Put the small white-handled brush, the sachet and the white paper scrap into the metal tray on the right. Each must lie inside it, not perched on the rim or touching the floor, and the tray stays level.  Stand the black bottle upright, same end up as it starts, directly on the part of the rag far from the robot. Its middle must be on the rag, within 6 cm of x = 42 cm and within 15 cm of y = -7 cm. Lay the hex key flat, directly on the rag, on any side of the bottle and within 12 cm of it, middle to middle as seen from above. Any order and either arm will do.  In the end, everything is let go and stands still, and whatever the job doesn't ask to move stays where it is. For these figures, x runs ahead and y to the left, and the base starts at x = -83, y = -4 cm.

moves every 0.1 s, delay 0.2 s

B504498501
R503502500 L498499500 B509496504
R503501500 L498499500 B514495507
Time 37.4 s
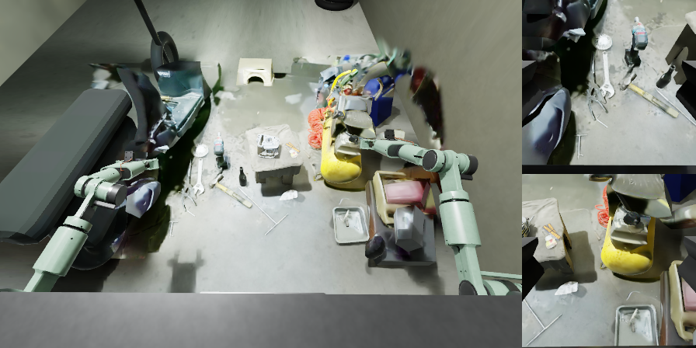C556 R607680412499564577600501500077e612640272 L387693398501566575600497501077e385642257 E500556

R502501499 L498499501 B517493507
R502501499 L498499501 B519493509
R502501500 B519493510
B519493510
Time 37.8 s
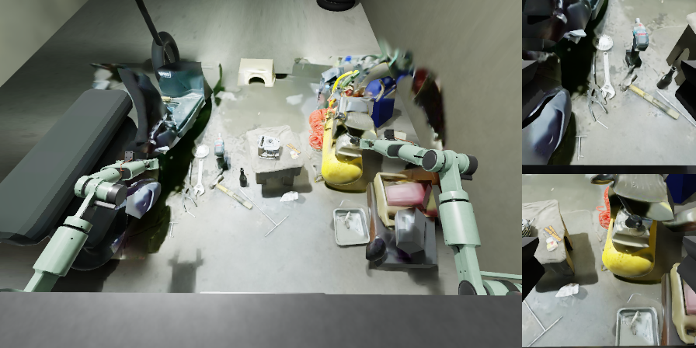C556 R603681411499564577600501500077e608641270 L383694398501566575600497501077e380643256 E500556

B519493510
B519493510
B519493510
B519492510
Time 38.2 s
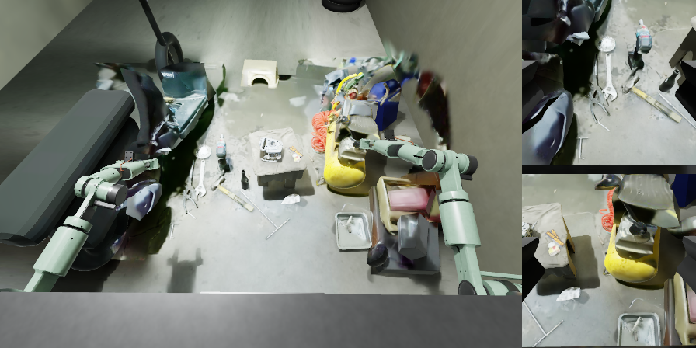C556 R605681413500564577600501499077e609641272 L385694401501566575600497500077e381643260 E500556

B519492510
B519492510
B519493510
B519493510
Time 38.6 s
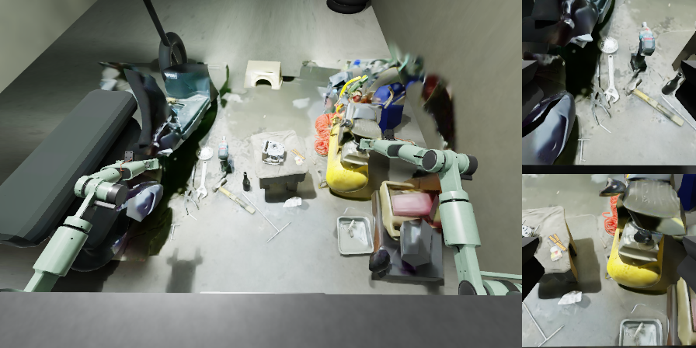C556 R607682413498564577600501501077e613643272 L387696398500566575600497502077e385645257 E500556

B519493509
B519493510
B519492510
B519492510
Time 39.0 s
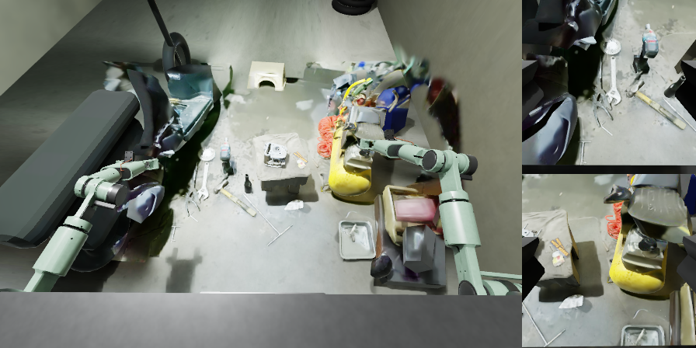C555 R609677411499564577600501500077e614637270 L389690398501566575600497501077e386639256 E500556

B519492510
B519493510
B519493510
B519493510
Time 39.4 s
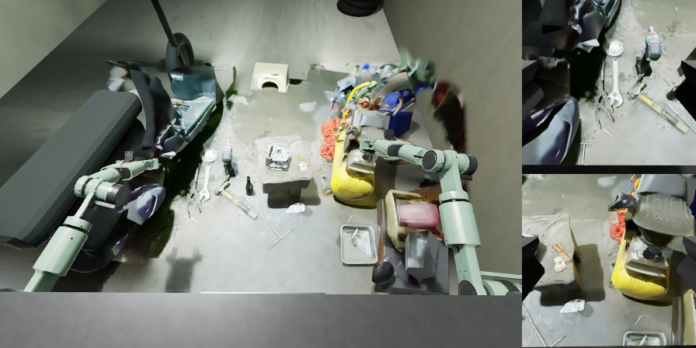C556 R607679412498564577600501501077e612639271 L387693398500566575600497502077e385641256 E500556

B519493510
B519492509
B519492509
B519492510
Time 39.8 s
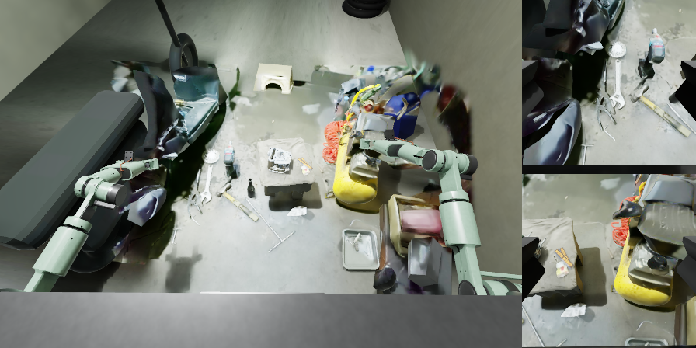C556 R606679412499564577600501500077e611639271 L386692399501566575600497501077e383641257 E500556

B519492510
B519493510
B519493510
B519493510
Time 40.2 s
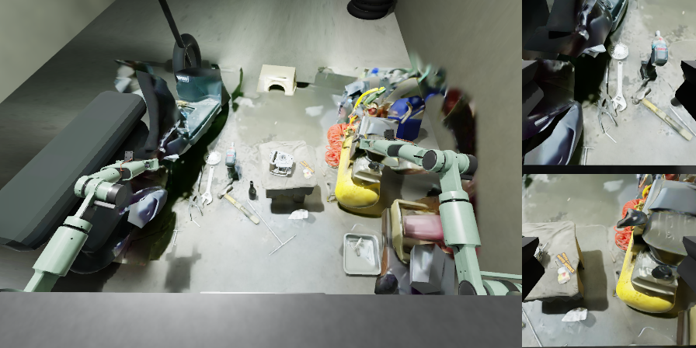C556 R610678414499564577600501500077e615638273 L390691401501566575600497501077e387640260 E500556

B518493510
B518492510
B518492510
B519492510
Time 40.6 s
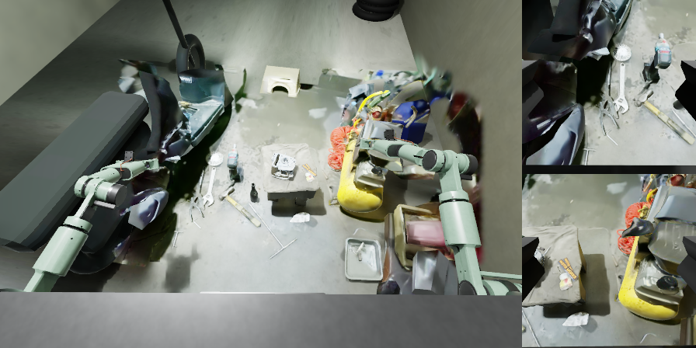C555 R606678412499564577600501500077e610639271 L386692400501566575600497501077e382640258 E500556

B519492510
B519493509
B519493510
B519493510
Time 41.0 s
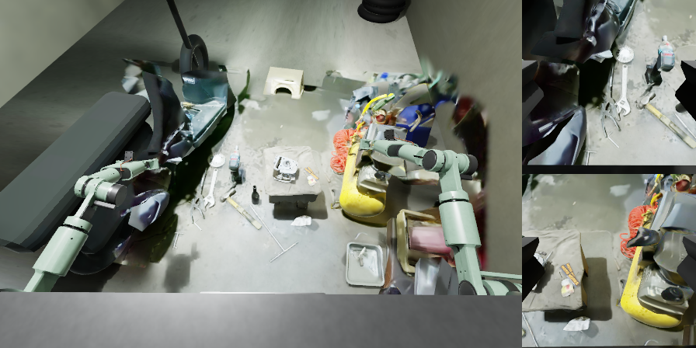C556 R609681412499564577600501501077e614641271 L389694397500566575600497502077e387643256 E500556

B519492510
B519492510
B519492510
B519492510
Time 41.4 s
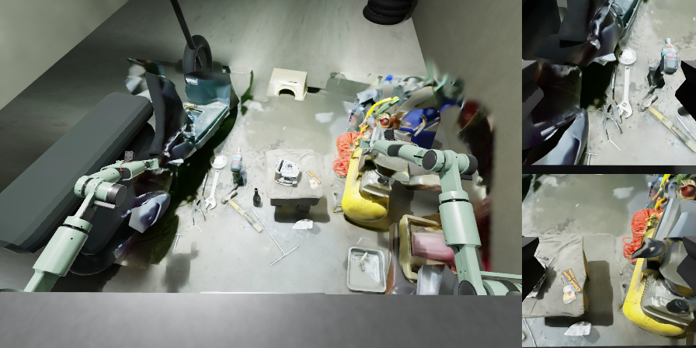C556 R611676413499564577600501500077e615636272 L391689400501566575600497501077e388638259 E500556

B519493510
B519493510
B519493510
B518492510
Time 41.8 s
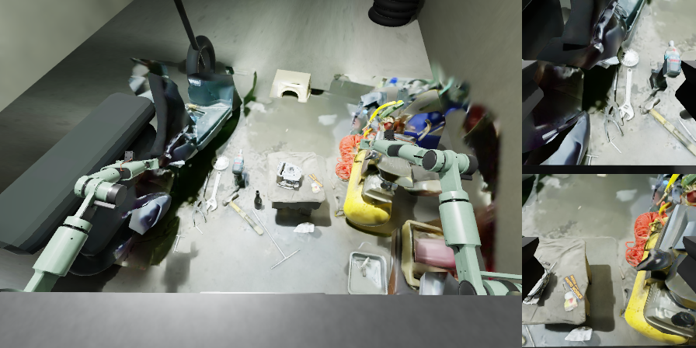C555 R606677417499564577600501500077e611637275 L386690403501566575600497502077e383639261 E500556

B518492510
B518492509
B519492509
B519493510
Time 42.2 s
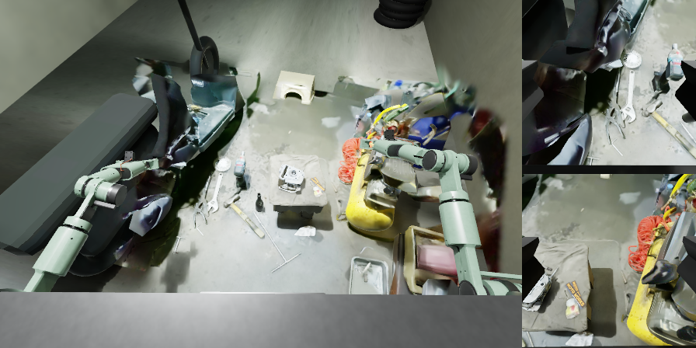C555 R605680415499564577600501501077e611641274 L385694401501566575600497502077e383643259 E500556

B519493510
B519493510
B519492510
B519492510
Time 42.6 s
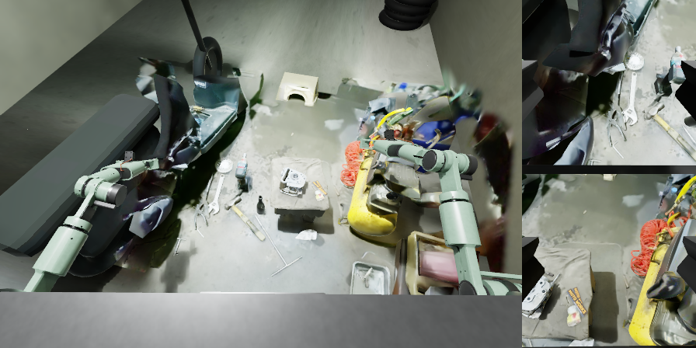C556 R608680410499564577600501500077e612641269 L388694398501566575600497501077e384642257 E500556

B519492510
B519492510
B518492510
B518492510
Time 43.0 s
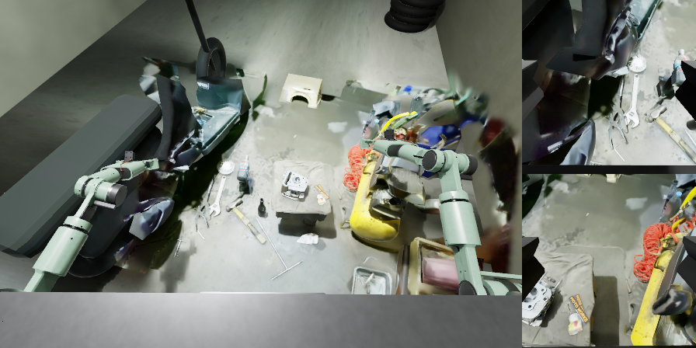C556 R607681410499564577600501500077e612642269 L387695397501566575600497501077e385643255 E500556

B518492510
B519493510
B519493510
B519493509
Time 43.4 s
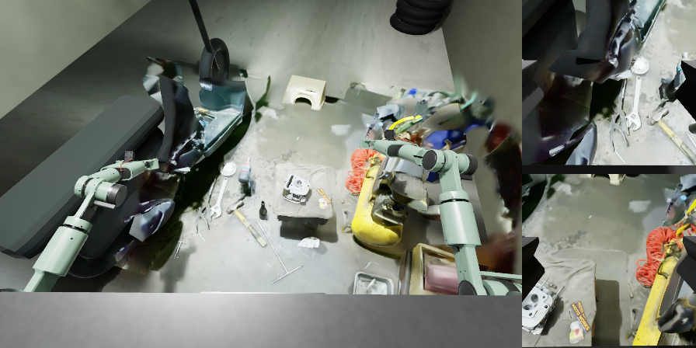C555 R602676410499564577600501500077e606637268 L382690397501566575600497501077e379639255 E500556

B519492509
B519492510
B519492510
B519492510
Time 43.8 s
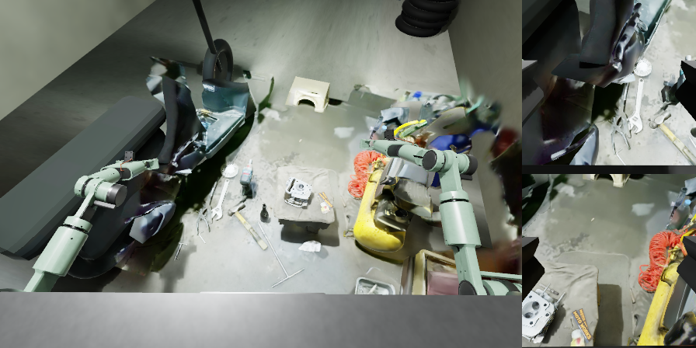C556 R604680410500564577600501499077e607640269 L384694399501566575600497500077e379642257 E500556

B518492510
B518492510
B518492510
B519493510
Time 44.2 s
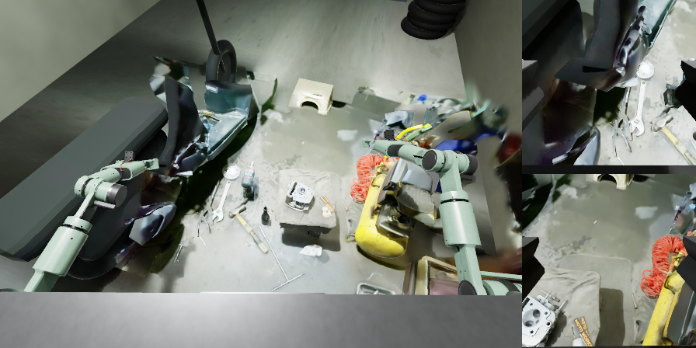C556 R606681410499564577600501500077e611641269 L386694397501566575600497501077e383643256 E500556

B519493510
B519493510
B519492510
B519492510
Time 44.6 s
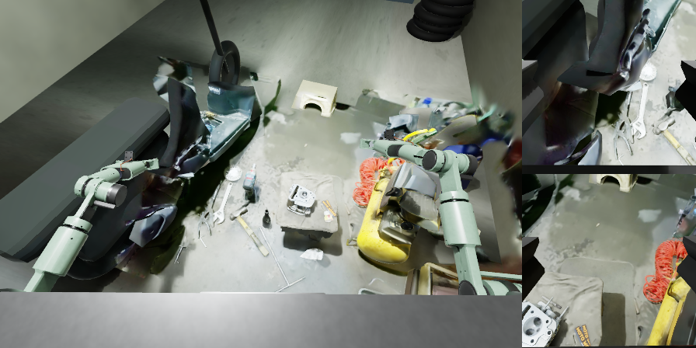C556 R609682410499564577600501500077e613642269 L389695398501566575600497501077e385644256 E500556

B519492510
B518492510
B518492510
B518492510
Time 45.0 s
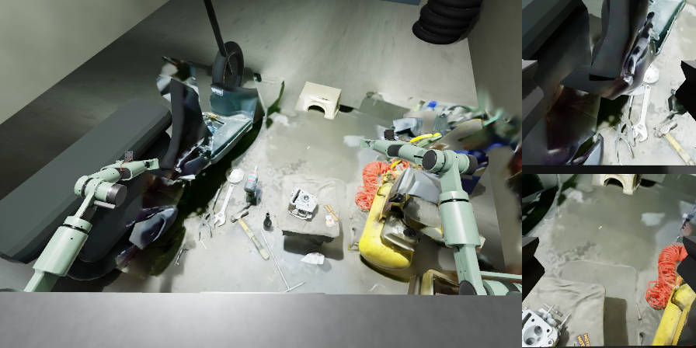C556 R603682414498564577600501501077e610643273 L384696398500566575600497502077e382645257 E500556

B518492510
B519492510
B519493510
B519493510
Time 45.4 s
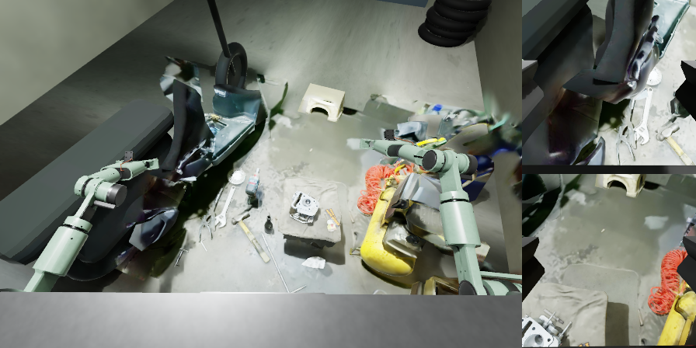C556 R606681416499564577600501500077e611641275 L386694402501566575600497502077e383643261 E500556

B519493509
B519493509
B519493510
B519493510
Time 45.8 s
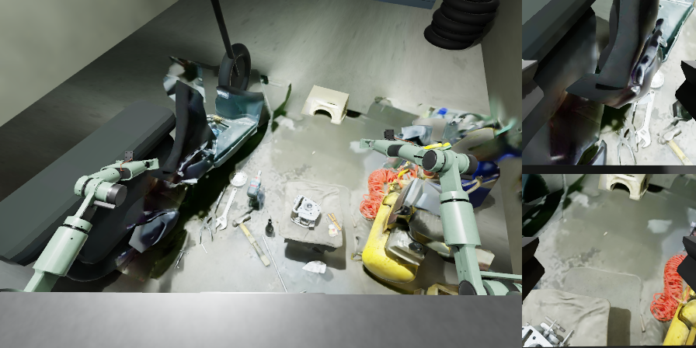C556 R607679413499564577600501500077e612639272 L388692400501566575600497501077e385641258 E500556

B519493510
B519493510
B519493510
B519493510
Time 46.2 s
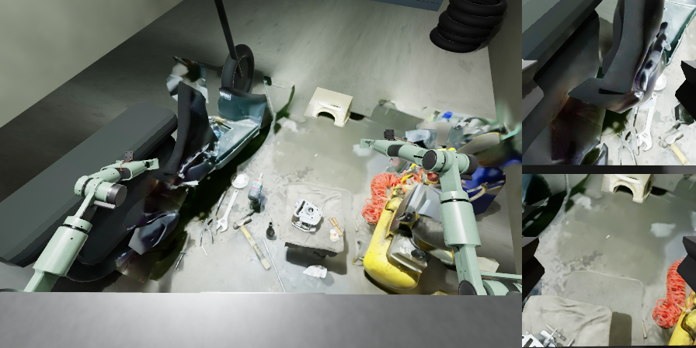C556 R605684416499564577600501500077e610645275 L385698402501566575600497502077e382646260 E500556

B519494510
B519494510
B519494510
B519494510
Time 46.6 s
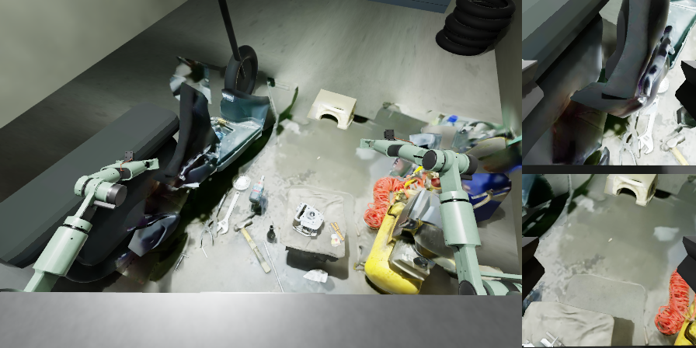C555 R605679415499564577600501501077e611640273 L385693400500566575600497502077e383641258 E500556

B519494510
B519494510
B514496507
B510498504
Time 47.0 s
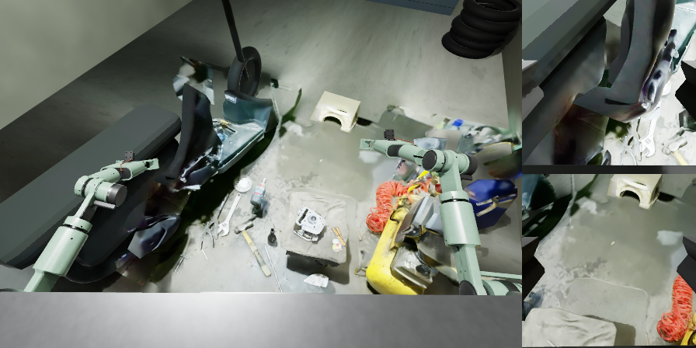C555 R608680415500564577600501499077e611640273 L388693404502566575600497500077e383642263 E500556

B506499503
hold
hold
hold
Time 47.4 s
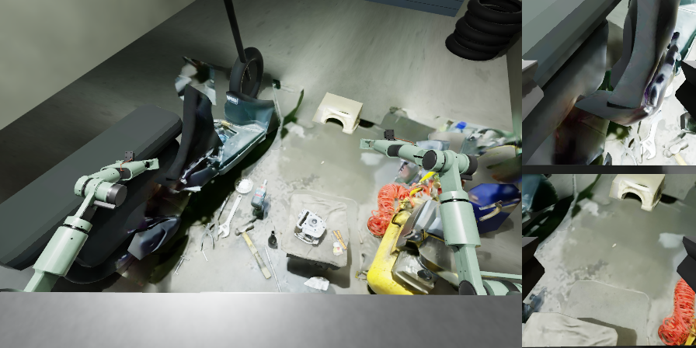C555 R607680413499564577600501500077e611640272 L387693401501566575600497501077e383642259 E500556

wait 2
R496505499500496505460 L502503497499499499467
R493510499500492510460 L504506495498497499467
R497508499500494508460 L503505496498497499474
R496508499499494508478 L504505496498498499494e498499501
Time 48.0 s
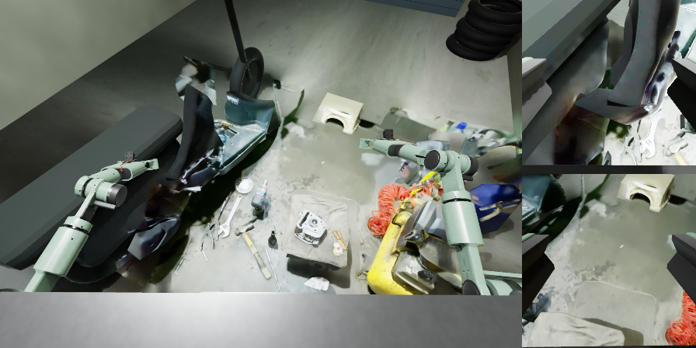C555 R604682413490564576599509506049e615640272 L387694400500567574600497503050e384642259 E500556

R493511499498492511500 L504507495497497499506e496499500
R496508499499495509500 L502505496
R495507499498495508500 L503505496498498500500
R493511498496492510500 L504507495498497499500
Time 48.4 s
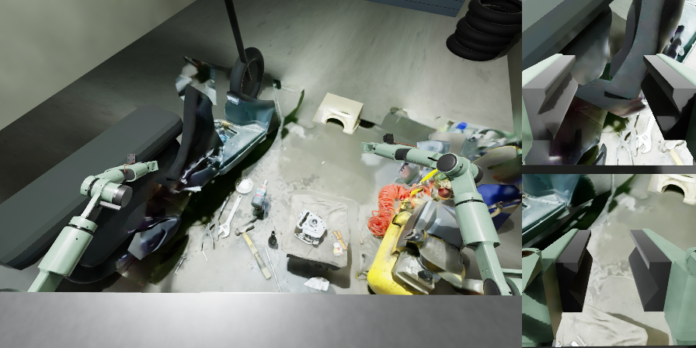C555 R603685412476563574597521514025e624638273 L388696398498569572600496507042e385642260 E500556

R496508499497494508500 L503506496e496499500
R496506501497494508500 L503505496498498499500e492499501
R493510499495492510500 L502506495497497500500
R495507500496494508500 L503505496
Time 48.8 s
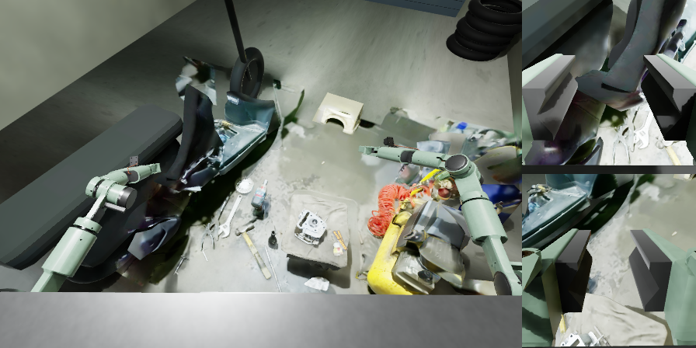C555 R600690411460562567591533524025e629635277 L389699397496571570599494511042e386642260 E500556

R494506500496494507500 L504505496498498499500
R493509499494492509500 L503507495498497498500e495499502
R495506500495494507500 L503506496e491498502
R495506501494494507500 L502506496498498500500
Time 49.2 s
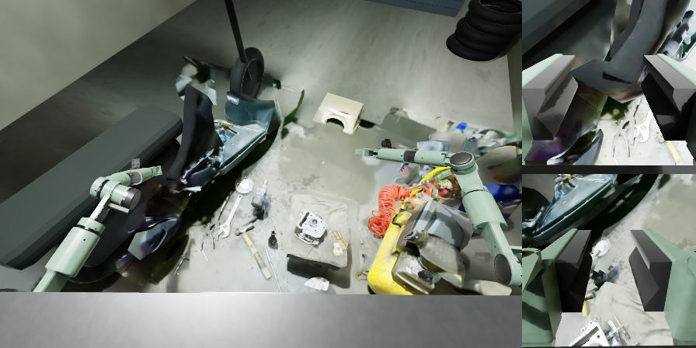C555 R597695410445562557584546530025e630632286 L391701394495574568599493515042e387642260 E500556

R493509499492491508500 L503507495497497499500
R495505500494494506500 L503505497498498499500
R495504502494494505500 L502505496498498499500e494499503
R493510499491491506500 L503507495498497499500e493499503
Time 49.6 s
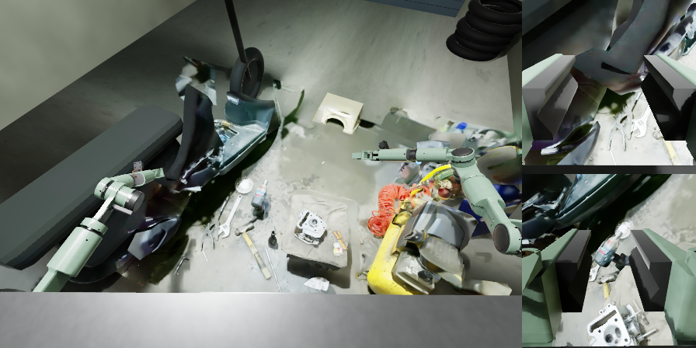C555 R595698410435560546576556534025e632623302 L392704392494576565598493518042e386642260 E500556

R494504502493494505500 L502506496
R494501504498497503500 L502506496498499500500
R494505503500497502500 L503507495498498500500
R493509501499497502500e501530498 L504508495e492527503
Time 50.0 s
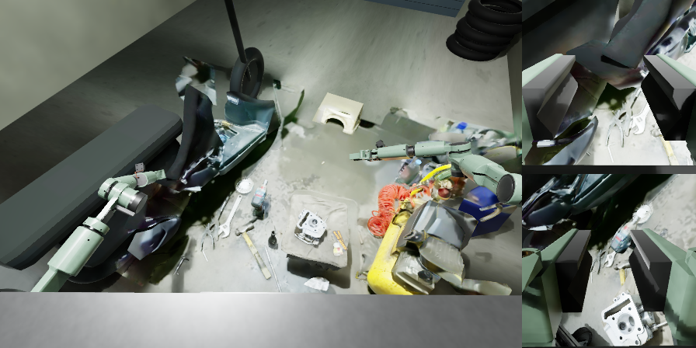C555 R592702410427559534568563536025e632611319 L392707391492577563597492521042e384643261 E500556

R492513501500495502500e501542492 L503511495499498499500e488531503
R490513498500494502500e506533495 L501510495e492530504
R493511502501496501500e513528493 L503510495499499499500e496529503
R493513500501496501500e516529490 L503511495498499499500e497528504
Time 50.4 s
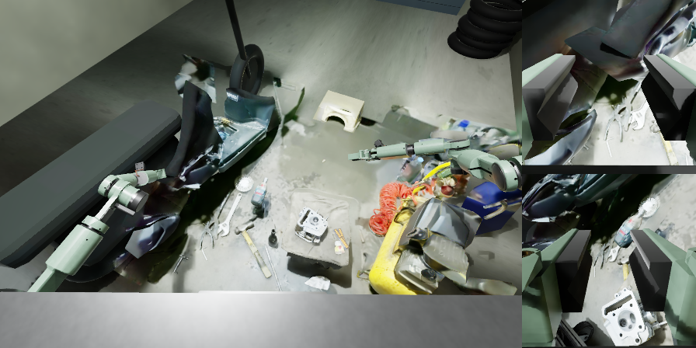C555 R585698405425559530566565537025e623606320 L389701387492578562597492523042e377641261 E500556

R493514498501496501500e515527491 L503511495498498500500e497527505
R493514498500497501500e514524493 L503510496
R493513499500497501500e511521495 L503510496499499500500
R497514499501497500500 L503510495499498499500
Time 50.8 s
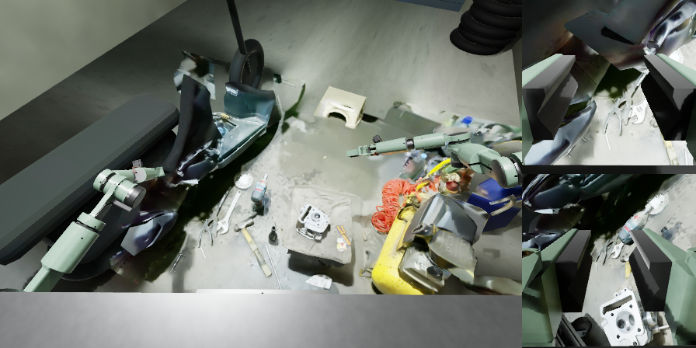C556 R585692407421556525561566543025e629603323 L396695384490580559596492526042e382641261 E500556

R494514499501497501500 L503510495
R492512499500497502500e502527497 L503509495499499499500e494524507
R493513500500496501500e504535494 L502511495498498499500e492527510
R493514498501496501500e506528495 L501510496e496526509
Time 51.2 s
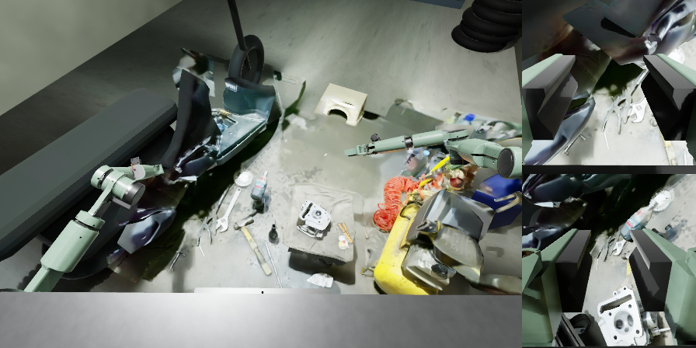C555 R584695412420555523559566547025e631607330 L398697386490581558595491529042e384647265 E500556

R493513499501497501500e509524496 L503510496499499500500
R493513499501497501500e509521497 L503511495499498500500
R495515498501497501500 L503511496499498499500
R493515498500496501500 L502511496e496522508
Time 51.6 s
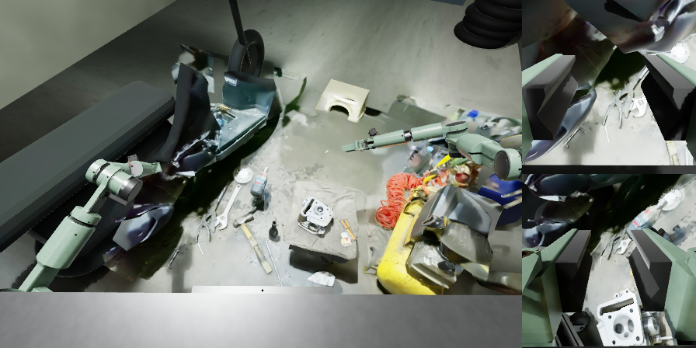C556 R579687404418554519555566551025e629603324 L397687376488582556594492532042e382643260 E500556

R493513498500497501500 L502510496499499500500e495520508
R493511500501497501500e500521500 L502511496498499500500
R494514498501496500500 L502510496498498499500
R493514499501497501500 L502511496
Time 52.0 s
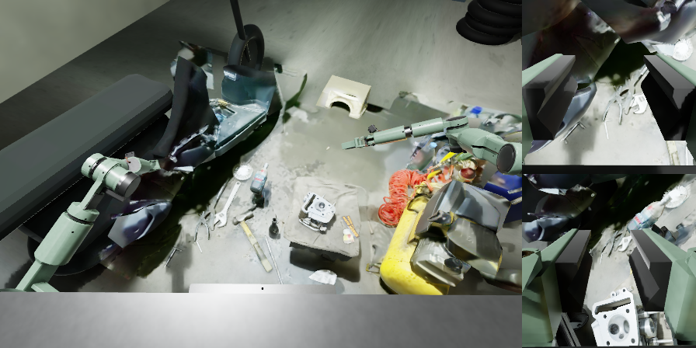C556 R579683399417553517553567553025e631602319 L400682372488583554594492533042e383643260 E500556

R493513499501497501500 L503511496499499500500
R493513499501497501500 L502511496499498500500
R493513499501497501500 L502510496e496519508
R493514498501497501500 L502511496499499499500e495519509
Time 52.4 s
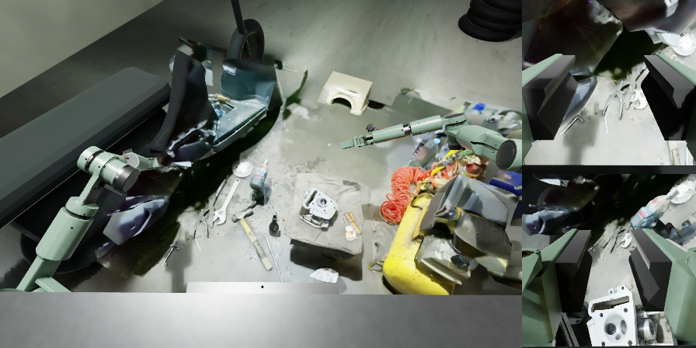C555 R574678404416552514550567555025e627599326 L398676377488584552593492535042e381641270 E500556

R493514498501497501500 L501511496498499499500
R492513499501497501500 L502511496499498499500
R493513499501497501500 L502511496
R493513499501497501500 L502511496499499500500
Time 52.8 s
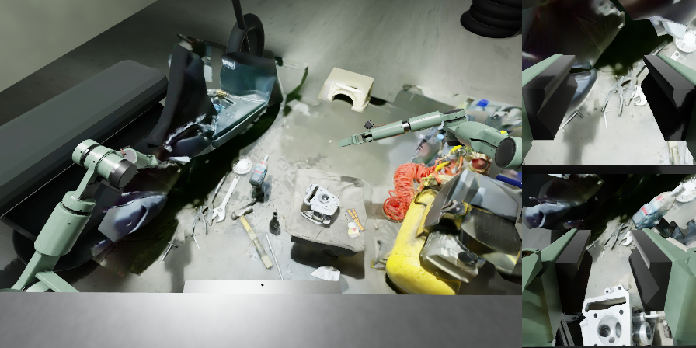C556 R571676406414551509545566560025e628598332 L399672374487585550592491539042e383641272 E500556

R493514499501497501500e493505510 L502511496498498499500e499515508
R493513499501497501500e492507510 L502511496e499516508
R493511501501497501500 L501511496499499500500
R492512499501497501500 L502511496
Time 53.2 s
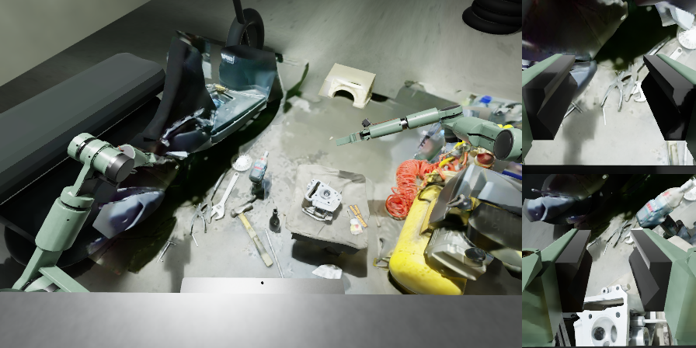C556 R569671402413549506542566562025e626593330 L400666371487587548591491541042e384639274 E500556

R493513499501497501500 L502511497499498499500
R493513499502497501500 L501512496
R493514498502497501500 L502512497499499499500
R493514498501497501500 L502512496498498500500
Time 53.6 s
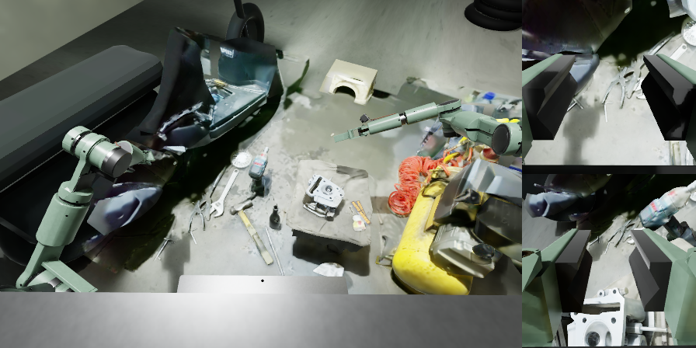C556 R566668401412548504538566565025e625592331 L401662368486587547590491542042e386638276 E500556

R493513499501497501500e497524500 L502511497
R493513499501497501500e497524500 L501511497499499499500e499519511
R493514498501497501500 L501512496e498518510
R492514499501497501500 L501512496499499500500
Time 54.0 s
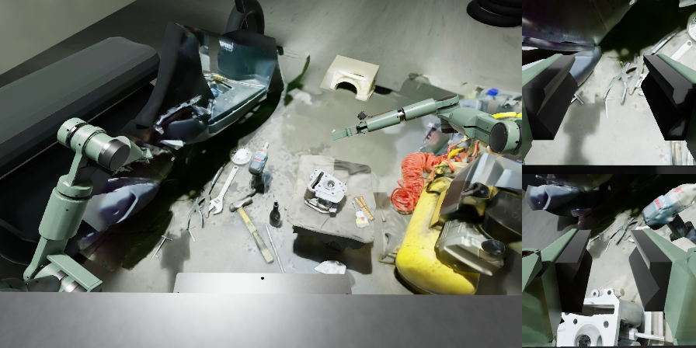C555 R561664403411546500534564569025e621592334 L399659367486588544589491546042e386638281 E500556

R492514499501497501500 L501513496499498499500
R493512499502497501500 L501511497499498499500
R494512498502497501500 L501511497
R494510499 L501510497499499500500
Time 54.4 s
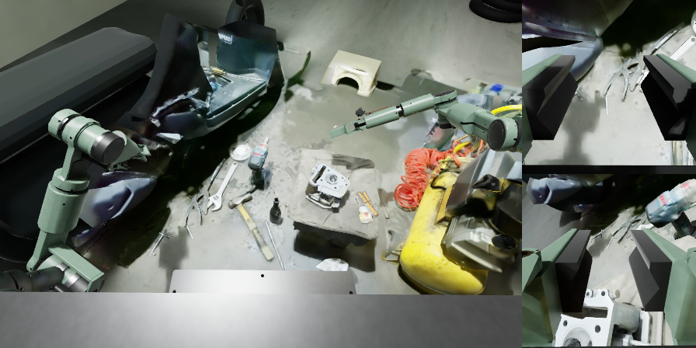C556 R554664404411545498531564571025e616593338 L396657370486589543588492547042e382639289 E500556

R494511500501498501500 L501511497499498499500
R495509499e495516501 L500508497e500512508
R495510499500498501500e496520501 L501508499e500515513
R496508499500497501500 L500507498499499500500e502511510
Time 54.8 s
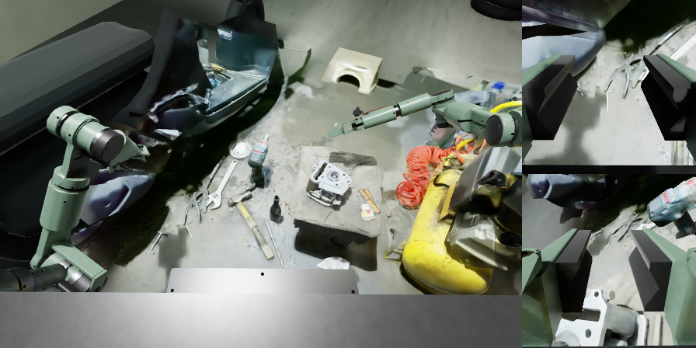C556 R555665400411545497528563573025e617593335 L399658365486590541587491549042e386641287 E500556

R496508500 L500507498e504514513
R497505500 L501505500e502507505
R497504500501499501500e497507500 L501504499
R497505500e498514500 L500505498499499500500e502509509
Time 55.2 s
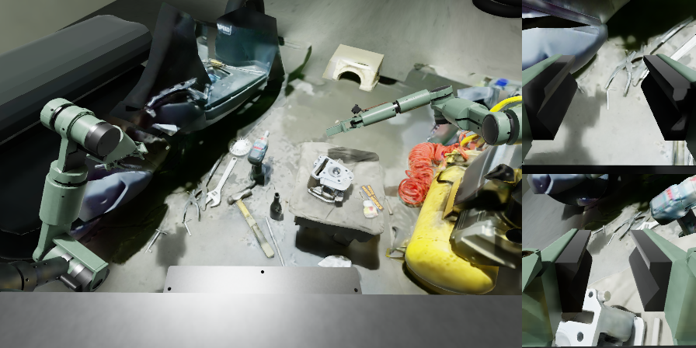C555 R555657401410544494526563573025e616588337 L400650366485590541586492550042e388634291 E500556

R497506499501499501500 L500505499
R498505499 L500504499e500504503
R498504500500498500500 L500504499e502509509
R498504500 L500504499499499499500e502509509
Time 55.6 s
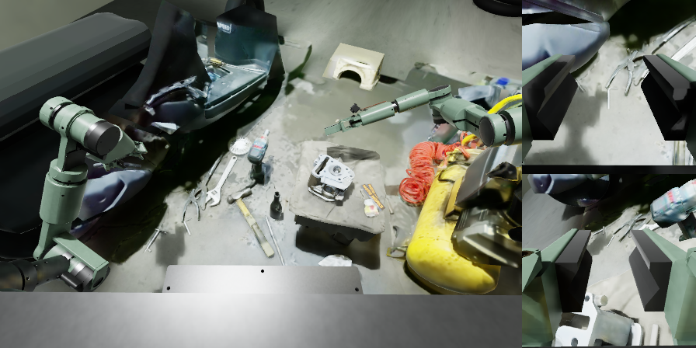C556 R554659399410543495525562574025e616591335 L401652364485590540586492550042e389637291 E500556

R498505500 L500505500
R498504500 L500503499
R498504500500499501500 L500503499
R498504500e498512501 L500504499
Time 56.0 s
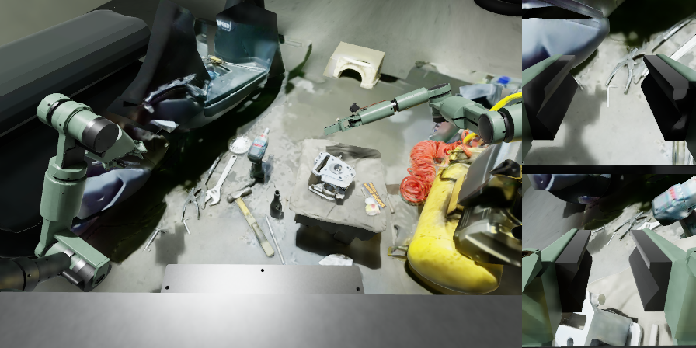C556 R552655402410543492523562575025e614588340 L400648363485591539585492552042e389634292 E500556

R498505500 L501504500
R498503499501499501500 L501503499499499500500
R498504499 L500504499
R498504500 L500504499
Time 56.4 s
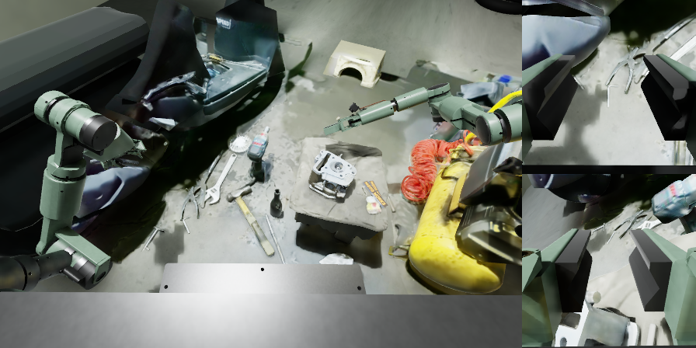C556 R554654401410543493523561576025e615587338 L402646364485591538585492552042e391632294 E500556

R499503500 L500503500
hold
hold
hold
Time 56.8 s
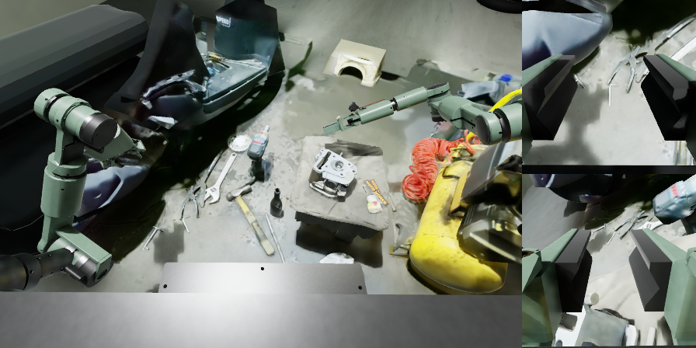C556 R553653399410542492522561576025e614586337 L401646363485591538585493552042e390631295 E500556

hold
R500501499500499499500e500501500
R500503497499497495500e500501500
R500505494497495491500e500502499
R501506492496494486500e501505498
R504509490497493482500e500505497
R505511488497493478500e499504498
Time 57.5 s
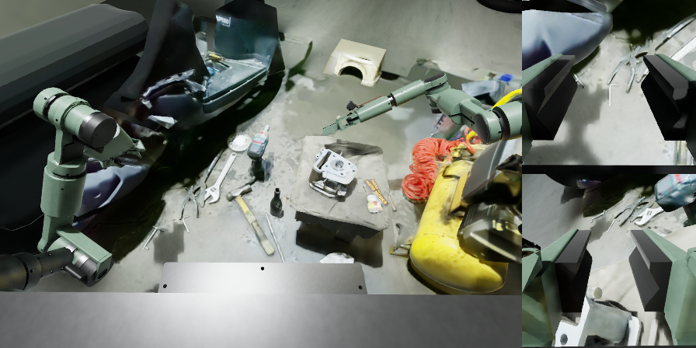C556 R552653398416553486526561575025e614586337 L401645364485591538585492552042e390631295 E500556

R507511489498494476500e499504498
R509511490500495474500e499504499
R510510491502496474500e500503499
R510509493504497475500e500503499
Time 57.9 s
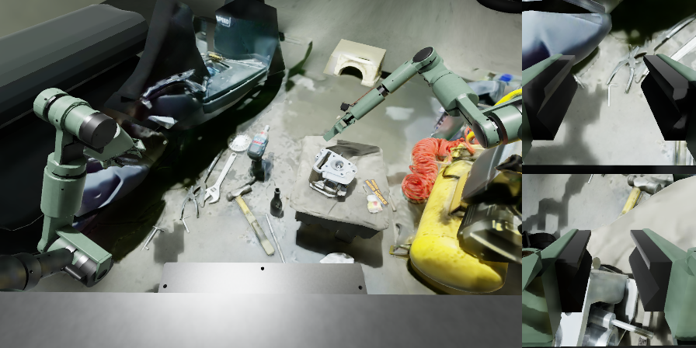C556 R555658393441577478541553575025e614588336 L401645364485591538585492552042e390631295 E500556

R510507495505499477500e499503499
R509504497506500480500e499502499
R507502499506500484500e500502499
R505501500505501488500e500501499
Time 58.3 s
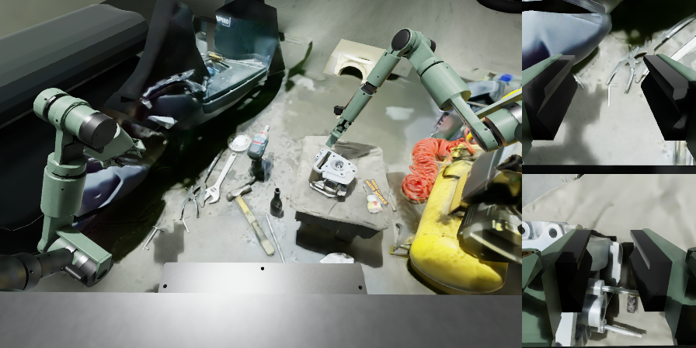C556 R559661391470594483554532578025e614590336 L401645364485591538585492552042e390631295 E500556

R503500499504501493500e500501499
R501499499502500497500e501501499
hold
hold
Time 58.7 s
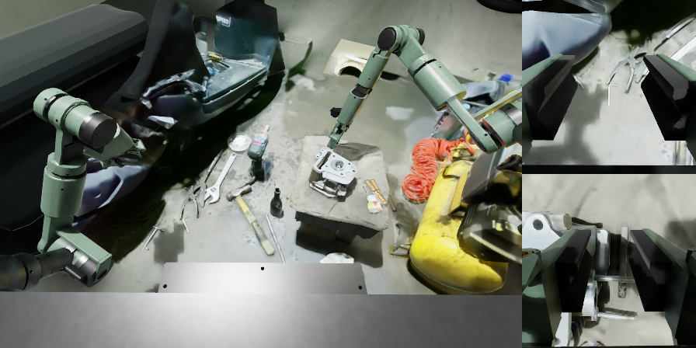C556 R560661391481597488558521579025e613591335 L401645364485591538585492552042e390631295 E500556

hold
hold
R502502500500500500476
R502503500499499499476
R502503500499499499485
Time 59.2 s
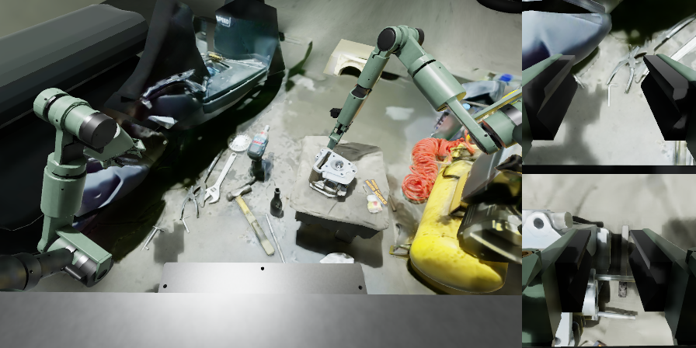C556 R560661391481597488558521579015e613591335 L401645364485591538585492552042e390631295 E500556

R502502500
R502501500
R502502500500500499500e493505498
R502503500e490505498
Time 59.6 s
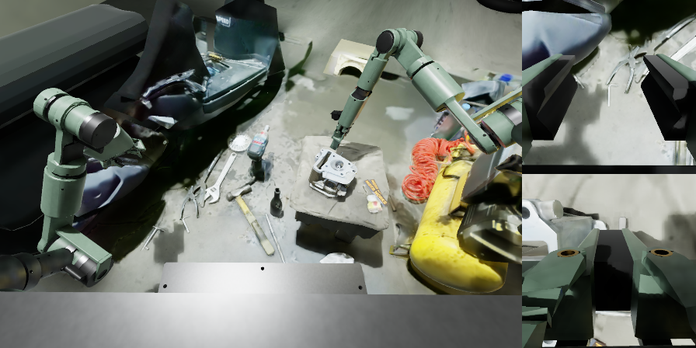C556 R562663390483598486558521579000e613591335 L401645364485591538585492552042e390631295 E500556

R501504499499500499500
R502503499
R501501500
R502502500500500499500
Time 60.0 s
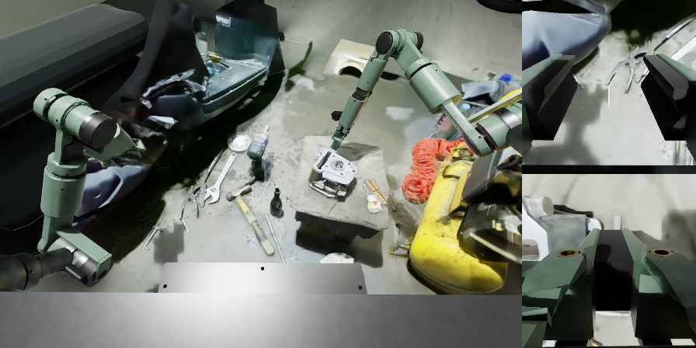C556 R563664390484598486559521578000e611592335 L401645364485591538585492552042e390631295 E500556

R501503500
R501504500499500499500e491502499
R502504500e490502499
R500502499
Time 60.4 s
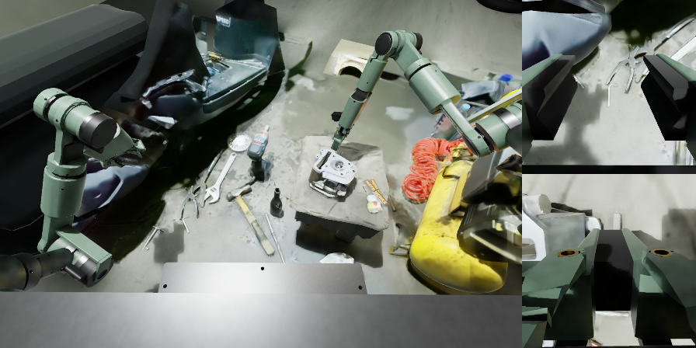C556 R563665391485598486559520578000e610593334 L401645364485591538585492552042e390631295 E500556

R500503500500500499500
R500503500499499499500
R500503500
R500504500500500499500
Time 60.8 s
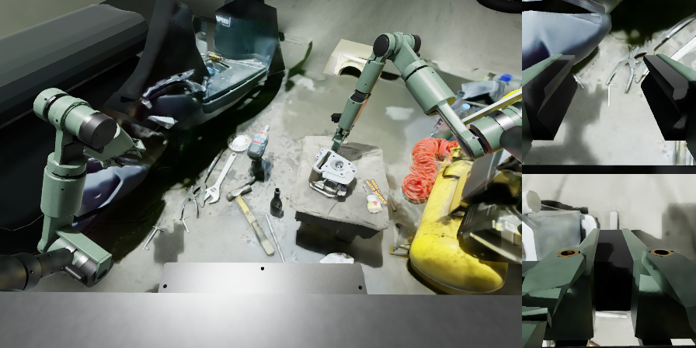C556 R564667390486598484559521578000e608593334 L401645364485591538585492552042e390631295 E500556

R500503500
R500502500e492503498
R500503500e492503498
R500504499
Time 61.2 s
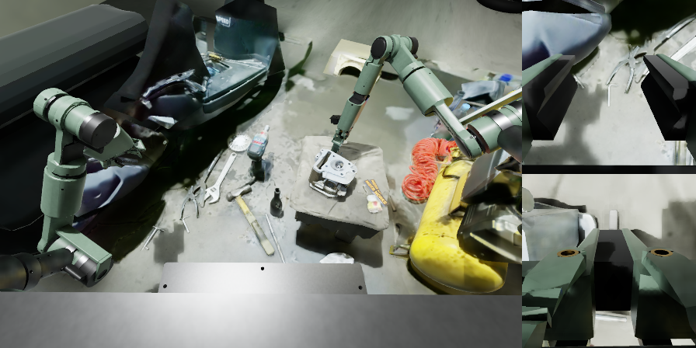C556 R564668391487598485559520579000e607593334 L401645364485591538585492552042e390631295 E500556

R500504500
R500503500
R500503500
R500503500e493500499
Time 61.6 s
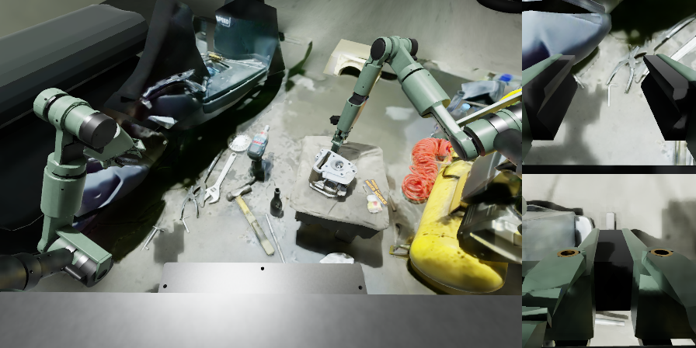C556 R564669391486598484559521578000e605595333 L401645364485591538585492552042e390631295 E500556

R500504500e492501499
R499504500
R499503500
R499502500
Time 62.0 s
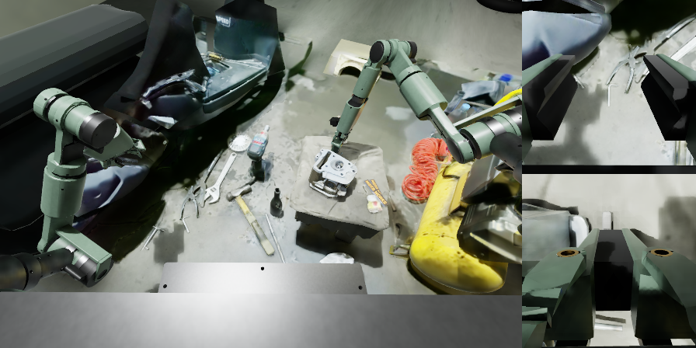C556 R564671391487598484559520578000e604596333 L401645364485591538585492552042e390631295 E500556

R500503500
R500504500
R500503500
R500502500
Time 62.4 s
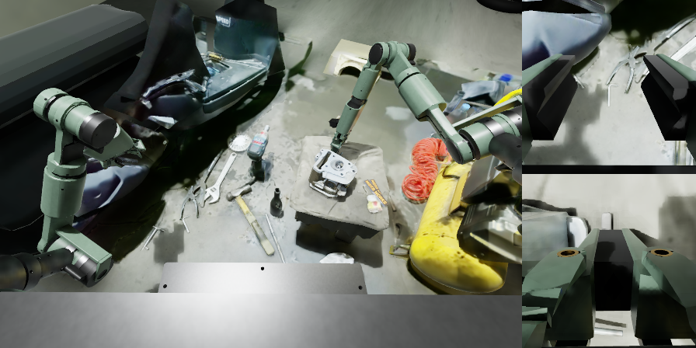C556 R564673391487598484559520578000e603596333 L401645364485591538585492552042e390631295 E500556

R500502500
R500502500e493500499
R500502500e492500499
R499502500
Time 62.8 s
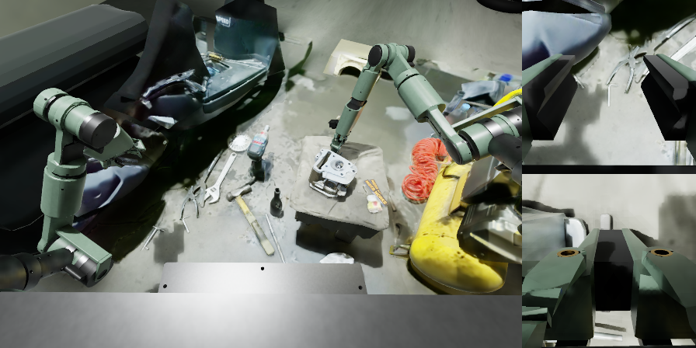C556 R564674391487598485559520579000e603596332 L401645364485591538585492552042e390631295 E500556

R500502500
R500502500
R500502500
R500502500
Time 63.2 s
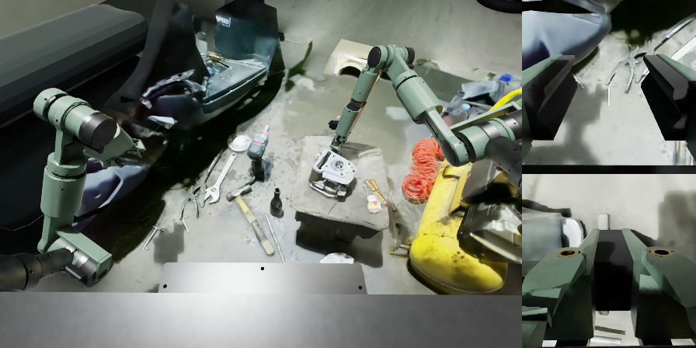C556 R564675391487598484559520578000e602597332 L401645364485591538585492552042e390631295 E500556

R500502500
R500502500
R500500500
R500500500
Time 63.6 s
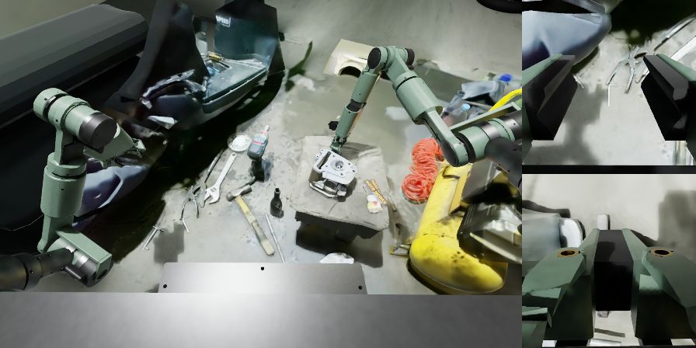C556 R564675391487598484559521578000e602597332 L401645364485591538585492552042e390631295 E500556

R500500500
R501498500
R501498500
hold
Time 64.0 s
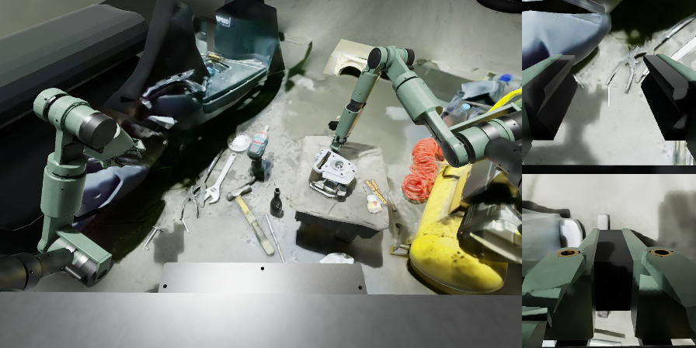C556 R564675391487598485558520579000e602597332 L401645364485591538585492552042e390631295 E500556

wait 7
R499504499
R499505499
R502502502502500498500
R504500505504500496500
R506500507506500495500
R507500509507500495500
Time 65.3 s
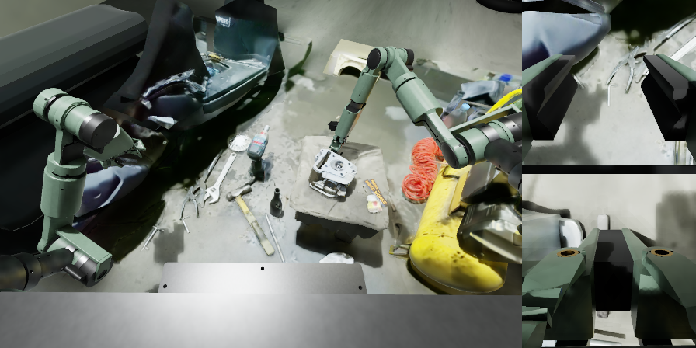C556 R564675391488598487559518579000e602599331 L401645364485591538585492552042e390631295 E500556

R507500509506500495500
R508500510505500495500
R507501509503500497500
R507501508
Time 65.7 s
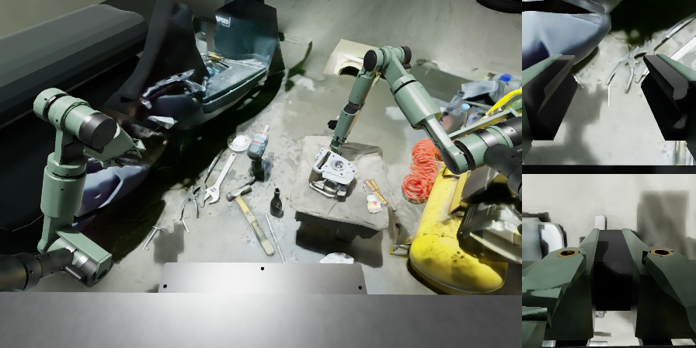C556 R566675394495600495560507580000e603600330 L401645364485591538585492552042e390631295 E500556

R505500505
R503500503e496501498
R501492501e496500499
R501484500
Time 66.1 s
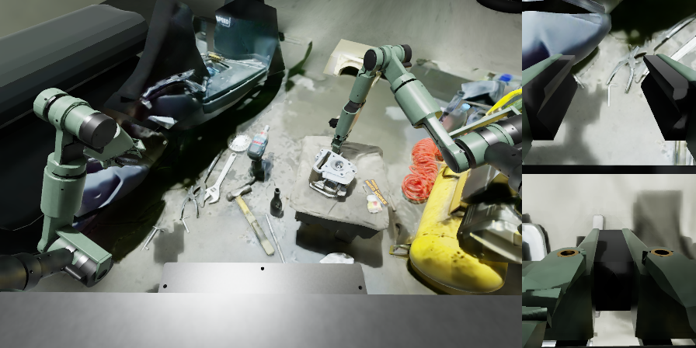C556 R567675396496600496560505580000e603600330 L401645364485591538585492552042e390631295 E500556

R500476499500500500530
R498472497500500500530
R498481499500500500526
R500494500500500500507
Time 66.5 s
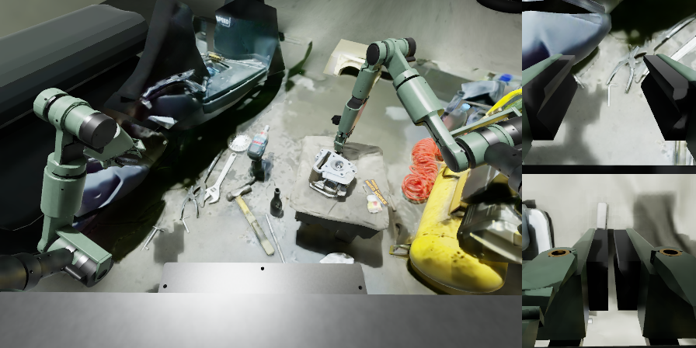C556 R568668395498600496560505580023e602599330 L401645364485591538585492552042e390631295 E500556

hold
hold
hold
hold
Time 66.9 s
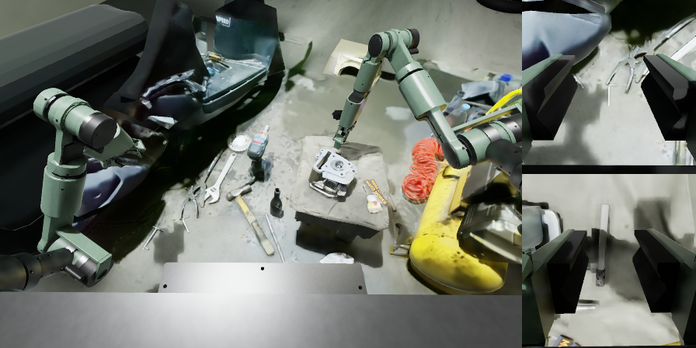C556 R568665396497600496560505580030e603598331 L401645364485591538585492552042e390631295 E500556

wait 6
R499502500500501500493
R499504499500501500493
R499504499500501500494
R499504499
R499502500
R499502500500501500500
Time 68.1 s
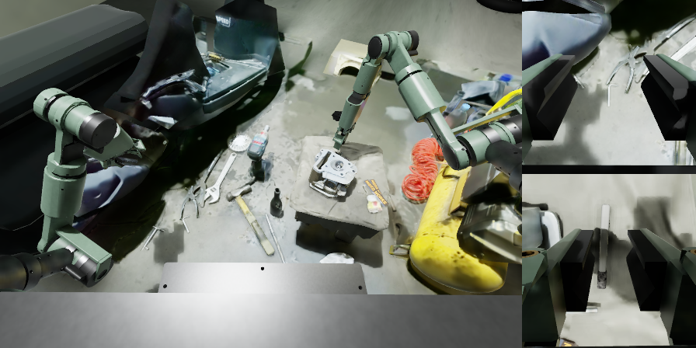C556 R568667395497600496561505579021e603599331 L401645364485591538585492552042e390631295 E500556

R499503499500502500500
R499504499
R499504500499501501500e493503497
R500502500e493503497
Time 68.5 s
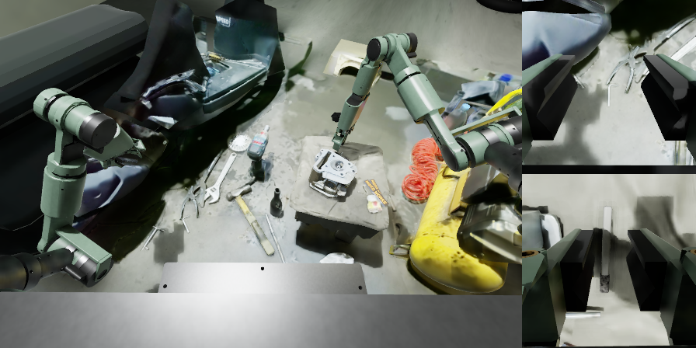C556 R567668395497600496563505578021e602599330 L401645364485591538585492552042e390631295 E500556

R499503499500501500500
R499504499500502500500
R500504499
R500504500
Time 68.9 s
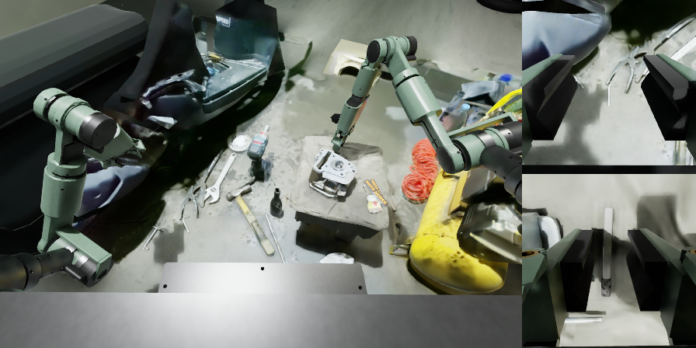C556 R567669395496600496564506576021e600600329 L401645364485591538585492552042e390631295 E500556

R500503500
R500503500500501500500
R500503500
R500504500
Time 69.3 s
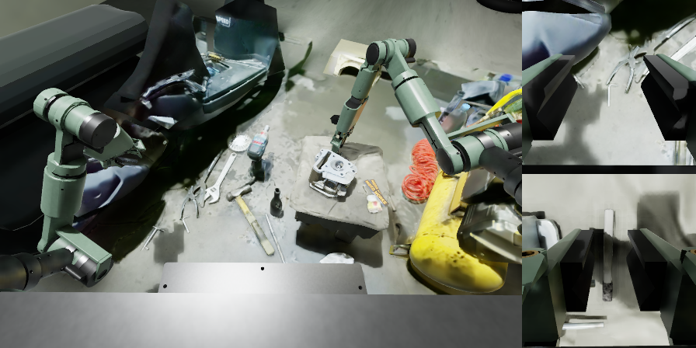C556 R567671395496600496565506576021e600601329 L401645364485591538585492552042e390631295 E500556

R500504500500501500500
R500503500
R500502500
R500503500e494502497
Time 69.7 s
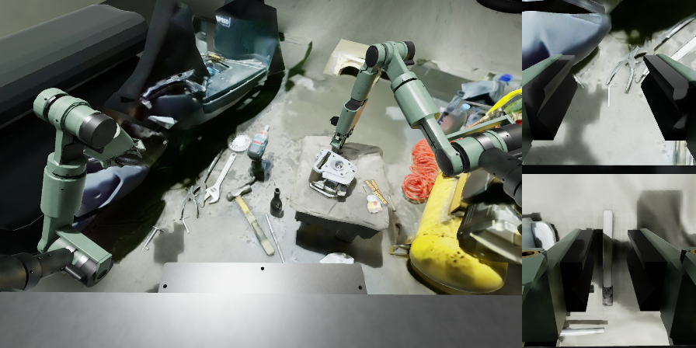C556 R567672395496600496566506575021e600601329 L401645364485591538585492552042e390631295 E500556

R500504500e493503497
R499505499
R500503500
R500503500
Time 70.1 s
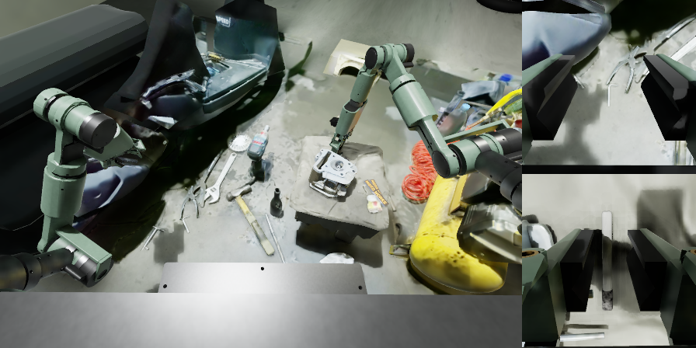C556 R567674395496600496566506575021e598602328 L401645364485591538585492552042e390631295 E500556

R500503500
R500503500
R500502500
R500502500
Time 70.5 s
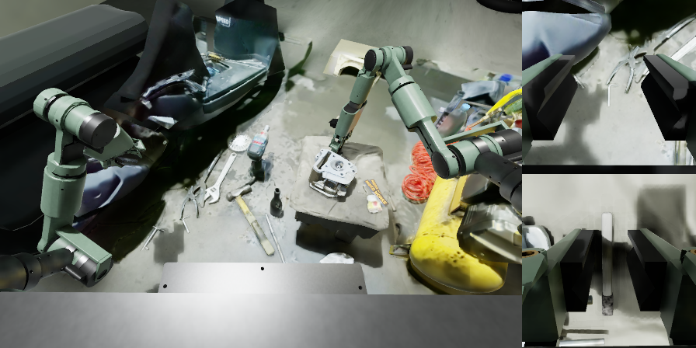C556 R567675395496600496566506575021e598602328 L401645364485591538585492552042e390631295 E500556

R500503500
R500503500
R500502500
R500500500
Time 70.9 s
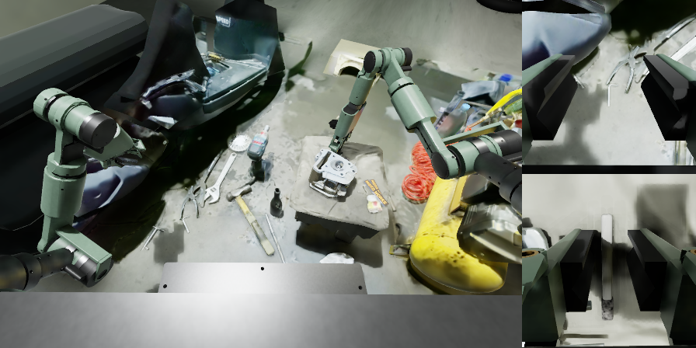C556 R567676395495600496566506574021e598603328 L401645364485591538585492552042e390631295 E500556

hold
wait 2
R500500500500500500479
R500500500500500500479
R500500500500500500488
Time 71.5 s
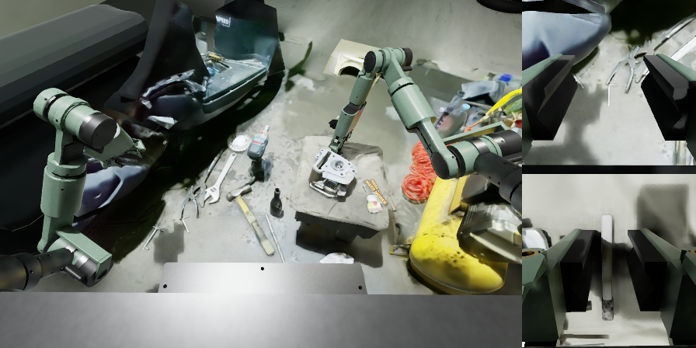C556 R567676396496600496567506574012e598603328 L401645364485591538585492552042e390631295 E500556

R500500499500500500494
R500499499500500500494
R500500499500500500494
R501496501
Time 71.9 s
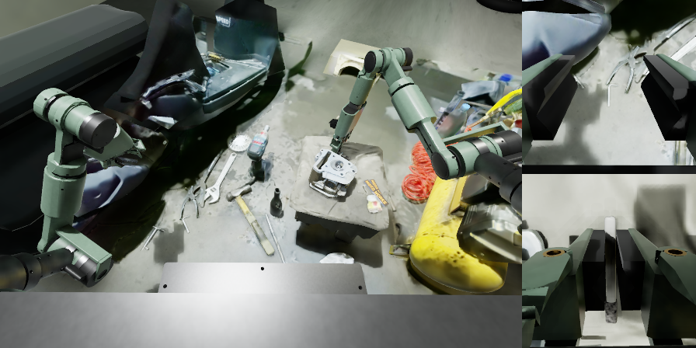C556 R567676395496600496566506575007e598603328 L401645364485591538585492552042e390631295 E500556

R503491504
R505483506
R507476508
R503466504500501500494
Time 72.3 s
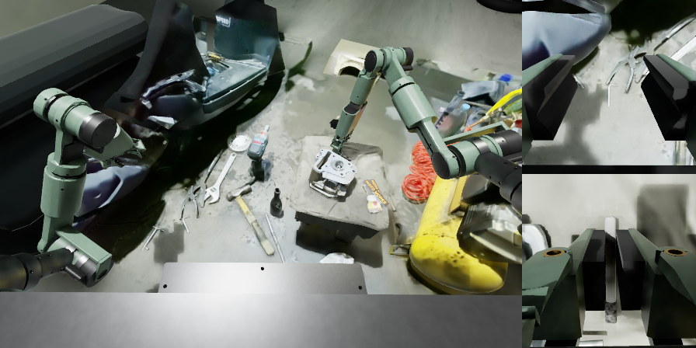C556 R568674395496600495567506574007e598602328 L401645364485591538585492552042e390631295 E500556

R499460499501502499494
R488460489502503499494
R479463479501503499494
R473468473501502499494
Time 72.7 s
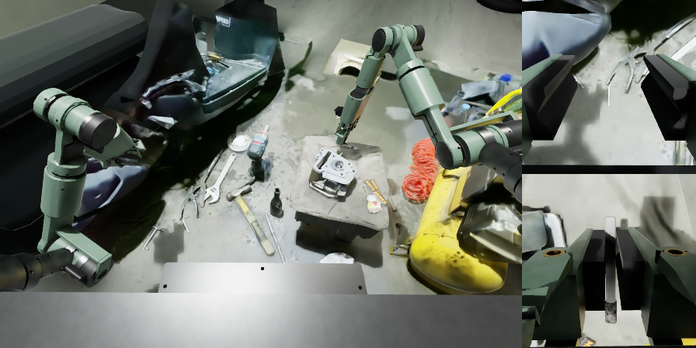C556 R568658395497600497569504572007e598599330 L401645364485591538585492552042e390631295 E500556

R471471470501502499494
R471472470501502499494
R471472470501502499494
R483484483e481502495
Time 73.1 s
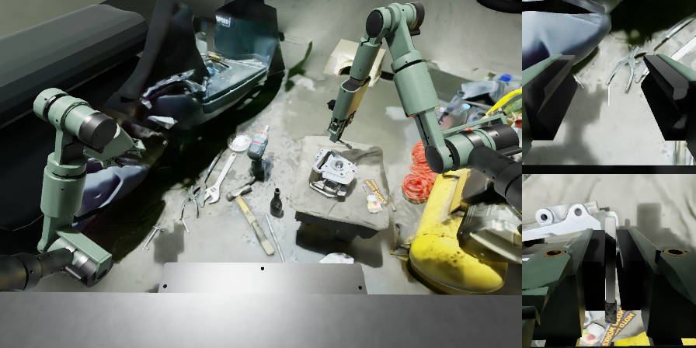C556 R555645383498600498572503570007e592600329 L401645364485591538585492552042e390631295 E500556

R495495496e490502497
hold
hold
hold
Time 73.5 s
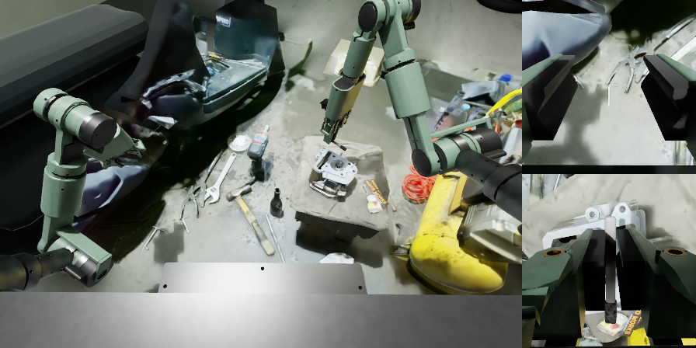C556 R551641379498600499572502569007e587601327 L401645364485591538585492552042e390631295 E500556

R497502496500499501494e499504496
R488508484500498505494e497515488
R478516469499497510494e495529475
R472521455497497514494e493538463
R471521445497498517494e491544452
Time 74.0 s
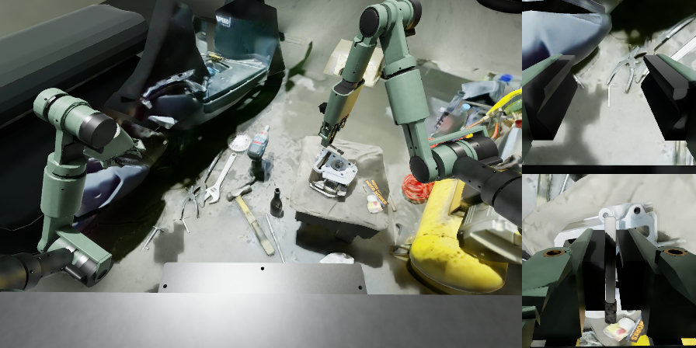C556 R546644372491600499570507571007e585608321 L401645364485591538585492552042e390631295 E500556

R475518439497500519494e491546441
R482515436497504520494e491544433
R491511438497507519494e491538429
R499508443498509516494e491530430
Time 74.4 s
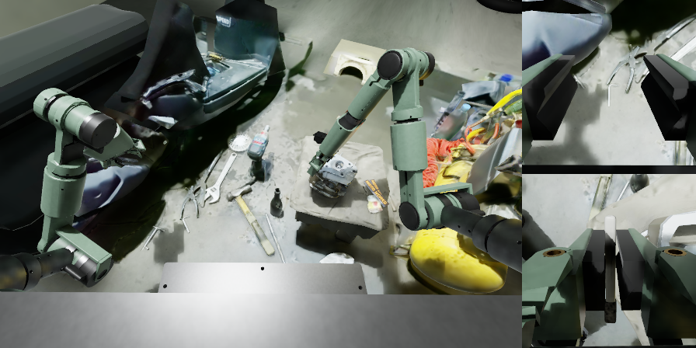C556 R535651348464593496565528570007e582624300 L401645364485591538585492552042e390631295 E500556

R505505450498510512494e492522435
R509503458498510509494e493515444
R510502468499509506494e495509456
R507502480499505503494e497505473
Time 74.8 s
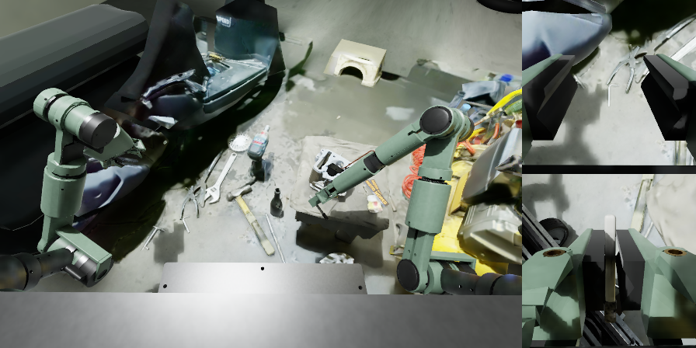C556 R536653328446584500567543560007e578635276 L401645364485591538585492552042e390631295 E500556

R503501492e499501490
hold
hold
hold
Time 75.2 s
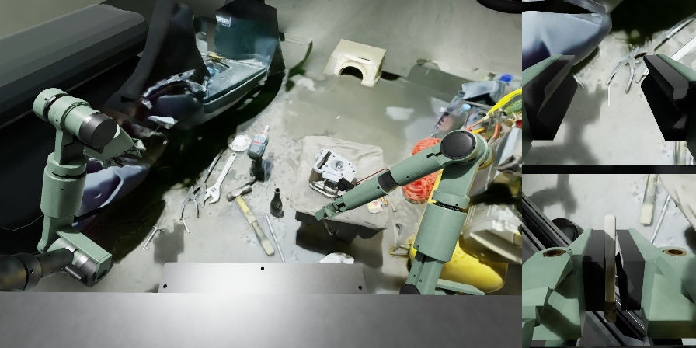C556 R538654322444583501569545557007e577637266 L401645364485591538585492552042e390631295 E500556

hold
B502500494
B504500488
B506499483
B507499481
B508499479
B508500478
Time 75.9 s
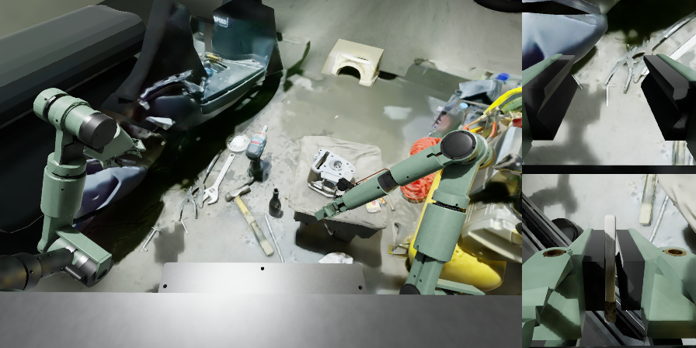C555 R539655323444583501569545557007e578638267 L402647365485591538585492551042e391633296 E500556

B508500478
B507500478
B507499478
B507499478
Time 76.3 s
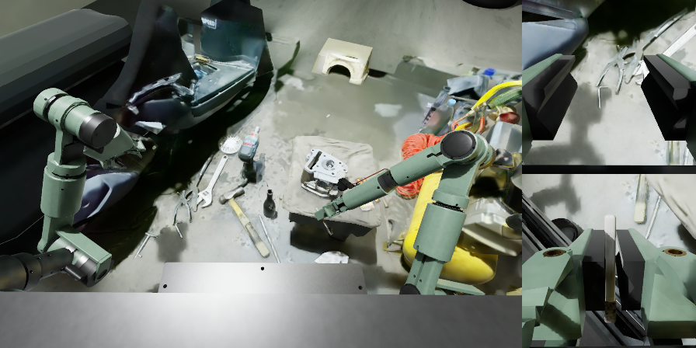C555 R542651326444583502570545556007e580634270 L405642370486591538586492550042e393628301 E500556

B508499478
B508500478
B508500478
B508500478
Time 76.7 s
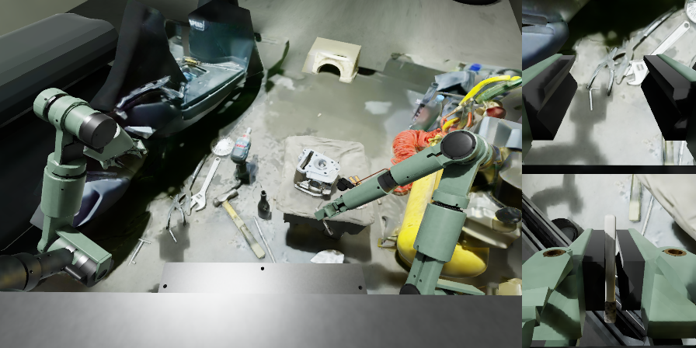C556 R537656324444583501569545557007e576639268 L400647366485591538585492552042e389633297 E500556

B508500478
B508499478
B507499478
B507499478
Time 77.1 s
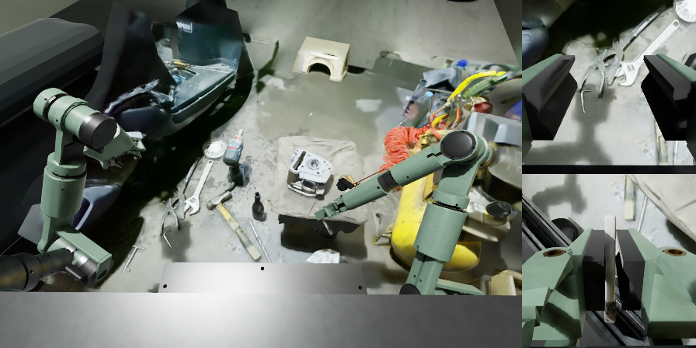C555 R540656327444583501569545557007e579638271 L403647368485591538585492552042e392633300 E500556

B507500478
B508500477
B508500477
B508500478
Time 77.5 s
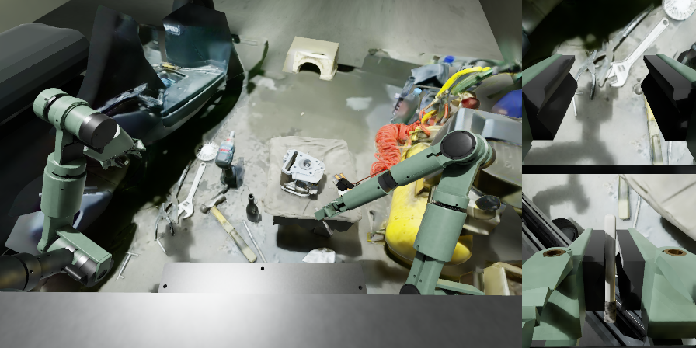C555 R540653323444583501569545556007e579636267 L403644365485591538585492551042e392630296 E500556

B508500478
B508500478
B508499478
B507499478
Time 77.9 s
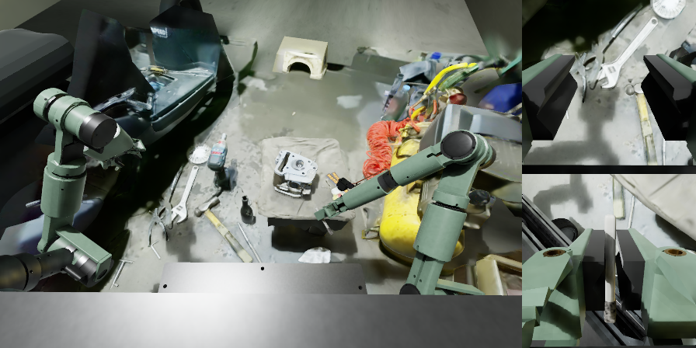C555 R544653325444583501568545557007e583635270 L406644366485591538585492552042e396630297 E500556

B507499478
B507500478
B507500478
B508500478
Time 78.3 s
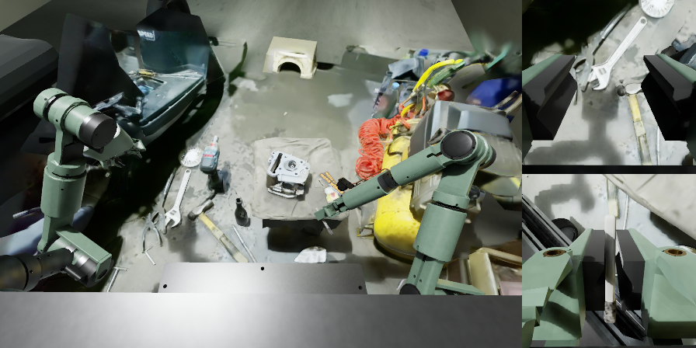C556 R540656322444583500568545558007e580639268 L402648361484591538584492553042e392634292 E500556

B508500478
B508500478
B508500478
B507499477
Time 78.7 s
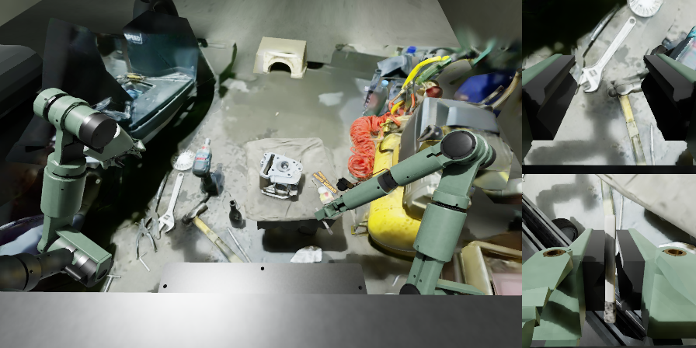C556 R540656322444583500568545558007e580639268 L402648361484591538584492553042e392634292 E500556

B507499478
B506500483
B504500489
B503500494
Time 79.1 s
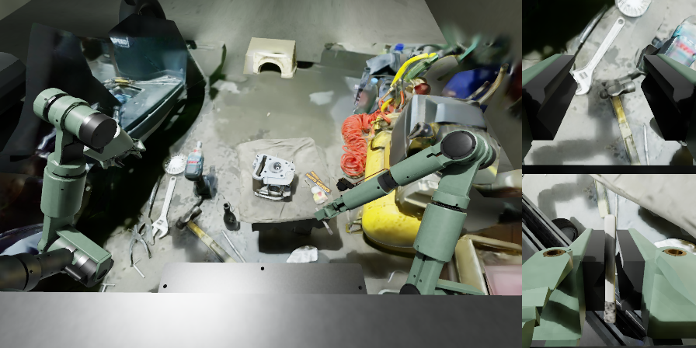C555 R541656322444583501569545556007e580638266 L404647363485591538585492551042e393633294 E500556

hold
hold
hold
hold
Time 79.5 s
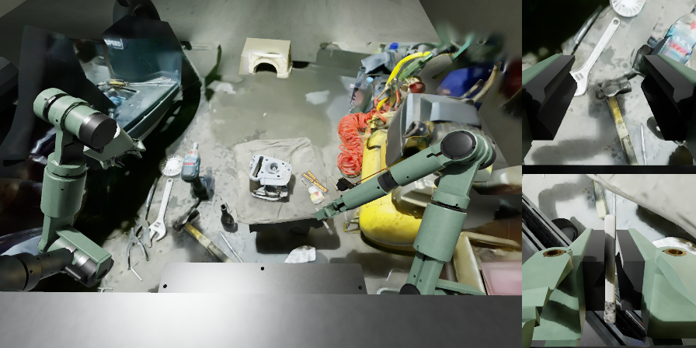C555 R540656322444583501568545557007e580639265 L403647362485591538585492552042e392633293 E500556

R501503501e501501497
R506513503500501499494e507503491
R513526504501502498494e515506483
R521540503501502496494e523508475
R529553501501502494494e529508468
R538563496501502492494e534507462
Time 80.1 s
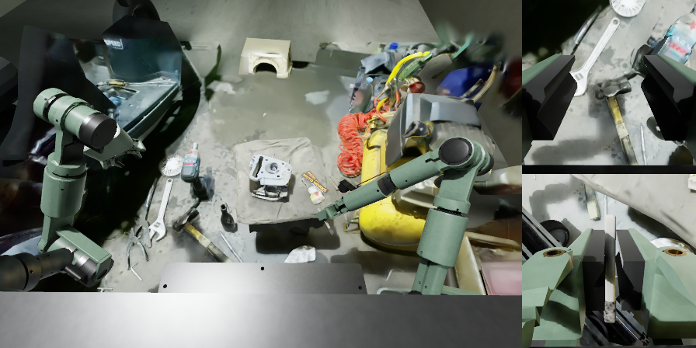C555 R545666324446584504571542556007e586640259 L403647362485591538585492552042e392633293 E500556

R547572489500502491494e539505455
R554576481500501490494e541501451
R563581469500500488494e543496446
R570580458500500487494e544490443
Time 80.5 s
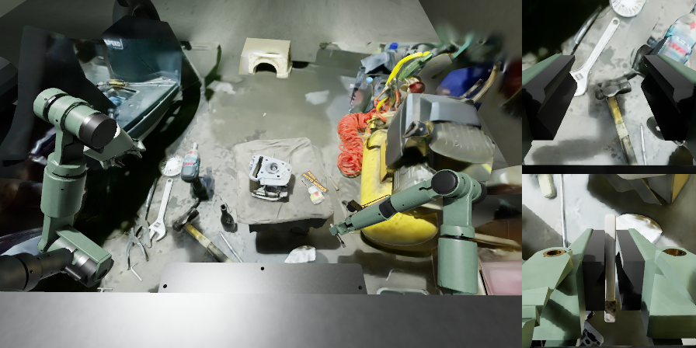C555 R563695321458590506577532556007e600642242 L403647362485591538585492552042e392633293 E500556

R576576448500499486494e544484443
R580569440499497486494e542479445
R581561433498496486494e539476449
R578550431498495487494e535473453
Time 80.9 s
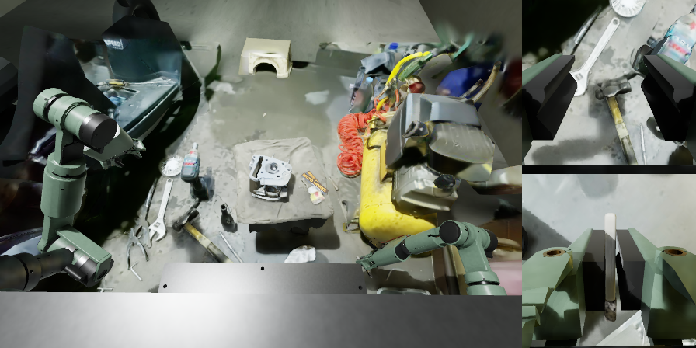C555 R594727301476597506580516558007e618637220 L403647362485591538585492552042e392633293 E500556

R573539430498494488494e531471458
R565528437498495489494e526472465
R555519445498496491494e521476472
R540512459499496493494e515481480
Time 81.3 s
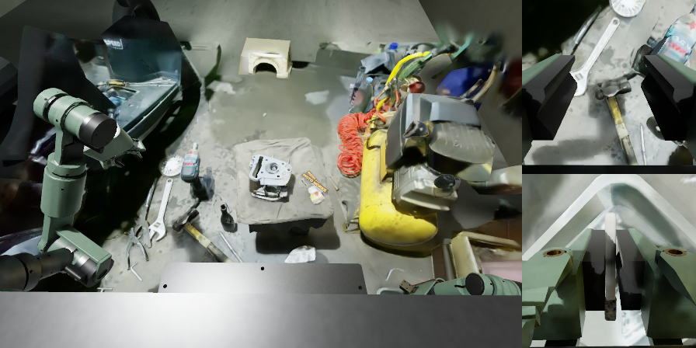C555 R624745273493600502577504564007e630627203 L403647362485591538585492552042e392633293 E500556

R523506475499498496494e509489489
R509502491e503496497
R502500499
hold
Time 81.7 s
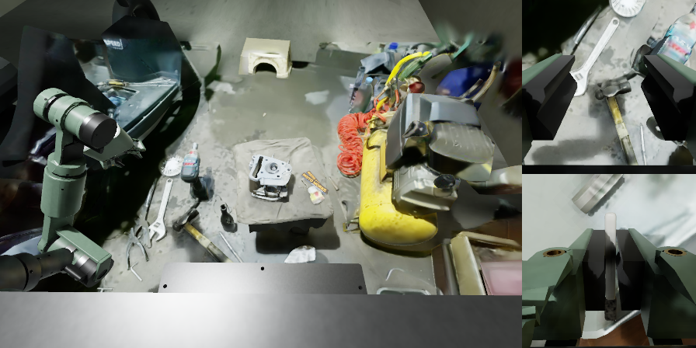C555 R635748261500600500575500566007e635621196 L403647362485591538585492552042e392633293 E500556

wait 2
R500505500
R500511500
R500513500
R499513501
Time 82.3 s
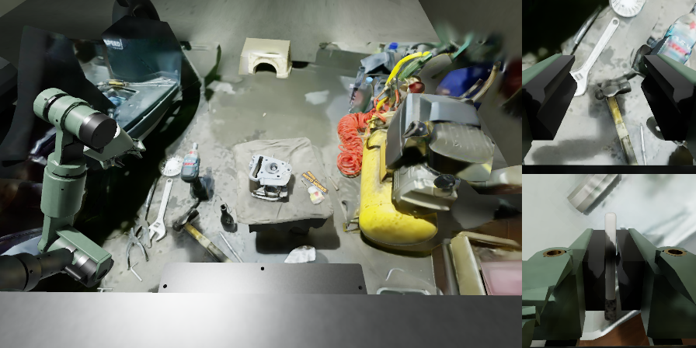C555 R636750261500600500575500566007e635622197 L403647362485591538585492552042e392633293 E500556

R499513501
R499513501
R500511501
R500509501
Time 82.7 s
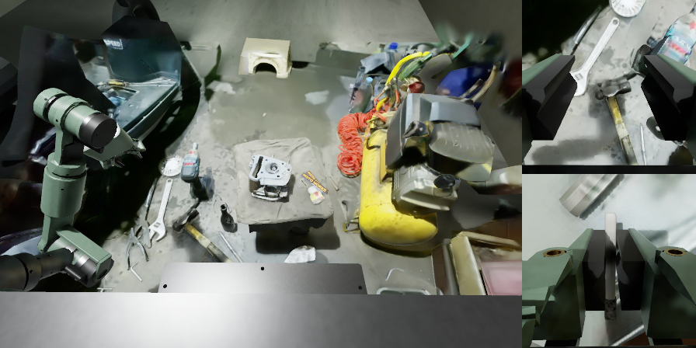C555 R635756261500600500575500566007e634624199 L403647362485591538585492552042e392633293 E500556

R500506500
R500504500
R500502500500499501520
R500500500500499501520
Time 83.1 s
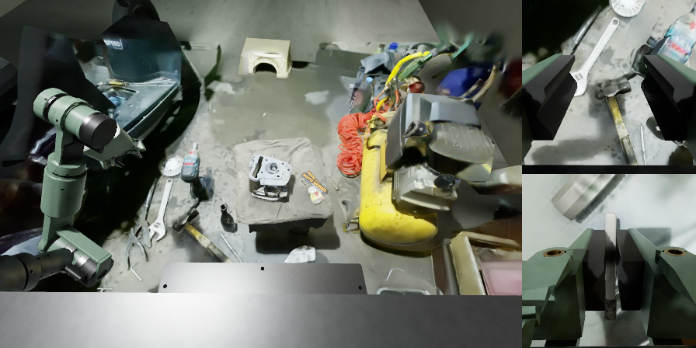C555 R636759261500600500575500566007e634625201 L403647362485591538585492552042e392633293 E500556

R500500500500500500518
R500500501500500500505
hold
hold
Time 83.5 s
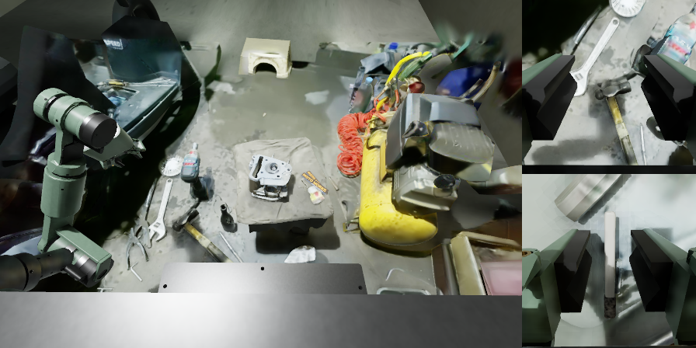C555 R635759261499600500574500567025e634625201 L403647362485591538585492552042e392633293 E500556

hold
R500493500
R500487500
R499475501500502499535
R497466502500503499535
R488463512500503500526
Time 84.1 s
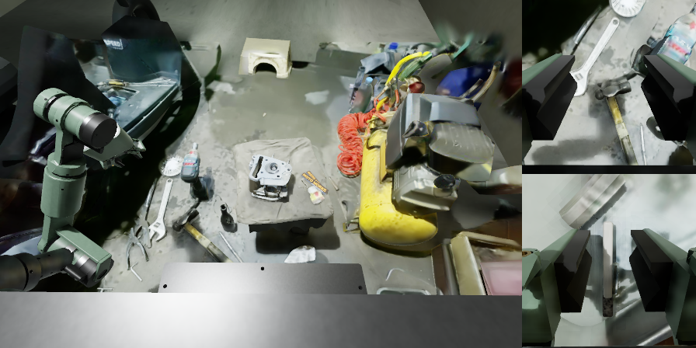C555 R634754262499600500575500566034e634624200 L403647362485591538585492552042e392633293 E500556

R478463520500503500507
R472465527500503500500
R470468529
R469469531500502500500
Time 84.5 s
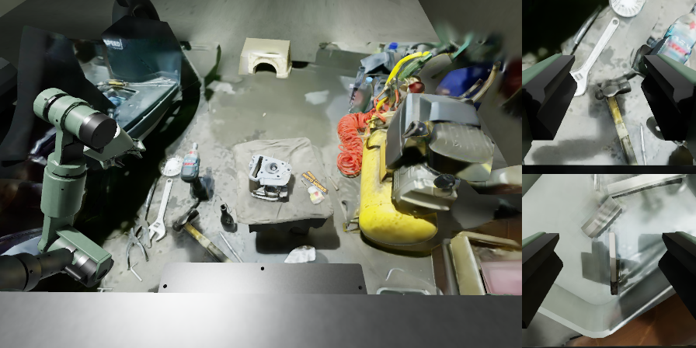C555 R627738269500600500578500562060e632624198 L403647362485591538585492552042e392633293 E500556

R469469532501503500500
R469469532501503500500
R469469531500503500500
R468469531500503500500
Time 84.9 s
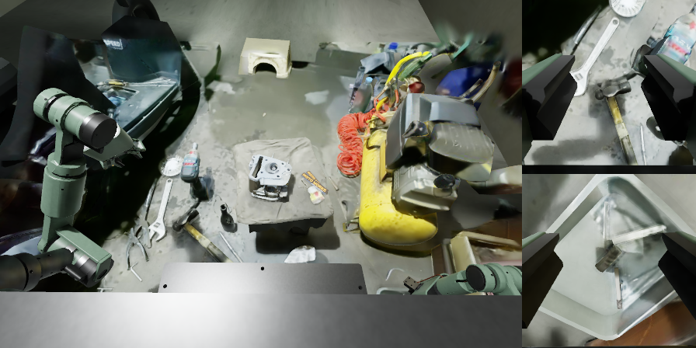C555 R615725282500600500581500558060e625630206 L403647362485591538585492552042e392633293 E500556

R468469532501503500500
R468469532501503500500
R468468532500503500500
R468468532500503500500
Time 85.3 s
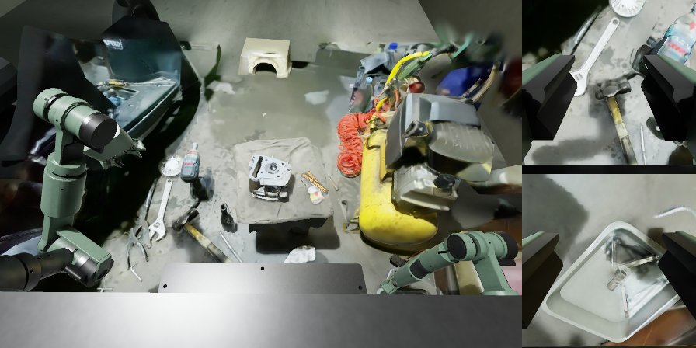C555 R602712295500600501584499554060e617637220 L403647362485591538585492552042e392633293 E500556

R468468532501503500500
R469468532501503500500
R468468532501503500500
R468468532500503500500
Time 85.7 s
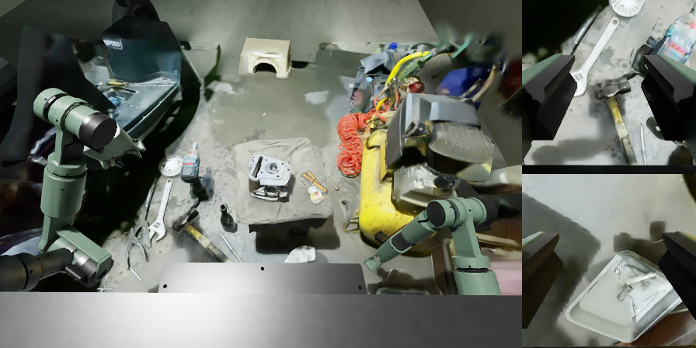C555 R589699307501600500587499550060e607642238 L403647362485591538585492552042e392633293 E500556

R469469531500503500500e481499552
R468468532501503500500e482496552
R468468532501502500500
R469468532500502500500
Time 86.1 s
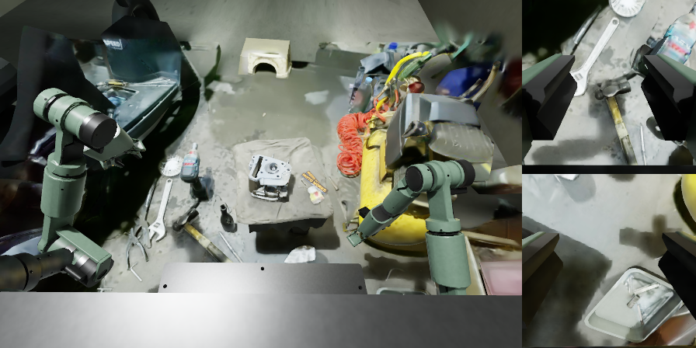C555 R575686320501600501589499545060e596642259 L403647362485591538585492552042e392633293 E500556

R468467532500503500500
R469468531501503500500
R468467531501503500500e479480546
R481481518e491488529
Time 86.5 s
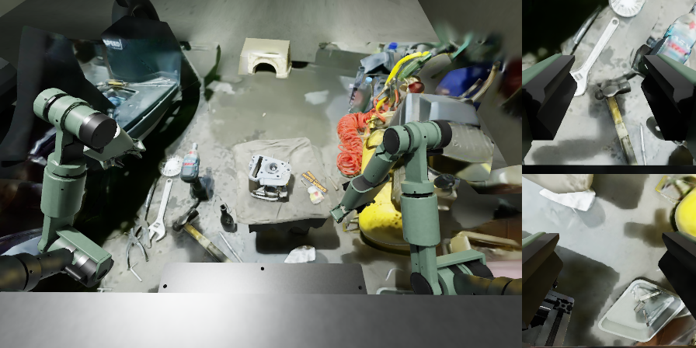C555 R563673333501600501591499541060e587638277 L403647362485591538585492552042e392633293 E500556

R495494506
hold
hold
R492499507e493496505
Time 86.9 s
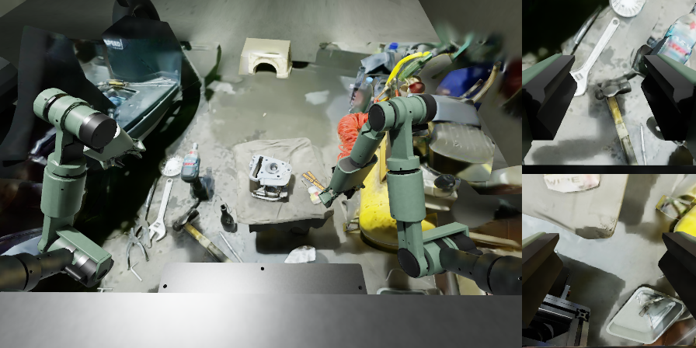C555 R557668338501600502592499540060e581633287 L403647362485591538585492552042e392633293 E500556

R474496522e478487515
R460493532e467480522
R466493525e472482517
R484496511e487491508
R496498503
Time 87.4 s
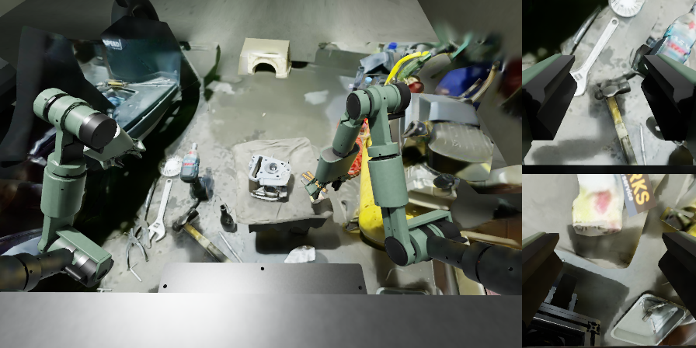C555 R545666348501600502591498541060e575629291 L403647362485591538585492552042e392633293 E500556

hold
hold
hold
R501504500500501500467
R501508500500501500467
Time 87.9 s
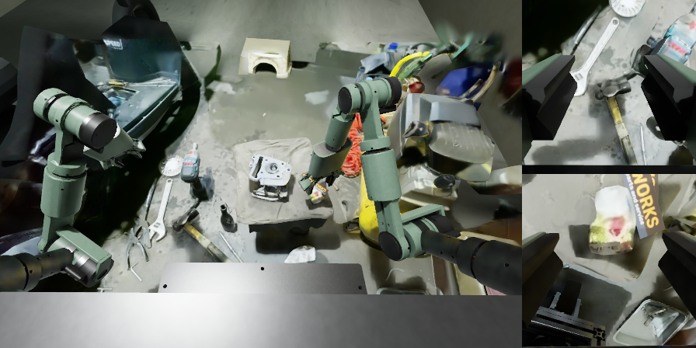C555 R544666348501600502591498541060e572628293 L403647362485591538585492552042e392633293 E500556

R501510499500501500477
R501509500e513503503
R501508500500501500506e516503506
R502507500
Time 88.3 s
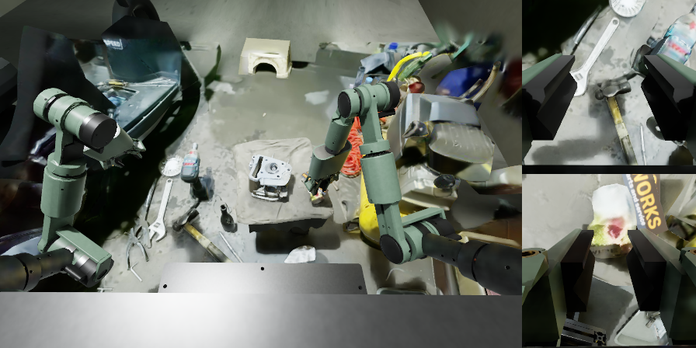C555 R545669348501600502592499538025e574629292 L403647362485591538585492552042e392633293 E500556

R501506500
R500503500
R500503500e509500505
R500504500500501500500e511500506
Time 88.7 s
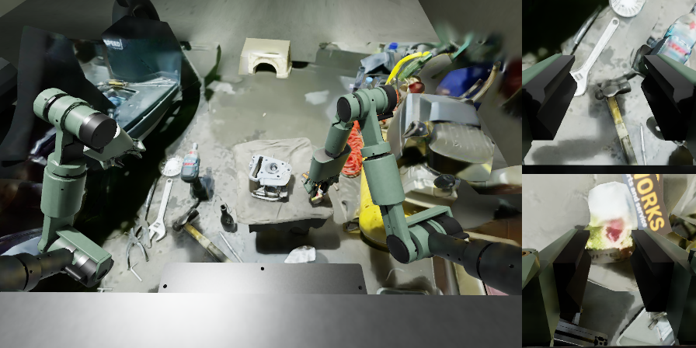C555 R545672348501600502592499538026e578630292 L403647362485591538585492552042e392633293 E500556

R501505500
R500504500
R500504500
R500504500
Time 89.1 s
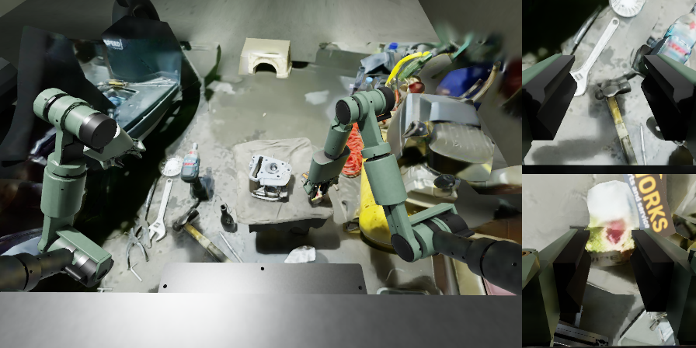C555 R545673348501600502593499537026e580630293 L403647362485591538585492552042e392633293 E500556

R500503500500501500500e508500505
R500503500e510499506
R501504501
R500504500
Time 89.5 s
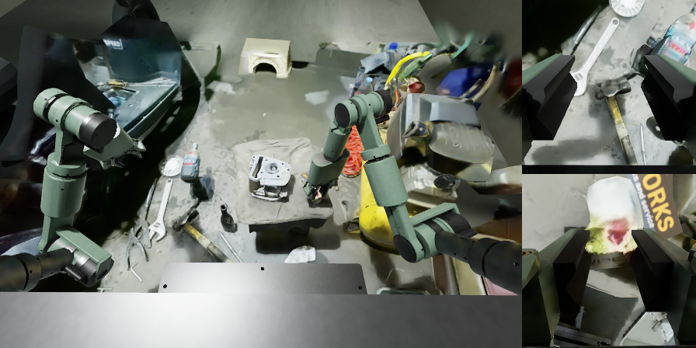C555 R545676348501600501593499536026e582631293 L403647362485591538585492552042e392633293 E500556

R500503500
R500503500
R500504500e507499504
R500502500e506499505
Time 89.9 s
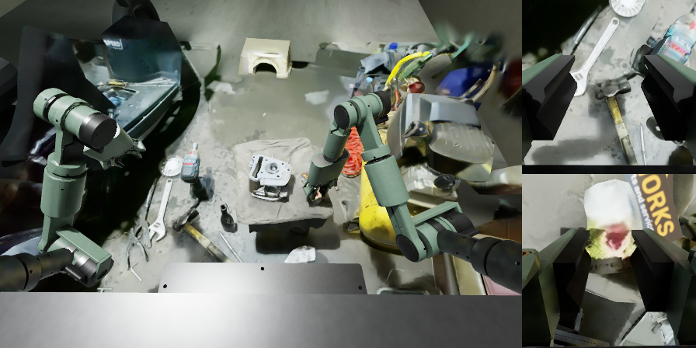C555 R545677348501600502593499536026e583631294 L403647362485591538585492552042e392633293 E500556

hold
hold
hold
hold
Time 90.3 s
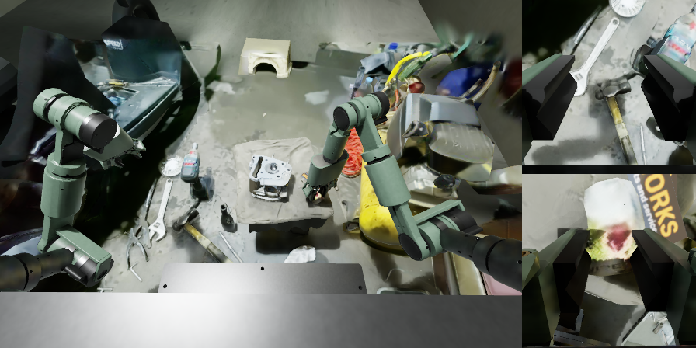C555 R545677348501600501593499536026e585631294 L403647362485591538585492552042e392633293 E500556

R500501500499499499500
R500502500
hold
R499501496501508500500
R498501492501515500500
R497500489500517500500
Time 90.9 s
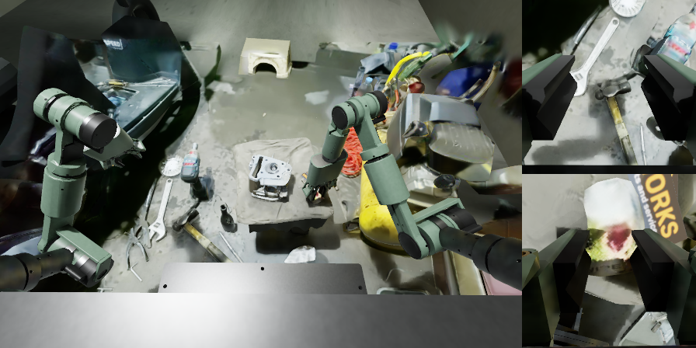C555 R545677348501600502594498533026e584631294 L403647362485591538585492552042e392633293 E500556

R497500488499517500500e497502494
R497501487499517500500e499502494
R497501488499517500500
R497501487499517500500
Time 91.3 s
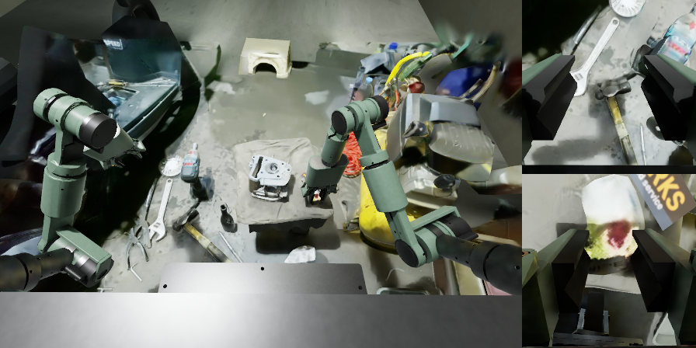C555 R544677345502600502600498506027e581632290 L403647362485591538585492552042e392633293 E500556

R497501488499517500500
R498501491499509500500e501502496
R499501495e505501502
R500492497
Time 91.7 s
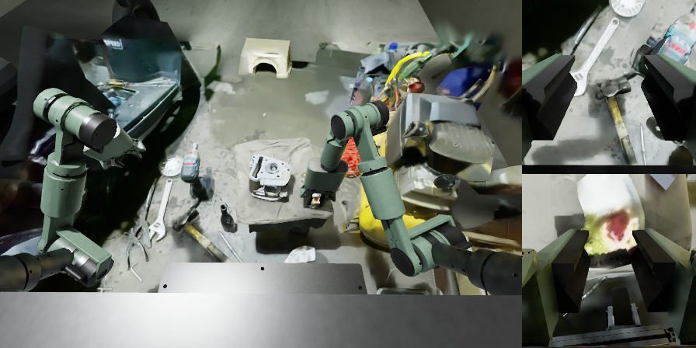C555 R543678342502600502599499485027e579633287 L403647362485591538585492552042e392633293 E500556

R500483498
R500486499506500500533
R500492499513499499533
R500495497515498499525e519511486
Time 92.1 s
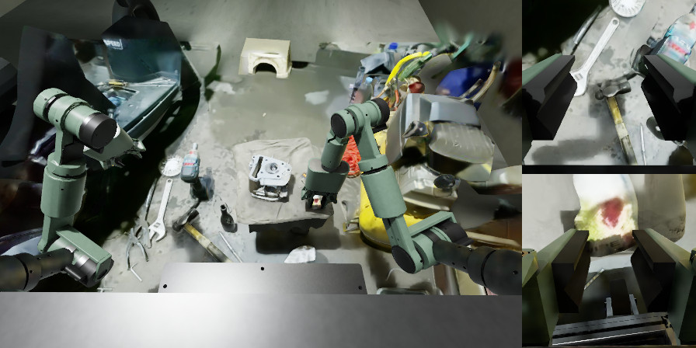C555 R543673340501600504599499485035e581633287 L403647362485591538585492552042e392633293 E500556

R500494497514498499507e521509489
R501492497514498498500
R500491497514498498500
R500493497514498499500
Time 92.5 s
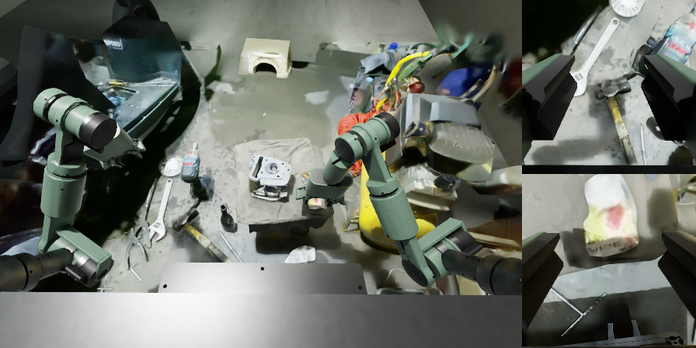C555 R543671339503597525599500488060e587637281 L403647362485591538585492552042e392633293 E500556

R501495498515498499500
R501498499508499499500e514503496
R501501500e507500504
R501502502
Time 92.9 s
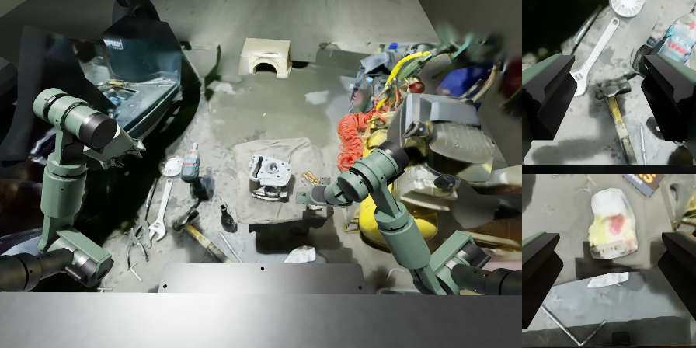C555 R542669337504591542600500490060e591640275 L403647362485591538585492552042e392633293 E500556

R500503501
R500500500
R500500500
hold
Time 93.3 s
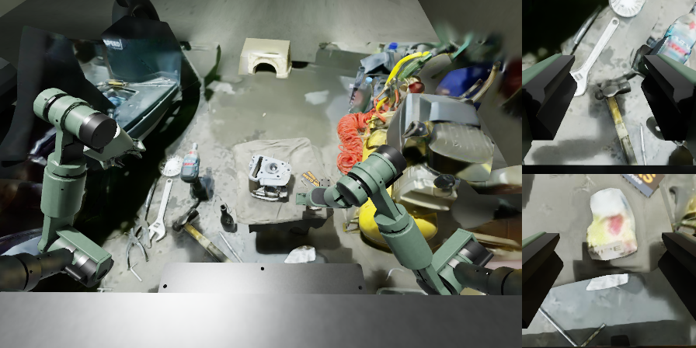C555 R542669338504591542600500490060e593640276 L403647362485591538585492552042e392633293 E500556

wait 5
R500502503493499500468
R501503507488498500468
R500500507491498501476
R500501505492498501500
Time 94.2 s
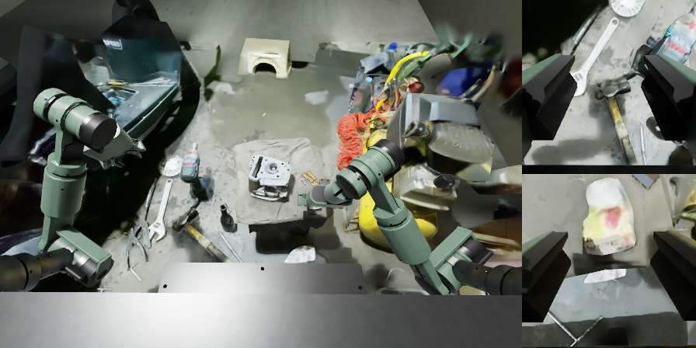C555 R543671339504594534600499491031e591639279 L403647362485591538585492552042e392633293 E500556

R501503505490499500506
R501503506490499500500e499490523
R500503504491498501500e501491521
R500504503491498501500
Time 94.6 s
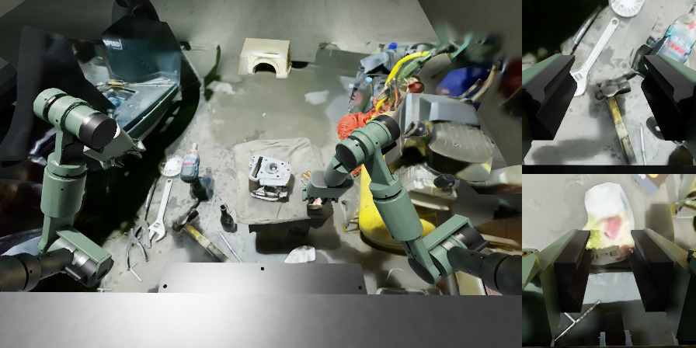C555 R543672341503598521600499494026e589636286 L403647362485591538585492552042e392633293 E500556

R500504502492499500500
R500503502493499500500
R500503501494499500500
R500503500496499500500
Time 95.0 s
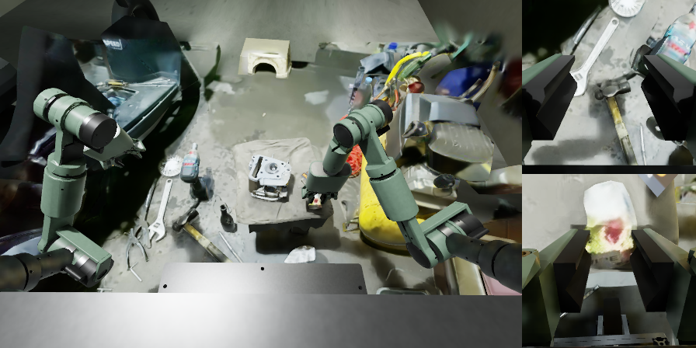C555 R543674342502600509600498496026e589633292 L403647362485591538585492552042e392633293 E500556

R500503500496499500500
R500504500496499500500
R500504500497499500500
R500502500e504498506
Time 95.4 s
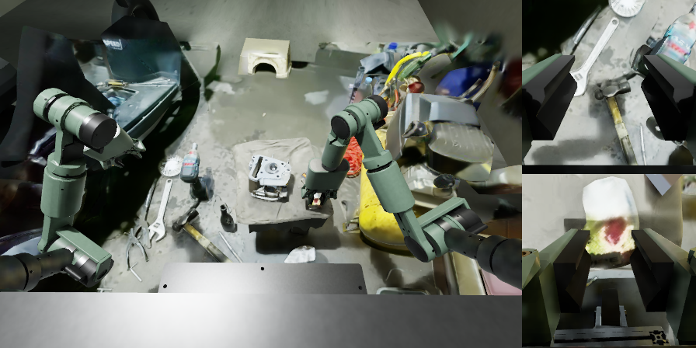C555 R543676342502600502600498498026e588632294 L403647362485591538585492552042e392633293 E500556

R500502500e505498504
R500503501
R500504500
R500503500
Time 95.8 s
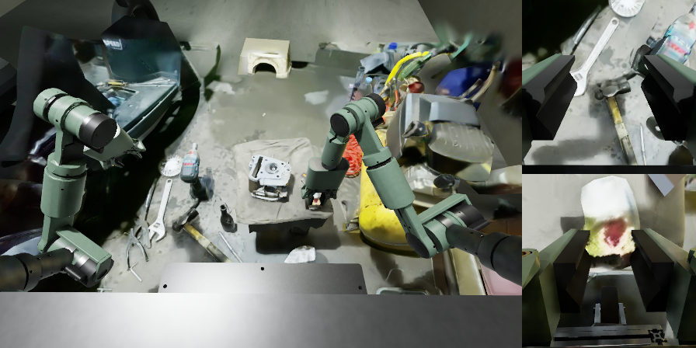C555 R543677342502600501600498499026e589631296 L403647362485591538585492552042e392633293 E500556

R500503500
hold
hold
hold
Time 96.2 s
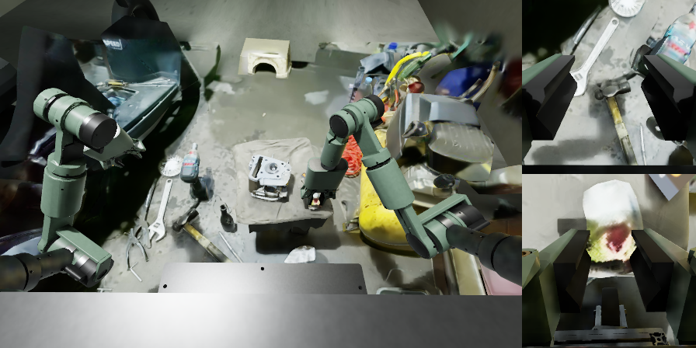C555 R543677343501600501600499499026e589631295 L403647362485591538585492552042e392633293 E500556

hold
R500500500499500501500
hold
R500501500
hold
R500501498500503500500
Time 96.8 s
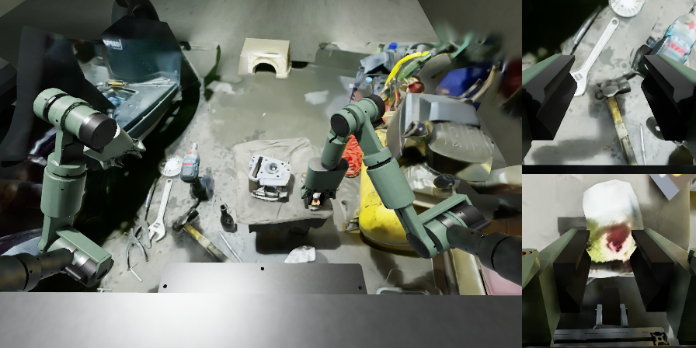C555 R543677343501600501600499498026e589631295 L403647362485591538585492552042e392633293 E500556

R499501495500506500500
R499500494500507500500
R499499493500506500500
R499500495499503500500
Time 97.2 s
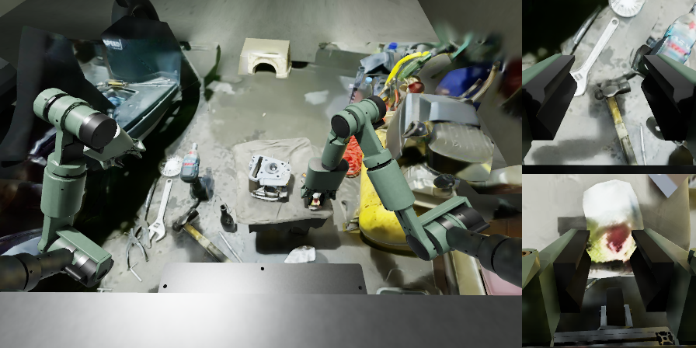C555 R543677343500600502600500491026e589632294 L403647362485591538585492552042e392633293 E500556

R499501497
R500492498
R500484498
R500486499506500499534
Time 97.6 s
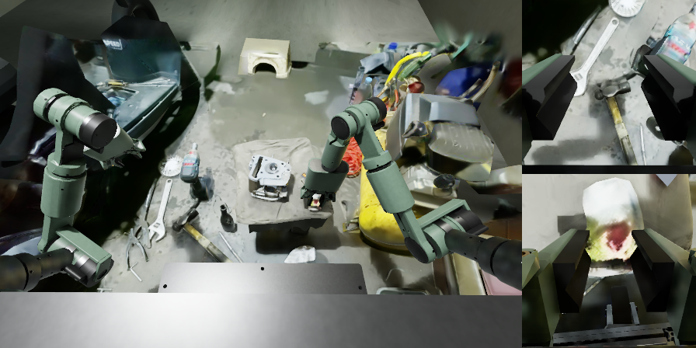C555 R543677340501600500599499489026e588632293 L403647362485591538585492552042e392633293 E500556

R500491499513500499534
R500495497515499499525e513510485
R500494497514499499507e514508487
R501493497514499499500
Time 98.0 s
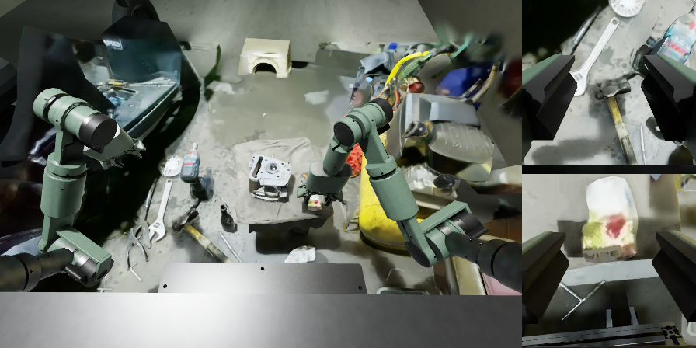C555 R542672339502599515599500489060e590634290 L403647362485591538585492552042e392633293 E500556

R500492497515500499500
R500493497515500499500
R500494498514499499500
R500496499508499499500
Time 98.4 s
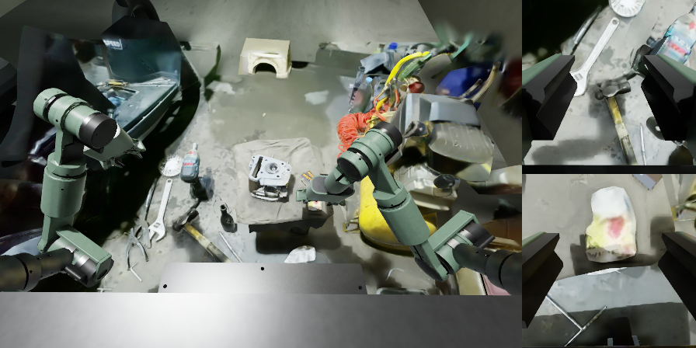C555 R542669339503593536599501489060e594637284 L403647362485591538585492552042e392633293 E500556

R501500500
R501503501
R500503502
R500500500
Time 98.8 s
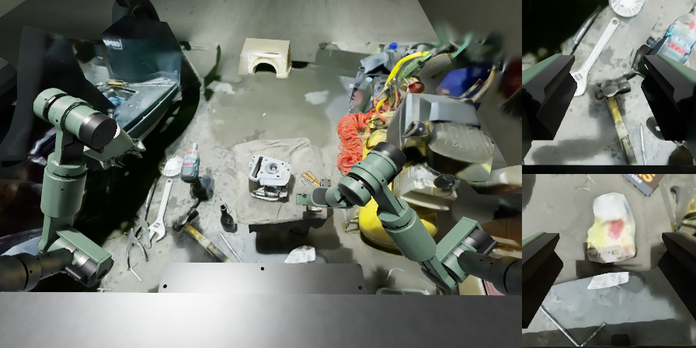C555 R542669338503590543600501491060e597639281 L403647362485591538585492552042e392633293 E500556

R500500500
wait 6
R500505500
R500511500
R501513500
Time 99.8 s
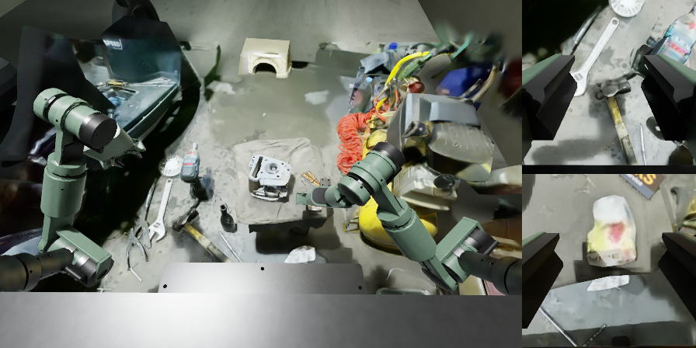C555 R542670339503590543600501490060e597639281 L403647362485591538585492552042e392633293 E500556

R501513500
R501513499
R500513499
R500511500
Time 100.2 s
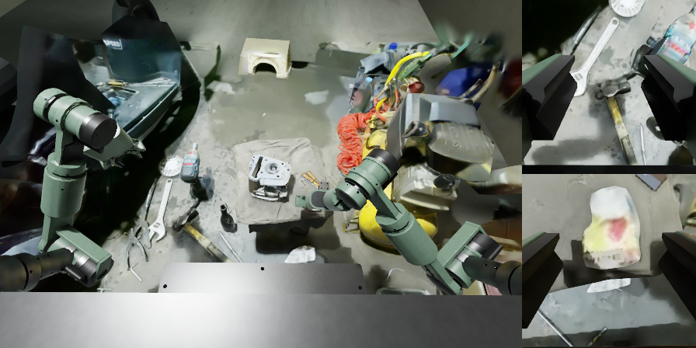C555 R543675339503590543600501490060e599640278 L403647362485591538585492552042e392633293 E500556

R501509500
R501506500
R500504500
R500501500500501500495
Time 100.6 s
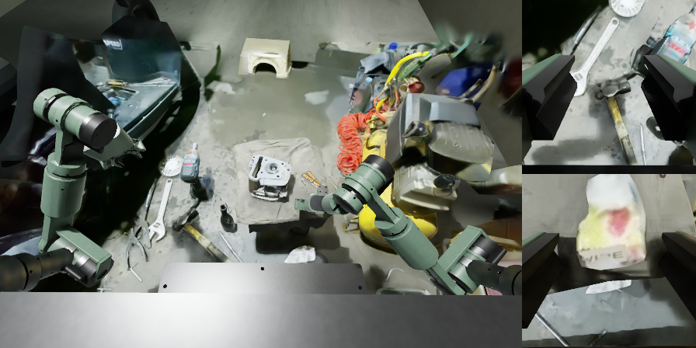C555 R543679339503590543600501490060e601641276 L403647362485591538585492552042e392633293 E500556

R500500500500501499495
R500500500500500499495
R500499499500500500493
R500499499500500500495
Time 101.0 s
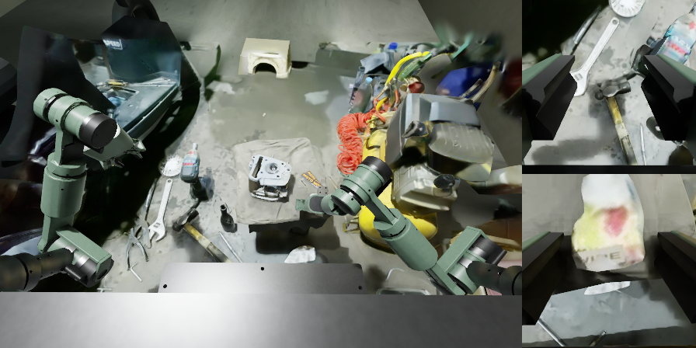C555 R543680339505590543599500489055e601641276 L403647362485591538585492552042e392633293 E500556

R500499500500500500493
R499498500500500501493
R499498500500500500495
R499498500500499500493
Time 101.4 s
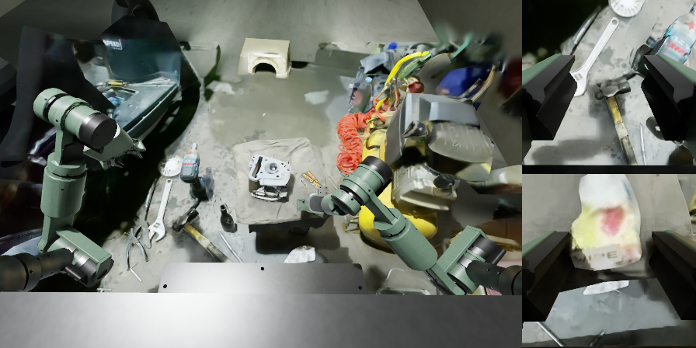C555 R543679339505590543599500489046e600641276 L403647362485591538585492552042e392633293 E500556

R500498500500500500493
R500499500500500500495
R500499500500500500493
R500497500500500500495
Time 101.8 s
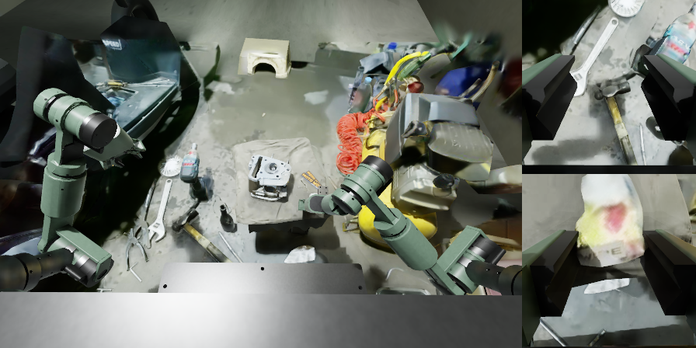C555 R543679339504590543599500489039e600641276 L403647362485591538585492552042e392633293 E500556

R500495500500500500495
R500493500500500500507
R500492500
R502480497502508502500
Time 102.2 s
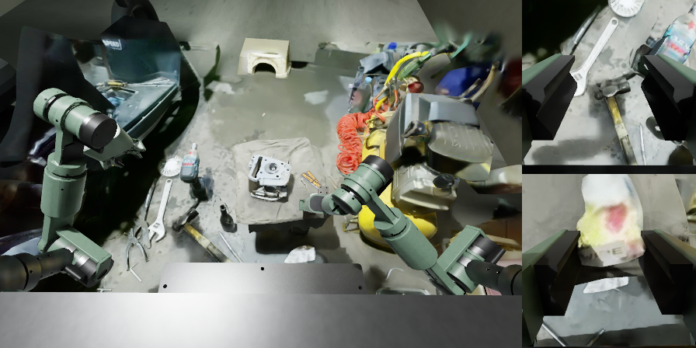C555 R543678338505590542599500489037e599640277 L403647362485591538585492552042e392633293 E500556

R504468493503516503500
R511464482504518504500
R518465472504518504500
R512481481502510502500
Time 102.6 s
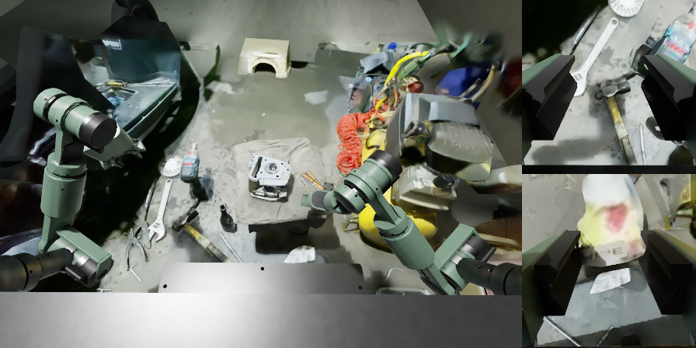C555 R545666335509589545596505471037e594640277 L403647362485591538585492552042e392633293 E500556

R502495495
hold
hold
R504504498499501501500e503501495
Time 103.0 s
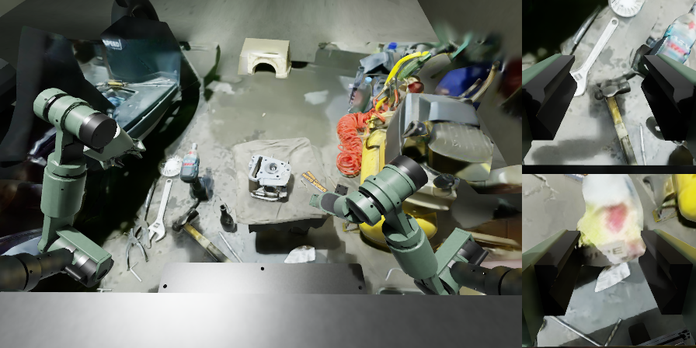C555 R548661330511588546593508463037e592641274 L403647362485591538585492552042e392633293 E500556

R514516493497505502500e511505482
R529532486494511502500e520509465
R545545477492516503500e528510448
R560553468491519502500e535507434
R571555460491521500500e537501428
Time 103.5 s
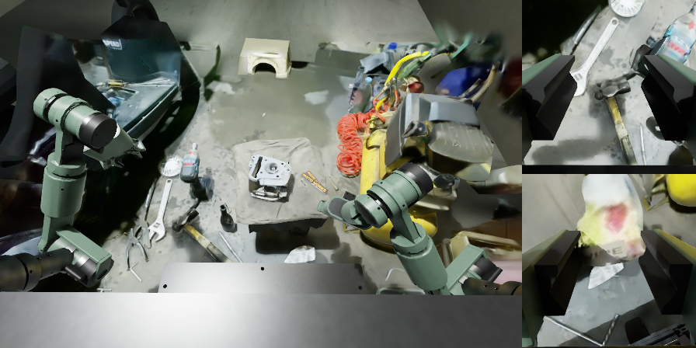C555 R559673325513592538586508449037e599642261 L403647362485591538585492552042e392633293 E500556

R582554451492522499500e539493423
R587547445493521497500e538486423
R586538444494519494500e533480430
R577527448495516494500e527478442
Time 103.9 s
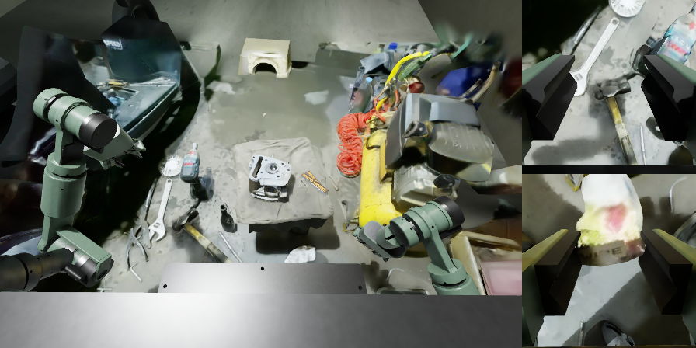C555 R592695307523595521566501425037e613641233 L403647362485591538585492552042e392633293 E500556

R560517458497512495500e521480456
R536509473498507496500e513486473
R514503489e505494489
R503500498
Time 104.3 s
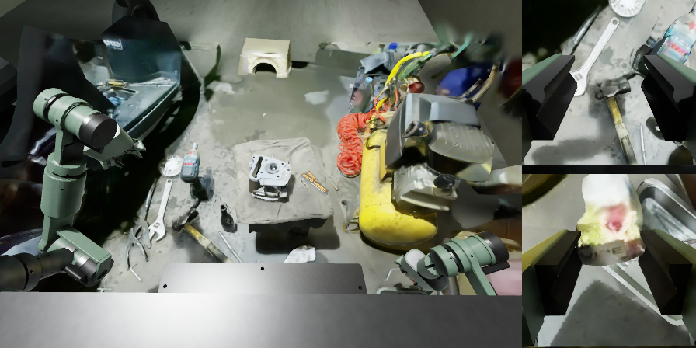C555 R618704289534594511550492414037e622635213 L403647362485591538585492552042e392633293 E500556

hold
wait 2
R501503500e502498497
R505512501502500499500e503496494
R511524500503500498500e505494490
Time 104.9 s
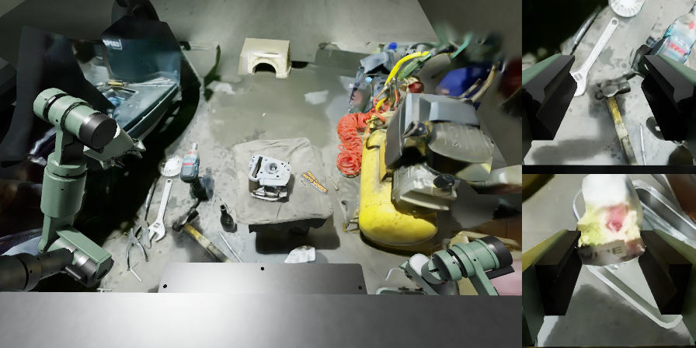C555 R618704289534593511550492414037e624633211 L403647362485591538585492552042e392633293 E500556

R516534497503500498500e506492487
R520542494503500498500e507491485
R522547488503499497500e508489484
R523549482503498498500e509488483
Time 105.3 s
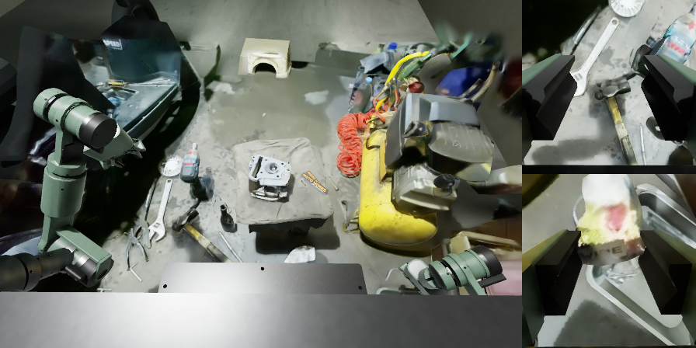C555 R624718289536592516549495413037e626631207 L403647362485591538585492552042e392633293 E500556

R522549476503498499500e509487482
R520546470503498500500e508487483
R516539469502497501500e507488485
R514533469501497501500e506489487
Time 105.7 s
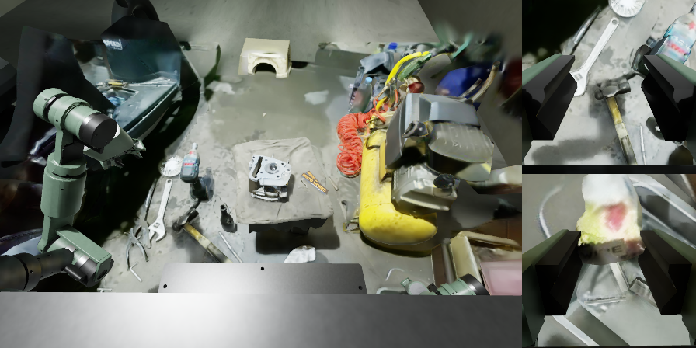C555 R633739280537590521551499414036e629626200 L403647362485591538585492552042e392633293 E500556

R510524474e505492491
R506513484500498501500e503495495
R502505494e501497497
R501501498
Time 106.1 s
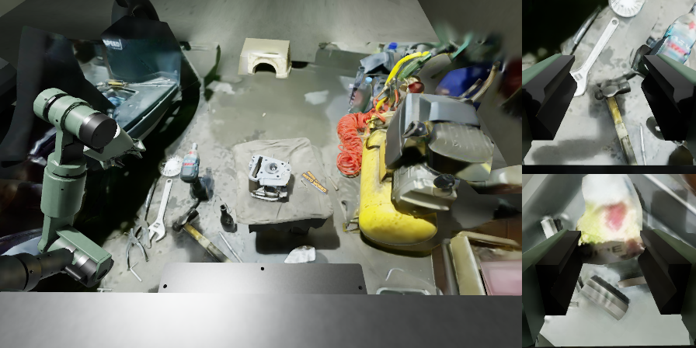C555 R636749270535591523554501416036e631623196 L403647362485591538585492552042e392633293 E500556

hold
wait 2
R501504502
R503509502
R503511502
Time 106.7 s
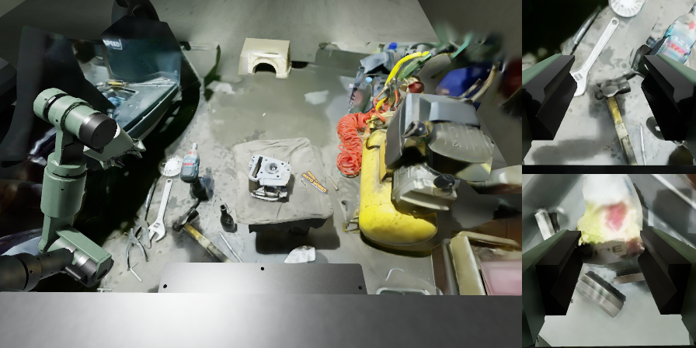C555 R637750269535591523555500416036e631623196 L403647362485591538585492552042e392633293 E500556

R503512502501501500500
R502512501
R500512501
R499510501
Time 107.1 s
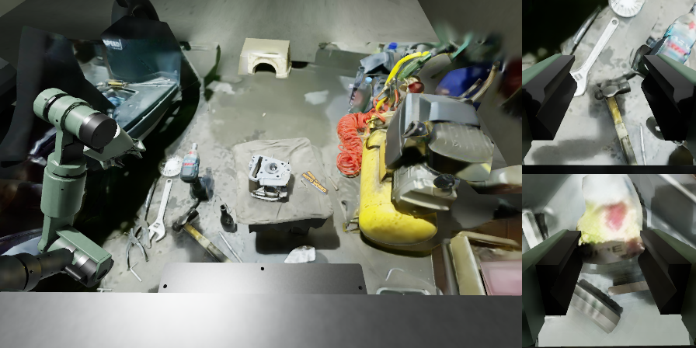C555 R638755269535591523554501416036e630625198 L403647362485591538585492552042e392633293 E500556

R499508500
R500505500
R500504501
R500502500500500499520
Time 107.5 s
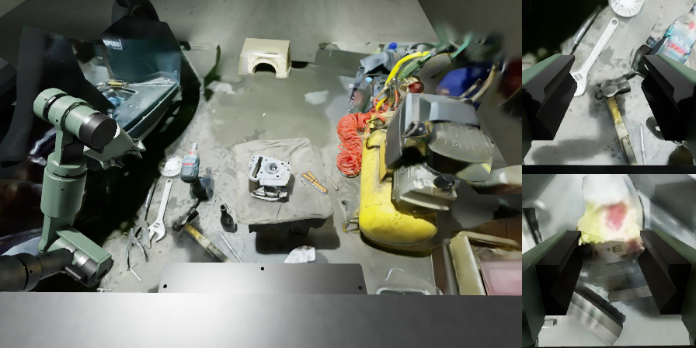C555 R638759269535591523554501416036e629626200 L403647362485591538585492552042e392633293 E500556

R500500500500500499520
R500500500500500500516
hold
hold
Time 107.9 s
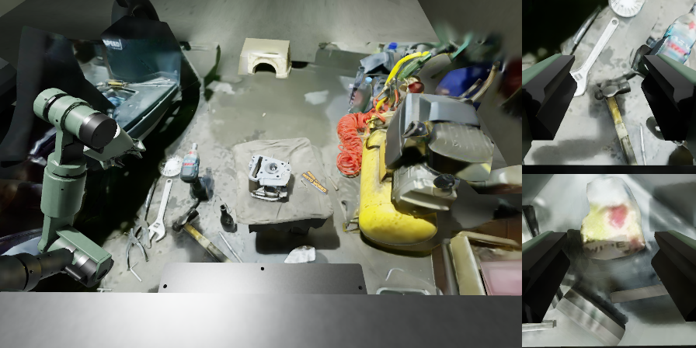C555 R638759270536590524554501416055e628627200 L403647362485591538585492552042e392633293 E500556

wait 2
R500492500
R500485500
R496476506501504502520
R492468507502507504520
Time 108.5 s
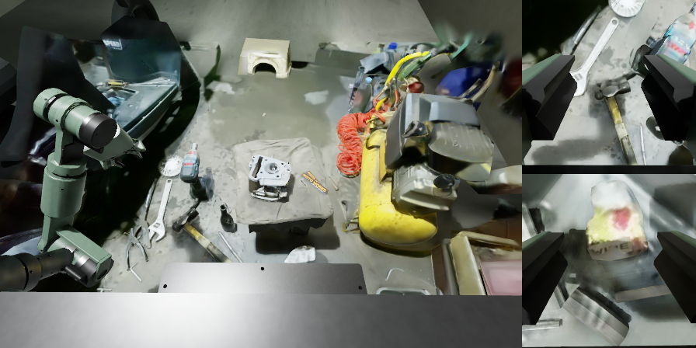C555 R637756271535590524554502416055e629626199 L403647362485591538585492552042e392633293 E500556

R481467520503508505516
R473470530502509505505
R468470536503509505500
R467469536503508505500
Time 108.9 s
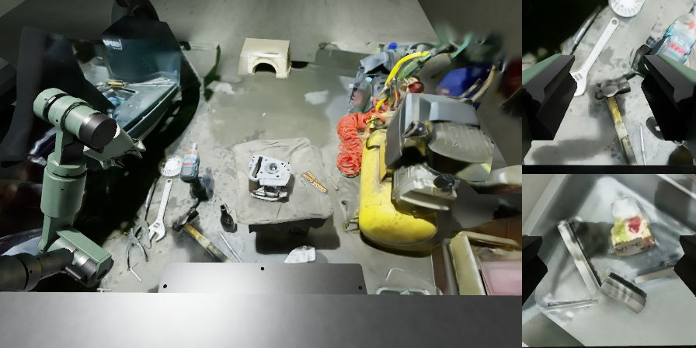C555 R631743277532592522544507410075e628625197 L403647362485591538585492552042e392633293 E500556

R480482520502504503500
R494496506
hold
hold
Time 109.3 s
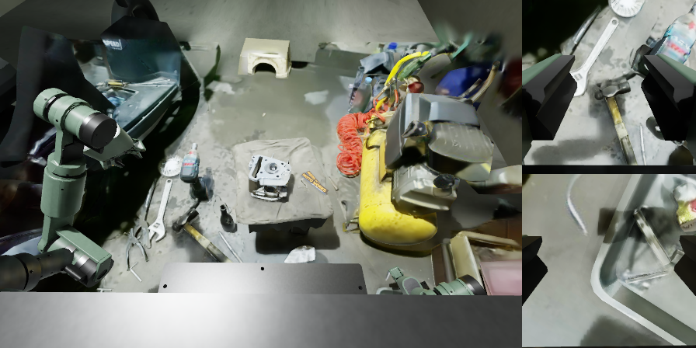C555 R622735288530593524537512408075e623628201 L403647362485591538585492552042e392633293 E500556

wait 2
R491501505499500503500e497503505
R468503519498497508500e487511515
R441503535497494514500e477518527
R424499544497492518500e471521535
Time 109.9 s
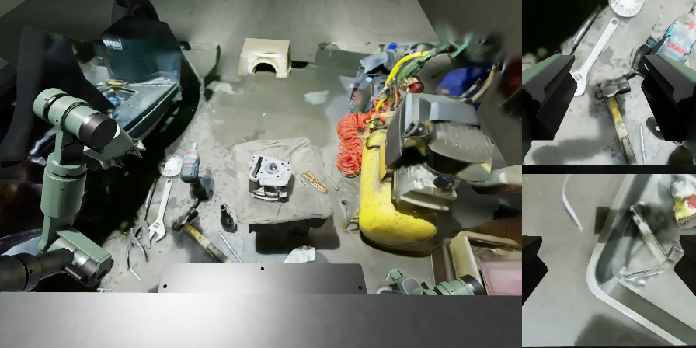C555 R618736289525594522538511408075e620630204 L403647362485591538585492552042e392633293 E500556

R426493543499492517500e473517533
R448493529500494512500e481510522
R479496512500497505500e492504509
R496499503
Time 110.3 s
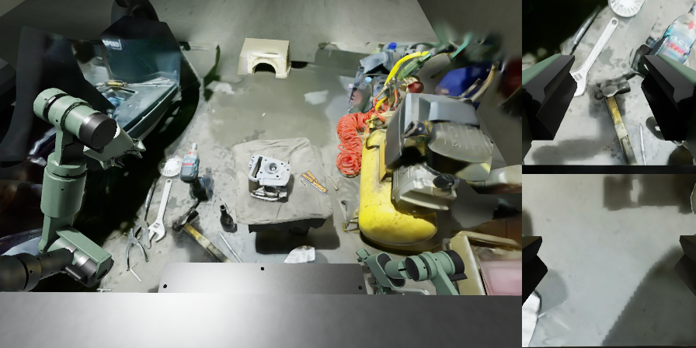C555 R589734307501598522546519413075e612636214 L403647362485591538585492552042e392633293 E500556

hold
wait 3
R499503504499503501500e496501504
R496513514498509504500e485506516
R487523525496515509500e472509530
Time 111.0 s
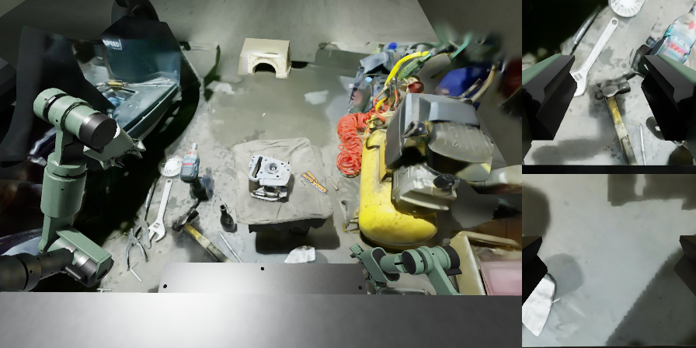C555 R589735306500598520545518413075e608638219 L403647362485591538585492552042e392633293 E500556

R472529531494519514500e462510543
R453528531492521518500e457507549
R434524527491521521500e455503551
R424515522491518522500e459498545
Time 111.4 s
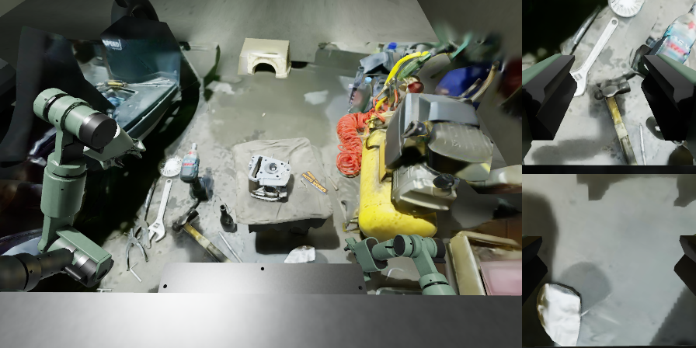C555 R579747317486598512517515403075e596641232 L403647362485591538585492552042e392633293 E500556

R428506516492513519500e467496536
R451501510495508512500e479496522
R480499504499503504500e491498508
R496499501
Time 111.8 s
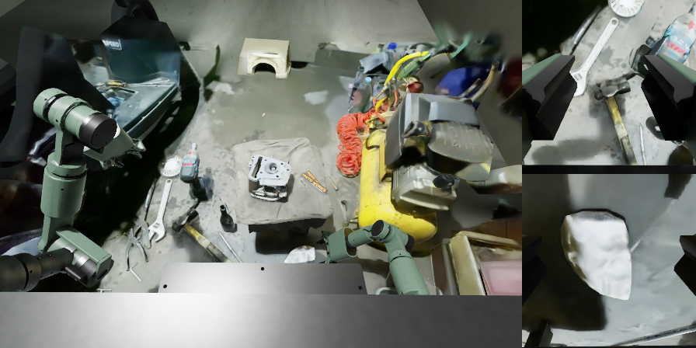C555 R552751324463593507495505400075e583641247 L403647362485591538585492552042e392633293 E500556

hold
hold
hold
R500501501
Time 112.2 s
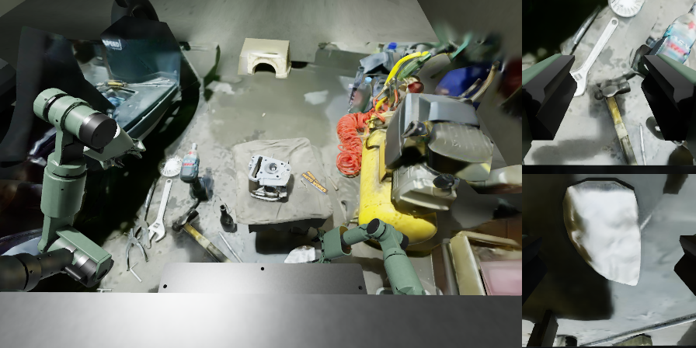C555 R551751325463593508494506400075e582640248 L403647362485591538585492552042e392633293 E500556

R499503502
R499504502e514503505
R499503502499499500500e518504505
R501502501
R500502502
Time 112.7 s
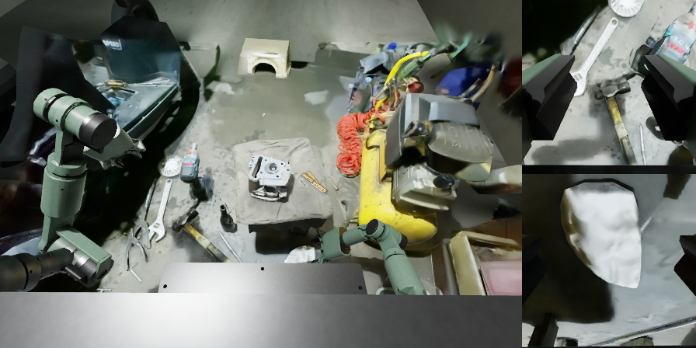C555 R551753325463593507494505400075e584641249 L403647362485591538585492552042e392633293 E500556

R499503502
R499503502e513502504
R498503502e515503504
R501502501
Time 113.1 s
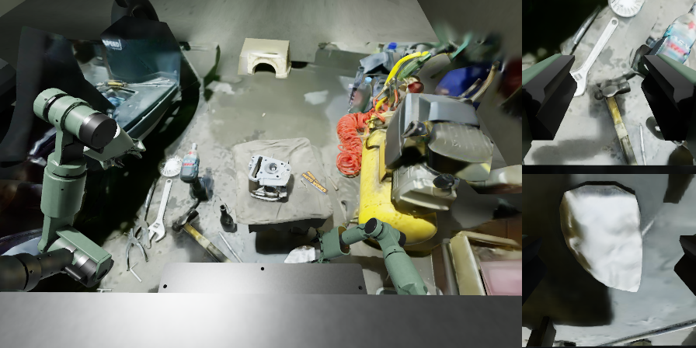C555 R550754326463593506494504400075e587642251 L403647362485591538585492552042e392633293 E500556

R500502501
R499503501
R498504501
R498503501499499500500e511501507
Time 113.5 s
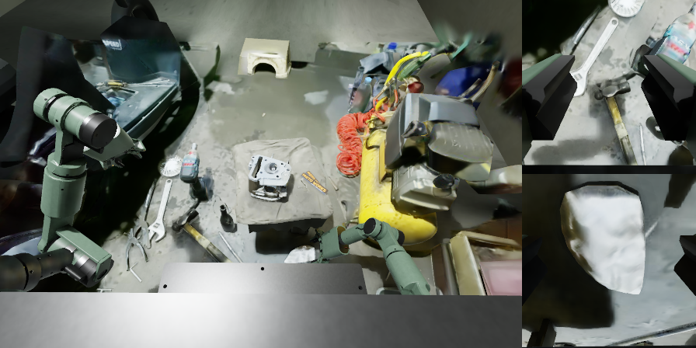C555 R550755326463593506494504400075e591642252 L403647362485591538585492552042e392633293 E500556

R498503501e512501508
R500504502
R499504501
R499503501
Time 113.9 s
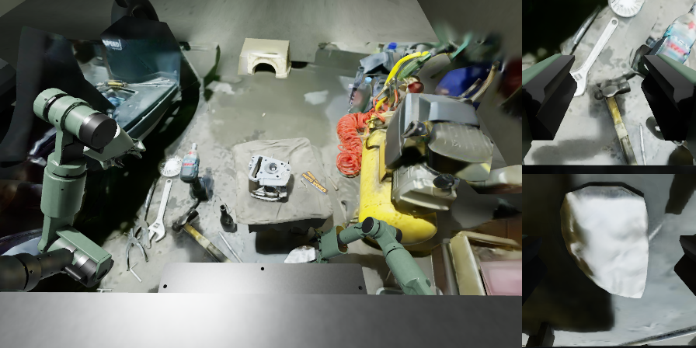C555 R550757326463593505495504400075e593642254 L403647362485591538585492552042e392633293 E500556

R499502501
R499502500e507500505
R498503500e508500506
R499503501
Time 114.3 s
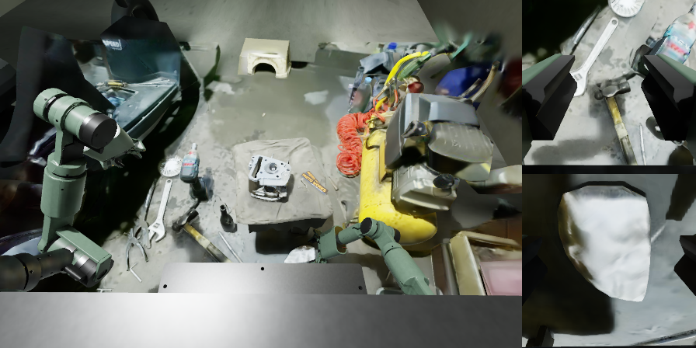C555 R549758326463593505495503400075e593642256 L403647362485591538585492552042e392633293 E500556

R499503501499499500500
R498504501
R498503501
R498503500
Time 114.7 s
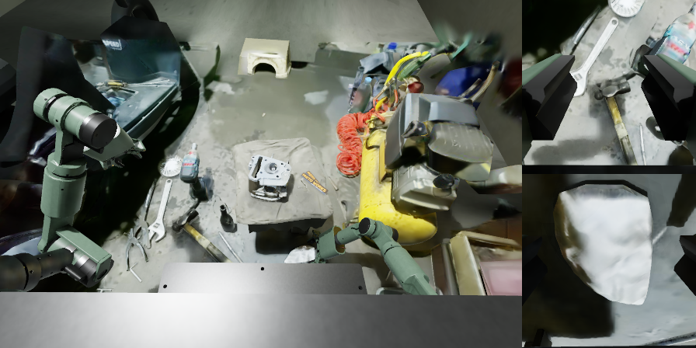C555 R548760327463593504496502400075e595643257 L403647362485591538585492552042e392633293 E500556

R498504501
R499502501e506500504
R499502500e507500503
R499503500
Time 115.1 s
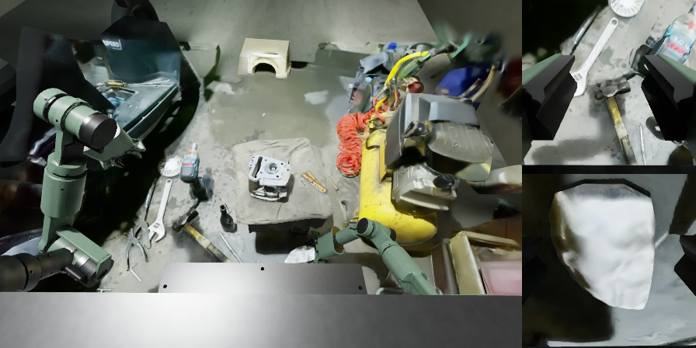C555 R548761327463593504496502400075e595642259 L403647362485591538585492552042e392633293 E500556

R498503501
R498503501
R499502500
R499502500
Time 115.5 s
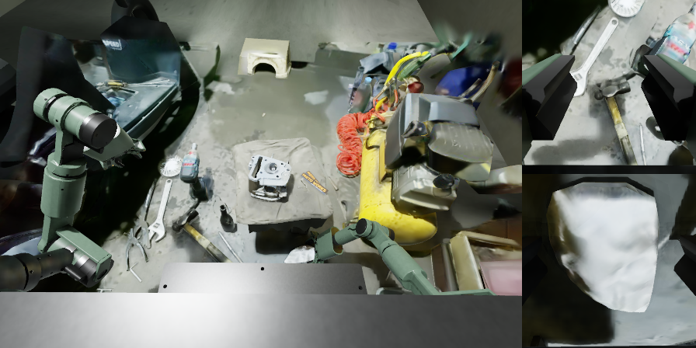C555 R547763327463593504496502400075e596642260 L403647362485591538585492552042e392633293 E500556

R499503500
R499503501
R498502501
R498502500
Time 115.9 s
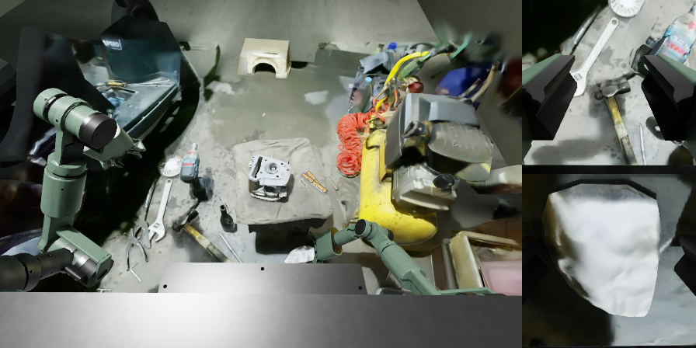C555 R547764327463593504496502400075e595642261 L403647362485591538585492552042e392633293 E500556

hold
R500501500e506500502
Re507500503
R501501501
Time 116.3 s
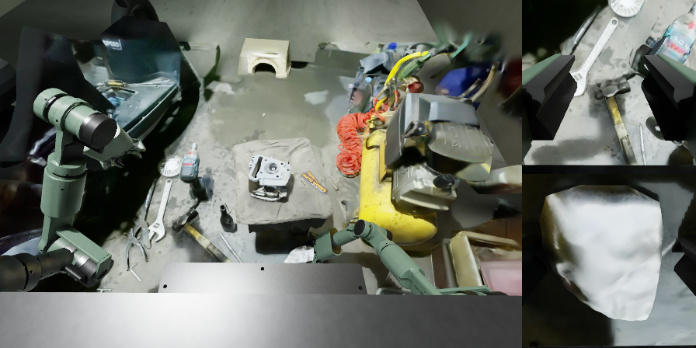C555 R546765327463593504496502400075e596642262 L403647362485591538585492552042e392633293 E500556

hold
R500501500
hold
R500501500
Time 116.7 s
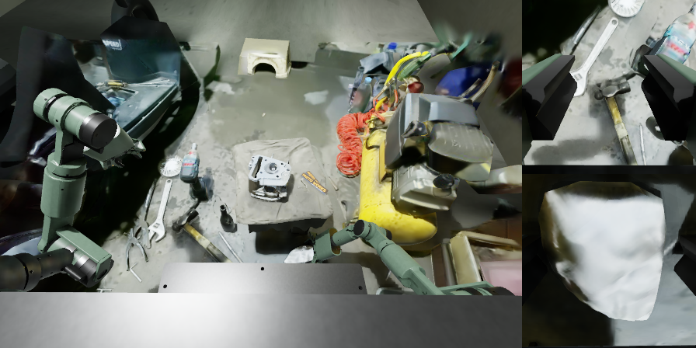C555 R546765327463593504496502400075e597642263 L403647362485591538585492552042e392633293 E500556

hold
R499501500
hold
hold
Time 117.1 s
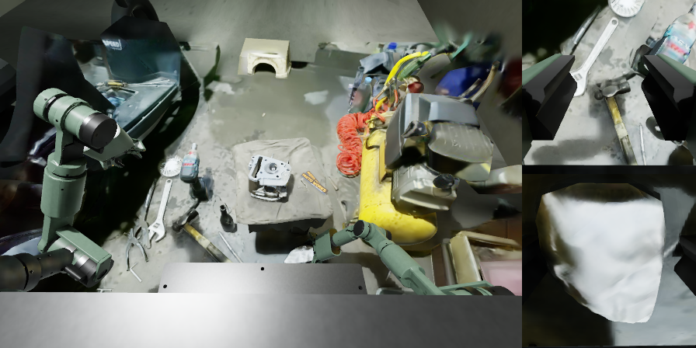C555 R546766327463593504496502400075e597642263 L403647362485591538585492552042e392633293 E500556

hold
R500499500
R500498500
hold
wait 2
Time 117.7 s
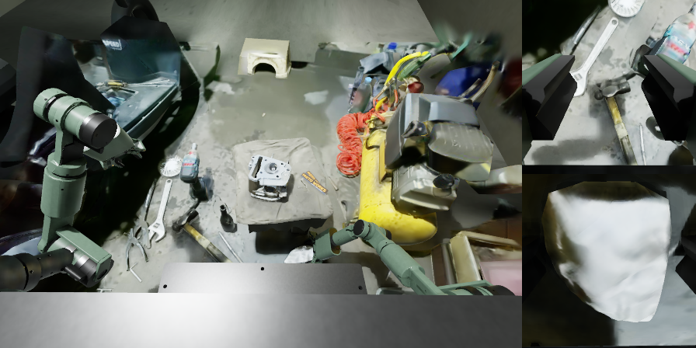C555 R546765328463593504496503400076e597642263 L403647362485591538585492552042e392633293 E500556

hold
R500499499500500500495
R501499499500501500495
R500499500500500500493
R500499500500500500493
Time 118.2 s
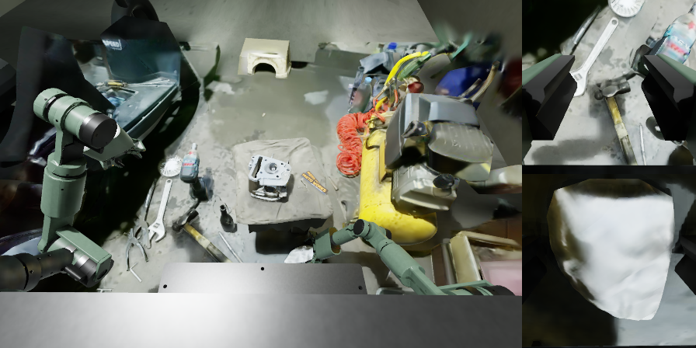C555 R546765328463593505496503400071e597642263 L403647362485591538585492552042e392633293 E500556

R500499501500500500493
R500499500500500500493
R500498500500500500493
R501498500500500499493
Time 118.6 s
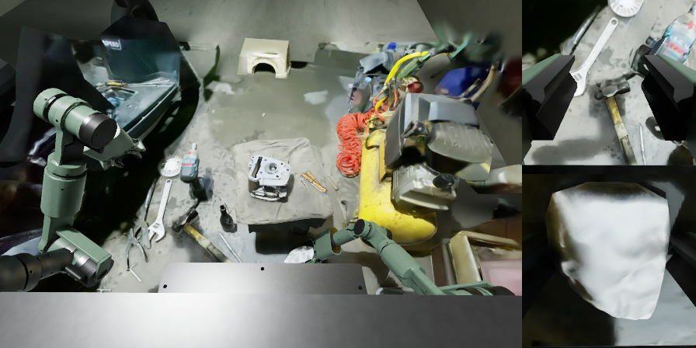C555 R546765327463593504496502400066e597642263 L403647362485591538585492552042e392633293 E500556

R500498501501500499493
R500498501501500500493
R500498500500500500495
R500498499500500500507
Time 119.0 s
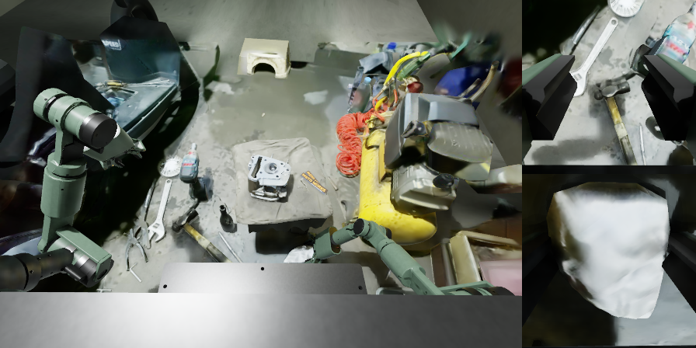C555 R546764328464593505496503400064e597642262 L403647362485591538585492552042e392633293 E500556

R500498500e506500500
R500498499e507500501
R501497500
R500496500
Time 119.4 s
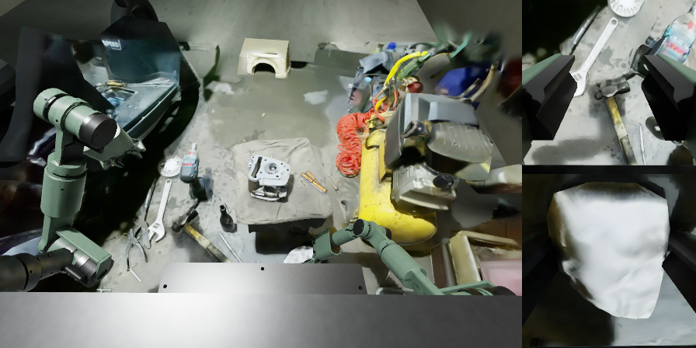C555 R546764327464593504496503400064e598643262 L403647362485591538585492552042e392633293 E500556

R501491500
R502487499
R507477495
R512467492
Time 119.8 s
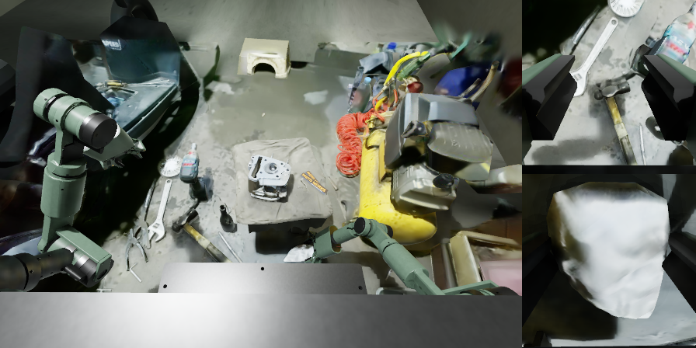C555 R546760328463593505496503400064e600643259 L403647362485591538585492552042e392633293 E500556

R520463486
R524461483
R515478488
R505495495
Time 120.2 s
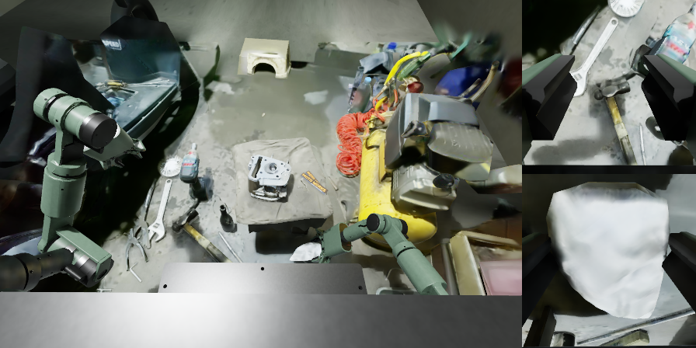C555 R553745323463593505496504400064e605643251 L403647362485591538585492552042e392633293 E500556

hold
hold
hold
R505499500501497498500e503500500
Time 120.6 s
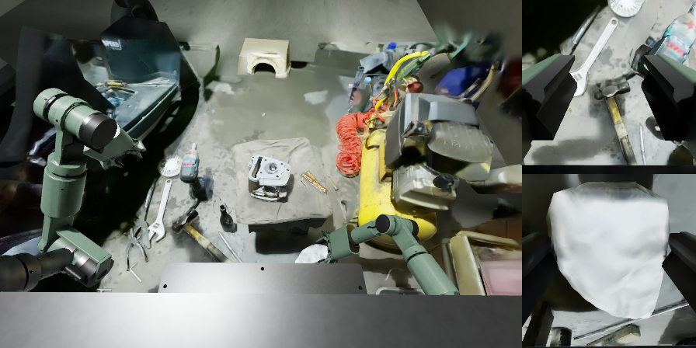C555 R555744322464593504496503400064e609643247 L403647362485591538585492552042e392633293 E500556

R518498500506487493500e512499498
R534496500512474485500e523498495
R546492500516464479500e533497493
R551486499517456476500e541494492
R550480497517451473500e546491491
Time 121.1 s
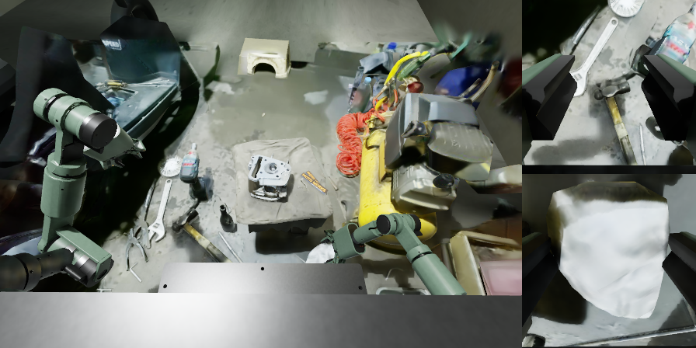C555 R567741323480597510532516407064e617642245 L403647362485591538585492552042e392633293 E500556

R544475493517450473500e548488490
R534471489515451474500e548486489
R526471485512455477500e543485491
R517473483509461481500e537485493
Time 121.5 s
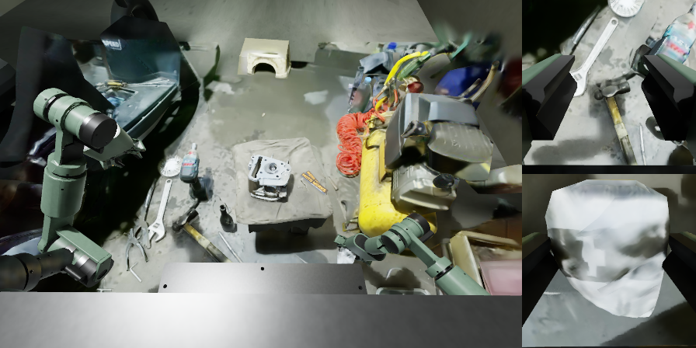C555 R584731320505595530591508459064e634639242 L403647362485591538585492552042e392633293 E500556

R509478485506472486500e527487495
R506487490504484492500e517492497
R502495496502494497500e508496499
hold
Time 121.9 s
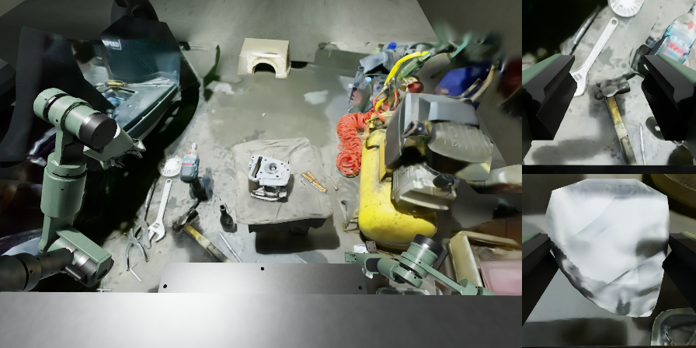C555 R589722314509590542599490501064e646634239 L403647362485591538585492552042e392633293 E500556

hold
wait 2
R502502498499499500500e501499500
R506507493497497498500e501499499
R512512486494495495500e500499497
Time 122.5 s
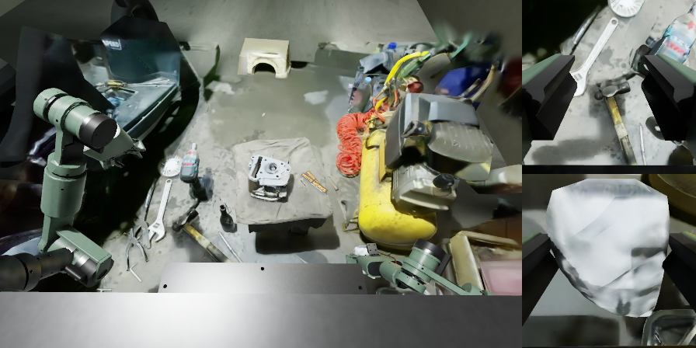C555 R589722313509590543599489503064e648633239 L403647362485591538585492552042e392633293 E500556

R517518478491493493500e500499496
R521522471488492493500e501499494
R524524466486490492500e501498492
R527525460484488492500e501498492
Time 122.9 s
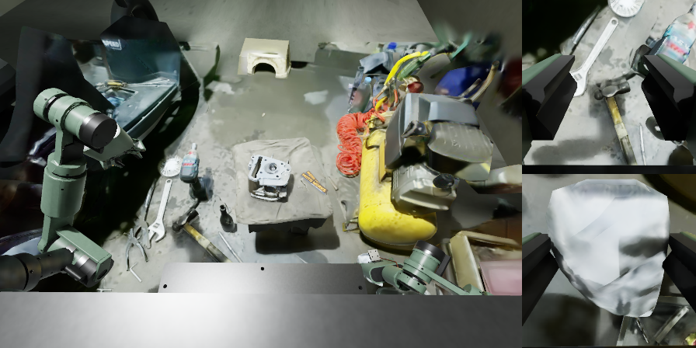C555 R596730304513594532597481516064e648633237 L403647362485591538585492552042e392633293 E500556

R528525455482487493500e501497491
R527523452481487494500e501498491
R527521450481487495500e501497491
R526519450481488497500e501497490
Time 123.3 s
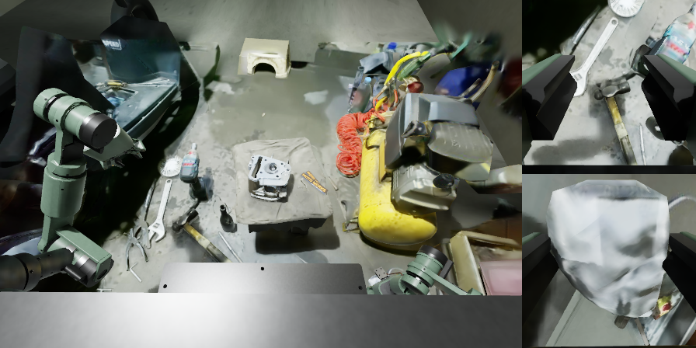C555 R608740286520597511588477541064e649632234 L403647362485591538585492552042e392633293 E500556

R524515450482488498500e501497491
R521512452483489499500e501497492
R518509456484490500500e500498493
R515506462486492501500e500498493
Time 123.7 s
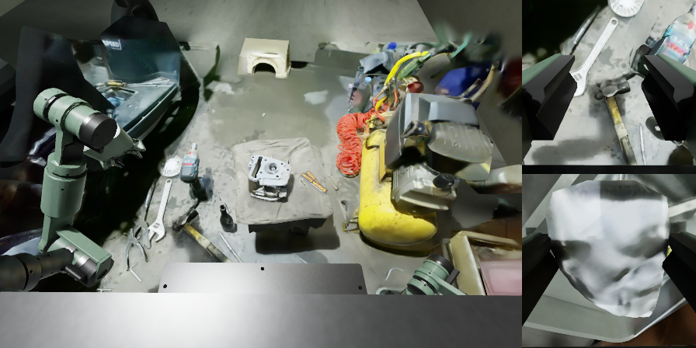C555 R618748266524596489578488562064e649631230 L403647362485591538585492552042e392633293 E500556

R512504469488494502500e501498494
R508502477491496502500e500498496
R504501487495498501500e500499498
R501500495e500499499
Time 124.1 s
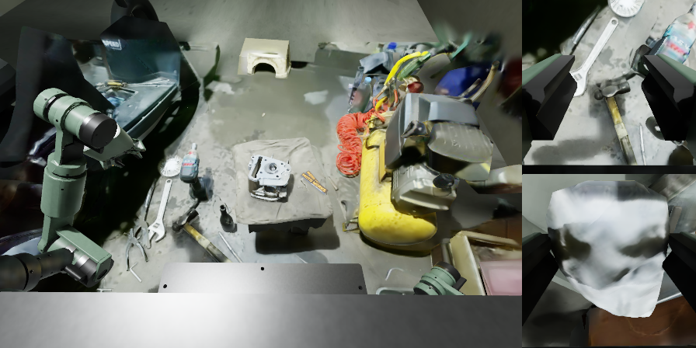C555 R623750252524594474571501571064e650630228 L403647362485591538585492552042e392633293 E500556

hold
hold
hold
hold
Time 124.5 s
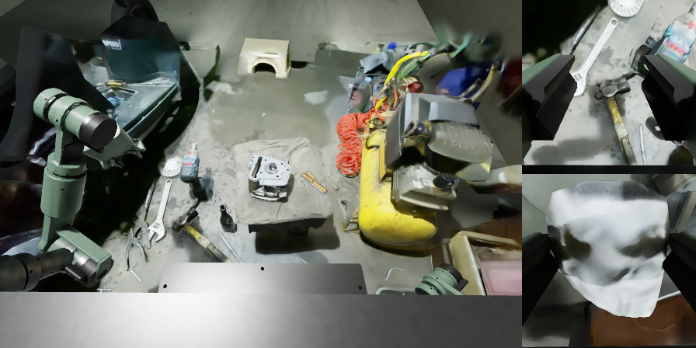C555 R624750251524593473570503571064e649630227 L403647362485591538585492552042e392633293 E500556

R498501499501499500500
R497501498
R497501498500498500500
R496502499
R497501499
R498501499500499500500
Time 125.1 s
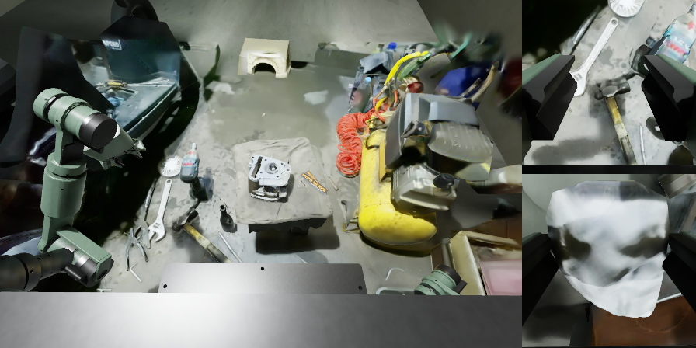C555 R623750250524593473569502572064e649630227 L403647362485591538585492552042e392633293 E500556

R497501499
R496502499500498500500
R497502498
R498501499
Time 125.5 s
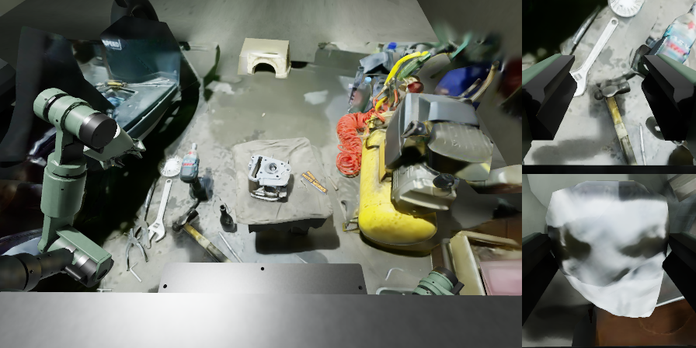C555 R621751249525593474568503573064e648631226 L403647362485591538585492552042e392633293 E500556

R498501499500499500500
R497502499
R497502499500498500500
R497502499
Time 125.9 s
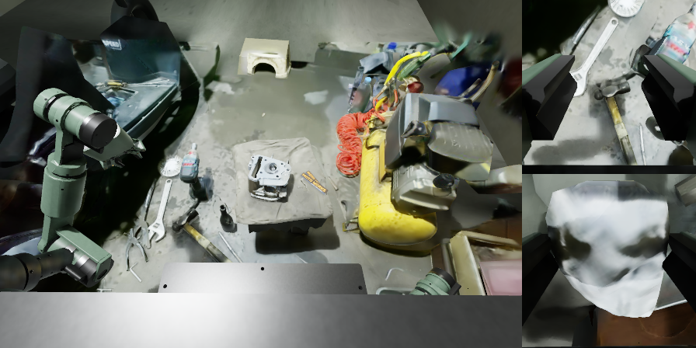C555 R620751249525593474567503574064e647631226 L403647362485591538585492552042e392633293 E500556

R498501499
R498502499500499500500
R498503499
R497503499500498500500
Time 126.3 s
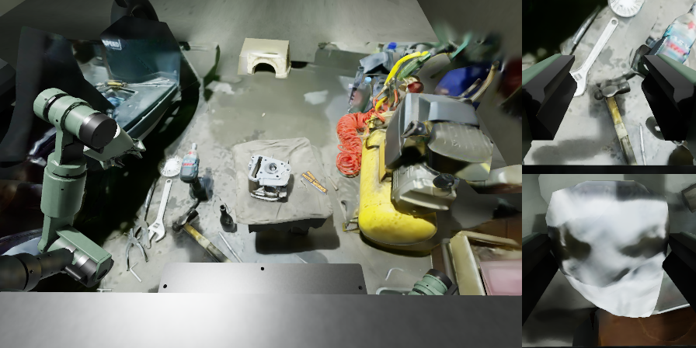C555 R620752248526593474565503576064e646632226 L403647362485591538585492552042e392633293 E500556

R497503500
R498504500501498500500
R500504500
R500504500500498500500
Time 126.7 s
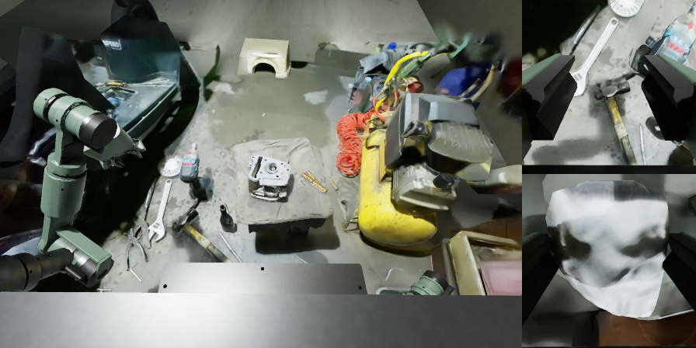C555 R618754248526593476564502577064e645632227 L403647362485591538585492552042e392633293 E500556

R500504500
R500502500
R500502500
R500504500
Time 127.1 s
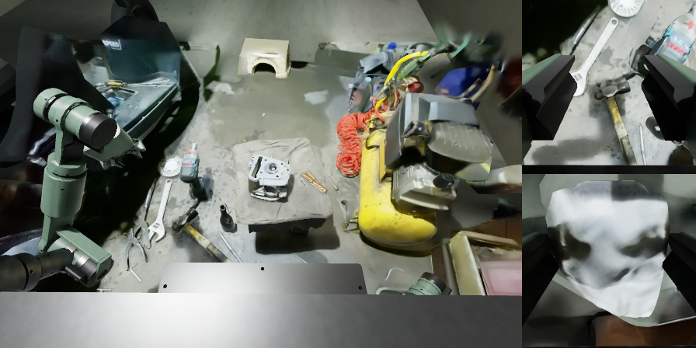C555 R619755248527593476562502578064e644633227 L403647362485591538585492552042e392633293 E500556

R500504501500499500500
R500504500
R500503500
R500503500
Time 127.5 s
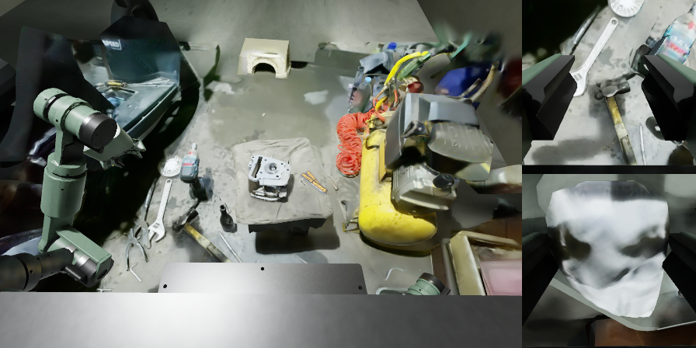C555 R619757248527593476562502579064e644633227 L403647362485591538585492552042e392633293 E500556

R499503501
R499504501
R500504500
R500502500
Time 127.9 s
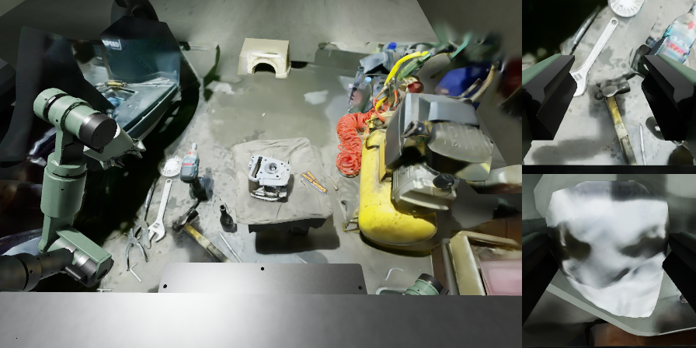C555 R619758248527593476562502579064e643633228 L403647362485591538585492552042e392633293 E500556

R500502500
R499504500
R500504500
R500503501
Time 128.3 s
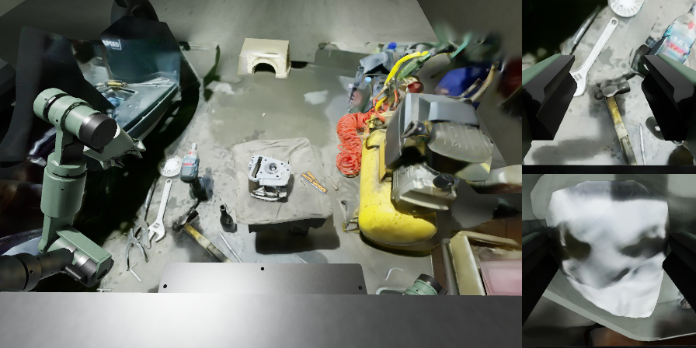C555 R619760248527593476561502579064e642634228 L403647362485591538585492552042e392633293 E500556

R500504501
R500504500
R499502500
hold
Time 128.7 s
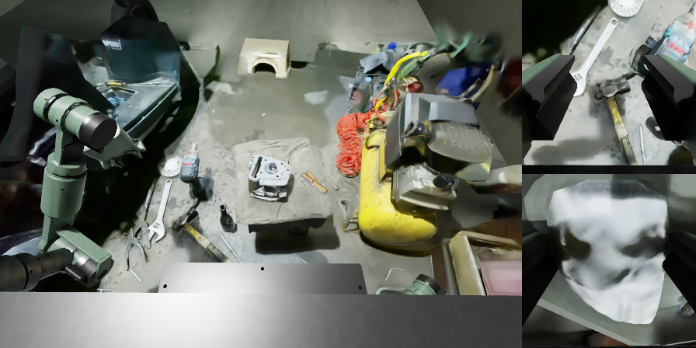C555 R619761248527593476561502579064e642634229 L403647362485591538585492552042e392633293 E500556

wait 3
R500499499500500500514
R501499500500500500507
R500493500500500500505
R500487500
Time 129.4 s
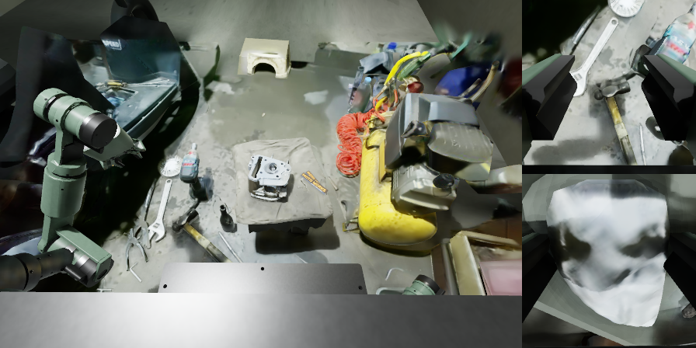C555 R619762248527593476561502579071e642634228 L403647362485591538585492552042e392633293 E500556

R501475500
R502465500
R505455502
R507449504
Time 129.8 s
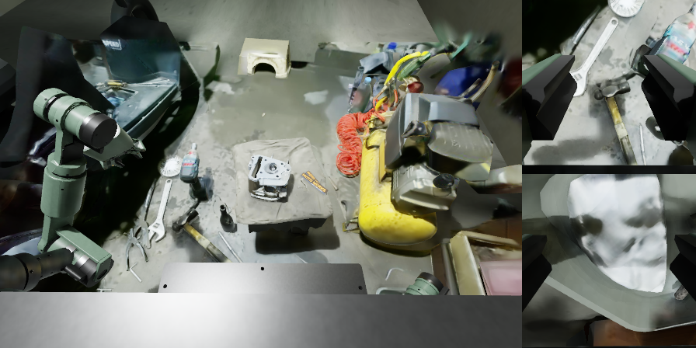C555 R618752249527594477561502579071e646632227 L403647362485591538585492552042e392633293 E500556

R509447504
R508447504
R505469502
R503492500
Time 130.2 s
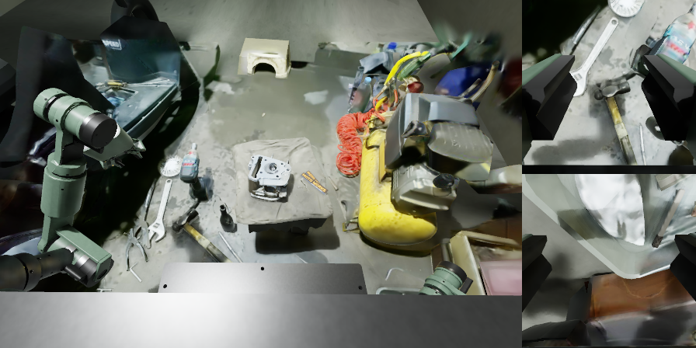C555 R620730251527594477561502579071e653627225 L403647362485591538585492552042e392633293 E500556

hold
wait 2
L500503500e500501498
L499513501499499499500e498504492
L498527501498498499500e496507484
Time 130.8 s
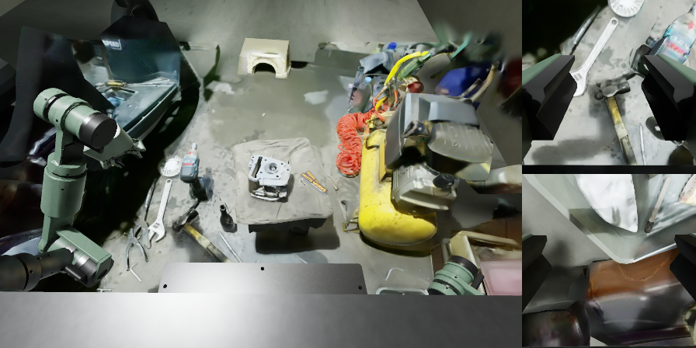C555 R621728251527593477561502579071e656626225 L403648362485591538585492552042e392634292 E500556

L496540500497497498500e494510475
L493553497496496498500e492512468
L490565493495495498500e490512462
L487575486494495498500e490512457
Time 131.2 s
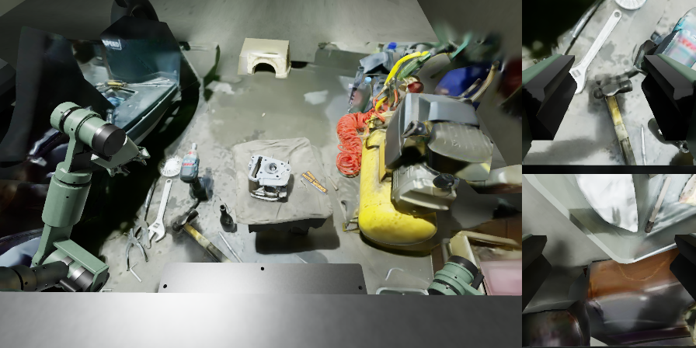C555 R621728251527593477561502579071e656626225 L401663363486593534583492556042e390637282 E500556

L483582477494494498500e490510452
L479587468494493497500e489508448
L476588458494493497500e489505447
L474588449494493498500e489502447
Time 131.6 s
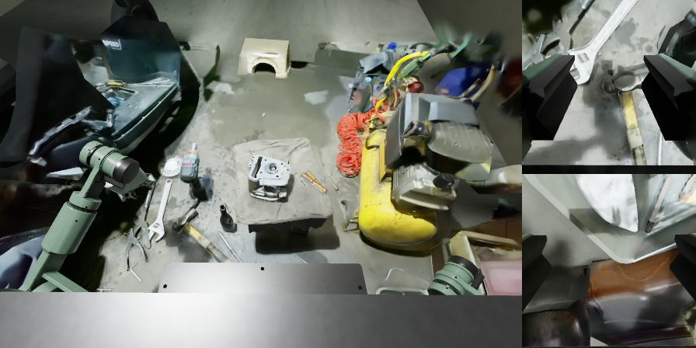C555 R621728251527593477561502579071e656626225 L395697355487596526577494563042e385641264 E500556

L473583441494494498500e491499449
L473575436494494498500e492496452
L474566435495493499500e493495457
L477554439496494499500e494494462
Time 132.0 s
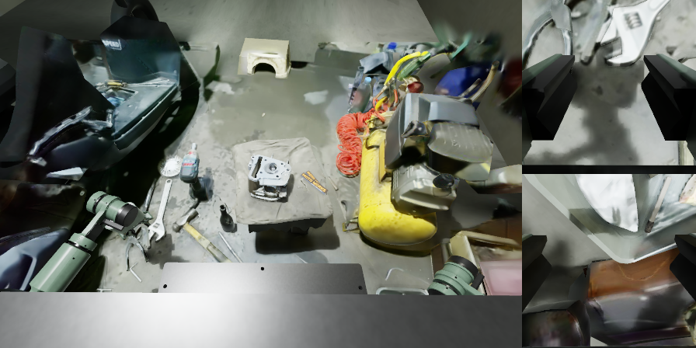C555 R621728251527593477561502579071e656626225 L384732332488598517570497571042e381641243 E500556

L481542446496496499500e496494469
L485530458497497500500e497495478
L492516475e498496487
L497506490e499498495
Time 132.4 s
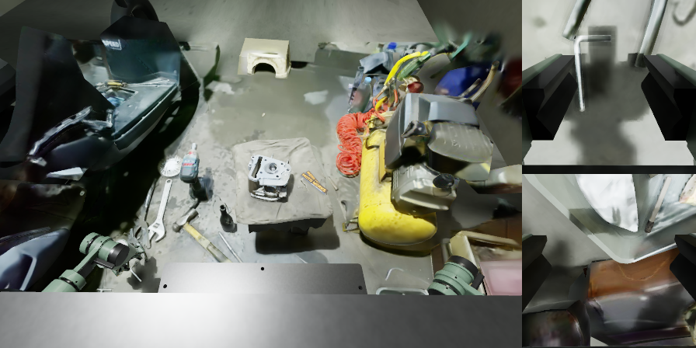C555 R621728251527593477561502579071e656626225 L375751310488599510565500576042e379640230 E500556

L499501498
hold
hold
hold
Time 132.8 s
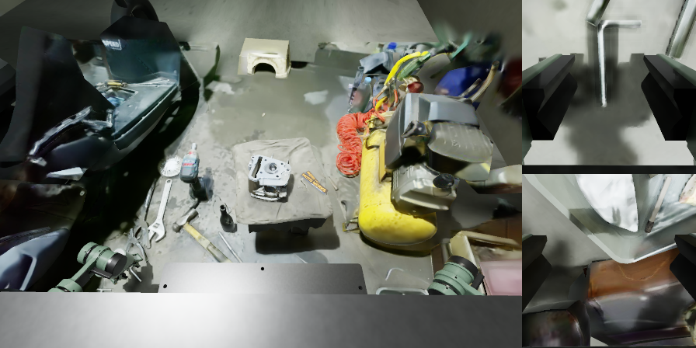C555 R621728251527593477561502579071e656626225 L374752308488599510565500576042e379639228 E500556

L499501500500499500477
L498502500500499500477
L498503500500499500484
L498503500e490498503
L498503500e488498504
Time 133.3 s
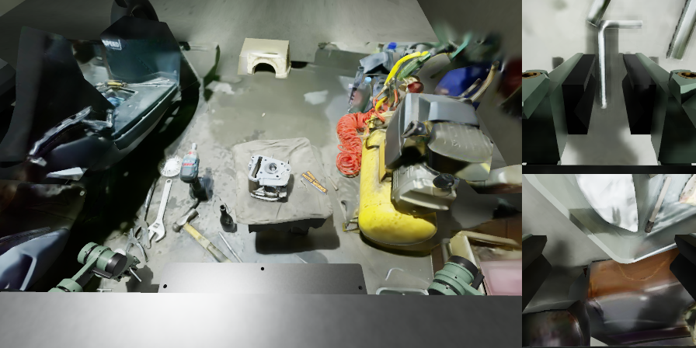C555 R621728251527593477561502579071e656626225 L374753308488599510564500577015e378639228 E500556

L496503500
L497503500
L498503500
L499503500
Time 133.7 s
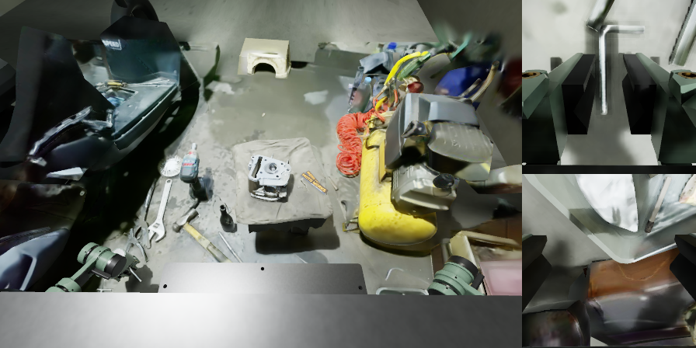C555 R621728251527593477561502579071e656626225 L373754308488599510564500577017e376639229 E500556

L498503500
L498503500e493499503
L499504500500499499500e492499504
L499504500
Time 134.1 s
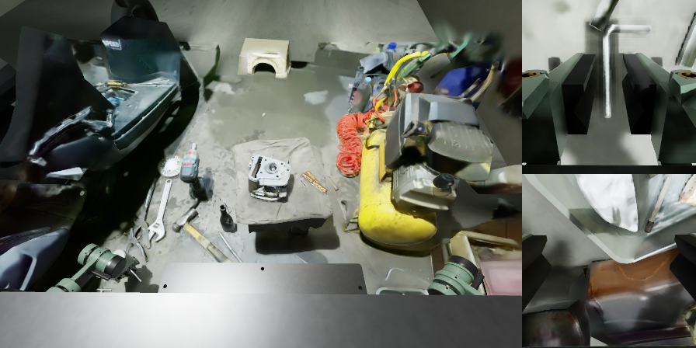C555 R621728251527593477561502579071e656626225 L372755308488599510564500577017e375638230 E500556

L498503500
L499503500
L499502500
L500502500
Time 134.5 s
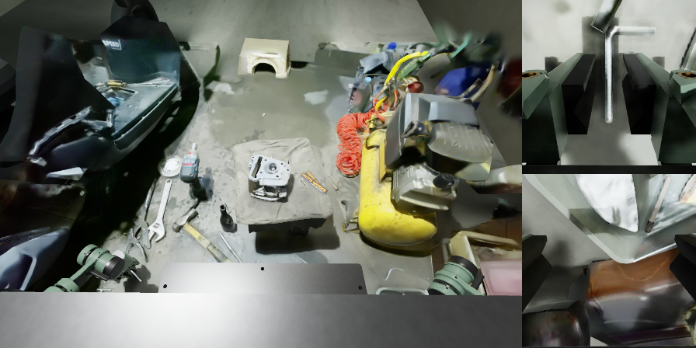C555 R621728251527593477561502579071e656626225 L372757308488599510563500577017e374638230 E500556

L500503500
L500504500500499500500
L500504500
L500503501e495499505
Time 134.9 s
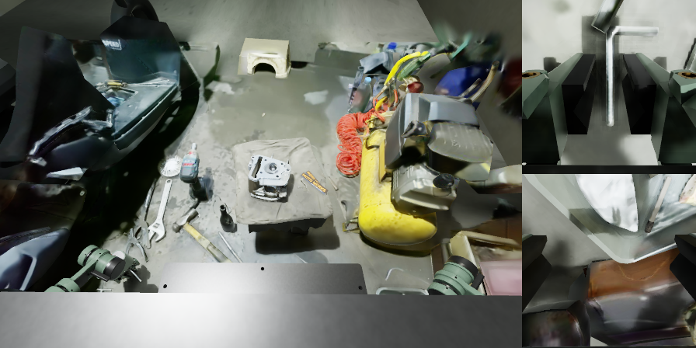C555 R621728251527593477561502579071e656626225 L372758307488599510563500578017e373638231 E500556

L500503501e495499505
L499504500
L499504500
L500503500
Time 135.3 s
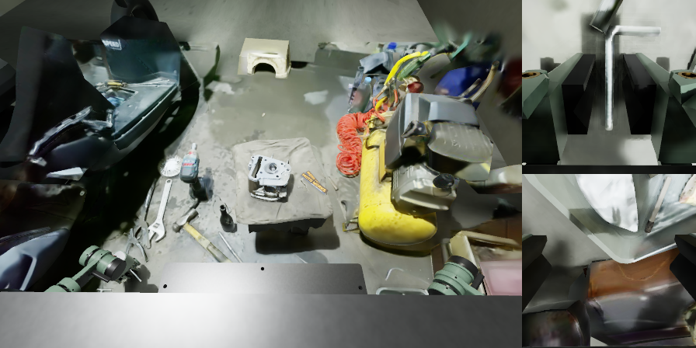C555 R621728251527593477561502579071e656626225 L372760307488599510563500578017e373638232 E500556

L500503500
L500503501
L499504500
L500504500
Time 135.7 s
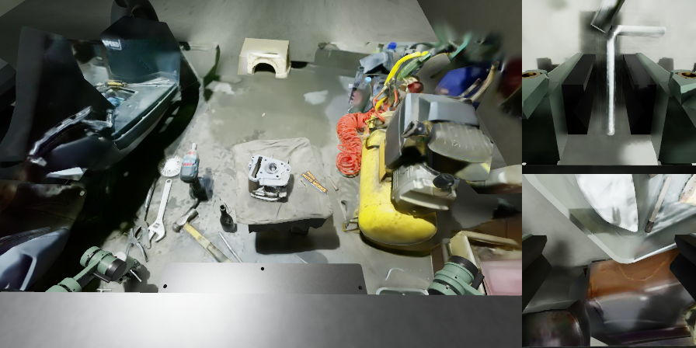C555 R621728251527593477561502579071e656626225 L371761308488599510563500578017e373638233 E500556

L500502500
L500502500
L500503500
hold
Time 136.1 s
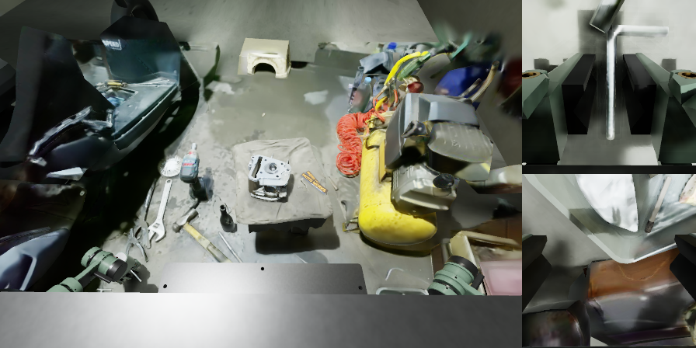C555 R621728251527593477561502579071e656626225 L371763307488599510563500578017e373639233 E500556

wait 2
L500499500
L500498499
hold
L500500500500500500481
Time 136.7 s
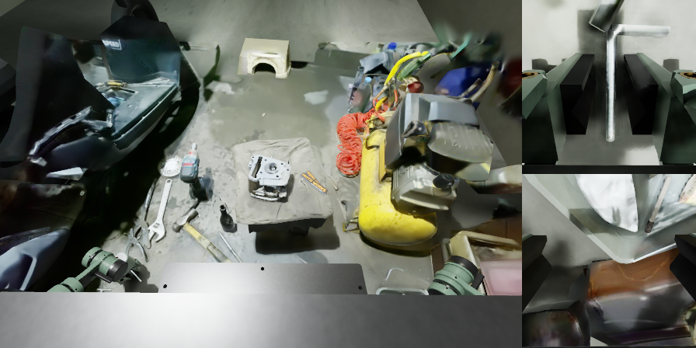C555 R621728251527593477561502579071e656626225 L372763308488599510563500578019e373639233 E500556

L500500500500500500481
L500500500500500500490
L500500500500500500495
L500500500500500500495
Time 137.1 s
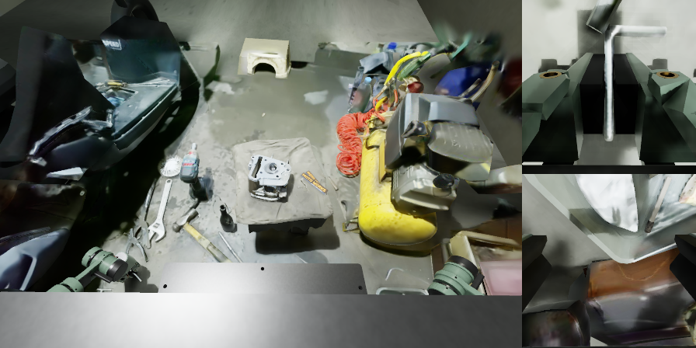C555 R621728251527593477561502579071e656626225 L372762308488599510563500578005e373639233 E500556

L500499500500500500495
L500493500
L500486500
L500474501500508500495
L501465502500517500495
L503456506500519500495
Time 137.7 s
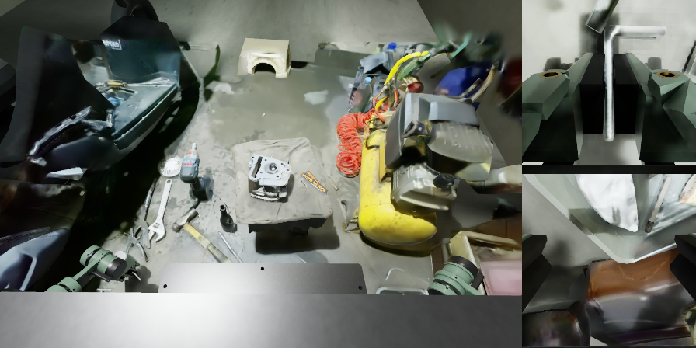C555 R621728251527593477561502579071e656626225 L373756309489599511567499575005e371637231 E500556

L506451511500518500495
L510452520500518500495
L513454525500519500495
L515457530500519500495
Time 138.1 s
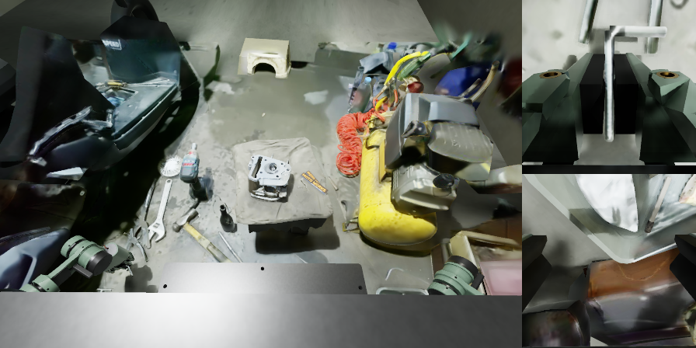C555 R621728251527593477561502579071e656626225 L375737313492599513585500553005e361634231 E500556

L517459534500519500495
L519459536500519500495
L518459535501518500495
L510477521501510500495
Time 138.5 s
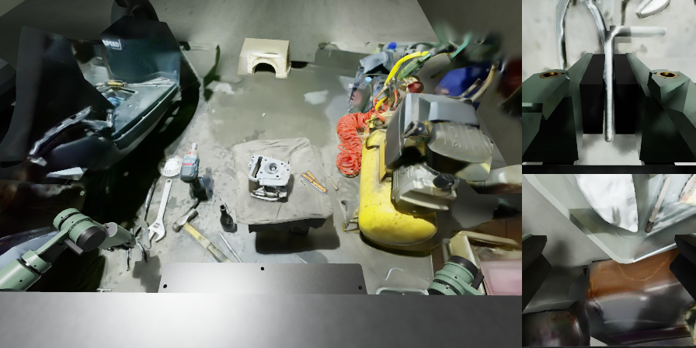C555 R621728251527593477561502579071e656626225 L383720326496599514596500527005e354632242 E500556

L502494506
hold
hold
hold
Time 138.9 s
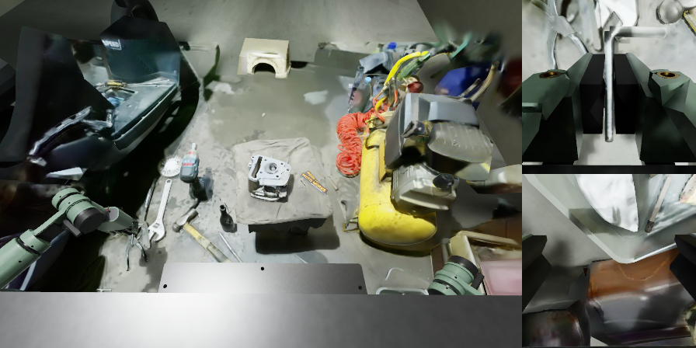C555 R621728251527593477561502579071e656626225 L385714332498599516598499518005e353632250 E500556

hold
L504499503e502501505
L515498513499502499495e508504516
L530497526499504497495e515506532
L544492538499505496495e522506546
L554486547499506496495e529504557
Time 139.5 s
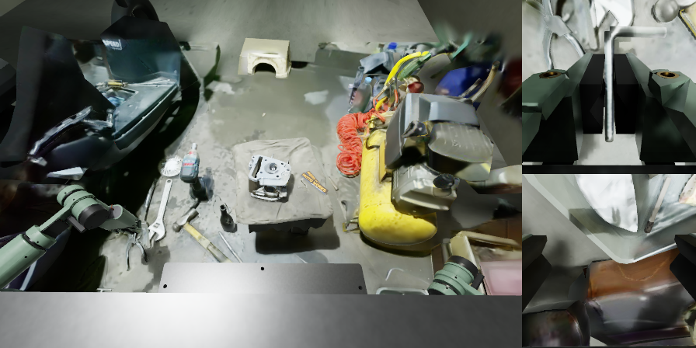C555 R621728251527593477561502579071e656626225 L391714336500599514599498516005e356633258 E500556

L563478554499508495495e535500566
L567470556499510495495e539493570
L570460557500511496495e542485573
L567453553500510497495e543477571
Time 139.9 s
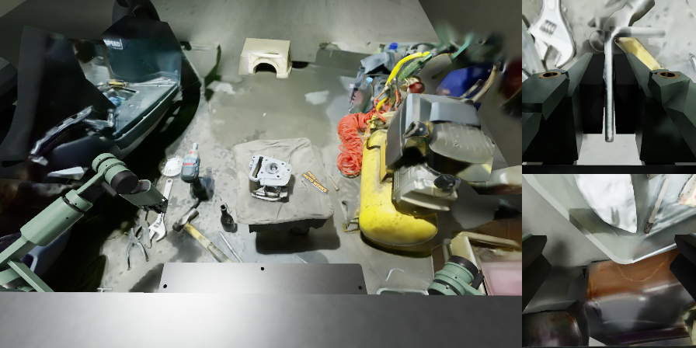C555 R621728251527593477561502579071e656626225 L416706357508599511600492504005e370632282 E500556

L565447550500510498495e544470568
L559445543501510499495e541465561
L551446536501510500495e537464551
L540453527501508500495e531467540
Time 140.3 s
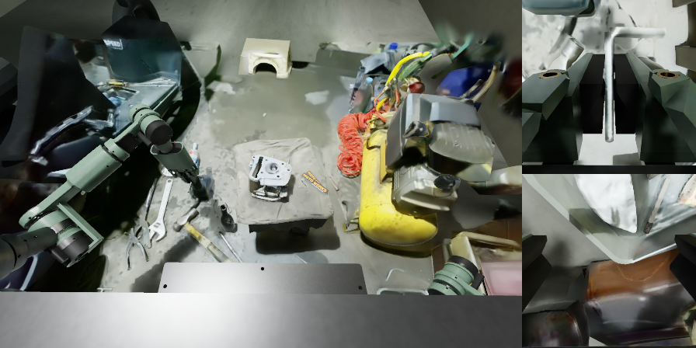C555 R621728251527593477561502579071e656626225 L443686377512599509599489489005e386622308 E500556

L530462520501506500495e523473528
L517477511501503501495e514483517
L507490505e506493506
L501498501
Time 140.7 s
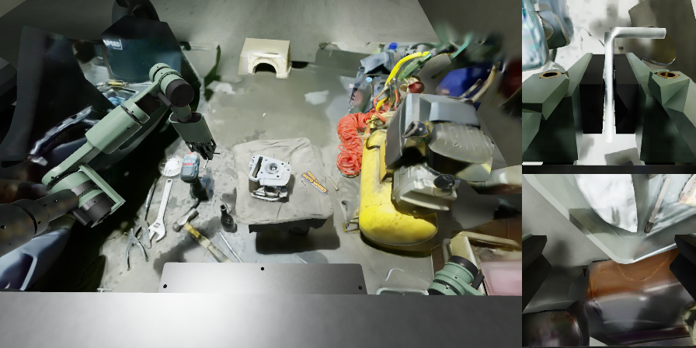C555 R621728251527593477561502579071e656626225 L456670385512599509598490480005e396612322 E500556

hold
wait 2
L511499501500502500495e506494505
L537498504499505501495e522480515
L562495509500507502495e541463525
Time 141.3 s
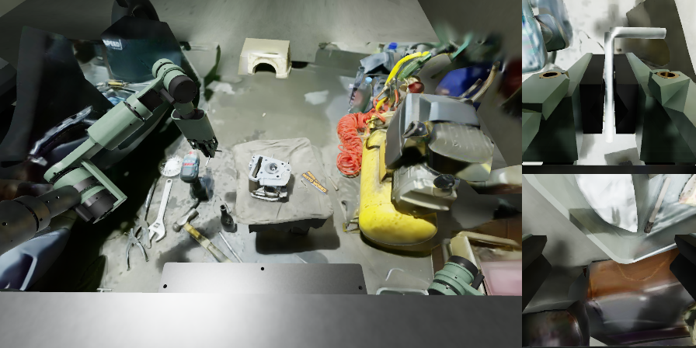C555 R621728251527593477561502579071e656626225 L456671385511599508598491480005e401607325 E500556

L570489516503507504495e553451527
L560484523505504505495e555446522
L543480526506501505495e546452514
L526482521506499503495e531467507
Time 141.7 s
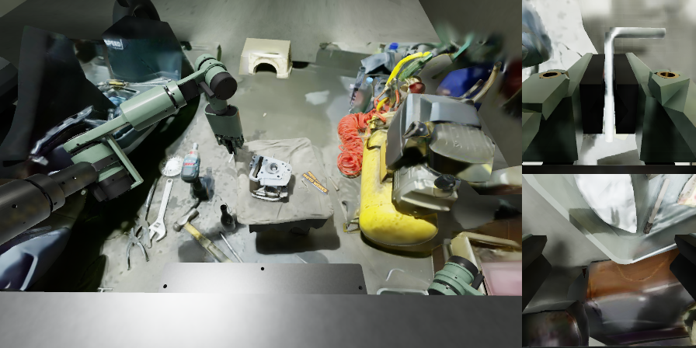C555 R621728251527593477561502579071e656626224 L483668390507599510596496471005e416594332 E500556

L510490510503499501495e511486503
L502498502
hold
hold
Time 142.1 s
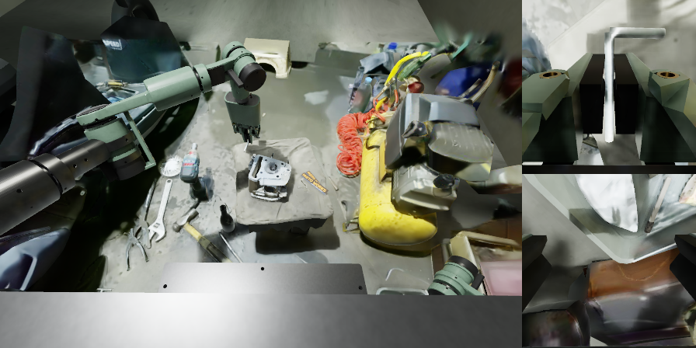C555 R621728251527593477561502579071e656626225 L489663396504599515596500473005e426584335 E500556

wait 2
L500506500
L499512500
L500509500
L500509500
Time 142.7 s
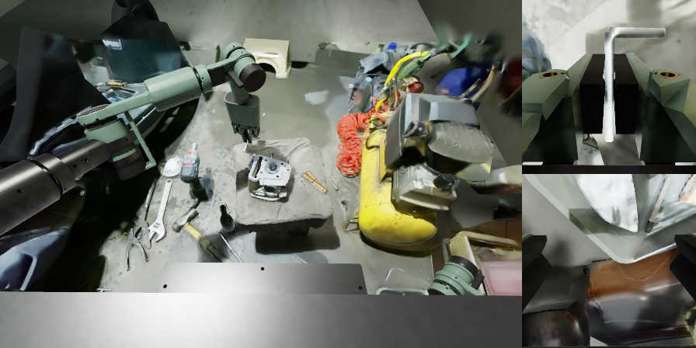C555 R621728251527593477561502579071e656626225 L489665396504599515596500473005e426584335 E500556

L500512500
L500510500
L500510500
L500512500e498499501
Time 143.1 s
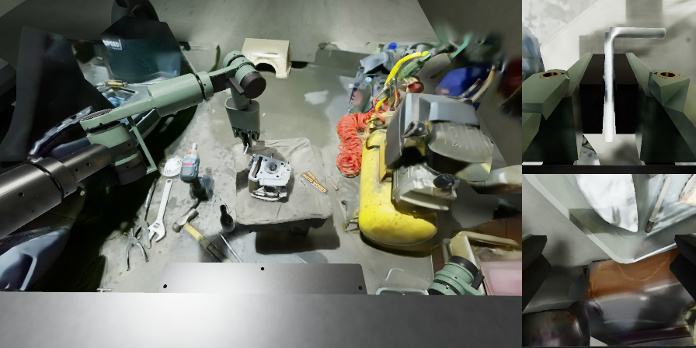C555 R621728251527593477561502579071e656626225 L489670396504599515596500473005e426586334 E500556

L500509499e497498502
L499507500
L499508501
L500507500
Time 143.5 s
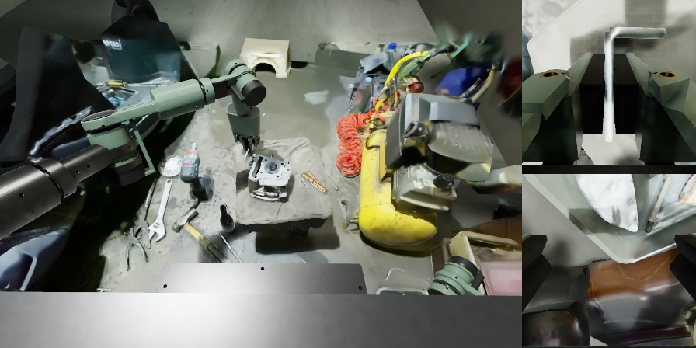C555 R621728251527593477561502579071e656626225 L489674396504599515596500472005e427586333 E500556

L501506499
L500503500500501500521
L500501500500501500521
L500500500500500500519
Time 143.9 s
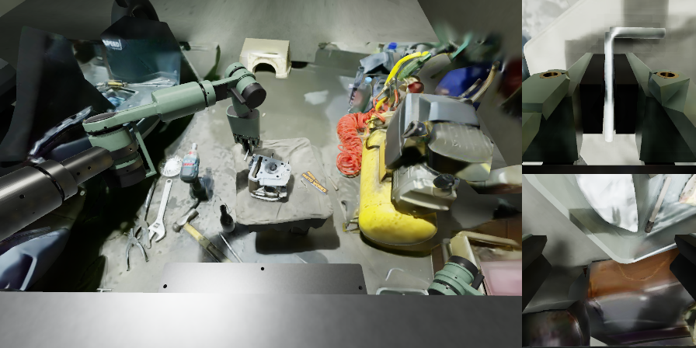C555 R621728251527593477561502579071e656626225 L489676396504599515596500472007e427586333 E500556

L500500500500500500505
hold
hold
hold
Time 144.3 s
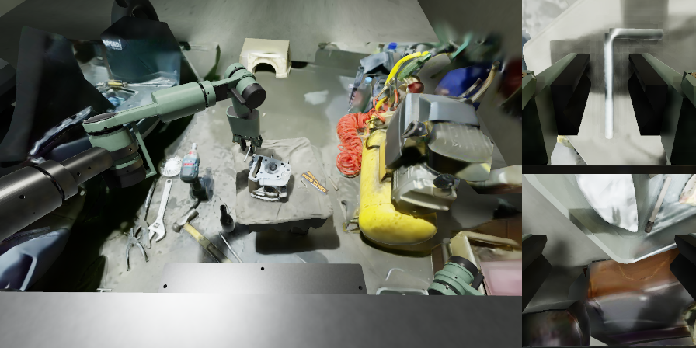C555 R621728251527593477561502579071e656626225 L489676396504599515596500472025e426586333 E500556

L500494500
L500489500
L497480502502508497533
L494473503503515495533
L479472508503517495524e449494514
L471473511504517495506e445492512
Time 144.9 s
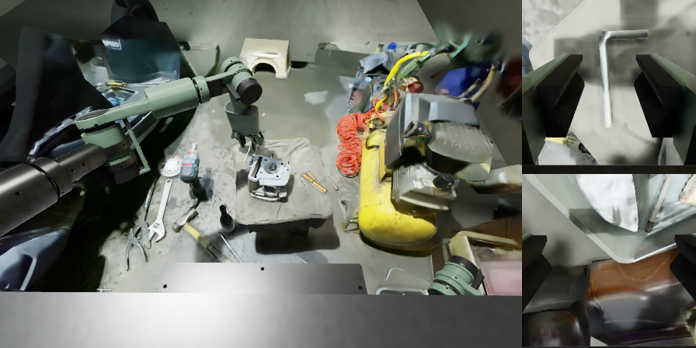C555 R621728251527593477561502579071e656626225 L488668397509598517592498460051e418585336 E500556

L465474514504516495500
L467474513503517495500
L467474513503517494500
L467474513504517494500
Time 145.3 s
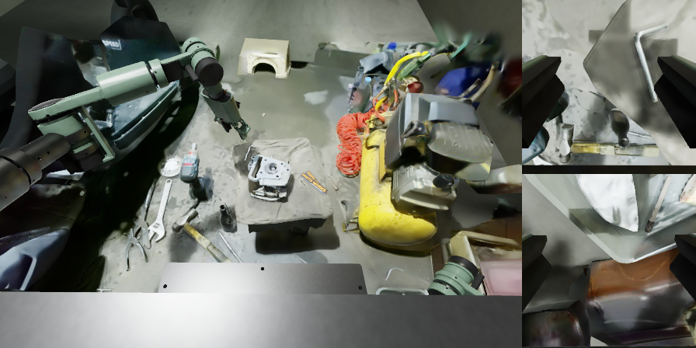C555 R621728251527593477561502579071e656626225 L475657401521596517578494437057e398583339 E500556

L479485508502509497500
L494495502
hold
hold
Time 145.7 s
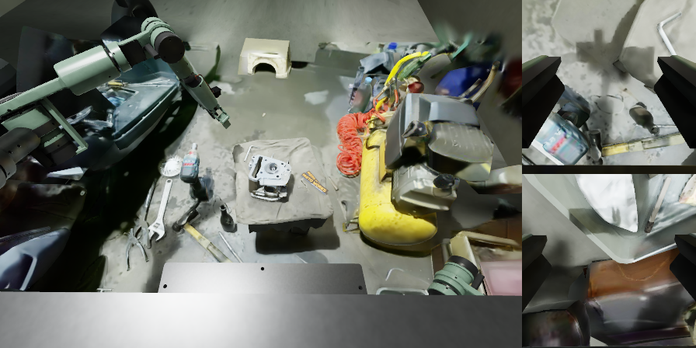C555 R621728251527593477561502579071e656626225 L467651405529594516567492426057e386581339 E500556

hold
L500502499e499502499
L500508496500503499500e498506497
L501516492500506499500e497511495
L500523487499509498500e496516492
L500529483499511498500e494521489
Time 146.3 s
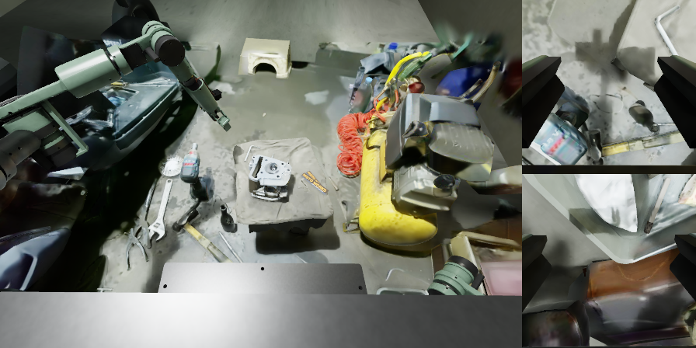C555 R621728251527593477561502579071e656626225 L467654403530594515563492423057e385584338 E500556

L499535480499512497500e493525486
L499538477500514496500e492528483
L497541473500515495500e490530480
L496544470500515495500e490531478
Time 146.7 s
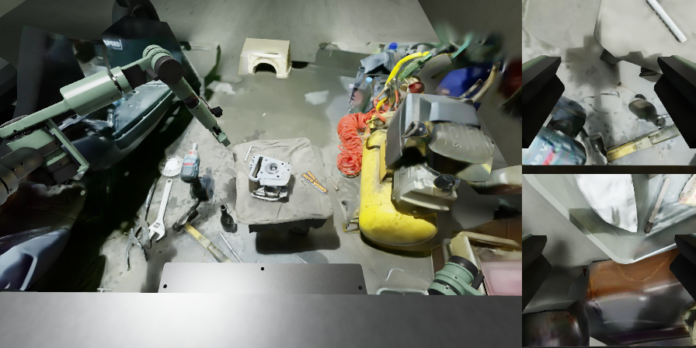C555 R621728251527593477561502579071e656626225 L467668395536593508546489412057e383594333 E500556

L495545469501515495500e490531476
L494544468502515494500e490531473
L493543466502514494500e489530471
L492542466502513494500e489528471
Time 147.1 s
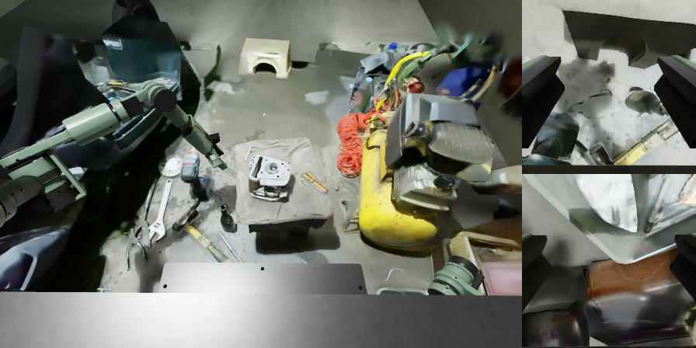C555 R621728251527593477561502579071e656626225 L465686383545589501522489403057e378606323 E500556

L491538467503512494500e490525471
L490536468503511495500e489523470
L490533470504510496500e491520472
L491528473504508496500e491517474
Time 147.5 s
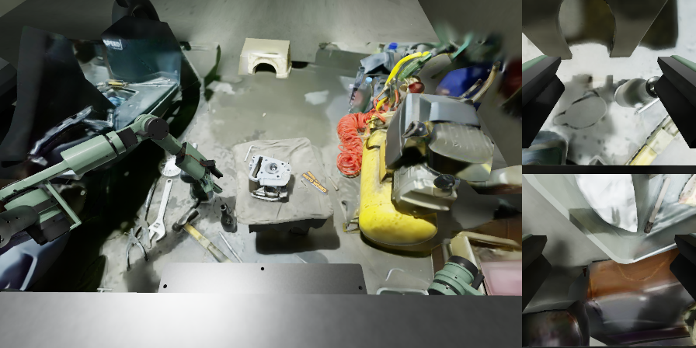C555 R621728251527593477561502579071e656626225 L462702369552585495502493400057e374617311 E500556

L491524475503507496500e492514476
L492519481502505497500e494511481
L494514486502503498500e496507486
L496508492e497504491
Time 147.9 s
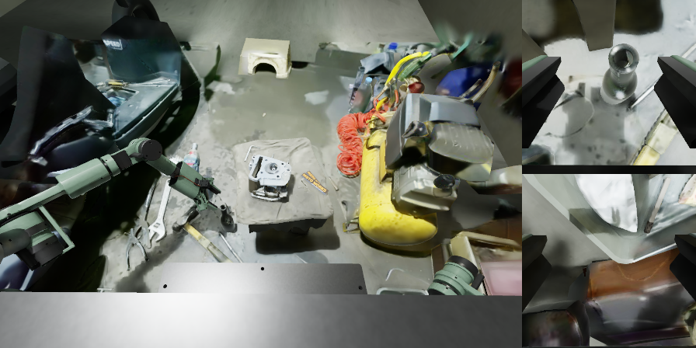C555 R621728251527593477561502579071e656626225 L458712359556583494490499400057e371623302 E500556

L499503496e499501497
hold
hold
hold
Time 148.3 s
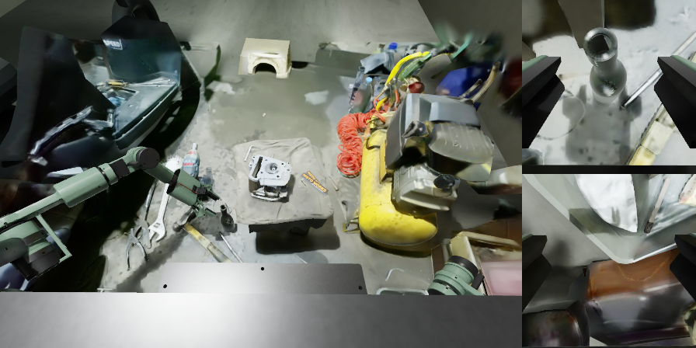C555 R621728251527593477561502579071e656626225 L457714357557582494490500401057e370625299 E500556

hold
L502505501
L504510502
L506511502
L507510502
L508510501500501500500
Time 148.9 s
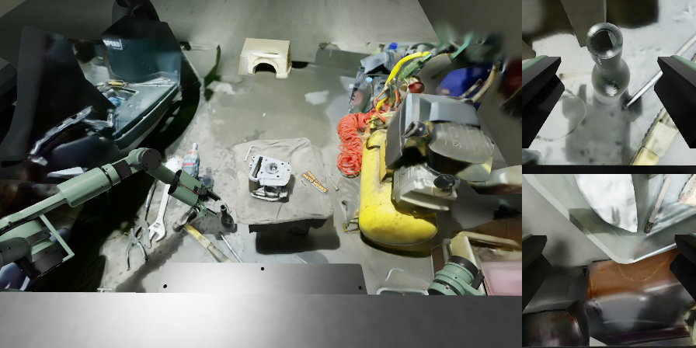C555 R621728251527593477561502579071e656626225 L458718357557582494490500401057e372625300 E500556

L508510501
L508510500
L508510499
L508510499
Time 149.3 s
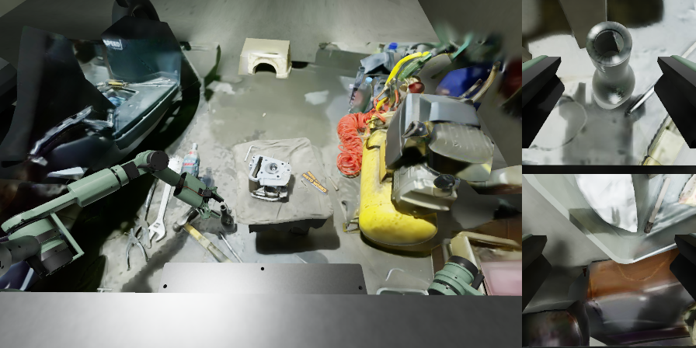C555 R621728251527593477561502579071e656626225 L461722358556582493489500401057e377626301 E500556

L508510500
L507508500
L506507500
L504505500
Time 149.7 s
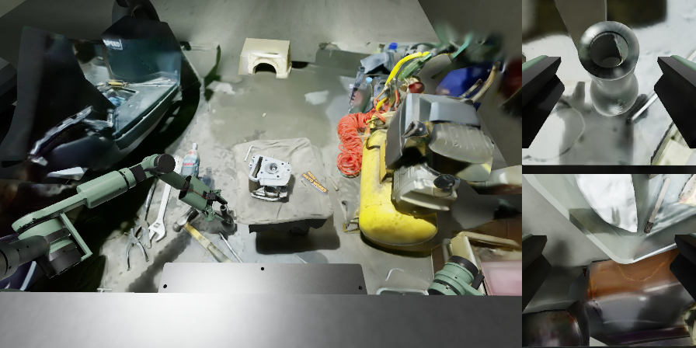C555 R621728251527593477561502579071e656626225 L464726357556582493489500401057e381627301 E500556

L504503500
L502502500500500499460
L501500500500500499460
L500500500500500500460
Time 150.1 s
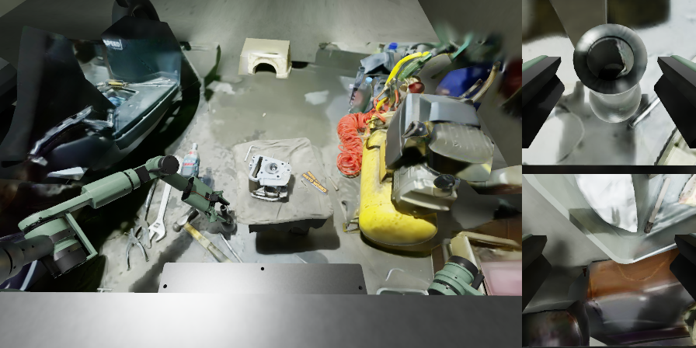C555 R621728251527593477561502579071e656626225 L466728357557582493488500401047e383627301 E500556

L500500500500500500461
L500500500500500500461
L500500500500500500461
L499493500
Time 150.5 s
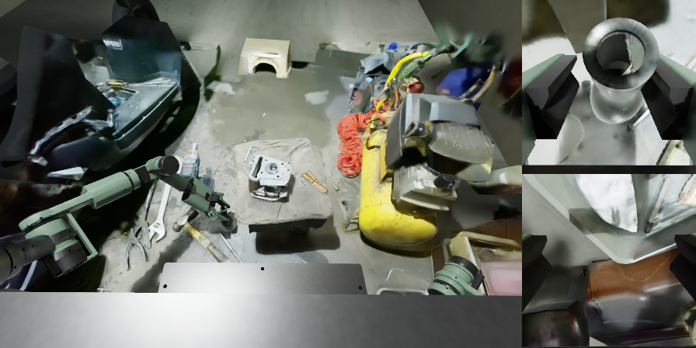C555 R621728251527593477561502579071e656626225 L466728357557582493488500401040e383627301 E500556

L498486500
L490473501
L483463502
L487457508500498501490
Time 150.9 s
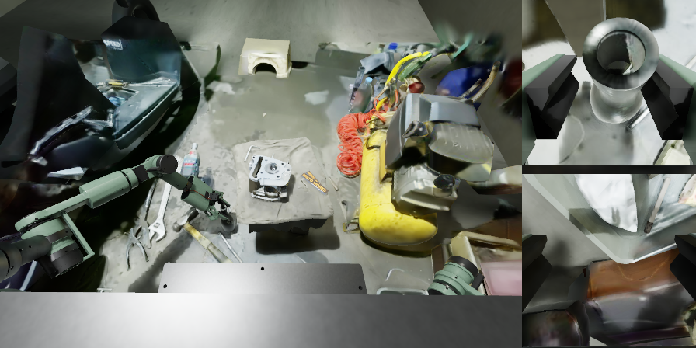C555 R621728251527593477561502579071e656626225 L465722357557582493488499401040e379626301 E500556

L496453514500496500490
L500453524501496500490
L500457530501495500490
L502457533501495500490
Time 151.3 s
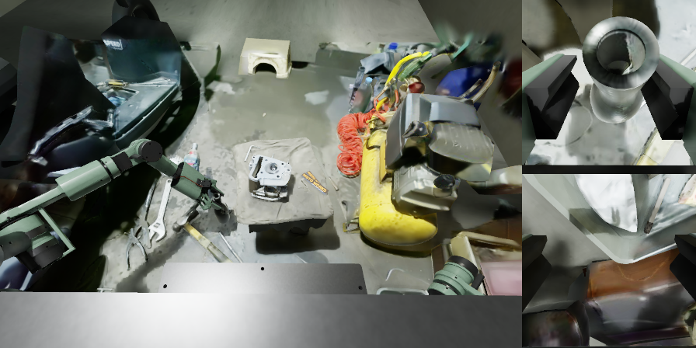C555 R621728251527593477561502579071e656626225 L462704362557582495493499400040e371622304 E500556

L502455534500495500490
L502455533500495500490
L501456533501495500490
L502454534501495500490
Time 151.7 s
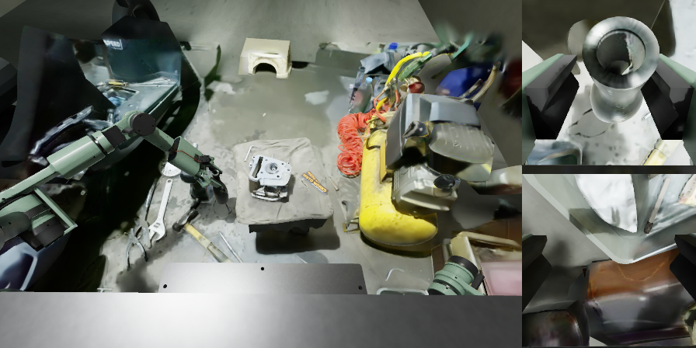C555 R621728251527593477561502579071e656626225 L462685376557582500502499400040e371615312 E500556

L502454533501495500490
L502455533501496500490
L502455534500496500490
L502454534500495499490
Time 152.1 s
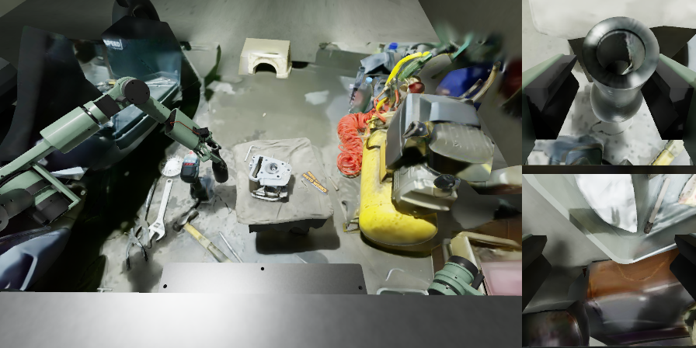C555 R621728251527593477561502579071e656626225 L463667389556582505509500400040e373606322 E500556

L502453534501495499490
L502454533501495500490
L502454533500495500490
L503453534500495500490
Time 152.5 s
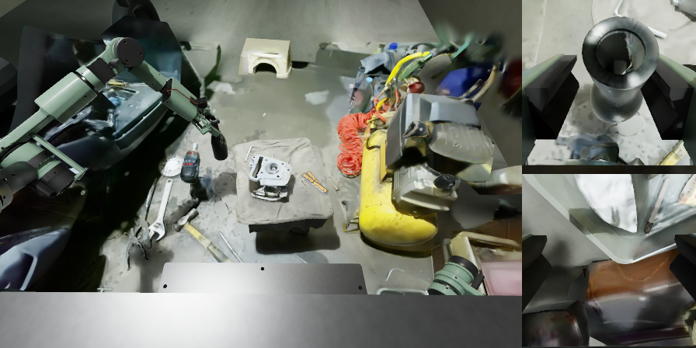C555 R621728251527593477561502579071e656626225 L463649403556582509516500401040e377594331 E500556

L503453534501495500490
L502471519501497500490
L501491505
hold
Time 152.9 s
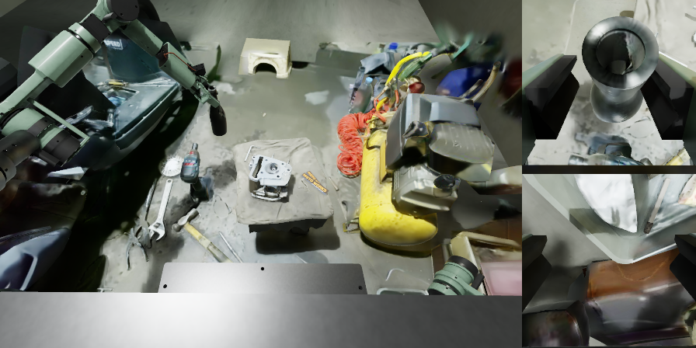C555 R621728251527593477561502579071e656626225 L464631416556582514523501403040e382584338 E500556

hold
hold
hold
hold
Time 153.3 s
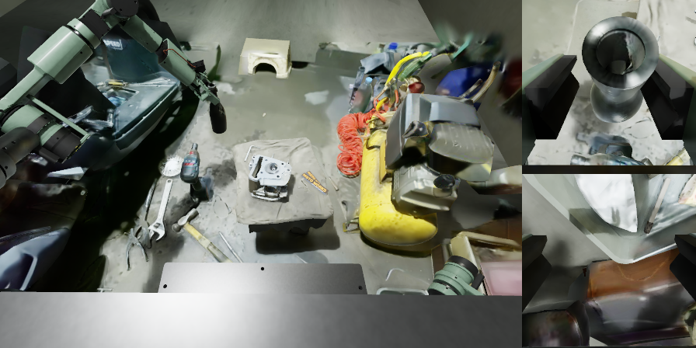C555 R621728251527593477561502579071e656626225 L464633415555583513523500403040e383583339 E500556

L512500499e506499501
L543502494e520495504
L578505485e536492507
L598506474e547489507
L600507467e549488504
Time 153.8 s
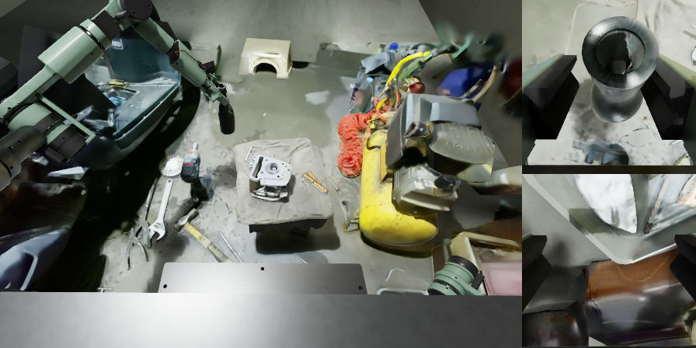C555 R621728251527593477561502579071e656626225 L481634413555582513524499403040e391581340 E500556

L583506467e543489502
L553504476e528493500
L521501490e510497500
L504500498
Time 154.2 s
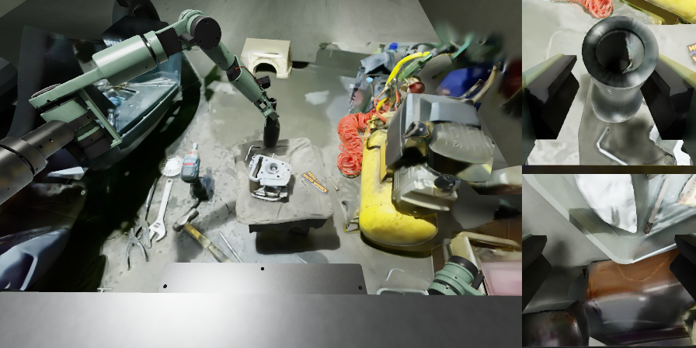C555 R621728251527593477561502579071e656626224 L515637400555582513523500403040e407577341 E500556

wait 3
L500501500
L499503500
L499504500
L500504501
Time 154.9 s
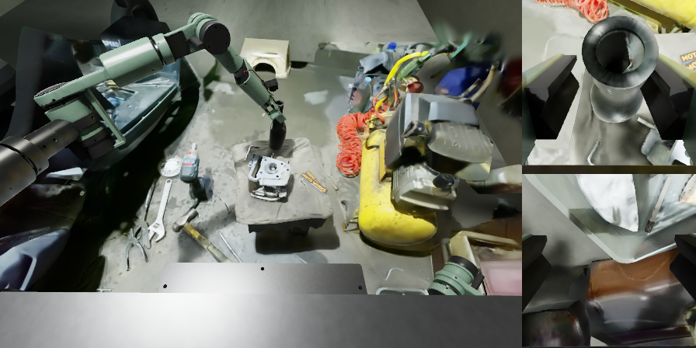C555 R621728251527593477561502579071e656626225 L516637399555582513523500403040e409577341 E500556

L500504501500499500490
L500504500
L500503500
L500502500
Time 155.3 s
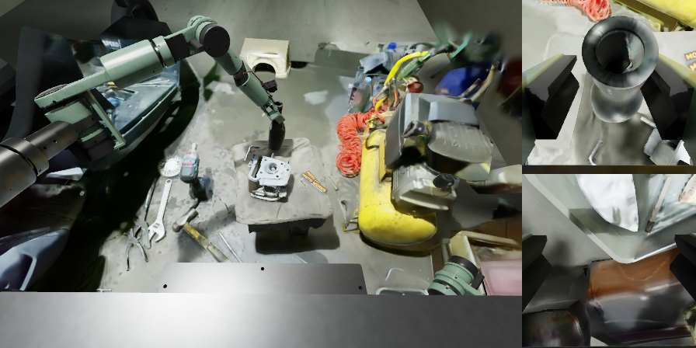C555 R621728251527593477561502579071e656626225 L515639400555582514524500403040e408578341 E500556

L500503500
L500504500
L500504500
L500503499
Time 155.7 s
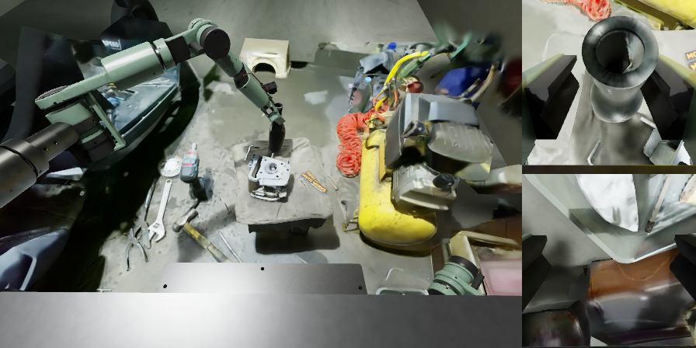C555 R621728251527593477561502579071e656626225 L515640400555582514524500403040e408578341 E500556

L500503499
L500504500
L500503500
L500503500
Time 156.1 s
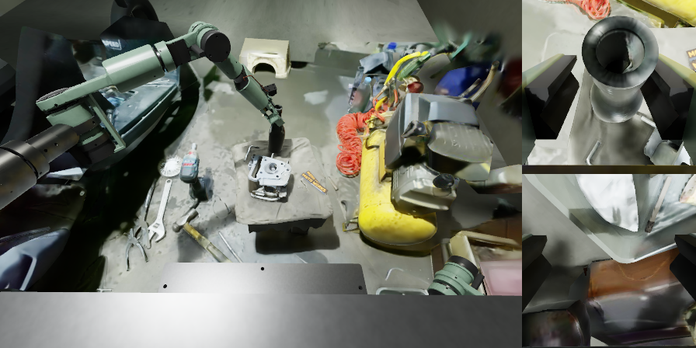C555 R621728251527593477561502579071e656626225 L515642400555582514524500403040e408579340 E500556

L501503500
L501503500
L500503500
L500503500
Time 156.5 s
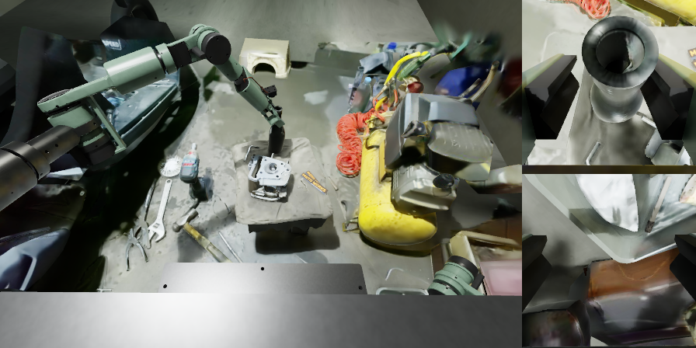C555 R621728251527593477561502579071e656626225 L515643400555582513524500403040e409580340 E500556

L500503500
L500503500
L500503500
L500500500
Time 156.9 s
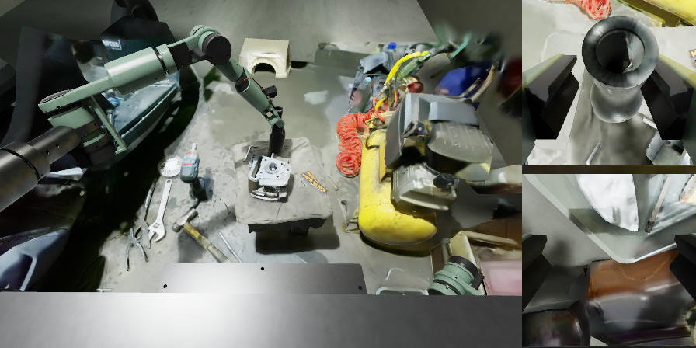C555 R621728251527593477561502579071e656626225 L515643400555582514525500403040e409580340 E500556

L500500500
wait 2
L500500500500500500531
L500500500500500500531
L500501500500500500529
L500500500500500500512
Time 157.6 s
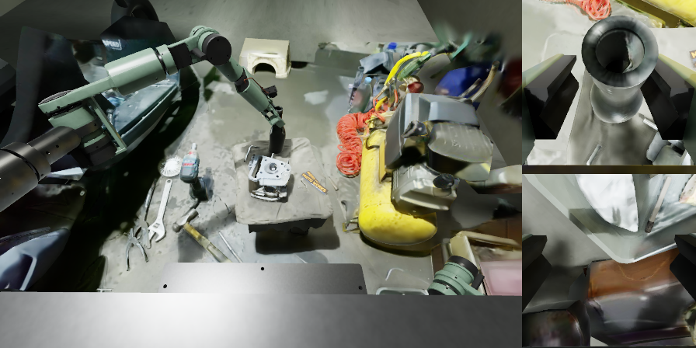C555 R621728251527593477561502579071e656626225 L515643400556582514524500403057e409580340 E500556

hold
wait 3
L496494499
L492489498
L486480497
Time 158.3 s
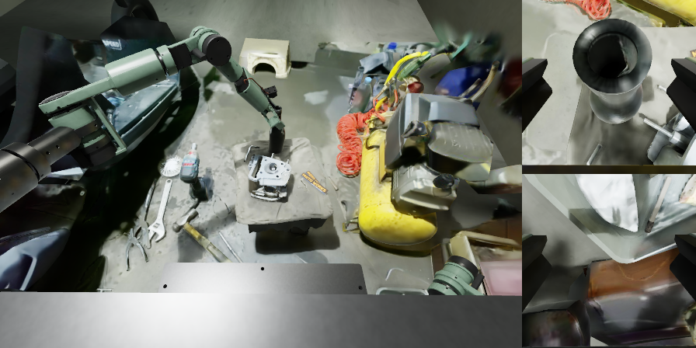C555 R621728251527593477561502579071e656626225 L515643400556582514524500403069e407580340 E500556

L481473496
L478462496
L476454495
L479448497
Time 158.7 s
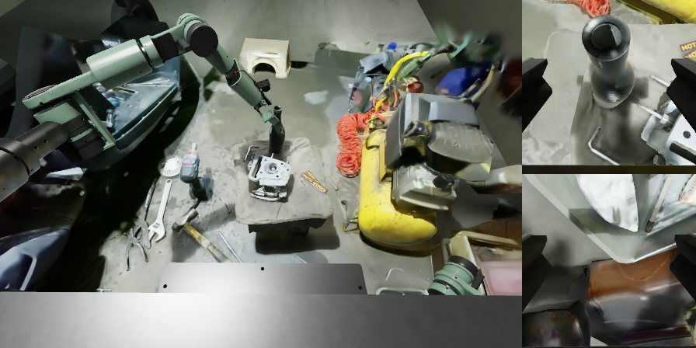C555 R621728251527593477561502579071e656626225 L508633398555582513524500403069e400576342 E500556

L482448497
L491469499
L497491500
hold
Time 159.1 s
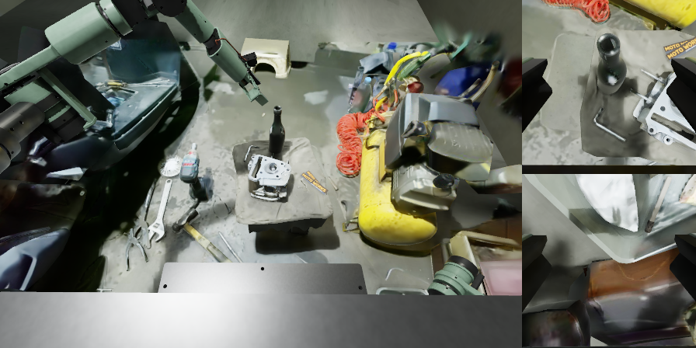C555 R621728251527593477561502579071e656626225 L501613397556582514524500403069e393569344 E500556

hold
hold
hold
hold
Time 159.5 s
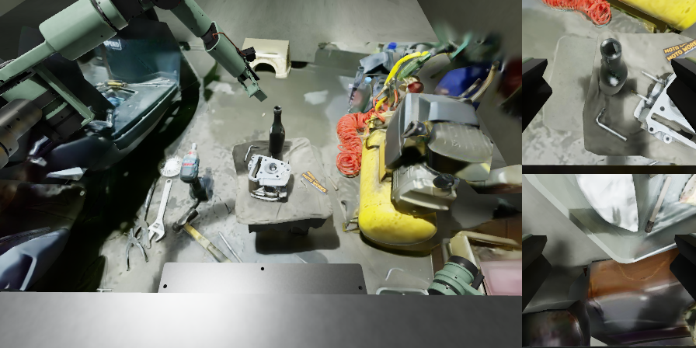C555 R621728251527593477561502579071e656626225 L501613397556582514524500403069e393568344 E500556

hold
hold
hold
hold
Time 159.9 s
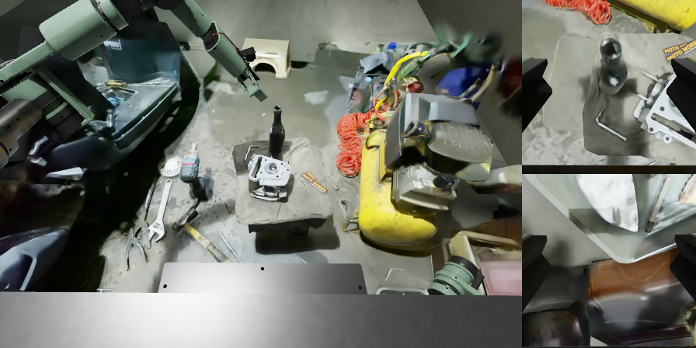C555 R621728251527593477561502579071e656626225 L501613397556582514524500403069e393568344 E500556

hold
hold
hold
hold
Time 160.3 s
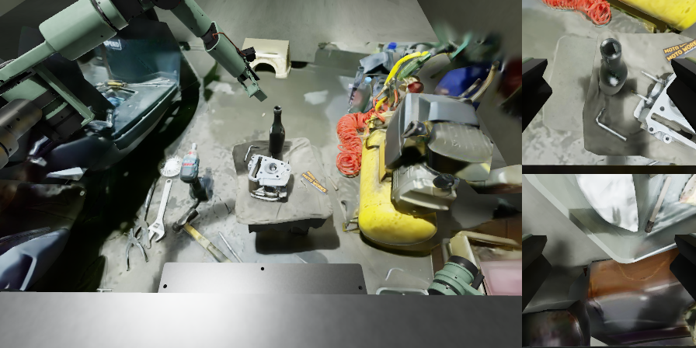C555 R621728251527593477561502579071e656626225 L501613397556582514524500403069e393568344 E500556

hold
hold
hold
hold
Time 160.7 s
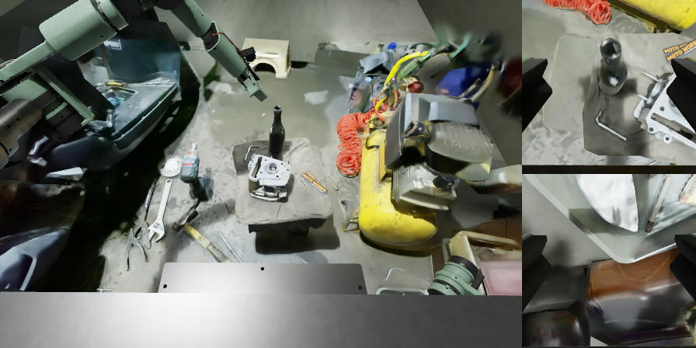C555 R621728251527593477561502579071e656626225 L501613397556582514524500403069e393568344 E500556

done
